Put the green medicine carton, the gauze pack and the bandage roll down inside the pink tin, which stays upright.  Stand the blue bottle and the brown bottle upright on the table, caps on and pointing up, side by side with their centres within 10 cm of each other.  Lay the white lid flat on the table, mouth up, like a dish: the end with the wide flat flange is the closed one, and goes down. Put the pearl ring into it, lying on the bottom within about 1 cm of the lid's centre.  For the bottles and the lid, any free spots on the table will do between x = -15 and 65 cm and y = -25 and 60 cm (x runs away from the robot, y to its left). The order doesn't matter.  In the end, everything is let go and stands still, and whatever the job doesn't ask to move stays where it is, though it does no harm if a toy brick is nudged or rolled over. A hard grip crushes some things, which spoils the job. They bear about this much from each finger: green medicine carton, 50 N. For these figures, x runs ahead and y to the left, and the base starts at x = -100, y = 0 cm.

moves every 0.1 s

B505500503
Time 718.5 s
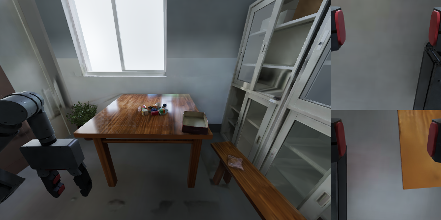C525 R624589281499595530600501501106e667525216 L390645330499600498600501499106e355581301 E500524

L502500500 B510500507
R499501498 L502500500 B515500510
B518500512
B520500514
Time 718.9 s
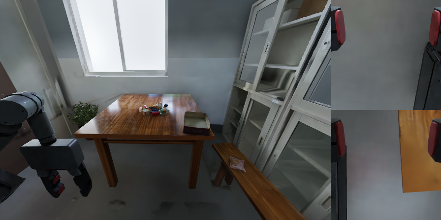C524 R623586285499595530600501502106e666522220 L389642333499600498600501500106e354578304 E500524

B520500514
B521500515
B521501515
B521501515
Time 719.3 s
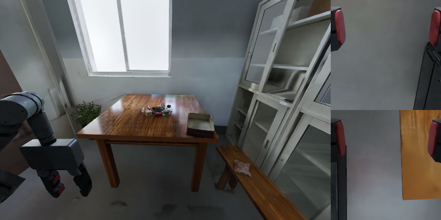C525 R623587283499595530600501501106e666523218 L389643331499600498600501500106e353579303 E500524

B521501515
B520501515
B520501515
B520501515
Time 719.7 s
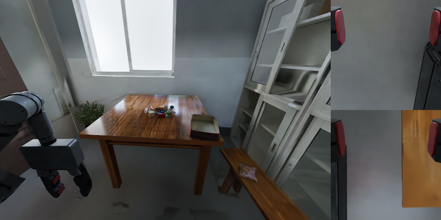C524 R624585284499595530600501502106e667521218 L390641331499600498600501500106e355577303 E500524

B520501515
B521501515
B521502515
B521502515
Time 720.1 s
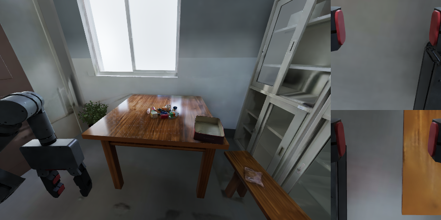C524 R626585286499595530600501503106e670521221 L391641331499600498600501501106e356577302 E500524

B521502514
B521501514
B521501515
B520501515
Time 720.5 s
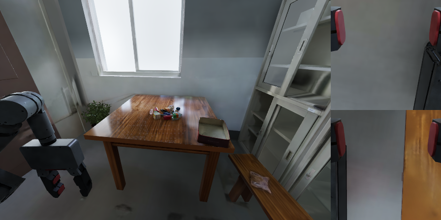C524 R627588284499595530600501502106e670524218 L393644331499600498600501500106e357580302 E500524

B520501515
B520502515
B521502515
B521502515
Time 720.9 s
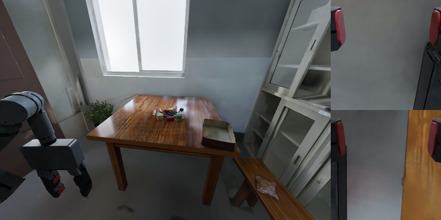C524 R625586284499595530600501501106e667522218 L391642334499600498600501499106e355578305 E500524

B521501515
B521501515
B521501515
B521501515
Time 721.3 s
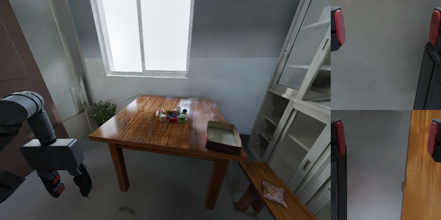C525 R624586285499595530600501502106e667522220 L389642332499600498600501500106e354578303 E500524

B521501515
B521501515
B520501515
B520502515
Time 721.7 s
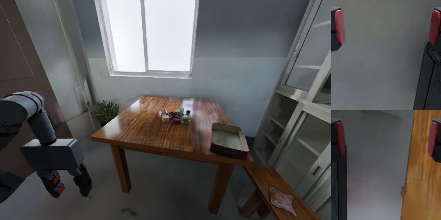C525 R625585281499595530600501502106e669521215 L391641329499600498600501500106e356577300 E500524

B520502515
B521502515
B521501515
B521501515
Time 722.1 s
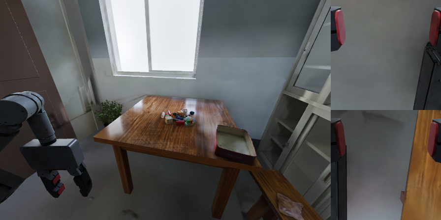C525 R626583288499595530600501502106e669520223 L391639335499600498600501500106e356575307 E500524

B521501515
B521501514
B521501515
B521501515
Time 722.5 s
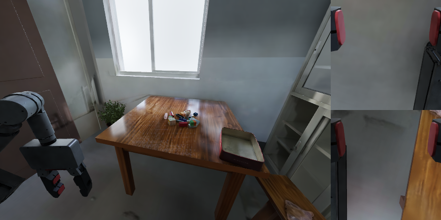C525 R627585285499595530600501501106e669521219 L393641334499600498600501499106e357577305 E500524

B521501515
B521501515
B521501515
B521501515
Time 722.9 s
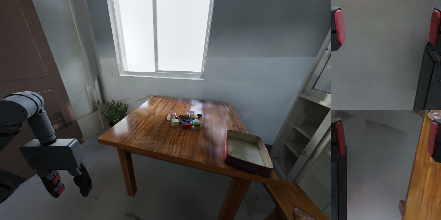C524 R626587286499595530600501502106e669523221 L392643333499600498600501500106e356579304 E500524

B520501515
B520501515
B520501515
B521501515
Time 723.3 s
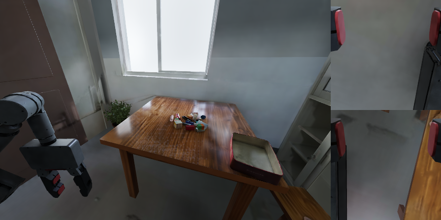C524 R624586285499595530600501503106e668522220 L390642331499600498600501501106e355578301 E500524

B521501515
B521501515
B521501515
B521501515
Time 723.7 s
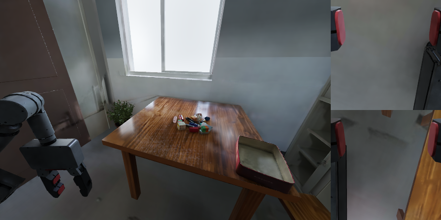C524 R625584284499595530600501502106e668520218 L391640331499600498600501500106e355576302 E500524

B521501515
B521501515
B521501515
B521501515
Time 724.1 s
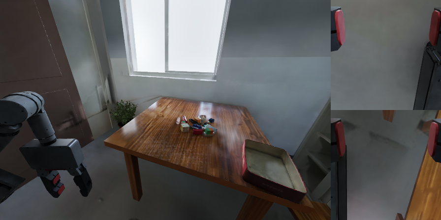C524 R626585285499595530600501502106e669521219 L391641331499600498600501501106e356577302 E500524

B521501514
B521501514
B521501515
B521501515
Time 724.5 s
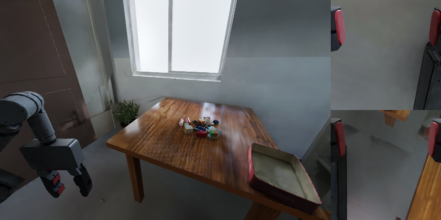C524 R625586287499595530600501502106e668523222 L390642333499600498600501501106e355578304 E500524

B521501515
B520501515
B520501515
B520501515
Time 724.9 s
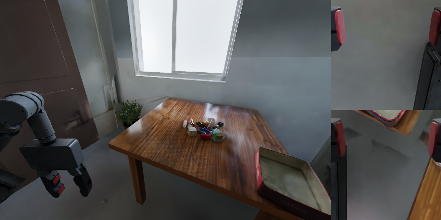C524 R627588288499595530600501502106e671524222 L393644334499600498600501500106e358580305 E500524

B521501515
B521501515
B521501515
B521501515
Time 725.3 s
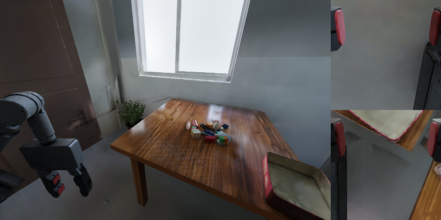C525 R624587285499595530600501502106e667523219 L390643333499600498600501500106e354579304 E500524

B521501515
B521501515
B521501515
B521501514
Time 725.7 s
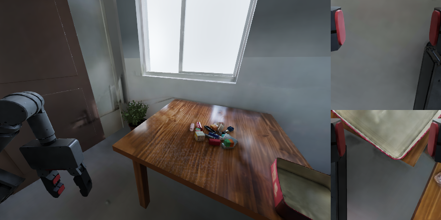C524 R625584287499595530600501502106e668520221 L390640333499600498600501500106e355576304 E500524

B521501514
B521501515
B521501515
B521501515
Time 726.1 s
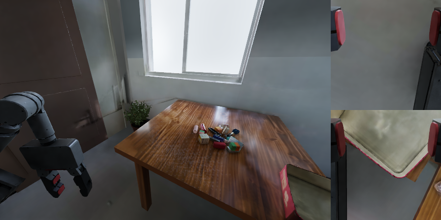C525 R626587284499595530600501502106e669523219 L391643331499600498600501500106e356579302 E500524

B521500515
B521500515
B521500515
B521501515
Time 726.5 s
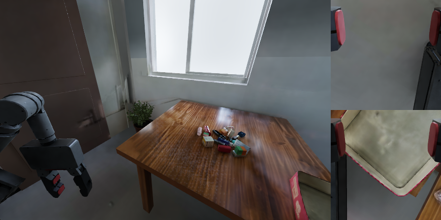C525 R625588282499595530600501503106e669524217 L390644327499600498600501501106e355580298 E500524

B521501515
B521501515
B521501515
B520501515
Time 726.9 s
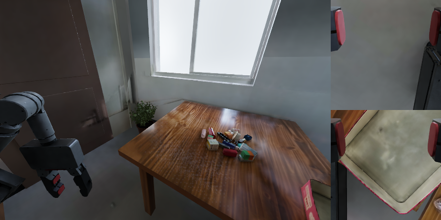C524 R623582289498595530600501503106e667518224 L388638334499600498600501501106e353574305 E500524

B520500515
B520500515
B521500514
B521501514
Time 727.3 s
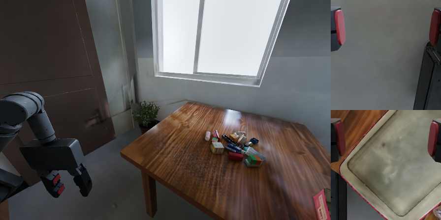C524 R624586281499595530600501501106e666522215 L390642332499600498600501499106e354578303 E500524

B521501515
B521501515
B521501515
B521500515
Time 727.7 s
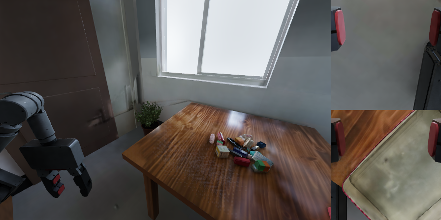C525 R620585285499595530600501502106e663522220 L385641332499600498600501500106e350577303 E500524

B521500515
B521500515
B521500515
B521501515
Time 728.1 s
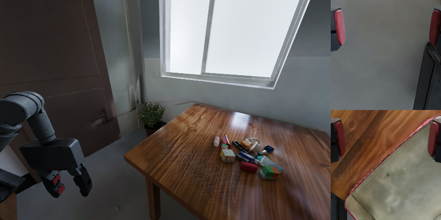C524 R627587287498595530600501504106e672523222 L392643330499600498600501502106e357579300 E500524

B521501515
B521501515
B521500515
B521500515
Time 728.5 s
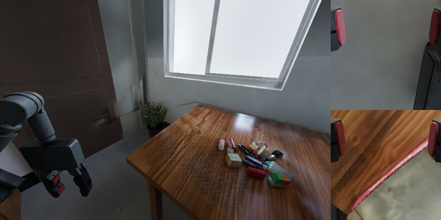C525 R624587286499595530600501502106e667523221 L390643334499600498600501500106e354579305 E500524

B521500514
B521500514
B521501515
B521501515
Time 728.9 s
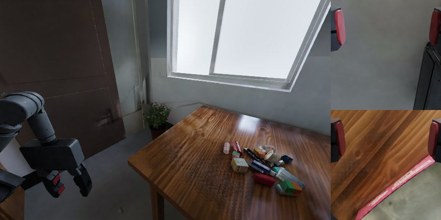C524 R625588281499595530600501502106e668524215 L390644327499600498600501500106e355580299 E500524

B521501515
B521500515
B521500515
B521500515
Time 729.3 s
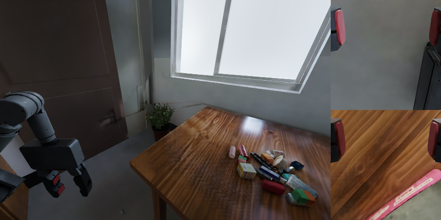C524 R623586282499595530600501501106e666522217 L390642332499600498600501499106e354578304 E500524

B521500515
B521500515
B521500515
B521500515
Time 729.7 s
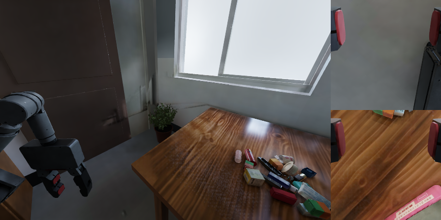C524 R622585283499595530600501502106e665521217 L387641329499600498600501500106e352577300 E500524

B516500511
B511500507
B506500504
hold
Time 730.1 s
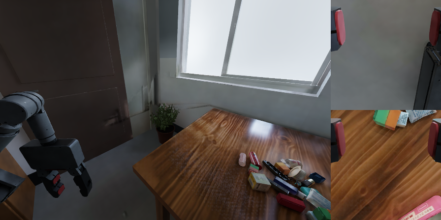C524 R621587285499595530600501502106e664523220 L387643332499600498600501500106e351579303 E499526

hold
hold
hold
E240578
E240578
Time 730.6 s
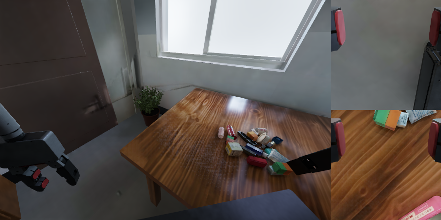C533 R617587304494595529598501517106e670523246 L378643314499600498599501516106e348579280 E486534

E285533
E354504
E425500
E481500
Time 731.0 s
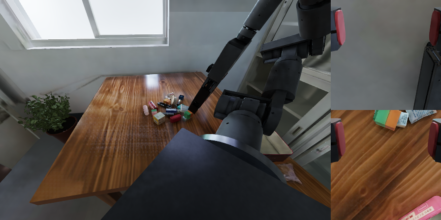C540 R542584358476595517560501580106e620520351 L360640202501600497562501579106e361576157 E448540

hold
hold
R498499500499501499500e497495500
R491496499497502497500e487482499
R482492498495504494500e472465498
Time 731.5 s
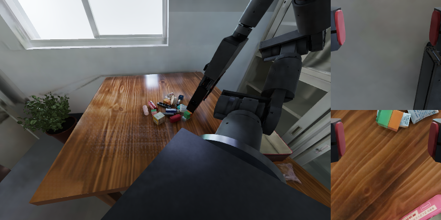C540 R539583357479597515562501578106e615515351 L361640202501600497561501579106e362576156 E448540

R471491499494506491500e455453497
R460495502494507489500e439448497
R449501506495508487500e422449496
R442509510497509488500e411458495
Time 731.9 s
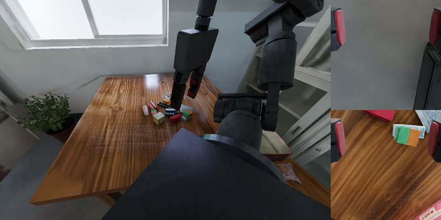C540 R521581359496600508571497571106e589496349 L361640202501600497561501579106e362576156 E448540

R439518512500507489500e407471493
R437527512501506490500e405483492
R440532510502504491500e411495490
R449531508503502494500e427503489
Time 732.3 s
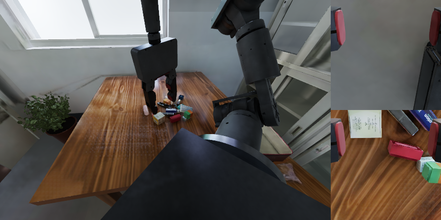C540 R495592363509599510575487565106e554489346 L361640202501600497561502579106e362576156 E448540

R461527505503501495500e445507490
R476517502502500497500e467506494
R491506500e489502497
hold
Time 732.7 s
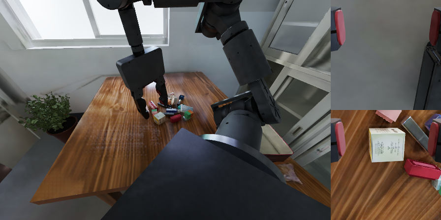C540 R487598364513598512575482564106e540491343 L361640202501600497561502579106e362576156 E448540

hold
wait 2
R503502498500500500495
R507504496500500500495
R507504494500500500495
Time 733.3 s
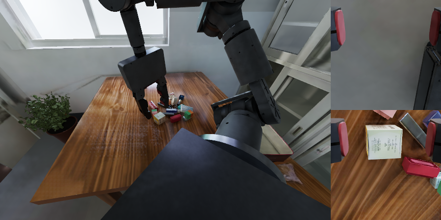C540 R489599363514598512574482564099e541490343 L361640202501600497561502579106e362576156 E448540

R507504494500500500495
R507506494500500500495
R506507495500500501495
R504508496500501501509
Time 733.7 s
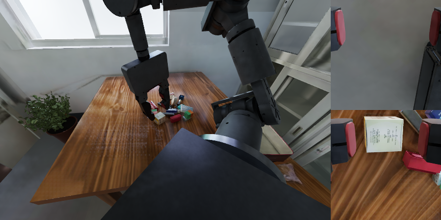C540 R492602361513598512575482564076e545489343 L361640202501600497561502579106e362576156 E448540

R502509498500501500495
R501510499500500500511
R500511500
R500511500
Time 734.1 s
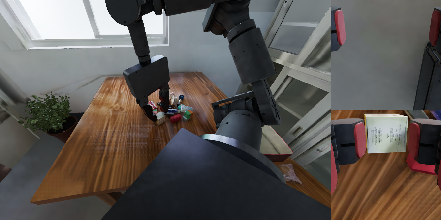C540 R492606360513598512575482564071e545489344 L361640202501600497561502579106e362576156 E448540

R500511500500500500516
R500509500500500500495
R500507500500500500495
R500505500500500500495
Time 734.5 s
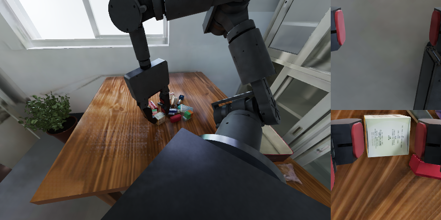C540 R492609360513598512575483564061e545490344 L361640202501600497561502579106e362576156 E448540

R500503500500500500495
R500500500500500500495
R500500500500500500495
R500500500500500500495
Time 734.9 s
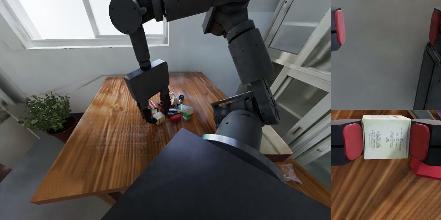C540 R492609360513598512575483564042e545490345 L361640202501600497561502579106e362576156 E448540

R500500500500500500495
R500500500500500500495
R500500500500500500495
R500501500500500500495
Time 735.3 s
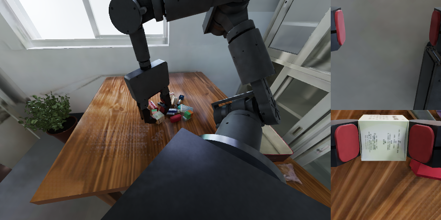C540 R492609360513598512575483564025e545490345 L361640202501600497561502579106e362576156 E448540

R500500500500500500495
R500494500500500500495
R500488500500500500495
R500476500500500500508
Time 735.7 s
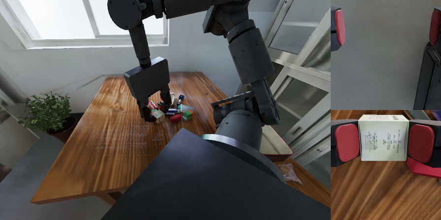C540 R492606361513598512575482563025e545489344 L361640202501600497561502579106e362576156 E448540

R500465500
R500478500
R500494500
hold
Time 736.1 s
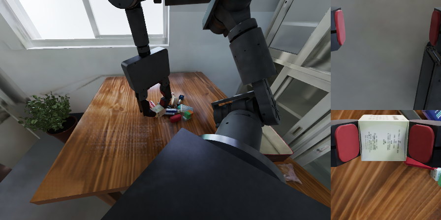C540 R492598360512598512575483564025e546488342 L361640202501600497561502579106e362576156 E448540

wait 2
R503499502501501499500e500500499
R510496509503504499500e504497496
R521490519505508499500e510494491
R532484528508512498500e515492486
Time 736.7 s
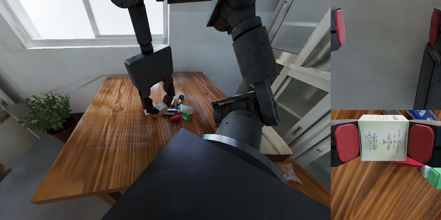C540 R498595366515597516580478556025e549487339 L361640202501600497561502579106e362576156 E448540

R544479534511517497500e519491482
R554475536512521498500e523490479
R565469536513524499500e529490475
R575466533513528499500e532492472
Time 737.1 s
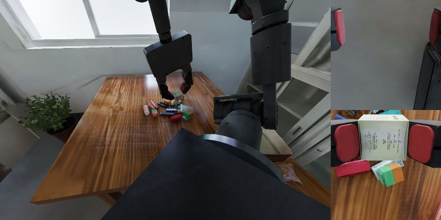C540 R523584381525593527592468523025e559483330 L361640202501600497561501579106e362576156 E448540

R583466526513531500500e534494471
R590467517513534502500e538497469
R594471505511536504500e541500468
R593479492509537505500e540504470
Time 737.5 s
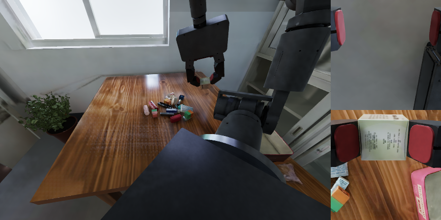C540 R561571387537589527591472469025e575482317 L361640202501600497561501579106e362576156 E448540

R591488481507537506500e541508470
R588497470505538508500e542512470
R580507460503537510500e542516472
R567517454500535511500e540518474
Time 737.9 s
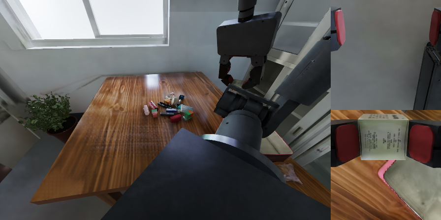C540 R597571373536592512563485424025e592488306 L361640202501600497561501579106e362576156 E448540

R554524450498534512500e536520478
R543529448496532512500e535522479
R531532449495528513500e532524482
R520532453494525512500e529524484
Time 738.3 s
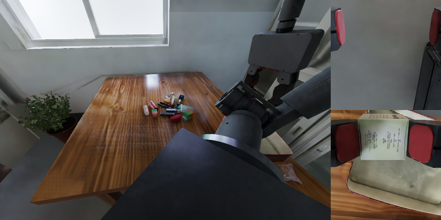C540 R615583352520598493526488404025e606497298 L361640202501600497561501579106e362576156 E448540

R512530458493521511500e524522488
R505526464494517510500e521520489
R501521470495514508500e516517491
R499515479496509506500e511512494
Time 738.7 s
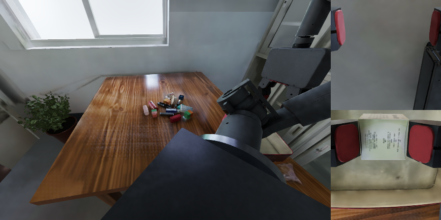C540 R617593338504598481505481402025e614504294 L361640202501600497561501579106e362576156 E448540

R499509489498505503500e506507497
R500504496e503503499
hold
hold
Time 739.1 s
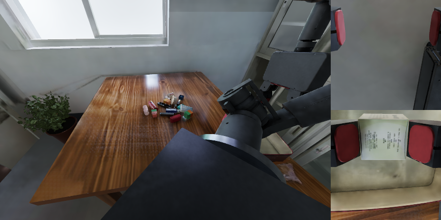C540 R617595336501598480502480402024e616506293 L361640202501600497561501579106e362576156 E448540

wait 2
R501503500500500500490
R503506501
R503507502
R503508502
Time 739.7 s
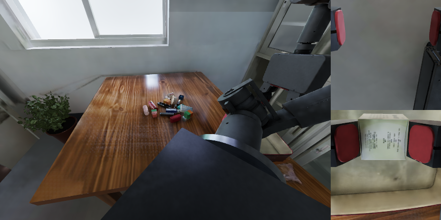C540 R617597336501598480502480402024e617507293 L361640202501600497561501579106e362576156 E448540

R502510501
R501512500
R500513500
R500513501
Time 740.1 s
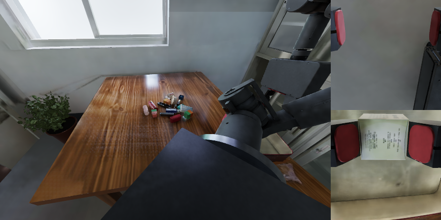C540 R618602336501598480502480402024e618509292 L361640202501600497561501579106e362576156 E448540

R500513501
R500513500
R500513500
R500513500
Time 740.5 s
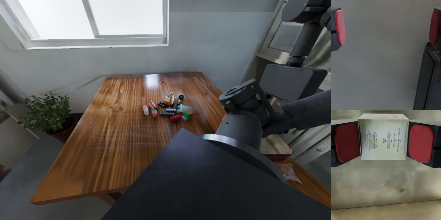C540 R618608336501598480502480402024e620511292 L361640202501600497561501579106e362576156 E448540

R500510500
R500508501
R501504501500499500540
R500501500500500500540
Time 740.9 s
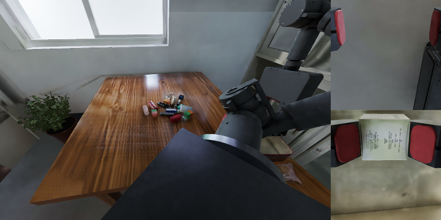C540 R618610336501598480502480402041e621512291 L361640202501600497561501579106e362576156 E448540

R500500500500500500540
R500500500500500500540
R500493500500500500540
R500486500500500500528
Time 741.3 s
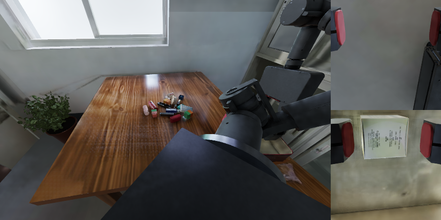C540 R618609336501598480502480402093e620511292 L361640202501600497561501579106e362576156 E448540

R500476500500500500527
R500467500500500500508
R500479499
R500496499
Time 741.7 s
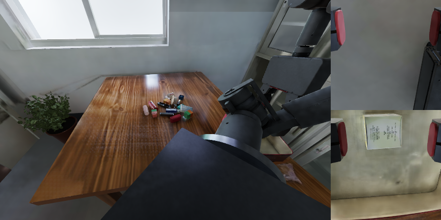C540 R618599336501598480502480402106e617508293 L361640202501600497561501579106e362576156 E448540

hold
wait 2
R501498503e499499503
R503493509501499498500e496495505
R505486517503499495500e492489507
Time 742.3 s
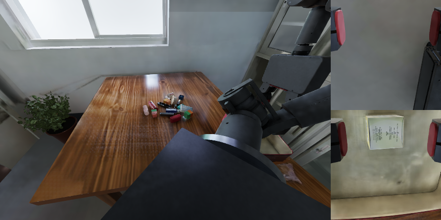C540 R619597338503598481502481402106e616506294 L361640202501600497561501579106e362576156 E448540

R507479526505498492500e487484509
R507473536507497490500e482480513
R504467543508496488500e477477517
R499462550508494487500e473475521
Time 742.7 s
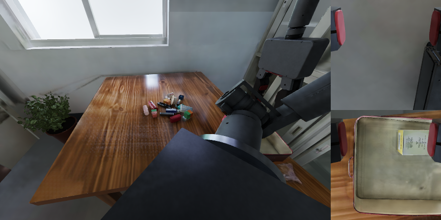C540 R621585354519598492506491401106e608498300 L361640202501600497561501579106e362576156 E448540

R491460555508493488500e470476525
R481459561509491488500e465476528
R470461565509490488500e461478530
R459466565508489490500e459481533
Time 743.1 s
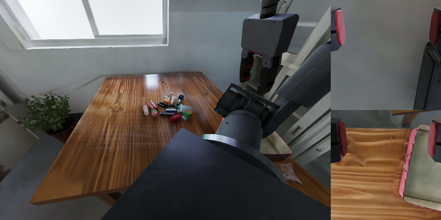C540 R610567381535593509519502402106e593488311 L361640202501600497561501579106e362576156 E448540

R448473564507487491500e457485535
R437481564505486493500e454489538
R431492559503487495500e453494540
R424503554502487497500e454499540
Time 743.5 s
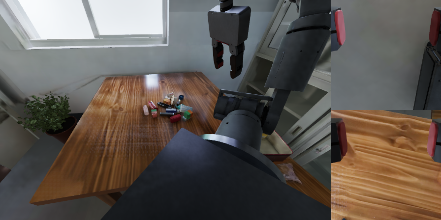C540 R583560407540589523538507408106e574484327 L361640202501600497561502579106e362576156 E448540

R420514547501487499500e456504539
R422523539499488501500e458509537
R423531532497490502500e458514538
R427538525496492503500e461518536
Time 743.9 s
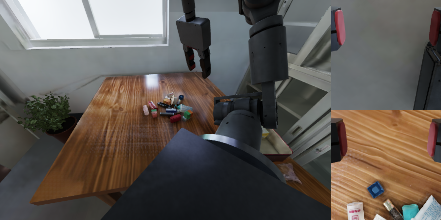C540 R549571422534590528553506415106e556488343 L361640202501600497561502579106e362576156 E448540

R434542518495493504500e465520533
R441544512494495504500e469522530
R450543508494497504500e473522527
R459540505494498504500e478521523
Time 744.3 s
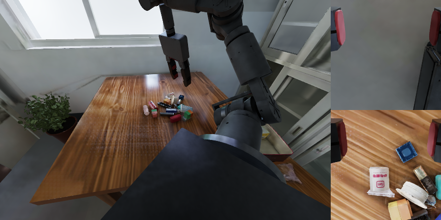C540 R525588427526594522559503419106e543497355 L361640202501600497561502579106e362576156 E448540

R467536502495499504500e483519518
R475530500496499503500e487516514
R482521500497500502500e490512510
R491512500e494508506
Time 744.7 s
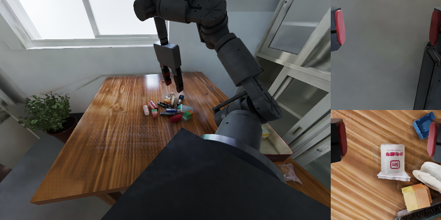C540 R515599427523596517559501419106e538502360 L361640202501600497561502579106e362576156 E448540

R498504500e498503502
R499501500
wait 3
R499502498497495503468
R497505495494491506468
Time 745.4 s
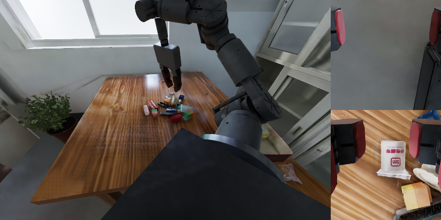C540 R515600427520597515563500422070e541503362 L361640202501600497561502579106e362576156 E448540

R496506495494490508500
R496507495494489508494
R498508497497494505490
R499510498499499501516
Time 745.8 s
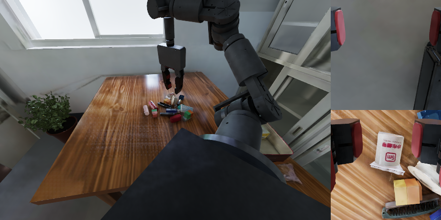C540 R514604425510599511571500429069e550502364 L360640202501600497561502579106e362576156 E448540

R499511499
R499510500
R500510500500500500516
R500511500
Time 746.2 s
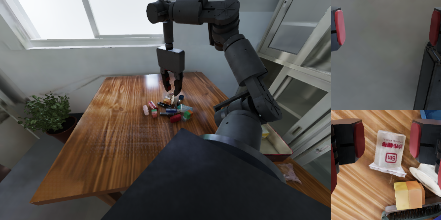C540 R514608425510599511571500430057e550503365 L361640202501600497561502579106e362576156 E448540

R500511500
R500511500500500500517
R500509500
R500508500500500501506
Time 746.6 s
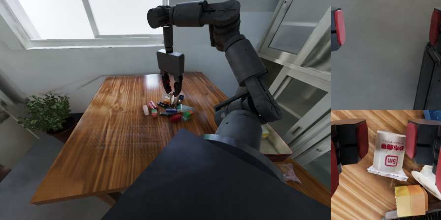C540 R513612425510599511571500430063e551503366 L361640202501600497561502579106e362576156 E448540

R500505500500500500460
R500502500500500500460
R500499500500500500477
hold
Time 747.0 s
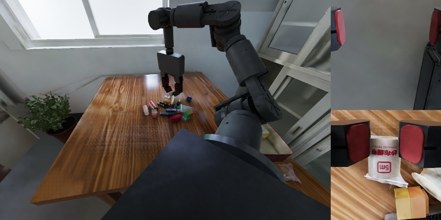C540 R514613425510599510571500430010e552503366 L361640202501600497561502579106e362576156 E448540

hold
hold
R500495500
R500488500
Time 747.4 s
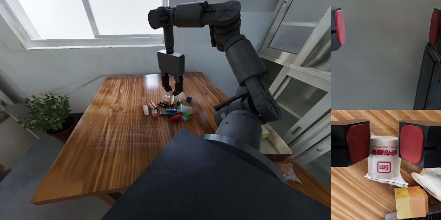C540 R514611425510599510571500429009e551503366 L361640202501600497561502579106e362576156 E448540

R500474500
R499462500
R499475500
R500494499
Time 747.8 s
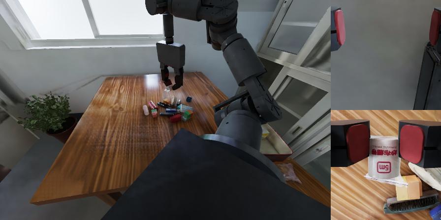C540 R513600425510599511571501430009e548502364 L361640202501600497561502579106e362576156 E448540

hold
hold
hold
R502498499e503499499
R507493497501498499497e505495495
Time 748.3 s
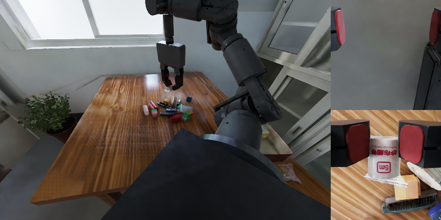C540 R514600425510599511571500430009e549501363 L361640202501600497561502579106e362576156 E448540

R514485495502497498497e508489489
R522477493503496496497e511486484
R530471490503496495497e514483480
R538466485503496494497e518481475
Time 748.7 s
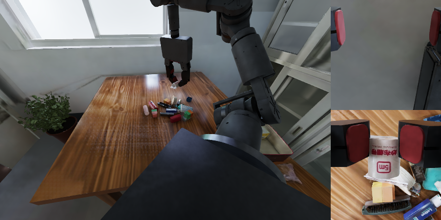C540 R525590421516598515575498434009e555495356 L361640202501600497561502579106e362576156 E448540

R548464482503496493497e523479470
R555463478503497493497e528480465
R563465472502499493497e531482462
R571468466501501493497e535484458
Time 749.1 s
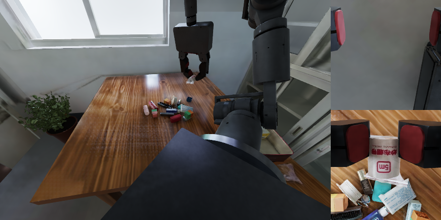C540 R550575411526595519576492436009e567487341 L361640202501600497561502579106e362576156 E448540

R575474459500503494497e538489456
R576481452498504495497e540494456
R577489443495506497497e542499454
R570499438493507500497e541505455
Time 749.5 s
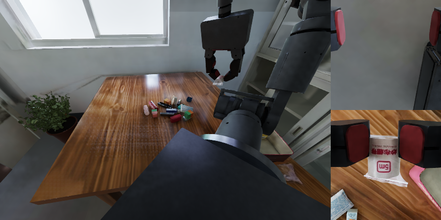C540 R583569389533594512571484431008e583485323 L361640202501600497561501579106e362576156 E448540

R563509433492507502497e542510455
R554517429491507505497e541515456
R544524427490507508497e540520458
R532530428489505509497e537523462
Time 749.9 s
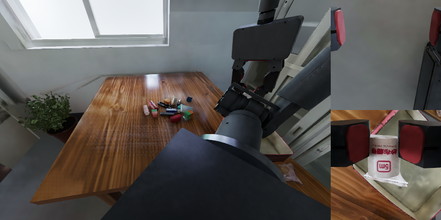C540 R605577359526596496565479427008e600492305 L361640202501600497561501579106e362576156 E448540

R521532432489504511497e533525466
R511531438489504512497e528525471
R503529444490503512497e524525475
R497526453492501511497e521523479
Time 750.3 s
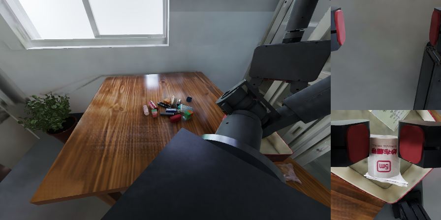C540 R610589334510597480566478428008e611501294 L361640202501600497561501579106e362576156 E448540

R495520464494500509497e516519484
R495515473495500507497e511515489
R496509485497500504497e506509494
R498503495e502503497
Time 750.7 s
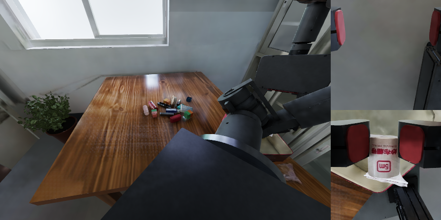C540 R608595325502596474567479429008e616507290 L361640202501600497561501579106e362576156 E448540

hold
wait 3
R501504500
R501507500
R501508500
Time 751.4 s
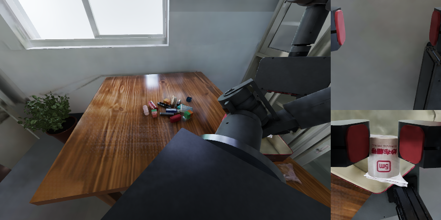C540 R608596324502596473568479429008e616508289 L361640202501600497561501579106e362576156 E448540

R502508501500501500497
R501510501
R501512501
R500513500
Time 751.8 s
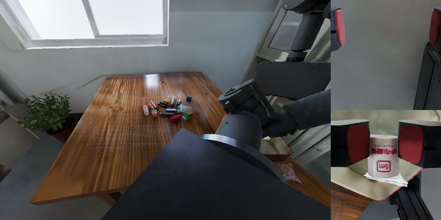C540 R608601324501596473567479429008e618509289 L361640202501600497561501579106e362576156 E448540

R500513500
R500513501
R500513501
R500513500
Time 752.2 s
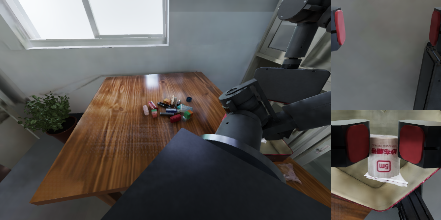C540 R608606324501596473567479429008e620512288 L361640202501600497561501579106e362576156 E448540

R500513500
R500511500
R500509500
R501504500500500500540
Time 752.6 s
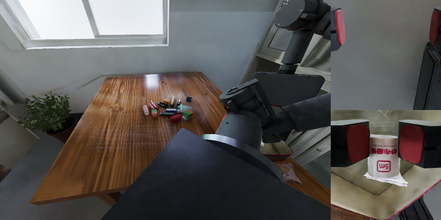C540 R608610324501596474567480429014e621513288 L361640202501600497561501579106e362576156 E448540

R501501501500500500540
R500500500500500500540
R500500500500500500540
R500493500500500500540
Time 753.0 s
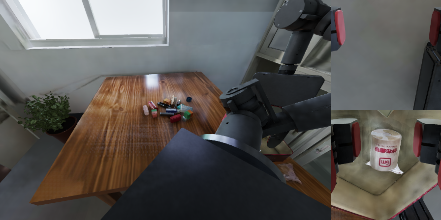C540 R608610324501596474567480429088e621513288 L361640202501600497561501579106e362576156 E448540

R500485500500500500528
R500475500500500500513
R500468500
R500471505501501499500
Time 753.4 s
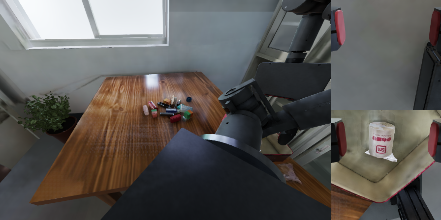C540 R609599325501596474567480428106e618509289 L361640202501600497561501579106e362576156 E448540

R501477510502501497500
R500488506
R500497501
hold
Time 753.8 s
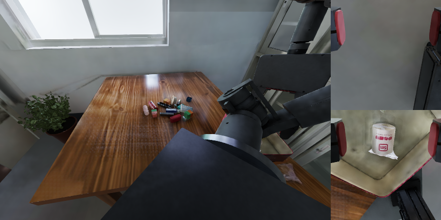C540 R609595327503597475566479428106e615506291 L361640202501600497561501579106e362576156 E448540

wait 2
R500500503e500499503
R499497512502501498500e499496508
R498494525504502495500e496492513
R495492537505503493500e493487521
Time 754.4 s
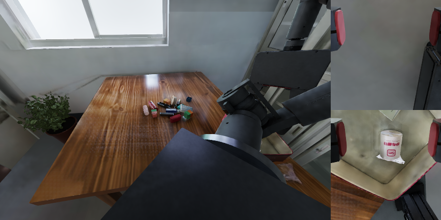C540 R608593334507597479563479425106e614503294 L361640202501600497561501579106e362576156 E448540

R490491546507504492500e491485527
R482490555509504493500e490485531
R473491560510505494500e488485536
R462494563510506496500e486486541
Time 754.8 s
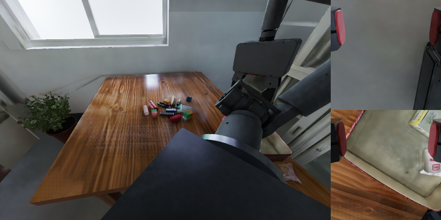C540 R598589358516598491555484418106e609497308 L361640202501600497561501579106e362576156 E448540

R451498562509506500500e484488544
R440502559508507503500e484492546
R432506553507509506500e484496547
R428509546505511508500e485500546
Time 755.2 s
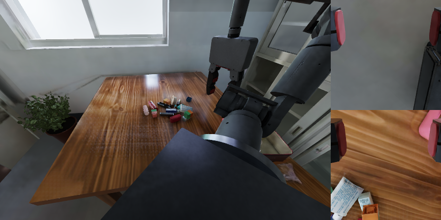C540 R572589381510600501545497411106e602494327 L361640202501600497561502579106e362576156 E448540

R426511540503512510500e486504545
R427512533501513512500e488508541
R430511527499514513500e490510538
R436510523498515513500e492512534
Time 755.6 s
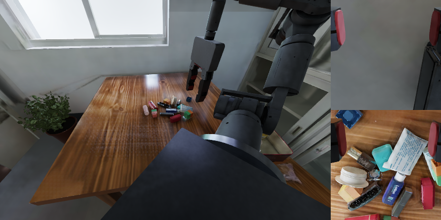C540 R542594395492600502527504404106e597497344 L361640202501600497561502579106e362576156 E448540

R444508520497515512500e494513530
R455506516496514510500e495512525
R464505513496512508500e496511520
R475504510497509506500e497508514
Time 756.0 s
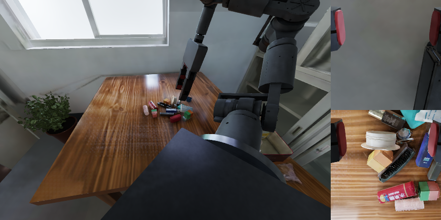C540 R523596401479598500508502400106e595501354 L361640202501600497561502579106e362576156 E448540

R486502506498505504500e499505507
R495501502e500502503
hold
hold
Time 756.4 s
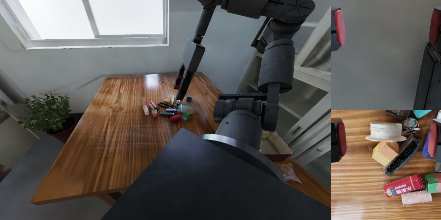C540 R521596402476597500505501400106e594502356 L361640202501600497561502579106e362576156 E448540

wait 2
R497500500500500496495
R493500500500500493495
R492501500500499492495
R492502500501499491495
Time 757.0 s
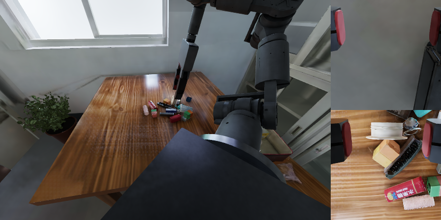C540 R518596403485599500505501400090e584498356 L361640202501600497561502579106e362576156 E448540

R495507500501500495495
R497511500
R498512500499500500508
R499511500
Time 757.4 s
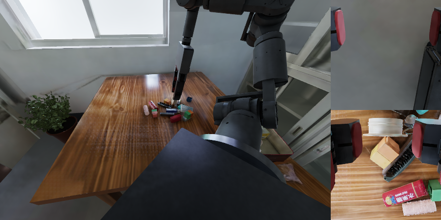C540 R517600402488599500505500400082e580497357 L361640202501600497561502579106e362576156 E448540

R500511500500500500511
R500512500
R500512501500500500505
R500512501500500500510
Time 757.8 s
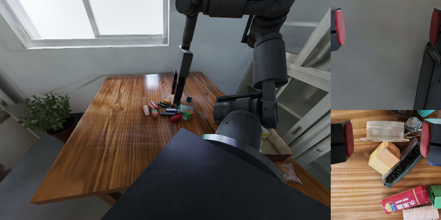C540 R517605402488599500505500400087e581498358 L361640202501600497561502579106e362576156 E448540

R500510500500500500495
R500507500500500500495
R500504500500500500495
R500502500500500500495
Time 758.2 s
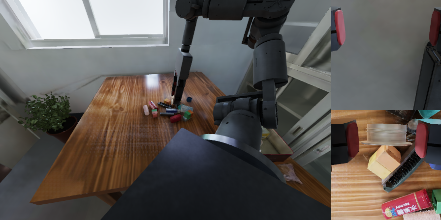C540 R517607402488599500505500400075e582499358 L361640202501600497561502579106e362576156 E448540

R500501501500500500495
R500500500500500500495
R501500500500500500495
R500500500501500500495
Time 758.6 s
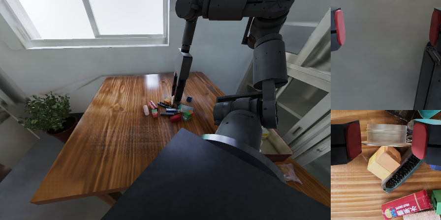C540 R517608402488599500505500400054e582499358 L361640202501600497561502579106e362576156 E448540

R500501500500500500495
R500500500500500500495
R500494500500500500495
R500488500500500500495
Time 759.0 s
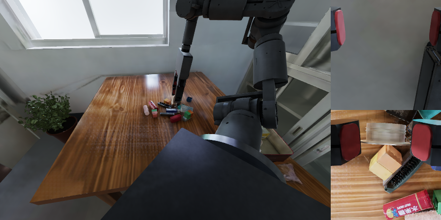C540 R517606403488599500505500400042e581499358 L361640202501600497561502579106e362576156 E448540

R500475500500500500495
R500465500500500500495
R507464499500500497495
R513465499500500493495
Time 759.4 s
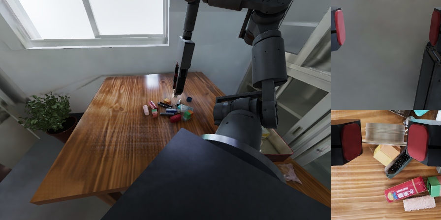C540 R519592403491600500504500400036e576496356 L361640202501600497561502579106e362576156 E448540

R524465500500500488495
R532466500501500484495
R521481500501500490508
R505495499
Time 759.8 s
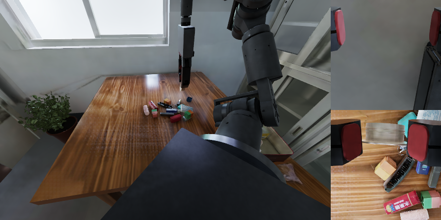C540 R527581403506600501505501400036e563493354 L361640202501600497561502579106e362576156 E448540

hold
hold
hold
R507507501500501496500e494502502
R528521501500502485500e483506508
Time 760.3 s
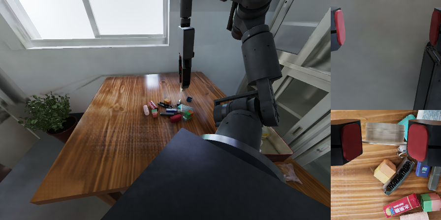C540 R530584403511599500504500400036e561494355 L361640202501600497561502579106e362576156 E448540

R554535503500502471500e469512515
R573538508502501459500e457520520
R580528515506497453500e451528523
R577515524509491451500e449536522
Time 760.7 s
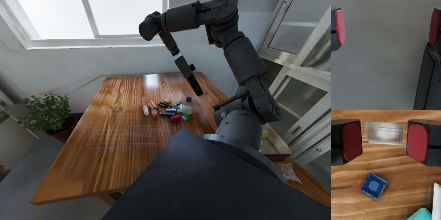C540 R560597408565576507506504400036e544503363 L361640202501600497561502579106e362576156 E448540

R560504534510484453500e449543521
R535500539510479459500e454547518
R513504539507475466500e459549515
R496510534504475475500e469544510
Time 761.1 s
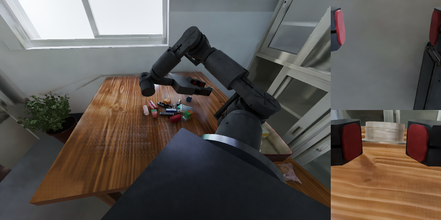C540 R573599423588528539539505408035e526521369 L361640202501600497561502579106e362576156 E448540

R489514524502480484500e478536506
R490512514500487491500e487522503
R496505505500495497500e495509501
hold
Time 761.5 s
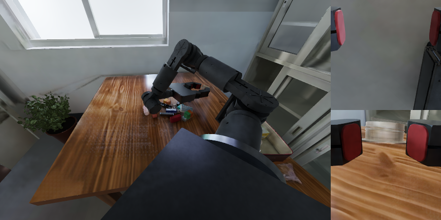C540 R570603428583518553554500416035e521530371 L361640202501600497561502579106e362576156 E448540

hold
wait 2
R503503503499500501490
R506505505499500502490
R507507504498500502490
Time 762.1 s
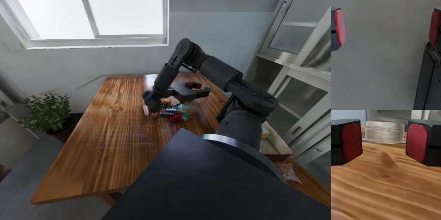C540 R571604429583520553554500416035e522529372 L361640202501600497561502579106e362576156 E448540

R507508504498500502490
R505508503
R502507501
R501507501
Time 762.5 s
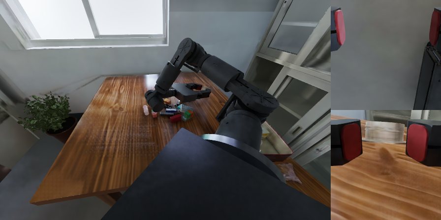C540 R573607430582522552554500416035e524529373 L361640202501600497561502579106e362576156 E448540

R501508500
R500508500
R500507500
R500504500500500500540
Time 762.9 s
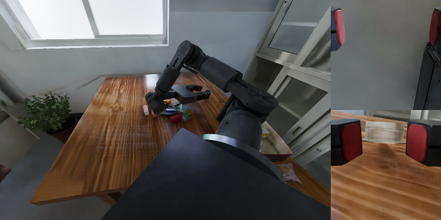C540 R573610430582522552554500416037e523531373 L361640202501600497561502579106e362576156 E448540

R500501500500500500540
R500500500500500500540
R500500500500500500540
R500493500500500500530
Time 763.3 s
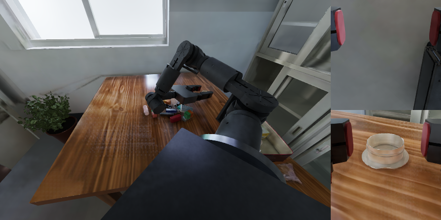C540 R573609430582522552554500416103e524530373 L361640202501600497561502579106e362576156 E448540

R500486500500500500509
R500475500
R500467500
R501470498498502501500
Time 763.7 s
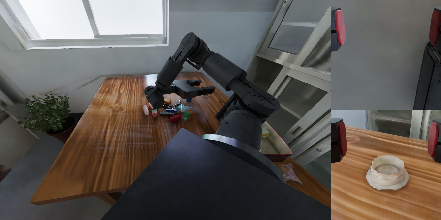C540 R573598430582522552554500416106e527524372 L361640202501600497561502579106e362576156 E448540

R502477496495504502500
R502479492491506504500
R502479489488507506500
R501478489487506506500
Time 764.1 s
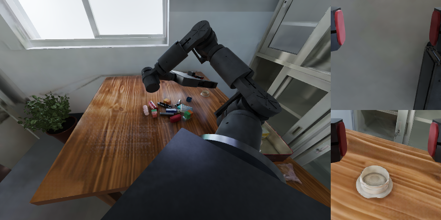C540 R574589427585533542547490412106e536515371 L361640202501600497561502579106e362576156 E448540

R500478490488505506500
R497479489487505508500
R495480488486504509500
R493479488486503510500
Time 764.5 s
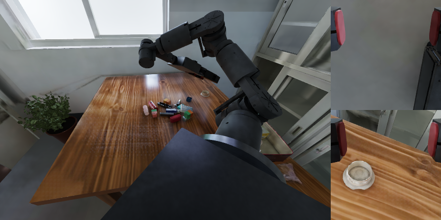C540 R572580422582550528544478413106e543509369 L361640202501600497561502579106e362576156 E448540

R491478489486503510500
R490479490487501510500
R489479490488501511500
R493488494493500506500
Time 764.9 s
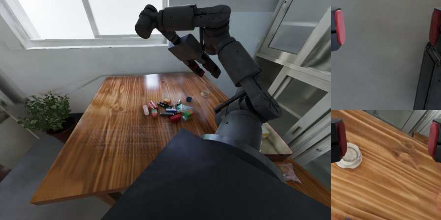C540 R569572418575565516545468417106e544505366 L361640202501600497561502579106e362576156 E448540

R498497499
Re497498497
hold
hold
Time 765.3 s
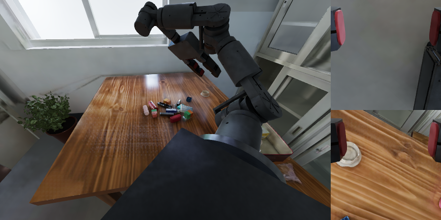C540 R568571418574565515546467417106e544505366 L361640202501600497561502579106e362576156 E448540

hold
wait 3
R498507499497500503500e503500501
R492524496491498510500e511501505
R482542492483494518500e523502508
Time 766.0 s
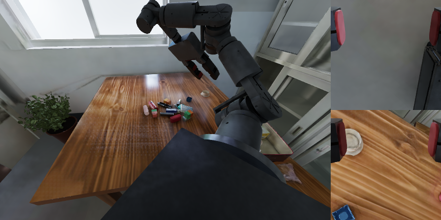C540 R566578417567573511551464422106e547505367 L361640202501600497561502579106e362576156 E448540

R469553489478490526500e531503511
R456552489478488532500e537505511
R444543490481487536500e539507510
R438530493485487538500e540508508
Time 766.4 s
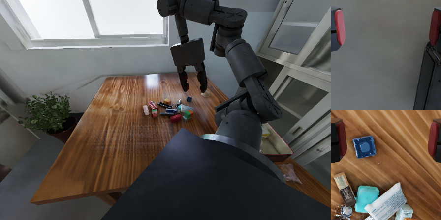C540 R546597413526596493579475445106e561507371 L361640202501600497561502579106e362576156 E448540

R442514498490488534500e535508506
R453503502495491527500e527508504
R472499503498495516500e517505502
R489499502499499507500e506502501
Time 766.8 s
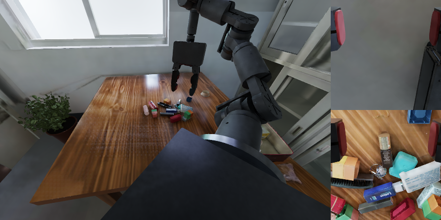C540 R530599413494599487589500455106e572510373 L361640202501600497561502579106e362576156 E448540

R498500500
hold
hold
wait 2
R499502498500497500495
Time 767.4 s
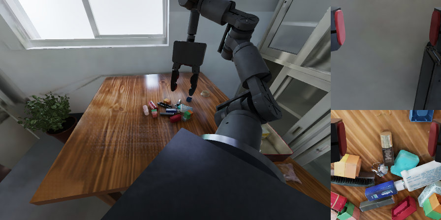C540 R529599413493599487590500456099e572510373 L361640202501600497561502579106e362576156 E448540

R497503497500495500495
R496504496500495500495
R497504496500495500495
R497504496500494500495e496495496
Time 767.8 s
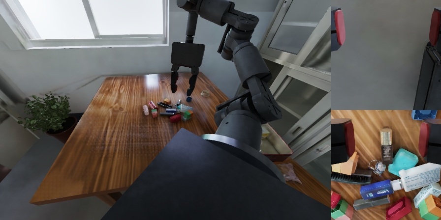C540 R528601411494599486593500463078e572510373 L361640202501600497561502579106e362576156 E448540

R497504496500494500495e495495496
R498504496500495499495
R496504496500495500495
R497504496500495500495
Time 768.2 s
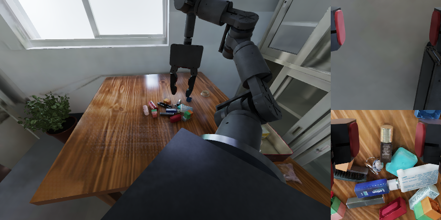C540 R527602409496599486595500470053e571509372 L361640202501600497561502579106e362576156 E448540

R497504496500494500495
R497505497500495500517
R498505497500495500495
R498508497500497500508
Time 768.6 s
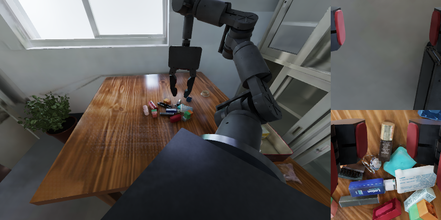C540 R526604408497599486597500478041e571509372 L361640202501600497561502579106e362576156 E448540

R498510498500499500495
R499510499500500500517
R500510500500500500495
R500511500500500500528
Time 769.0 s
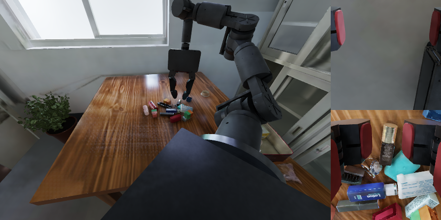C540 R525609408497599486598500478034e572510373 L361640202501600497561502579106e362576156 E448540

R500511500500500500495
R500511500500500500515
R500511500
R500510500500500500495
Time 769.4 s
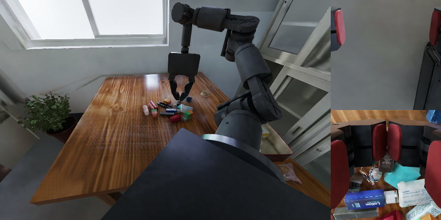C540 R525613408497599486598500479028e574511374 L361640202501600497561502579106e362576156 E448540

R500508500500500500495
R501505500500500500495
R500502500500500500495
R500502500500500500495
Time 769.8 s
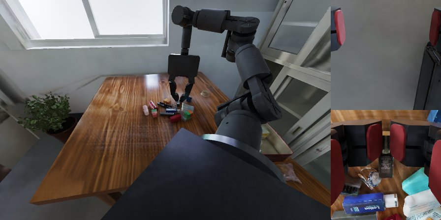C540 R525615408497599486598500479021e575512374 L361640202501600497561502579106e362576156 E448540

R500502500500500500496
R500501500500501500495
R500500500500501500496
R500493500
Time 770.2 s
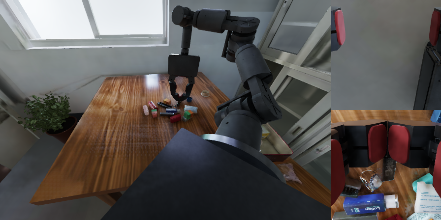C540 R525615408497599486597500478003e574512374 L361640202501600497561502579106e362576156 E448540

R500487500
R501474499500500500508
R500465500
R503463503501501497500
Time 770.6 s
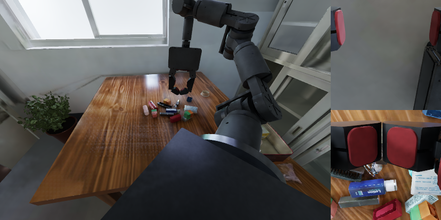C540 R526603408497599486597500477001e570509372 L361640202501600497561502579106e362576156 E448540

R507465505502502493500
R504480503501501495500
R501495500
hold
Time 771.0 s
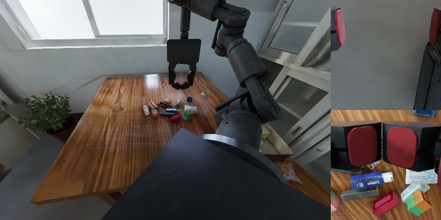C540 R526596409502599487597495476001e561506370 L361640202501600497561502579106e362576156 E448540

hold
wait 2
R500494500
R500488500
R497488500499505504540
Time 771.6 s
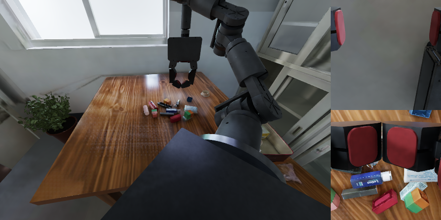C540 R527593409501599487597495474017e560506370 L361640202501600497561502579106e362576156 E448540

R494489499499509507540
R496494499499506504540
R498498499500501501540e498498498
R500500499500500500540
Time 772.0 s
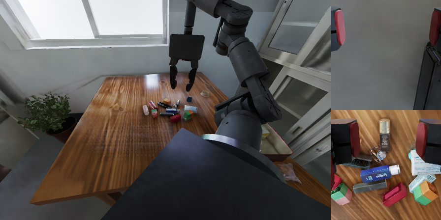C540 R526591409495599486595500468088e562505369 L361640202501600497561502579106e362576156 E448540

R499500500500500500530
R500500500500500500512
hold
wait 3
R499504499500500500495
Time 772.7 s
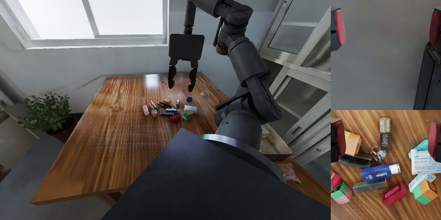C540 R525591408496599486595500468099e562505369 L361640202501600497561502579106e362576156 E448540

R499508497500500500495
R499509496500500500495
R498509497500500500495
R498509497500500500495
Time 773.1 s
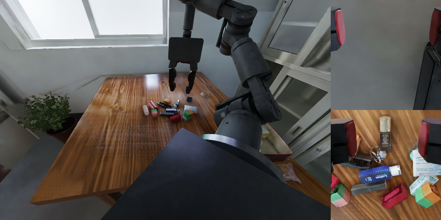C540 R525594407496599486595500469085e566505369 L361640202501600497561502579106e362576156 E448540

R499509496500499500495
R499509496500499501495
R498509497500500501495
R498509497500500500495
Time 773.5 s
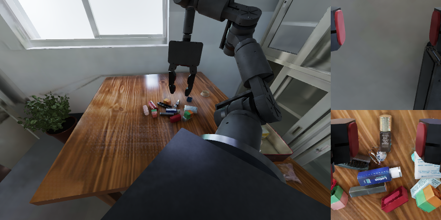C540 R524598406495599486595500469066e570506369 L361640202501600497561502579106e362576156 E448540

R499509496500500500495
R499509496500500500495
R499509496500500500495
R499509497500500500505
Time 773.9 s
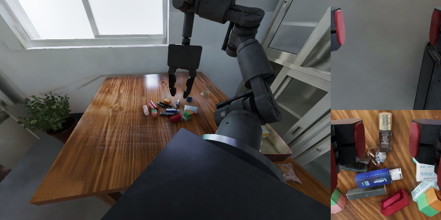C540 R524602404496599486595500470040e573506370 L361640202501600497561502579106e362576156 E448540

R499509498500499500495
R499510498500499500526
R499511498500500500495
R500512499500501500520
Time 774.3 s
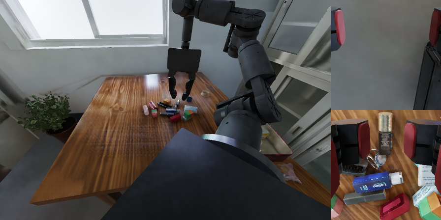C540 R524606403496599486595500470031e575507370 L361640202501600497561502579106e362576156 E448540

R500511500500500500495
R500511500500500500518
R499511500500500500495
R500511500500500500512
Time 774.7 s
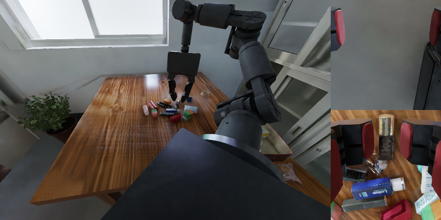C540 R523611403495599486596500470042e576509371 L361640202501600497561502579106e362576156 E448540

R500511501
R500510500499500500495
R500508500500500500495
R500505500500500500495
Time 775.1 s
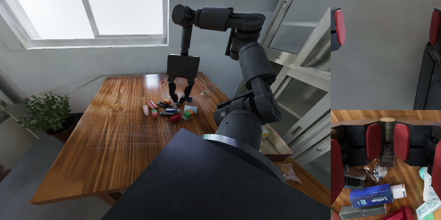C540 R523614403496599486596500470020e577510372 L361640202501600497561502579106e362576156 E448540

R500502501500500500495
R500502500500500500495
R500502500500500500496
hold
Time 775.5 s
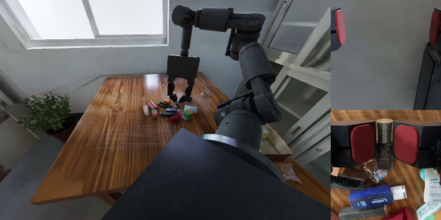C540 R523615403496599486596500470003e577510372 L361640202501600497561502579106e362576156 E448540

hold
R500493500500500500508
R500486500
R501475499
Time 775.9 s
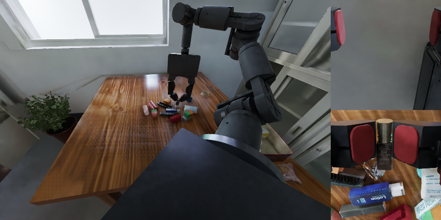C540 R524611404496599486595500470003e575509371 L361640202501600497561502579106e362576156 E448540

R500465499
R503457502501501497500
R506452507503503494500
R504473504502502496500
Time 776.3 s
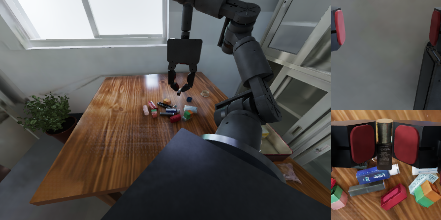C540 R525594405500599488595496468003e567504368 L361640202501600497561502579106e362576156 E448540

R501493500
hold
hold
hold
R501501501501500499500e499499499
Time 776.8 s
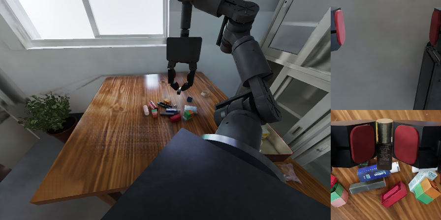C540 R525593405501599488594496467003e565503367 L361640202501600497561502579106e362576156 E448540

R503504505503502496500e495499498
R506509509505504492500e489498498
R510512514507505488500e483498498
R513513520510506485500e478498496
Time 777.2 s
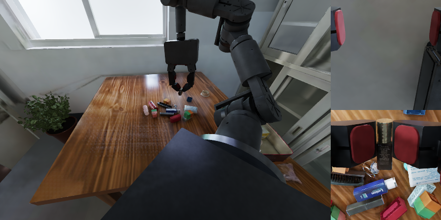C540 R528597409513599496591486460003e560502366 L361640202501600497561502579106e362576156 E448540

R515513525513507484500e476497494
R516512528516507483500e473498493
R517510532519507482500e469498491
R515506534521505482500e466500490
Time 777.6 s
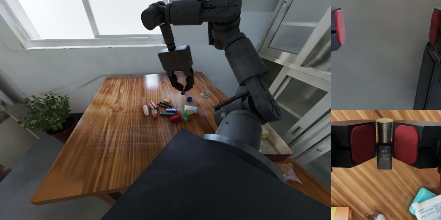C540 R535602422539591518581476446003e548501363 L361640202501600497561501579106e362576156 E448540

R513503537523503482500e464502488
R510499537524502484500e464503487
R506496537525500487500e465504485
R502495536525497488500e465505483
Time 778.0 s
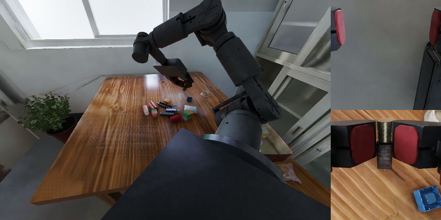C540 R539601437557568546574481436003e533503357 L361640202501600497561501579106e362576156 E448540

R498494532523495489500e465508483
R495494528521493491500e466509482
R493495525520492493500e470509481
R492496521517492495500e471511482
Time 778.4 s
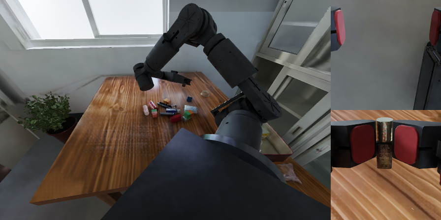C540 R537599449558544569579491439003e520506349 L361640202501600497561501579106e362576156 E448540

R493498517515492496500e474511481
R494500512512492497500e477511482
R495501509510492497500e480510483
R497501507508493498500e483510486
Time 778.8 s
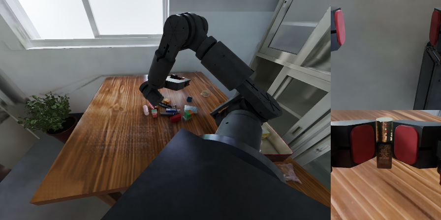C540 R535599454551528581585498447003e510511342 L361640202501600497561501579106e362576156 E448540

R499501505506494499500e486508487
R499502503504496500500e490507489
R500501502503497499500e492506493
Re495504496
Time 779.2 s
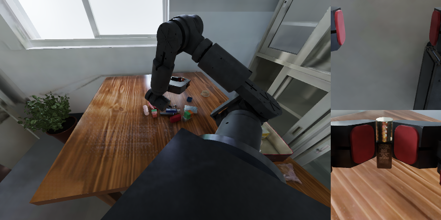C540 R535600455547523585588500452003e506513338 L361640202501600497561501579106e362576156 E448540

Re498502498
hold
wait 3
R501504501502500499490
R502509501504500498498
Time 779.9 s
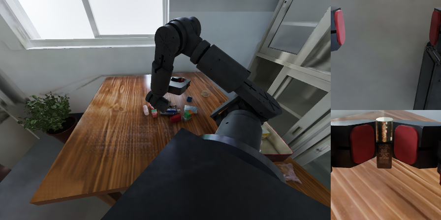C540 R536601455547521586588500452003e504516338 L361640202501600497561501579106e362576156 E448540

R502511500504500498498
R502511500504500498498
R502509500
R501509500
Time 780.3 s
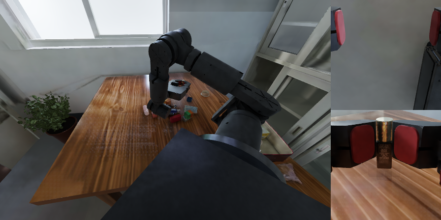C540 R537605455548516586588500452003e499524339 L361640202501600497561501579106e362576156 E448540

R500508500
R500508500
R500508500
R500508500e500506507
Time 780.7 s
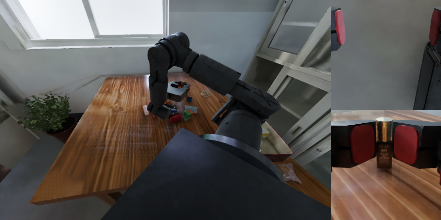C540 R536608455547516587588500452003e498526340 L361640202501600497561501579106e362576156 E448540

R500504500500500500540e502503507
R500500501500500500540
R500500500500500500540
R500500500500500500540
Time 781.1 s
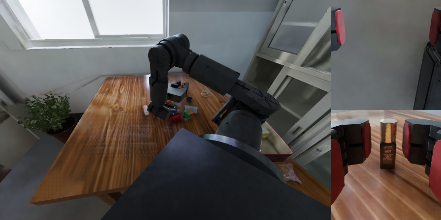C540 R536609455547516587588500452069e499527341 L361640202501600497561501579106e362576156 E448540

R500500500500500500540
R500500500500500500528
R499493500500500500514
R500486500
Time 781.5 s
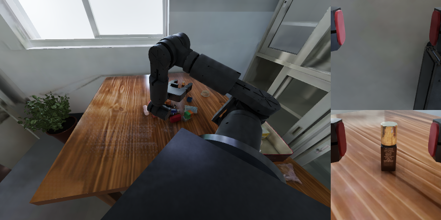C540 R536607455547516587588501452106e500525341 L361640202501600497561501579106e362576156 E448540

R500472500
R500462500
R500474500
R500493500
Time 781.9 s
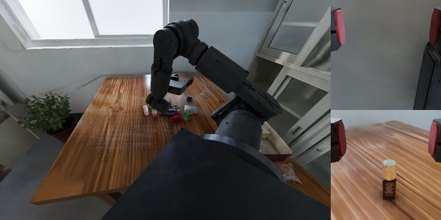C540 R536595456547515587588501452106e504516338 L361640202501600497561501579106e362576156 E448540

hold
hold
hold
R505497500500501501500e502498500
R518486499502505503500e508490501
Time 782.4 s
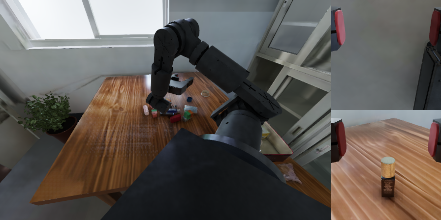C540 R537595455548516586587502451106e505515338 L361640202501600497561501579106e362576156 E448540

R535473496504511507500e517481503
R551466491505517512500e527472504
R564464482504521516500e538464503
R572471470503524520500e548460500
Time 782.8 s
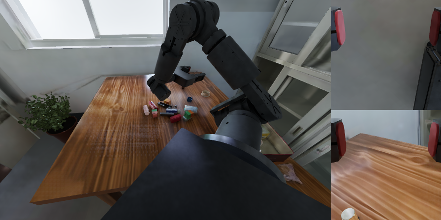C540 R560581450565522572570520431106e518503339 L361640202501600497561501579106e362576156 E448540

R571484459501526523500e555462498
R565499447498527527500e565463496
R551516438494525530500e572468492
R531528434492523532500e576475489
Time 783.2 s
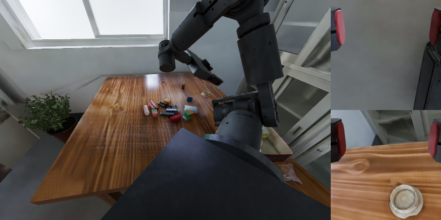C540 R586582427573553543527535411106e545489337 L361640202501600497561501579106e362576156 E448540

R508536432490519534500e579483488
R486540432487515536500e580492486
R467536435486510536500e576501486
R455526442487506533500e568508488
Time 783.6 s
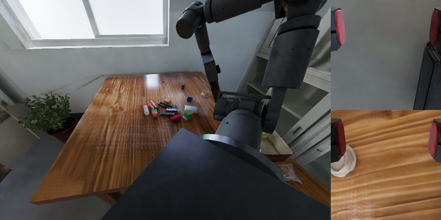C540 R579597400542589517493522403106e577486332 L361640202501600497561501579106e362576156 E448540

R448517448487503531500e561513490
R450508456489500527500e551516492
R456501464492498523500e542516492
R466497473494497517500e531513494
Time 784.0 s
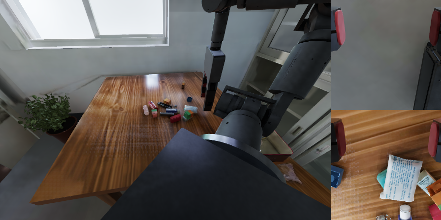C540 R559600382506600503489504401106e597491328 L361640202501600497561501579106e362576156 E448540

R480497484496498509500e516508498
R492499494499499504500e506503500
R498500499
hold
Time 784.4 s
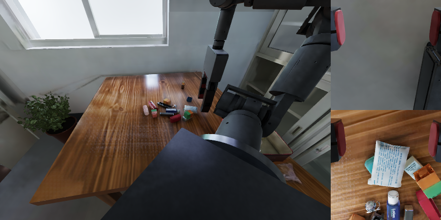C540 R556600379500600501490501401106e601493328 L361640202501600497561501579106e362576156 E448540

hold
hold
R498500499500501500495
R495500499500501500495
R494500499500501500495
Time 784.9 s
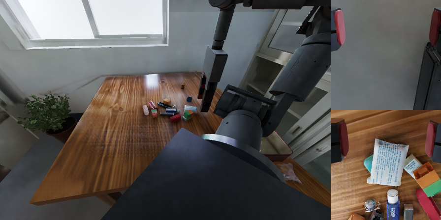C540 R555600379500600501489501401099e600493328 L361640202501600497561501579106e362576156 E448540

R494500499500501500495
R495502499500501500495
R495503499500501500495
R496506500500501500509
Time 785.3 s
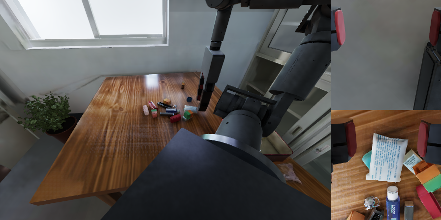C540 R552601379500600501488501401074e599492328 L361640202501600497561501579106e362576156 E448540

R497510500
R499511500500500500515
R500512500e505504506
R500512500e505504506
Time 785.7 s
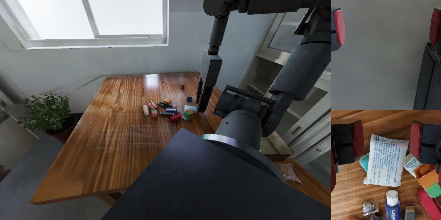C540 R552606378500600500488500401076e599493329 L361640202501600497561501579106e362576156 E448540

R501512500500500500515
R500512500
R500512500500500500506
R500512500500500500506
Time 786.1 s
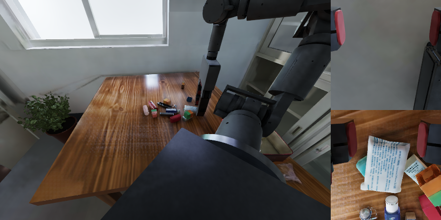C540 R552610378500600501488501401078e600494330 L361640202501600497561501579106e362576156 E448540

R500512501
R500510501500501500508
R501508500500500500506
R497505500
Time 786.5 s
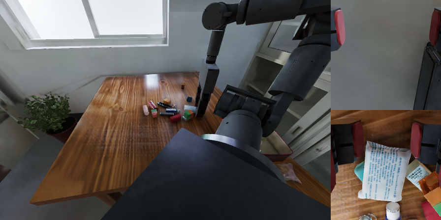C540 R552614378500600500488500401076e600494331 L361640202501600497561501579106e362576156 E448540

R493503501500500500511
R492502502500501500505
R492502501
R495501500500500500495
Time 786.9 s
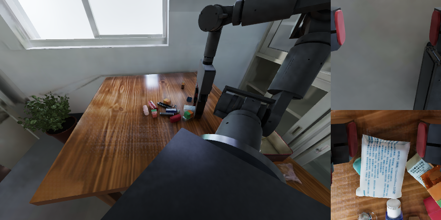C540 R549615379500600500487500401079e598493333 L361640202501600497561501579106e362576156 E448540

R499500500500500500495
R500500500500500500495
R500500500500500500495
R500500500500500500495
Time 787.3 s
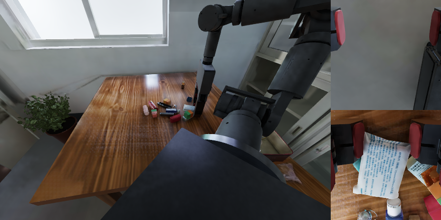C540 R548615379500600500487500401057e598493333 L361640202501600497561501579106e362576156 E448540

R500501500500500500495
R500501500500500500495
R500500500500500500495
R500500500500500500495
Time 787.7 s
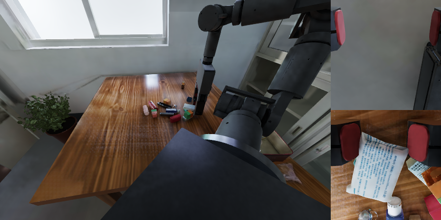C540 R548615379500600501487500401036e598493333 L361640202501600497561501579106e362576156 E448540

R500500500500500500495
R500500500500500500495
R500500500500500500495
R500494500500500500495
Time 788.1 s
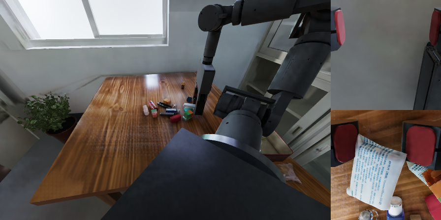C540 R548615379500600500487500401019e598493333 L361640202501600497561501579106e362576156 E448540

R500488500500500500495
R500472500500500500495
R500459500500500500496
R500474500
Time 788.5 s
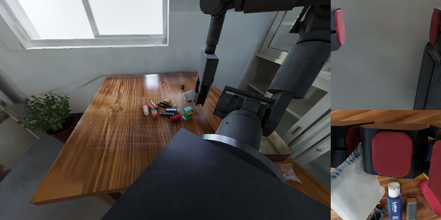C540 R548603380500600501487501401001e597492331 L361640202501600497561501579106e362576156 E448540

R500494499
hold
hold
R500500500500500500508
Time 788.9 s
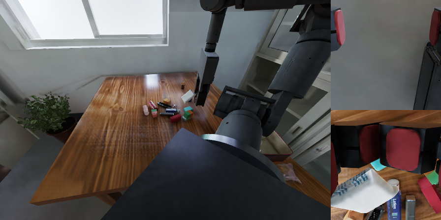C540 R548602379500600501487501401001e596491330 L361640202501600497561501579106e362576156 E448540

hold
hold
hold
hold
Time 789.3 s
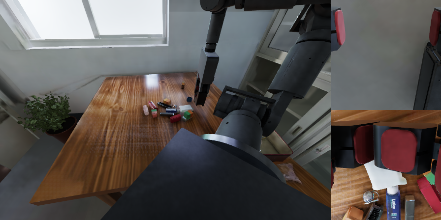C540 R548602379500600501487501401001e596491330 L361640202501600497561501579106e362576156 E448540

hold
hold
hold
hold
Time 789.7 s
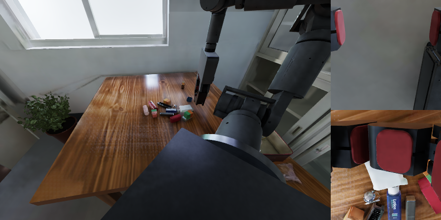C540 R548602379500600501487501401001e596491330 L361640202501600497561501579106e362576156 E448540

hold
hold
hold
hold
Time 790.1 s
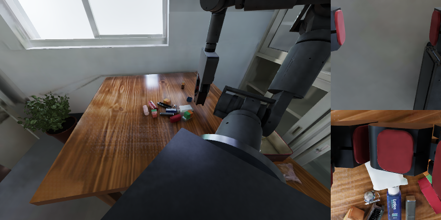C540 R548602379500600501487501401001e596491330 L361640202501600497561501579106e362576156 E448540

hold
hold
hold
hold
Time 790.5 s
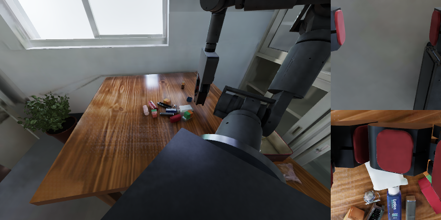C540 R548602379500600501487501401001e596491330 L361640202501600497561501579106e362576156 E448540

hold
hold
hold
hold
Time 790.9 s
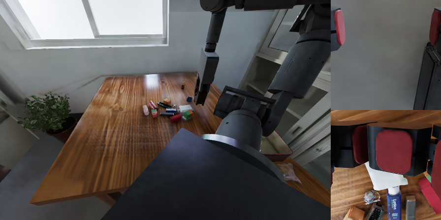C540 R548602379500600501487501401000e596491330 L361640202501600497561501579106e362576156 E448540

hold
hold
hold
hold
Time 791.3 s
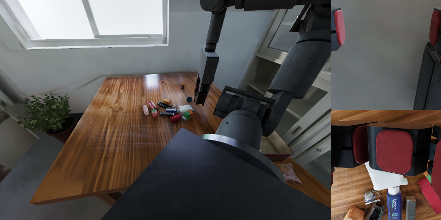C540 R548602379500600501487501401000e596491330 L361640202501600497561501579106e362576156 E448540

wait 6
R500485500
R500471500
R500471500500500500540
R500475499500500499540
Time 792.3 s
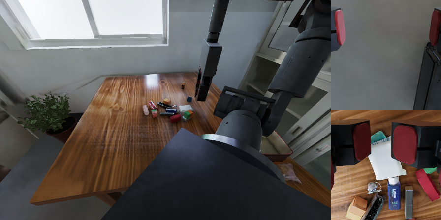C540 R548592379500600500487500401028e595490329 L361640202501600497561501579106e362576156 E448540

R500487499500500499540
R500497499500499500540e503502503
R500500500500499501540e505503503
R501500501500500500533
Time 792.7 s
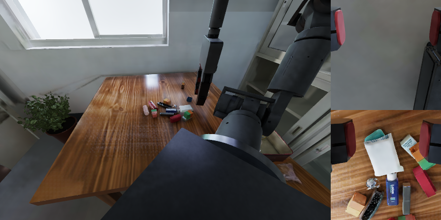C540 R548590379500600501488501401094e594490329 L361640202501600497561501579106e362576156 E448540

R500500500500500500525
R500500500500500500508
hold
hold
R499502501500498500500e500500502
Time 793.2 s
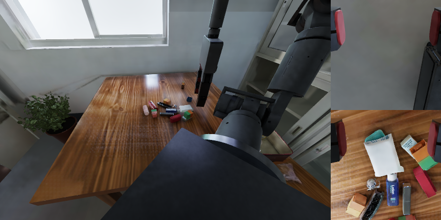C540 R548590379500600501488501401106e594490330 L361640202501600497561501579106e362576156 E448540

R499505505500492500500e500502506
R499509509500485500500e500504511
R497513513500479500500e501505516
R496514514500476500500e501506519
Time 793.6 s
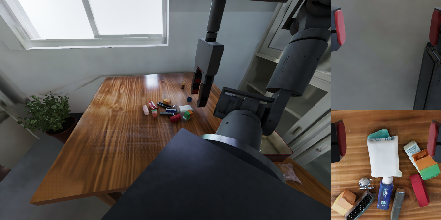C540 R547594383500600501513501401106e594491334 L361640202501600497561501579106e362576156 E448540

R497515515500476500500e501507519
R497515513500478500500e501507517
R497512510500483500500e500506513
R498507507500489500500e500504509
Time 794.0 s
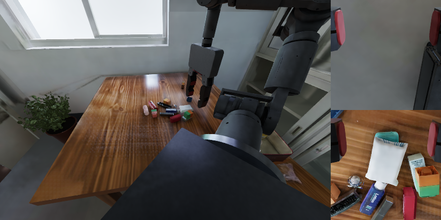C540 R546599388500600501540500409106e595494340 L361640202501600497561501579106e362576156 E448540

R499502503500496500500e500502504
hold
hold
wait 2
R497500498500499500500
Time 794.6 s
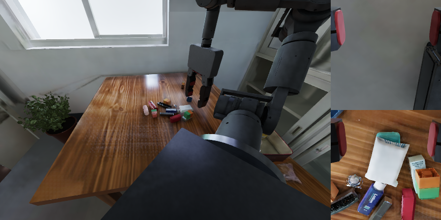C540 R546600388500600501543500410106e595494341 L361640202501600497561501579106e362576156 E448540

R493500497500497500500
R492502496500496500500
R492503496500496500500
R495507498
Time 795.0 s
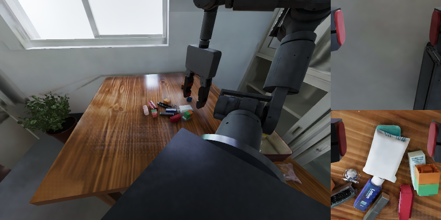C540 R543601387500600501547501412106e594494341 L361640202501600497561501579106e362576156 E448540

R497510499
R498512499
R500513500
R500512500
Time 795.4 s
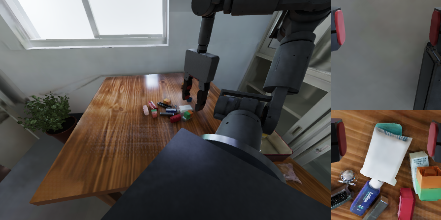C540 R542606386500600500548500412106e594494342 L361640202501600497561501579106e362576156 E448540

R500512500
R500513500
R500512500
R500510500
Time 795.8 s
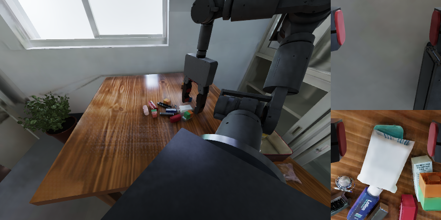C540 R542611386500600500548500412106e595495343 L361640202501600497561501579106e362576156 E448540

R500508500
R497504499
R494502497
R493502496
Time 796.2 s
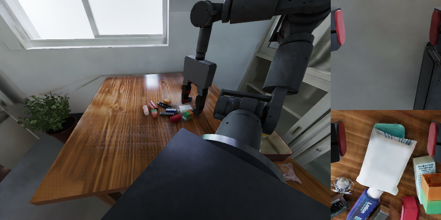C540 R541613386500600500547500412106e594495344 L361640202501600497561501579106e362576156 E448540

R492502496
R495501498500500500495
R499500499500500500495
R500500500500500500495
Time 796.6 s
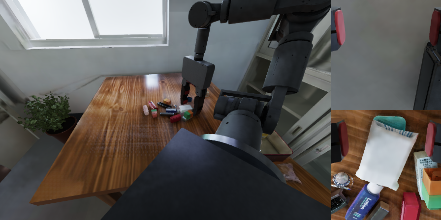C540 R539613385500600500547500412100e593495344 L361640202501600497561501579106e362576156 E448540

R500501500500500500495
R500501500500500500495
R500500500500500500495
R500500500500500500495
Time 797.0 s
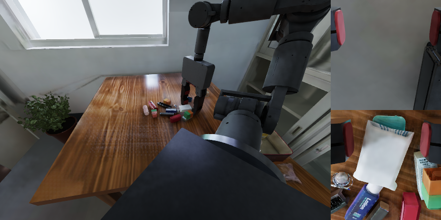C540 R539613385500600500548500412075e593495344 L361640202501600497561501579106e362576156 E448540

R500500500500500500495
R500500500500500500495
R500500500500500500495
R500500500500500500495
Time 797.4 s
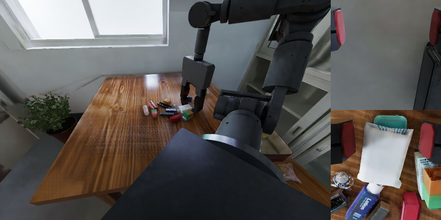C540 R539613385500600500548501412061e593495344 L361640202501600497561501579106e362576156 E448540

R500500500500500500495
R500500500500500500495
R500500500500500500495
R500501500500500500495
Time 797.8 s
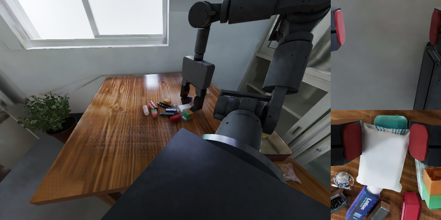C540 R539613385500600501548501412040e593495343 L361640202501600497561501579106e362576156 E448540

R500501500500500500495
R500494500500500500495
R500487500500500500495
R500475500500500500495
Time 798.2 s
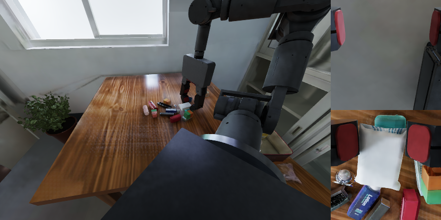C540 R539609385500600500547500412030e593494343 L361640202501600497561501579106e362576156 E448540

R500466499500500500495
R500479499500499500495
R500494499500499500495
R500500500500500500508
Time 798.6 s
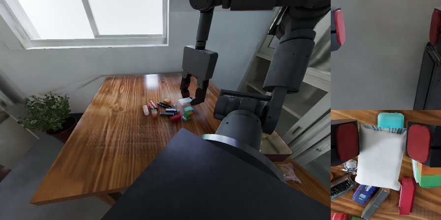C540 R539601385500600501548501412030e592493340 L361640202501600497561501579106e362576156 E448540

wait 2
R504499500501501499500e499499497
R513494502502503498500e501496489
R526488503504506496500e503494479
R538482503506510495500e506492467
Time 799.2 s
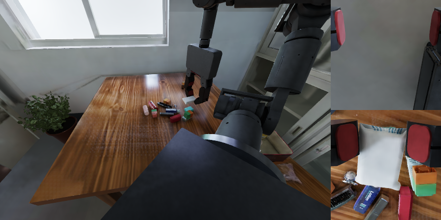C540 R547598386504600505542503409030e593491334 L361640202501600497561501579106e362576156 E448540

R550476502508514495500e509493456
R560471497509519496500e513495445
R567470490509523498500e515500438
R568474481509526501500e516507434
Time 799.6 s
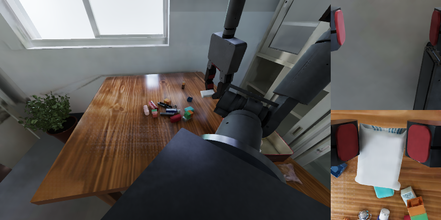C540 R573587383511598515514513402030e598490312 L361640202501600497561501579106e362576156 E448540

R568480471508528505500e516515431
R565487461507531509500e516523430
R555498454505531513500e514529434
R543508451504530516500e511535438
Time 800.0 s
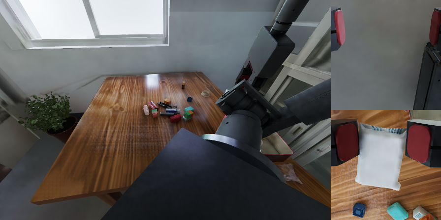C540 R598583367505598519468520407030e604500284 L361640202501600498561501579106e362576156 E448540

R528516451503528518500e508537445
R516520455502525520500e505539452
R505522461501521520500e502536461
R498521468501516518500e500532469
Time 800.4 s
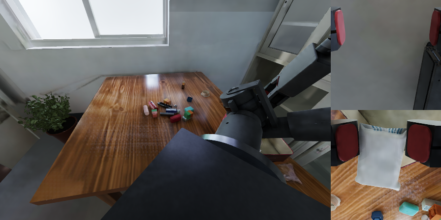C540 R605592348485596523435507424030e606515265 L361640202501600498561501579106e362576156 E448540

R495516478501512514500e499525477
R495509488500507508500e499515488
R498503496500502503500e500506496
R500501499
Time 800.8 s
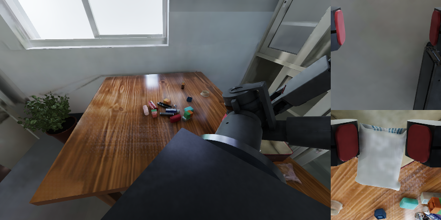C540 R603595343477594524428500430030e606520260 L361640202501600498561501579106e362576156 E448540

hold
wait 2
R499504498499497498490
R498508496497494496490
R499510496496492496490
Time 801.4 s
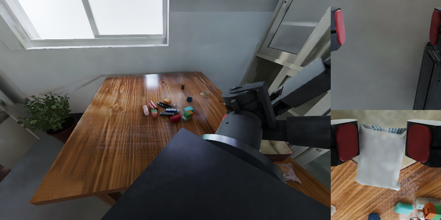C540 R602597342478595521432500426030e607520261 L361640202501600498561501579106e362576156 E448540

R499510496496492496490e512501510
R499511496496492495490e512502510
R499511496496491495490
R499511497498495498490
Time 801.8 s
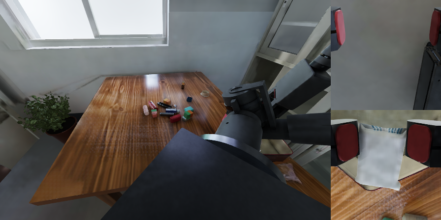C540 R602602341482598513442500419030e610520264 L361640202501600498561501579106e362576156 E448540

R499512499
R500513500
R500513500
R500513500
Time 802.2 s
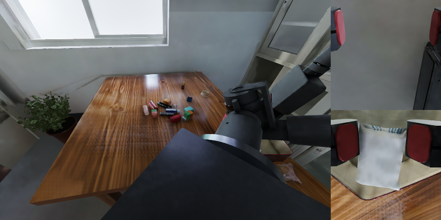C540 R602607340482598513443500418030e612523263 L361640202501600498561501579106e362576156 E448540

R500513500
R500513500
R501513501
R501510500
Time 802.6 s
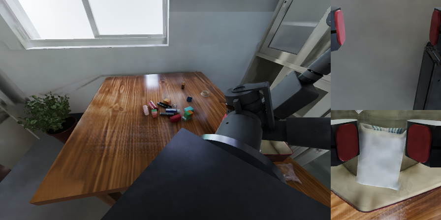C540 R602612340482598513443500418030e613525262 L361640202501600498561501579106e362576156 E448540

R500508500
R500504500500500500540e495495499
R500501500500500500540e494492499
R501500501500500499540
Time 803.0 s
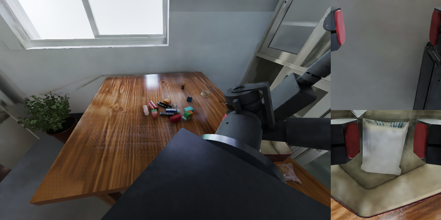C540 R602614340482598513442500418066e611524262 L361640202501600498561501579106e362576156 E448540

R500500500500500500540
R500493500500500500540
R500486500500500500516
R500475500
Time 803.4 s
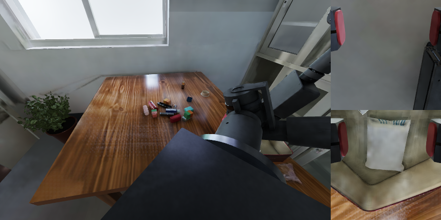C540 R602609341483598513442501419106e610522263 L361640202501600498561501579106e362576156 E448540

R500468500
R501472504500498498500
R504477509501497495500
R503488506500498496500
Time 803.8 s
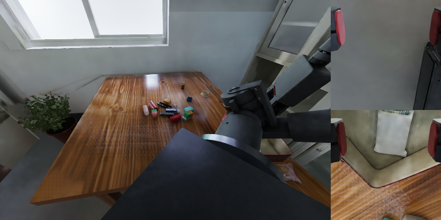C540 R603598343486598514444504417106e608516266 L361640202501600498561501579106e362576156 E448540

R501497501e504500504
Re505503502
hold
hold
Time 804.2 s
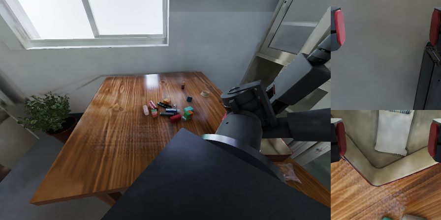C540 R603598343487598513444503417106e609515267 L361640202501600498561501579106e362576156 E448540

hold
R500498503500499499500e501499502
R502491511501496496500e499492507
R503483521502492492500e495482515
R501476531503489489500e491474522
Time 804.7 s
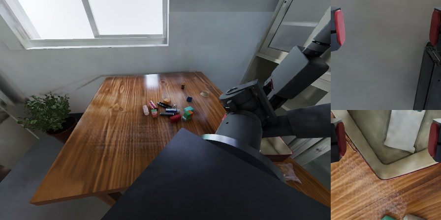C540 R604593349493599514452509413106e607510272 L361640202501600498561501579106e362576156 E448540

R495471540503485486500e488468531
R485469549502481485500e484464541
R471473554501478486500e480463548
R458479555500476487500e476465553
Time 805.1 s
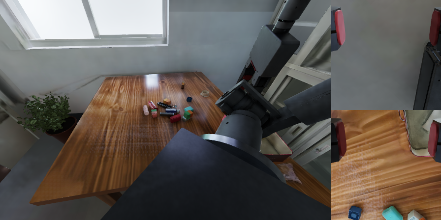C540 R595580370510598518481520404106e600496289 L361640202501600498561501579106e362576156 E448540

R445488554498474489500e473469559
R434499549496474492500e469474563
R428511541494476496500e469482562
R423521533493477499500e469489563
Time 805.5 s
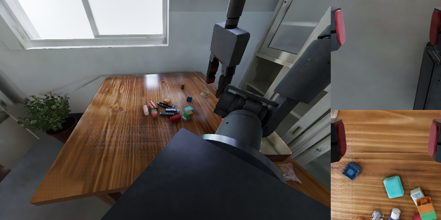C540 R567581390512598517520514403106e588486314 L361640202501600497561501579106e362576156 E448540

R424528524492479501500e471497560
R430531515491482503500e473502556
R437532509491485504500e476507551
R447529505492489504500e480509543
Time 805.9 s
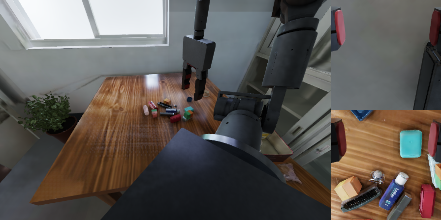C540 R538593396505600507543504410106e577487335 L361640202501600497561501579106e362576156 E448540

R458525502493492504500e484510535
R471518501495495504500e490508524
R483511500497497503500e494506514
R494504500e498502505
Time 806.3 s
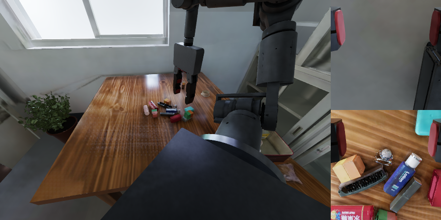C540 R528600396500600501549501413106e573489345 L361640202501600497561501579106e362576156 E448540

R499501500
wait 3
R498501500500500500495
R497502500500500500495
R497503499500500500495
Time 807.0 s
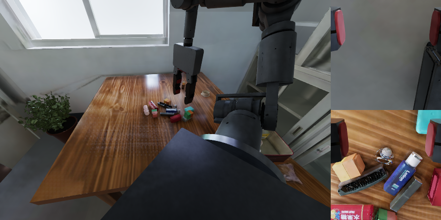C540 R527600396500600501549501413099e573489345 L361640202501600497561501579106e362576156 E448540

R497502499500500500495
R497502499500500500495
R498502499500500500495e502503506
R498502499500500500495e503503506
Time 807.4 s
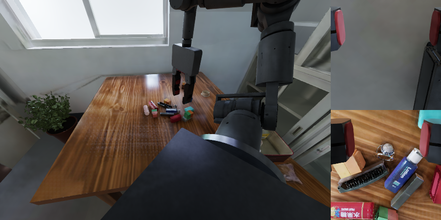C540 R525601396500600501550501413076e573490346 L361640202501600497561501579106e362576156 E448540

R498503499500500500495
R497503500500500500495
R498502500500500500495
R498503499
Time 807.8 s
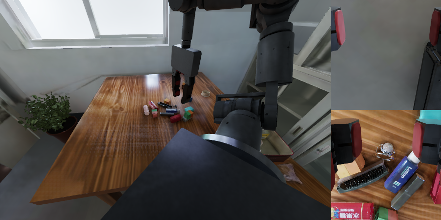C540 R524602396500600501550501413073e573490346 L361640202501600497561501579106e362576156 E448540

R498503499500500500495
R498507500500500500495
R498511500500500500495
R499513499500500500495
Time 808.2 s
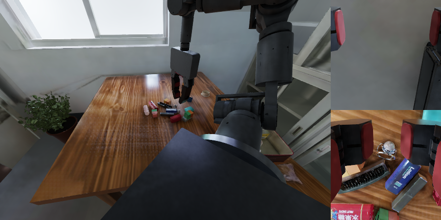C540 R523605395500600501550501413053e572490347 L361640202501600497561501579106e362576156 E448540

R500513500
R501513500500501500495
R500512500500501500495
R500512500e502504507
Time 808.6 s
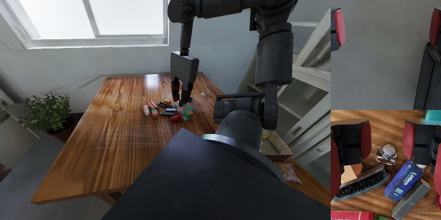C540 R523611395500600501549501413047e573491348 L361640202501600497561501579106e362576156 E448540

R500513501500500500505e502504507
R500511501
R500508500500500500519
R498504498
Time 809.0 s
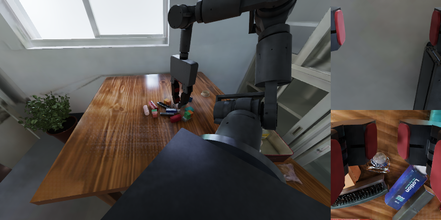C540 R523614395500600501550501413039e573492349 L361640202501600497561501579106e362576156 E448540

R495503497500500500508
R494502497500500500495
R494502497500500500495
R496501498500500500495
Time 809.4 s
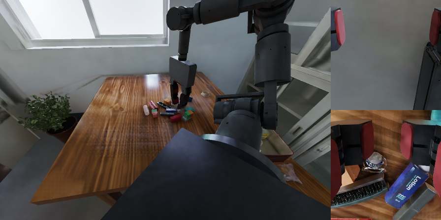C540 R521616394500600501549501413029e572492349 L361640202501600497561501579106e362576156 E448540

R499501499500500500495
R500501500500500500495
R500501500500500500495
R500501500500500500496
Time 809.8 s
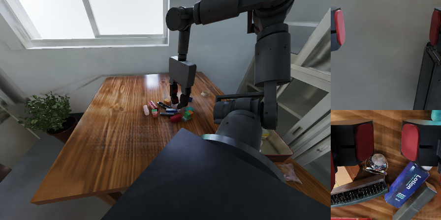C540 R521616394500600501550501413014e572491349 L361640202501600497561501579106e362576156 E448540

R500501500500500500495
R500493500500500500496
R500486500
R500474500
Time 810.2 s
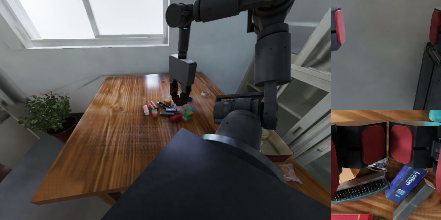C540 R521612394500600501549501413002e572491349 L361640202501600497561501579106e362576156 E448540

R500466499500500500508
R500479500
R500494500
hold
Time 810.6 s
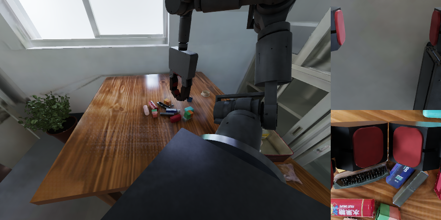C540 R521604394500600501549501413001e572490347 L361640202501600497561501579106e362576156 E448540

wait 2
R502495495499506502540
R505489491498512504540
R506487488498515505540
R508488486499515505540
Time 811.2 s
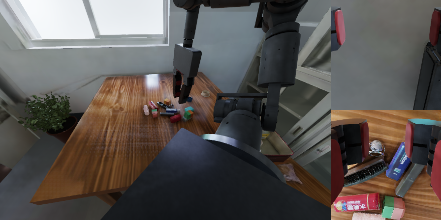C540 R523600390494600500534502406073e578490344 L361640202501600497561501579106e362576156 E448540

R506492489499511504540
R504495493499507503527e519504498
R503497494499505502510e517505500
R503498494500504502500
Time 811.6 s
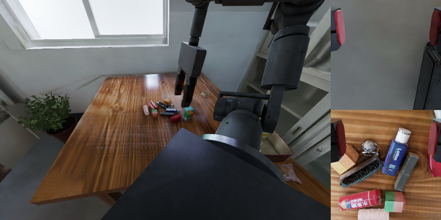C540 R525598387490600499524501403106e585491341 L361640202501600497561501579106e362576156 E448540

R502498495500504501500
R501497496500504501500
R502498497500503501500
R502499497500502501500e510505502
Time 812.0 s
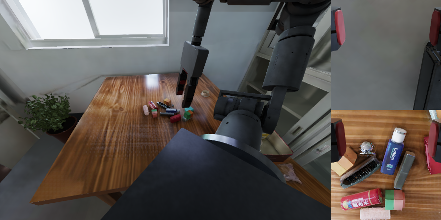C540 R526597385489599499519502402106e588491340 L361640202501600497561501579106e362576156 E448540

R502500497499502501500e511505503
R502500497499503501500
R501500497
R501500497500502501500
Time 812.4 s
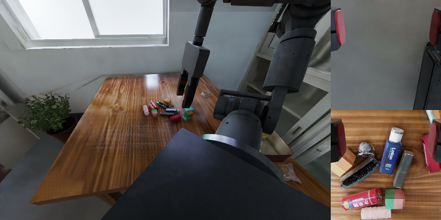C540 R527597384488599499516501401106e591492340 L361640202501600497561501579106e362576156 E448540

R501500498
R501499498500502501500
R501500498
R501500498500502501500
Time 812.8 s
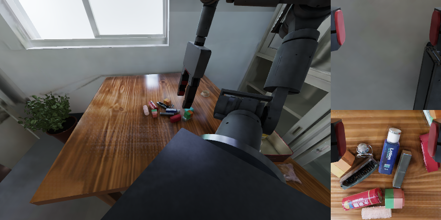C540 R527597383487599499513501401106e593492339 L361640202501600497561501579106e362576156 E448540

R501500498
R501500498500502501500
R501500498e507504503
R501499498500502500500e506504504
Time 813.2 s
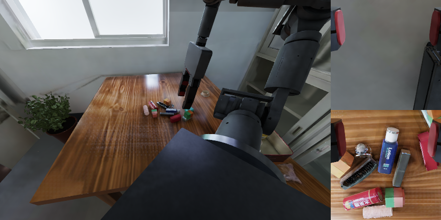C540 R527597382485599500510501401106e595493339 L361640202501600497561501579106e362576156 E448540

R502500498
R502500498499502501500
hold
hold
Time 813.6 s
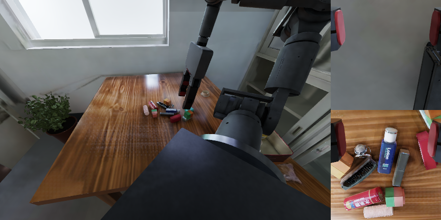C540 R528596381485599499509501400106e597494339 L361640202501600497561501579106e362576156 E448540

hold
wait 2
R498502499500502499495
R496504498500503499495
R496505498500502498495
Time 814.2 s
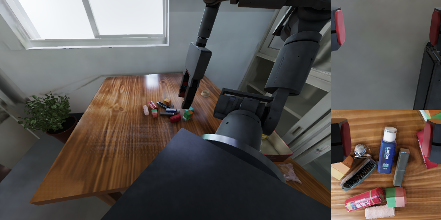C540 R527597381486599499506500400099e596493339 L361640202501600497561501579106e362576156 E448540

R496505499500502498495
R496505499500503498495
R496504499500503499495
R496504499500503499495
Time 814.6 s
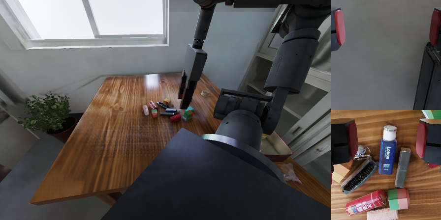C540 R525599380488599500502500400083e592492338 L361640202501600497561501579106e362576156 E448540

R496505498500503498495
R496505498500503498495
R496504499500502499495e496500503
R496505499500502499495e496500504
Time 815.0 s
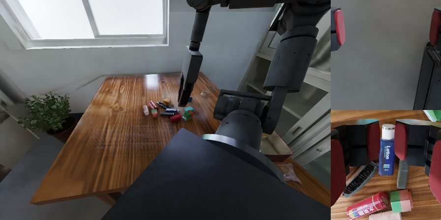C540 R524601380490600500498500400047e589490338 L361640202501600497561501579106e362576156 E448540

R497506499500503498511
R498509500500502499495
R498511500500500500521
R499513500500500500495
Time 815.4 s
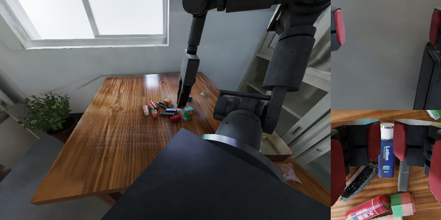C540 R523605379491600501496500400040e588490339 L361640202501600497561501579106e362576156 E448540

R500513500501500500523
R500512500500500500495
R500512500500500500519
R500513500500500500495
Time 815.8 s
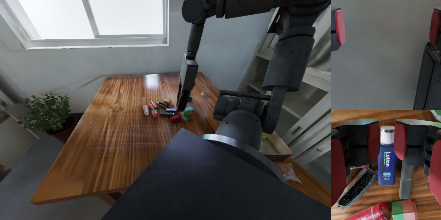C540 R523610379491600501496501400039e588491340 L361640202501600497561501579106e362576156 E448540

R500513500500500500514
R500510500
R500508500
R496505501500500500495
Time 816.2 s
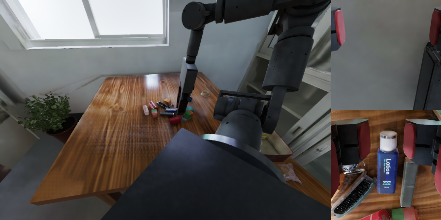C540 R523614380491600501496501400041e588491341 L361640202501600497561501579106e362576156 E448540

R494504500500500500495
R497503500500500500495
R499502500500500500495
R500501500500500500495
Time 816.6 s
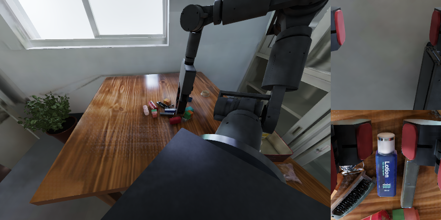C540 R521615380491600501496500400024e586491341 L361640202501600497561501579106e362576156 E448540

R500501500500500500495
R500501500500500500496
R500501500500500500495
hold
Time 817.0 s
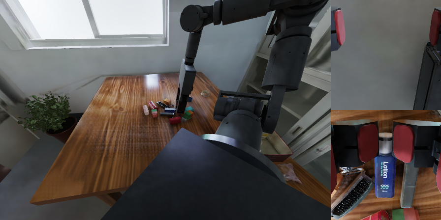C540 R521616380491600501496501400004e586491341 L361640202501600497561501579106e362576156 E448540

hold
R500493500
R500486500
R501475500
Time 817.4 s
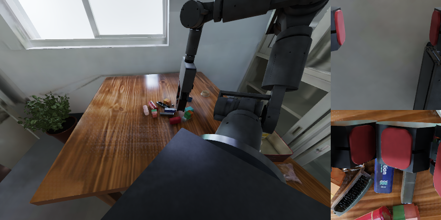C540 R522612380491600501495500400001e586491341 L361640202501600497561501579106e362576156 E448540

R500465500
R507464503501500496500
R500500500500500500500
R500500500500500500500
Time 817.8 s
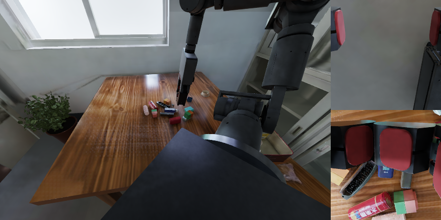C540 R522603380493600501496501400001e585489339 L361640202501600497561501579106e362576156 E448540

R502492500
R500494502
hold
hold
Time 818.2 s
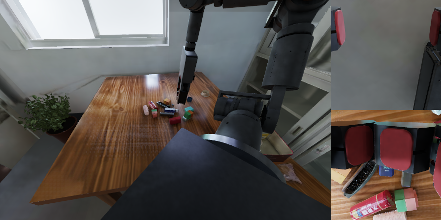C540 R522601381493600502496502400001e585489338 L361640202501600497561501579106e362576156 E448540

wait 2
R501500500500500500540
R501500500500500500540
R500500500500500500540
R500500500500500500540
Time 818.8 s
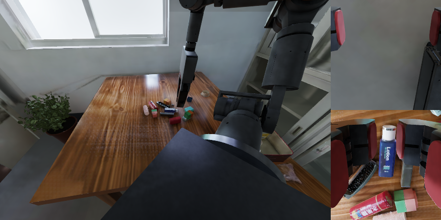C540 R522601381493600502495501400062e585489338 L361640202501600497561501579106e362576156 E448540

R500500500500500500540
R500500500500500500532
R500500499500500500522
R500500500500500500507
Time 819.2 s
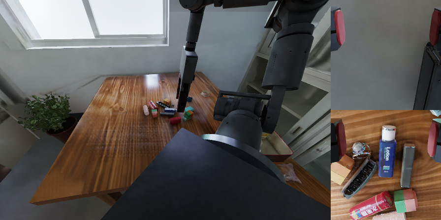C540 R522601381493600502496501400106e584489338 L361640202501600497561501579106e362576156 E448540

hold
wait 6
R500485500
R500470500
R499480500
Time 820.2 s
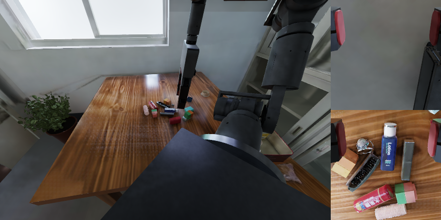C540 R522594381493600502495502400106e584488338 L361640202501600497561501579106e362576156 E448540

R500495499
hold
hold
R500501499500498500500e500500501
R499502499500493499500e498501504
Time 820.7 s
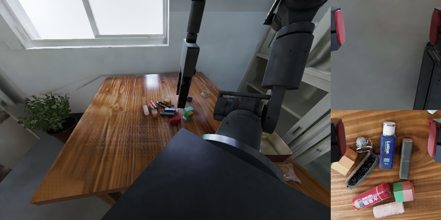C540 R522594380493600502498502400106e583488338 L361640202501600497561501579106e362576156 E448540

R498503499500487498500e496502509
R496504500501480497500e495503513
R496504500501475497500e494505516
R495505501500472497500e493506518
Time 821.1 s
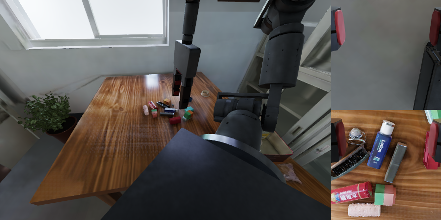C540 R520596380497600501529502404106e581490343 L361640202501600497561501579106e362576156 E448540

R494505502500469497500e492507521
R492505503500467497500e492509523
R492505505500466498500e492511523
R492505506500466499500e494511522
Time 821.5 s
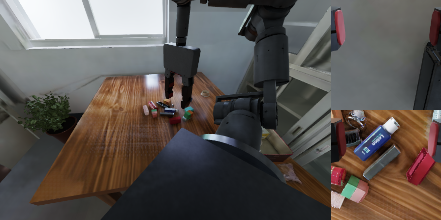C540 R517597382500600501571500430106e578494353 L361640202501600497561501579106e362576156 E448540

R491505507500467499500e494512522
R492504509500469499500e493513521
R492504510499471500500e495513520
R493503509500474501500e497512517
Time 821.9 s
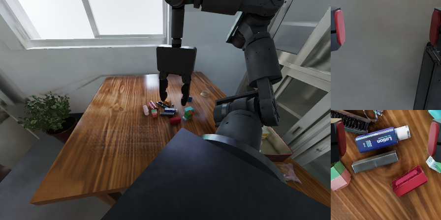C540 R513599385501600501595499468106e575499361 L361640202501600497561501579106e362576156 E448540

R495503509500478501500e499512515
R496502508500483501500e498509511
R497503506500488500500e498507508
R498501504500493500500e498504505
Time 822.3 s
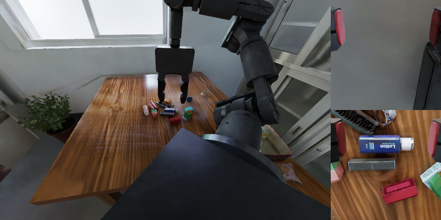C540 R511600388500600501600500490106e575502365 L361640202501600497561501579106e362576156 E448540

Re500502502
hold
hold
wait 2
R500504496
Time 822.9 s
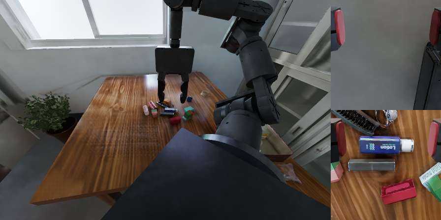C540 R511600388500600501600500492106e575503366 L361640202501600497561501579106e362576156 E448540

R500508491
R499510490
R499509491
R500510491e503496495
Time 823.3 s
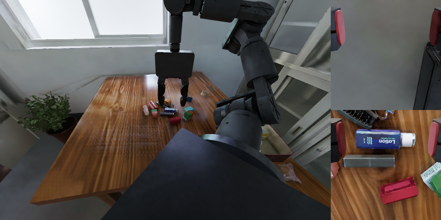C540 R511604384500600501600500492106e576503366 L361640202501600497561501579106e362576156 E448540

R500511492e503497495
R499510495
R499510497
R500511499
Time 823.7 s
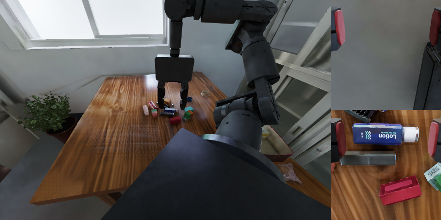C540 R511608382500600500600500492106e577503365 L361640202501600497561501579106e362576156 E448540

R500511500
R500511500
R500511500
R500509500500500500495
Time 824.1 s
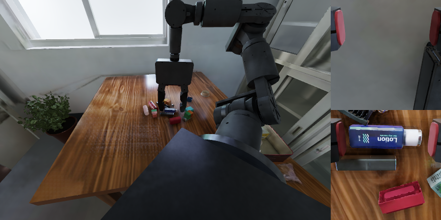C540 R511613382500600500600500492102e578504366 L361640202501600497561501579106e362576156 E448540

R500508500500500500495
R500504500500500500495
R500501500500500500495
R500500500500500500495
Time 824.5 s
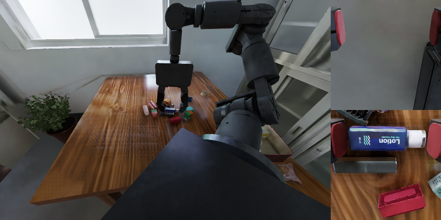C540 R511614382500600500600500492084e578504366 L361640202501600497561501579106e362576156 E448540

R500500500500500500495
R500500500500500500495
R500500500500500500495
R500500500500500500495
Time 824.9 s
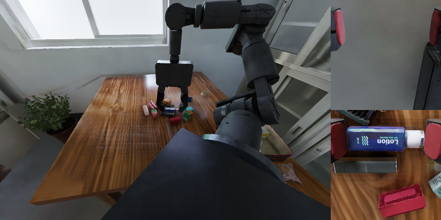C540 R511614382500600500600500492075e578504366 L361640202501600497561501579106e362576156 E448540

R500500500500500500495
R500494500500500500495
R500488500500500500508
R500476500
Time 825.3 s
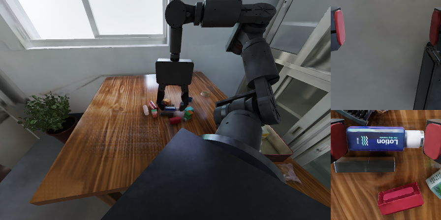C540 R511611382500600500600500491075e578504366 L361640202501600497561501579106e362576156 E448540

R500465499
R500477499
R500495499
hold
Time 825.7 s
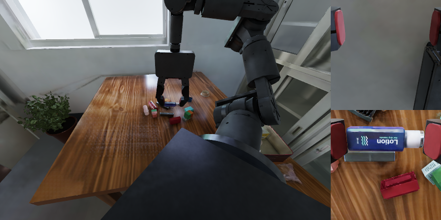C540 R511603382500600501600500492075e576501363 L361640202501600497561501579106e362576156 E448540

hold
R496499495500501500500e497497497
R485497481500504500500e489489490
R473495463499509500500e479480479
R466495450499512500500e472474469
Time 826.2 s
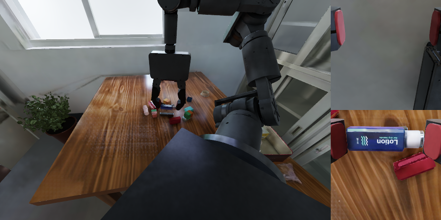C540 R504602371500600500598500482074e570496358 L361640202501600497561501579106e362576156 E448540

R466497445500515500500e470472461
R468500445500518500500e471474456
R474503452501518500500e474479456
R481504464501515500500e480485463
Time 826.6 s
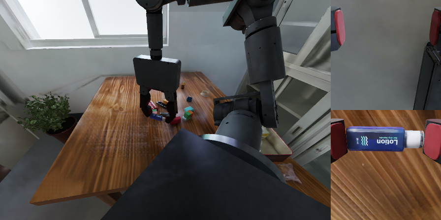C540 R492603350500600500591500458074e560486342 L361640202501600497561501579106e362576156 E448540

R489503478500509500500e488492477
R496502491500503500500e495497491
hold
hold
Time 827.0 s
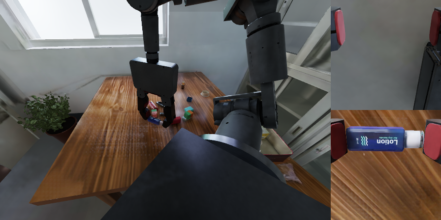C540 R490603346500600500589500454074e557484336 L361640202501600497561501579106e362576156 E448540

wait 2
R500504501500500500490
R500508501
R501510501
R501510501
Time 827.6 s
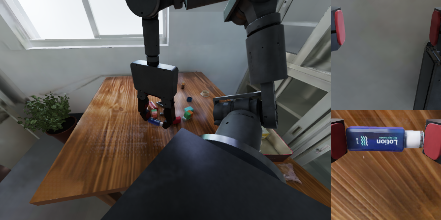C540 R490606347500600500589500454074e557485337 L361640202501600497561501579106e362576156 E448540

R500510501
R500511501e499503509
R500510501e500503509
R500509501
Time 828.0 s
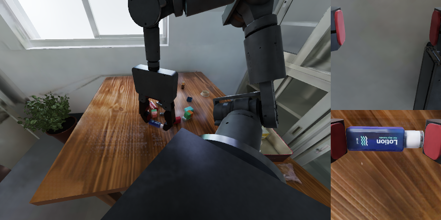C540 R490610347500600500589500454074e557486339 L361640202501600497561501579106e362576156 E448540

R500508500
R500508500
R500507500
R500507500
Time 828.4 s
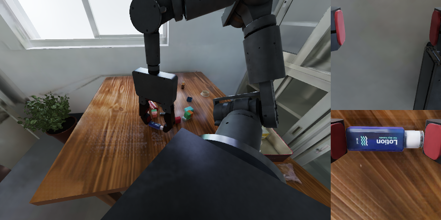C540 R490613347500600500589500454074e556486340 L361640202501600497561501579106e362576156 E448540

R500504500500500500540
R500501500500500500540
R500500500500500500528
hold
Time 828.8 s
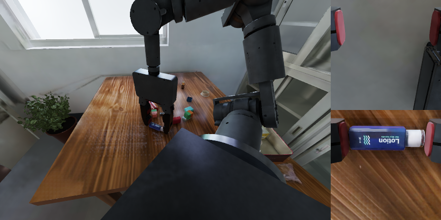C540 R490614347500600500589500454106e557486340 L361640202501600497561501579106e362576156 E448540

R500485500
R500471500
R509473494503500504500
R519482488505500508500
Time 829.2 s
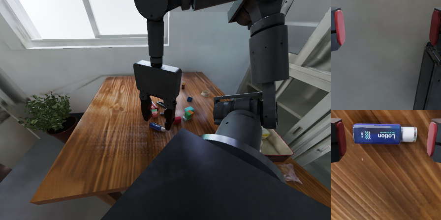C540 R493605346496600503589505454106e564485336 L361640202501600497561501579106e362576156 E448540

R522483485505500509500e562500486
R521483485505500510500e561506487
R513491492500522507500
R502497498495545505500
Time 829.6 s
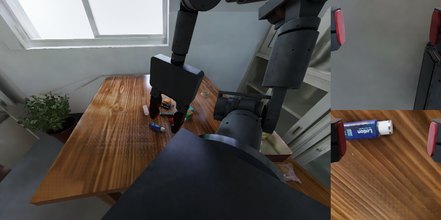C540 R500600341486599508574515435106e583485329 L361640202501600497561502579106e362576156 E448540

R499500500493551504500
R500500499493551504500
R500499500493552504500e496497484
R500499499493552504500e497498489
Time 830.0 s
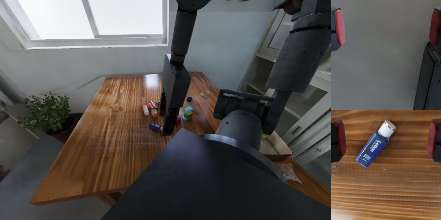C540 R500600341486599508505509401106e581483318 L361640202501600497561501579106e362576156 E448540

R500500500493551504500
R500500500493551504500
R499500500496529502500
R499500500499507501500e500500504
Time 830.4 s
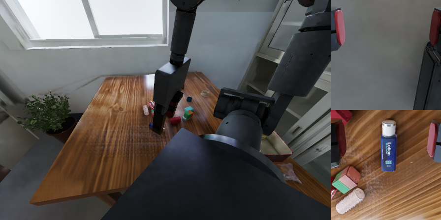C540 R500600341486599508453501412106e579482311 L361640202501600497561501579106e362576156 E448540

Re503501508
hold
hold
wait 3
R498502501500500500495
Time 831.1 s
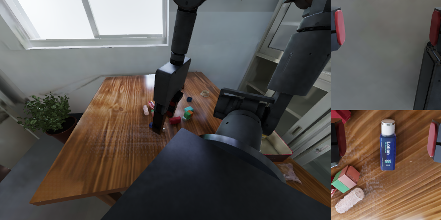C540 R499600341486599508453500412099e579482313 L361640202501600497561501579106e362576156 E448540

R496505502500500500495
R495506502500499500495e497500518
R495506502500499500495e499501523
R495506503500500500495
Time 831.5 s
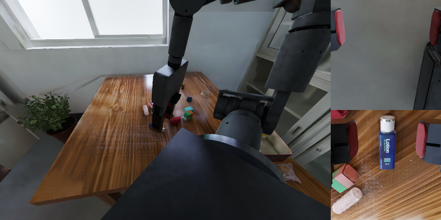C540 R498603342486599508453500412079e578482319 L361640202501600497561501579106e362576156 E448540

R495506503500500500495
R495506503500500500495e496502518
R495506502500500500495e497502522
R495506503500500500495
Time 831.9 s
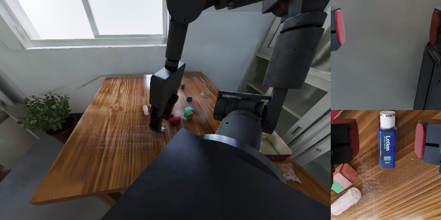C540 R495605343486599508453500412060e577483324 L361640202501600497561501579106e362576156 E448540

R495506502500499500495
R496506502500499500506
R497507502500500500495e496502512
R497510501500500500513e496502513
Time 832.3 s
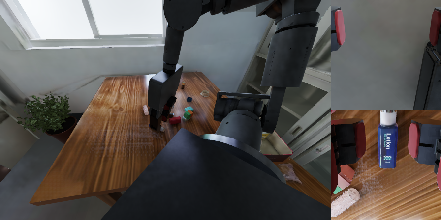C540 R494608344486599508454501411043e575483327 L361640202501600497561501579106e362576156 E448540

R497512502500500500495
R499513501500500500524
R499513500500500500495
R500510500500500500495
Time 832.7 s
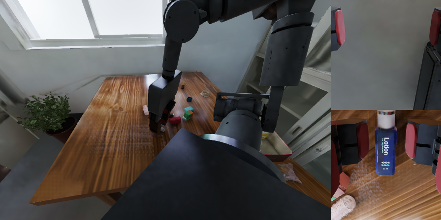C540 R493613344486599507454500411041e573483329 L361640202501600497561501579106e362576156 E448540

R500508500500500500495
R500505500500500500495
R500502500500500500495
R500501500500500500495
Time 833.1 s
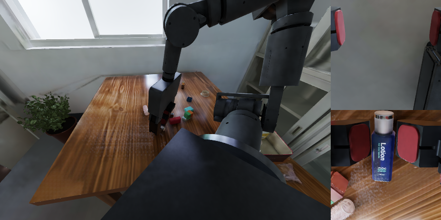C540 R493615344486599507454500411016e573483329 L361640202501600497561501579106e362576156 E448540

R500502501500500500495
R500501501500500500495
hold
hold
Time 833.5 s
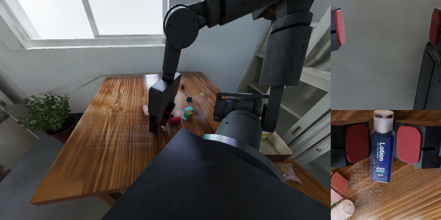C540 R493615344486599507454500411003e572483329 L361640202501600497561501579106e362576156 E448540

hold
R499500500500500500508
hold
R500493499
R500486500
R501475500
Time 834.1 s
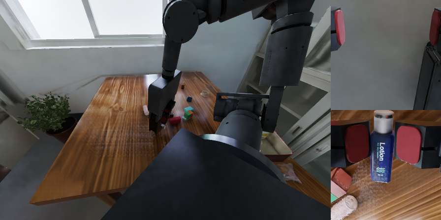C540 R493611345486599508454501411003e573483329 L361640202501600497561501579106e362576156 E448540

R500465500
R503457504501499499500
R506453509502499497500
R509452513502498495500e491500506
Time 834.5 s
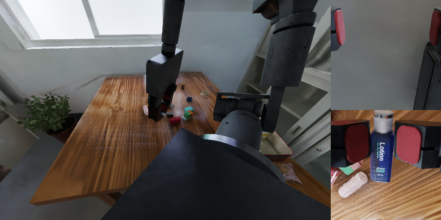C540 R495592347489599509455503411003e575483328 L361640202501600497561501579106e362576156 E448540

R511451515502497494500e486499507
R508472510501498496500
R502494502
hold
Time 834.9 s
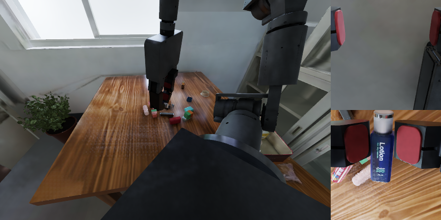C540 R497583351493599511457506410003e571483330 L361640202501600497561501579106e362576156 E448540

hold
hold
R503503506501500498500e498500500
R511512523504498493500e486500504
R523524546507494485500e471502510
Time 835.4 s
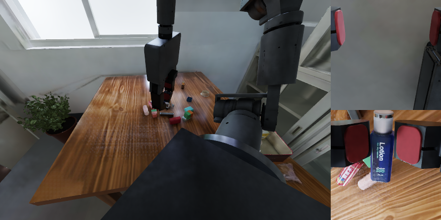C540 R500586357500599514461513409003e566483331 L361640202501600497561501579106e362576156 E448540

R535530565510491478500e457505515
R546531578511488471500e447510519
R555528587511483465500e437517522
R558520590510479460500e434526522
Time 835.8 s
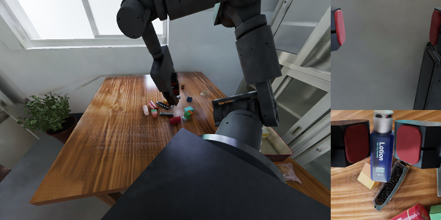C540 R520598391537587534493539408003e544489339 L361640202501600497561501579106e362576156 E448540

R553508588508477457500e433534521
R542498584505475455500e434542519
R525490575503475456500e441546515
R509488566501475457500e447549512
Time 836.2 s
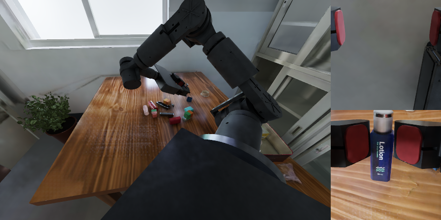C540 R535597425565548558550531419003e519505346 L361640202501600497561501579106e362576156 E448540

R495489556499477460500e456548508
R486495541498481468500e467542505
R483496529499485476500e477532503
R488499516500491486500e487520501
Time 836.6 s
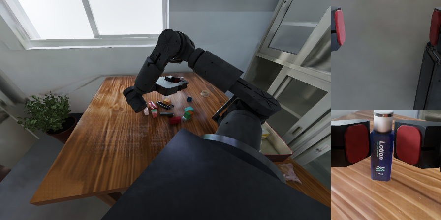C540 R530595441563521575576503435003e506520348 L361640202501600497561501579106e362576156 E448540

R495500506500497494500e494509500
hold
hold
hold
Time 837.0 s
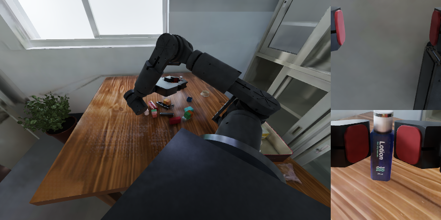C540 R530595441563519575577500436003e504522348 L361640202501600497561501579106e362576156 E448540

hold
R501504500500500498490
R502509499500500497498
R502511499500500496498
R502510499500500496498
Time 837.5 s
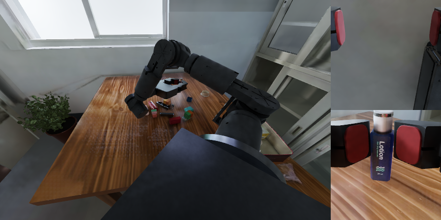C540 R531598441564517575577497436003e502526349 L361640202501600497561501579106e362576156 E448540

R502510499
R501509499
R500508500
R500508500
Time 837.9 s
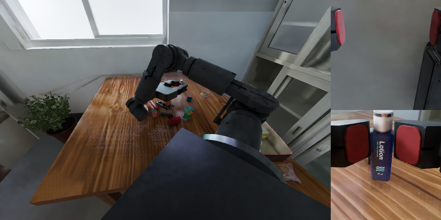C540 R531601441564516575577495436003e501530349 L361640202501600497561501579106e362576156 E448540

R500508500
R500508500
R499504500500500500540
R499501500500500500540
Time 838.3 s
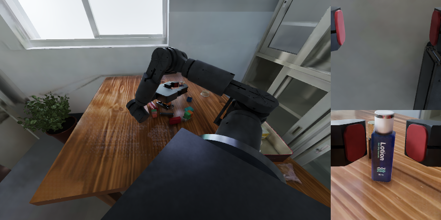C540 R531604441564516575577496436038e500531349 L361640202501600497561501579106e362576156 E448540

R500500500500500500540
R500500500500500500540
R500500500500500500540
R500499500500500500525
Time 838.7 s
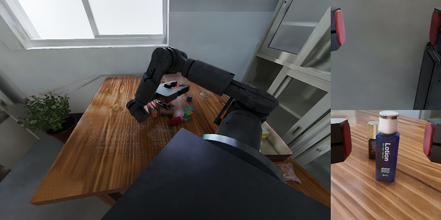C540 R531604441564516575577496436103e500531349 L361640202501600497561501579106e362576156 E448540

R500492500500500500509
R500486500
R500467500
R500452500
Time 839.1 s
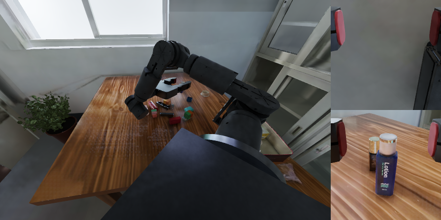C540 R530594441563515576577495436106e503524348 L361640202501600497561501579106e362576156 E448540

R507452499500503504500
R514461496499505506500
R521464493499508509500
R525464490498510512500
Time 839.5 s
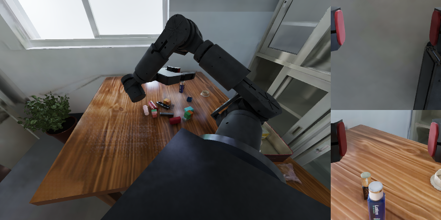C540 R537577439568523570571502430106e512511347 L361640202501600497561501579106e362576156 E448540

R515479494499506508500
R504495498
hold
hold
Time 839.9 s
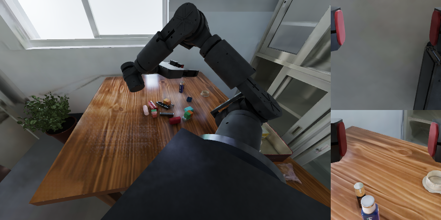C540 R540573438569526567568505427106e518505347 L361640202501600497561502579106e362576156 E448540

hold
R507505497499503504500e505497502
R521520486496510514500e522488508
R531539470493518528500e544478514
R526554453490525540500e566473516
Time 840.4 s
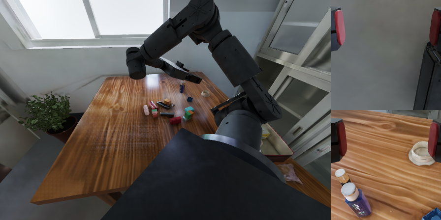C540 R548585429569551551551516415106e531500350 L361640202501600497561502579106e362576156 E448540

R503559439487529548500e581475515
R473552431485529551500e588483512
R445534430484527551500e590492507
R433511437484522546500e580502504
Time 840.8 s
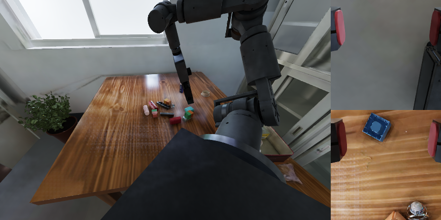C540 R535603401527595513500514401106e564494355 L361640202501600497561501579106e362576156 E448540

R438493450486515536500e564507502
R460489470491509522500e539507501
R485495489496504509500e516503500
R497499498
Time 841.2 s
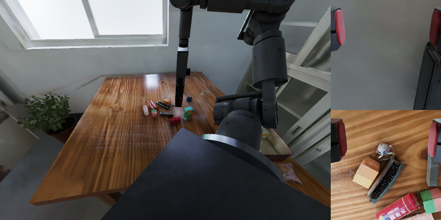C540 R522600391500600500486501401106e579496355 L361640202501600497561501579106e362576156 E448540

hold
hold
hold
R498501501500499500495
R497502501500498500495
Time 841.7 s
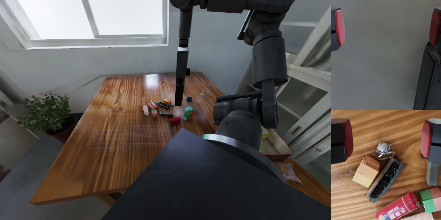C540 R521600391500600500487500401098e579496356 L361640202501600497561501579106e362576156 E448540

R496502501500498500495
R496502502500498500495
R496502502500498500495
R496503502500498500495
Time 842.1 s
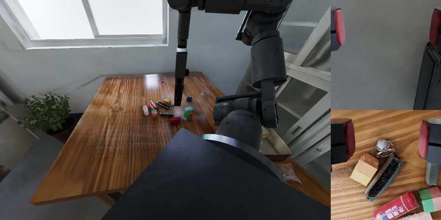C540 R520601391500600500490500401087e577496356 L361640202501600497561501579106e362576156 E448540

R496503502500498500495
R496503502500498500495
R496503501500498500495
R497503501501498500495
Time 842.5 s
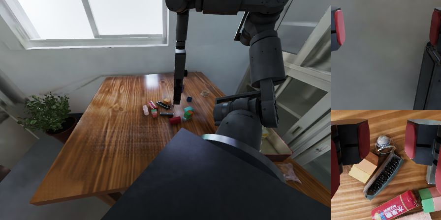C540 R518603392500600500493500400063e576496357 L361640202501600497561501579106e362576156 E448540

R497507501
R497511501500500500495
R499512501500500500495
R500512501500500500495
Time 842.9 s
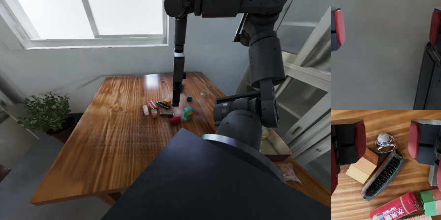C540 R516606392500600501494501400048e576497358 L361640202501600497561501579106e362576156 E448540

R500512500500500500495
R500513500500500500516
R500513500
R500512500
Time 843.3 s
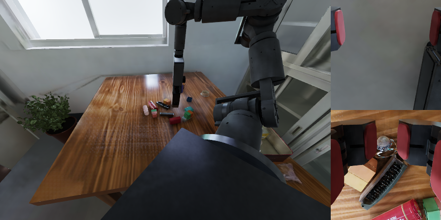C540 R516612392500600501494501400047e577498359 L361640202501600497561501579106e362576156 E448540

R500510501500501500515
R500508501
R498505500
R495502500500500500514
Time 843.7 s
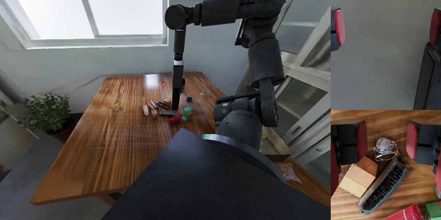C540 R516615392500600501493501400055e576498360 L361640202501600497561501579106e362576156 E448540

R494501500500500500495
R494502500500500500495
R496502500500500500495
R499501500500500500495
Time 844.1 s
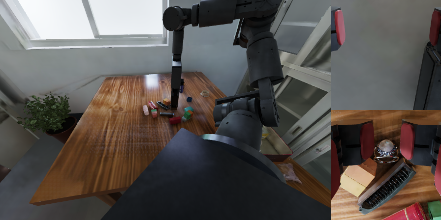C540 R515615393500600501493501400039e575498360 L361640202501600497561501579106e362576156 E448540

R500501500500500500495
R500502500500500500495
R500501500500500500495
R500500500500500500495
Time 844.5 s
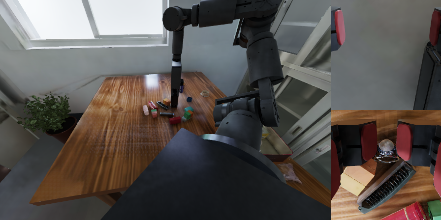C540 R514616393500600501494501400021e575498360 L361640202501600497561501579106e362576156 E448540

R500500500500500500495
R500500500500500500495
R500493500500500500496
R500486500
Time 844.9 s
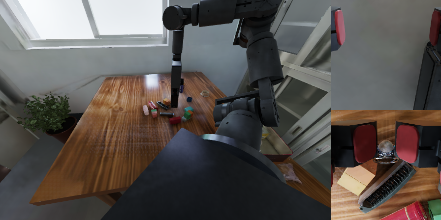C540 R515614393500600501493501400003e574498360 L361640202501600497561501579106e362576156 E448540

R500475500
R500464500500500500508
R500477500
R500494499
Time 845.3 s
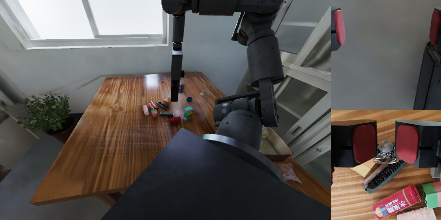C540 R514604393500600501493501400003e574496358 L361640202501600497561501579106e362576156 E448540

hold
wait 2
R511496514501506500500e506503502
R542486546503524502500e525509505
R586481574505544503500e546519507
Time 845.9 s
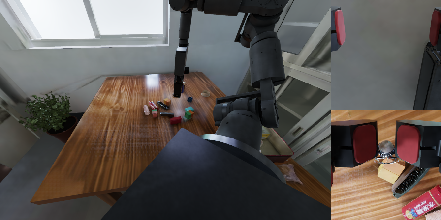C540 R526600406498600504470503405003e580499359 L361640202501600497561501579106e362576156 E448540

R624488575503557502500e558529508
R640504550498559501500e556536508
R625518519494551500500e547535505
R581518500494533500500e529525503
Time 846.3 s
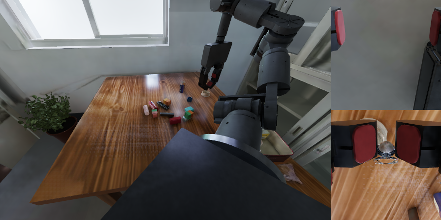C540 R578602423500600502412501453003e601511361 L361640202501600497562501579106e362576156 E448540

R532509497497513500500e512511501
R505501499
R499500500
hold
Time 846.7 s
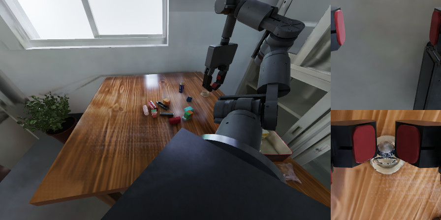C540 R582603423501600500409500458003e603514362 L361640202501600497561501579106e362576156 E448540

hold
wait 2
R498501504500500500490
R497503507
R496504509
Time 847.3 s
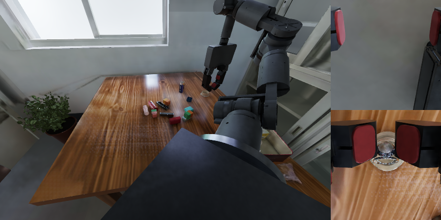C540 R581604425501600500409501459003e601513363 L361640202501600497561501579106e362576156 E448540

R496503508
R496504508
R497506507
R498507505
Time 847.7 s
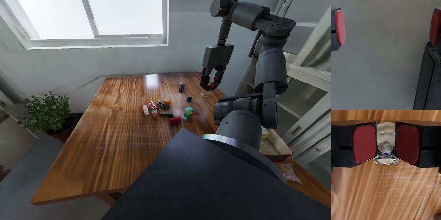C540 R580606428501600500409501459003e598513365 L361640202501600497561501579106e362576156 E448540

R498507503
R499507501
R500507500
R500507500
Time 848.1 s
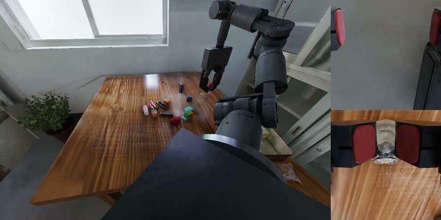C540 R579609428500600500409501458003e598514365 L361640202501600497561501579106e362576156 E448540

R500507500
R500504500500500500540
R500501500500500500540
R500500500500500500540
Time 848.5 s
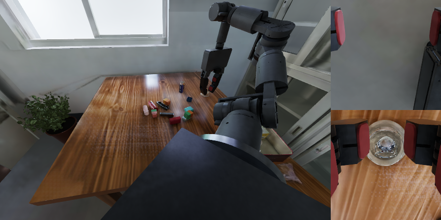C540 R579610428500600500409500458054e599514365 L361640202501600497561501579106e362576156 E448540

R500500500500500500540
R500500500500500500540
R500500500500500500526
R500493500500500500512
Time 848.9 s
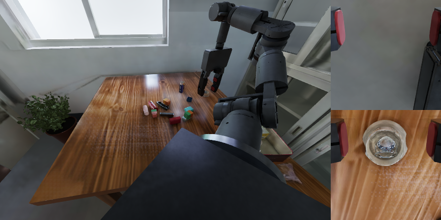C540 R579610428500600500409500458106e598514365 L361640202501600497561501579106e362576156 E448540

R500486500
R500475500
R500467500
R499480500
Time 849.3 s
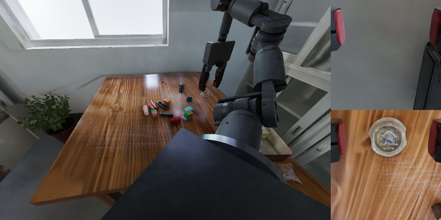C540 R579600429500600501409501459106e593510365 L361640202501600497561501579106e362576156 E448540

R499495499
hold
hold
hold
R496500499500497501500e502500499
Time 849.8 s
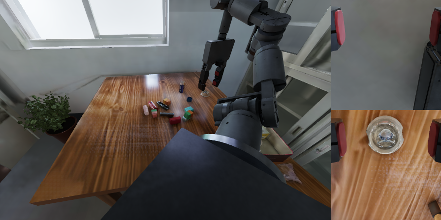C540 R578599428500600501409500458106e593510365 L361640202501600497561501579106e362576156 E448540

R487499495500488501500e504499497
R474498488500477501500e506497494
R464497481501467502500e508496491
R459498473501460502500e510496489
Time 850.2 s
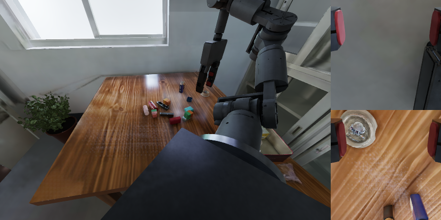C540 R567599422498600500432499427106e596509363 L361640202501600497561501579106e362576156 E448540

R457497465501454502500e511496489
R461498459501452501500e511496488
R466500453501451500500e511496488
R473502452501454499500e511497488
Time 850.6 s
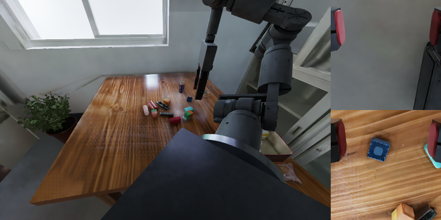C540 R552598404498600500496500400106e600507358 L361640202501600497561501579106e362576156 E448540

R481503455501459499500e510498489
R488504461501465499500e510499490
R494504470501473499500e507500493
R497503482501484499500e504500496
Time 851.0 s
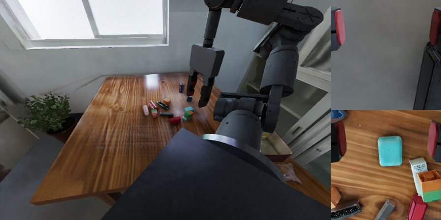C540 R547600388500600500542500409106e604507354 L361640202501600497561501579106e362576156 E448540

R499501493500495499500e500500499
hold
hold
hold
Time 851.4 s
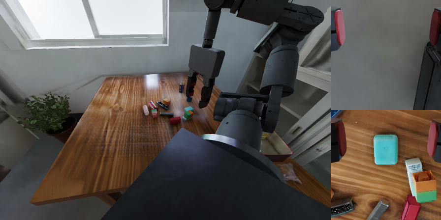C540 R547600388500600500544500410106e604507354 L361640202501600497561501579106e362576156 E448540

hold
R498502499500499500495
R496504499500499500495
R495504498500499500495
R495504498500500500495
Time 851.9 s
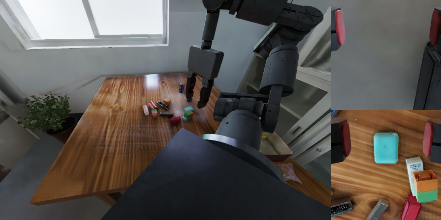C540 R546601387500600501545500411095e603507354 L361640202501600497561501579106e362576156 E448540

R495505498500500500495
R495505498500499500495
R495505498500499500495
R495505498500499500495
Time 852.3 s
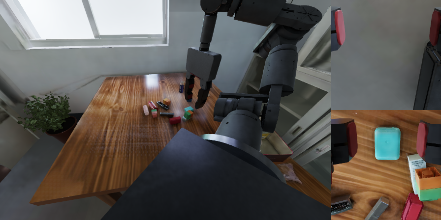C540 R544603387500600501546501411071e603506355 L361640202501600497561501579106e362576156 E448540

R496505498500499500495
R497506498
R498508499500500500495
R498510499500500500495
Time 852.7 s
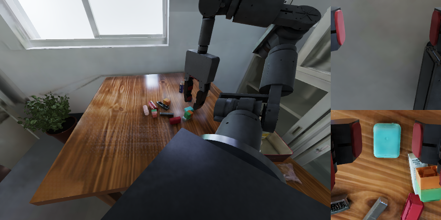C540 R542606386500600501547501412071e602507355 L361640202501600497561501579106e362576156 E448540

R498510499500500500495
R499510500500500500495
R500511500500500500506
R500511500500500500495
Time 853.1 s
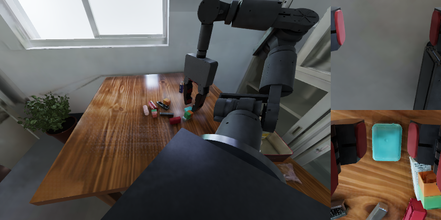C540 R542611385500600501547501412054e603508356 L361640202501600497561501579106e362576156 E448540

R500506500
R500505500500500500508
R500508500500500500509
R500507500
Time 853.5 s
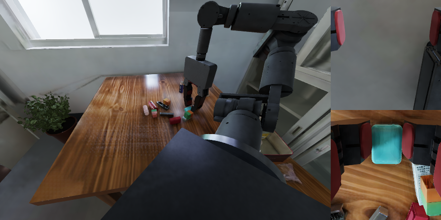C540 R542613385500600501547501412050e603509357 L361640202501600497561501579106e362576156 E448540

R500506500500500500495
R501506500500500500495
R501504500500500500495
R500501500500500500495
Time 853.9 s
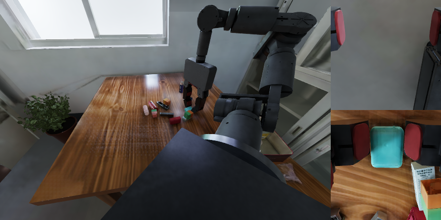C540 R542615385500600501547501412037e604510357 L361640202501600497561501579106e362576156 E448540

R500500500500500500495
R500500501500500500495
R500501500500500500495
R500501500500500500495
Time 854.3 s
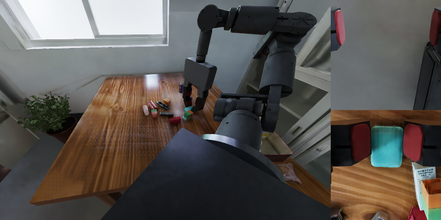C540 R542615386500600501547501412021e604510357 L361640202501600497561501579106e362576156 E448540

R500500500500500500495
R500500500500500500495
hold
R500494500
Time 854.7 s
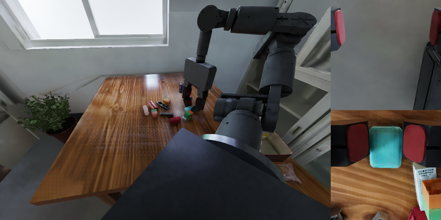C540 R542615386500600501546501411017e604510357 L361640202501600497561501579106e362576156 E448540

R500488500
R500486500500500500508
R500486500
R500492500
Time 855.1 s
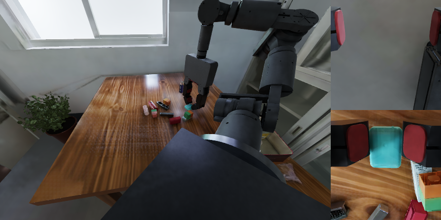C540 R542610386500600501546501411017e603508356 L361640202501600497561501579106e362576156 E448540

R500498500
hold
hold
R496498502500497500490
R492497505500495500496
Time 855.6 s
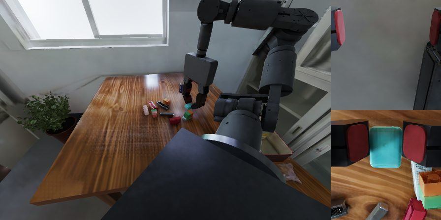C540 R541609386500600501549501413017e602507356 L361640202501600497561501579106e362576156 E448540

R489497507500493500496
R488498508500492500496
R492499505500495500496
R492500505500495500496
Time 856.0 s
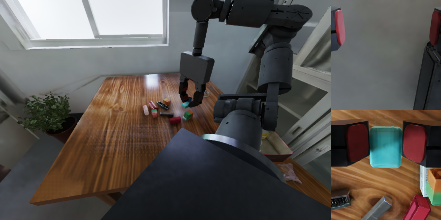C540 R537608389500600501557501418017e598506358 L361640202501600497561501579106e362576156 E448540

R489500507500493500496
R492501505500495500496
R493503505500495500496
R491505506500494500496
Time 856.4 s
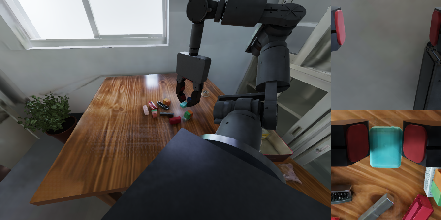C540 R533609391500600500564500423017e594505359 L361640202501600497561501579106e362576156 E448540

R493504504500496500496
R495505503500497500496
R495508504500496500496
R496510503
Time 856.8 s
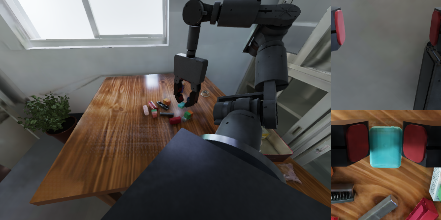C540 R531612393500600501568501427017e592505361 L361640202501600497561501579106e362576156 E448540

R498510502
R499509501
R500508500
R500504500500500500540
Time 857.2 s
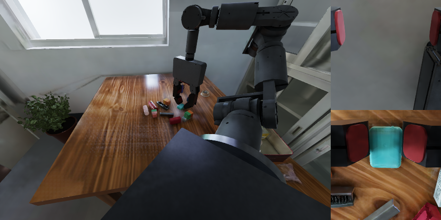C540 R530615393500600501569501427017e592505362 L361640202501600497561501579106e362576156 E448540

R500501501500500500540
R500500500500500500540
R500500500500500500540
R500493500500500500540
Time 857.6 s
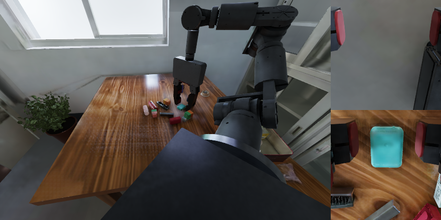C540 R530615393500600501568501427088e591505361 L361640202501600497561501579106e362576156 E448540

R500486500500500500526
R500469499500500500513
R500454500
R500449500
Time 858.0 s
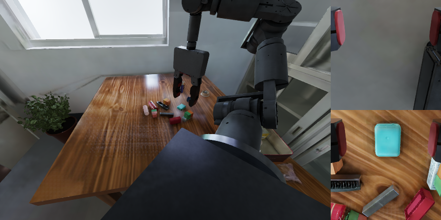C540 R530600394500600501568501427106e588502359 L361640202501600497561501579106e362576156 E448540

R500447499
R500447499
R500448499
R500454499
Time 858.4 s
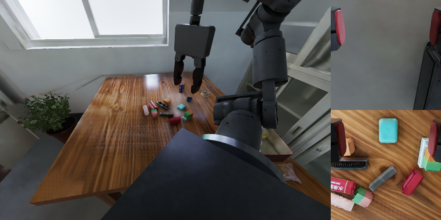C540 R530578394499600501568501427106e580495355 L361640202501600497561501579106e362576156 E448540

R500462499
R500479499
R500494499
hold
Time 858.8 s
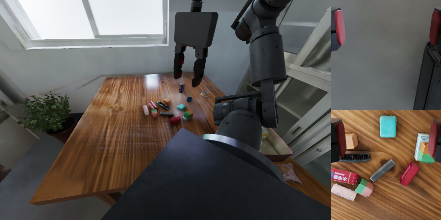C540 R530570393500600501568501427106e575493353 L361640202501600497561501579106e362576156 E448540

hold
hold
hold
hold
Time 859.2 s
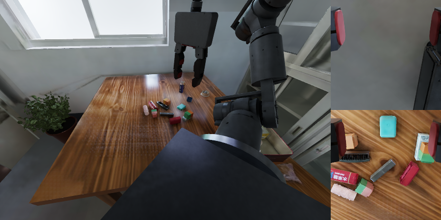C540 R530570393500600501568501427106e575493353 L361640202501600497561501579106e362576156 E448540

hold
hold
hold
hold
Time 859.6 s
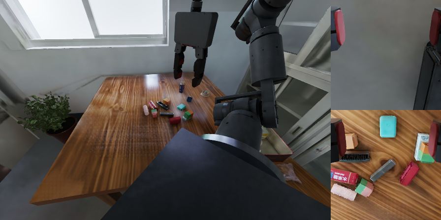C540 R530570393500600501568501427106e575493353 L361640202501600497561501579106e362576156 E448540

hold
hold
hold
hold
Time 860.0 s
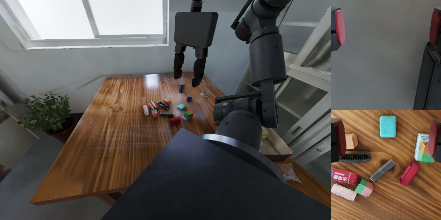C540 R530570393500600501568501427106e575493353 L361640202501600497561501579106e362576156 E448540

done
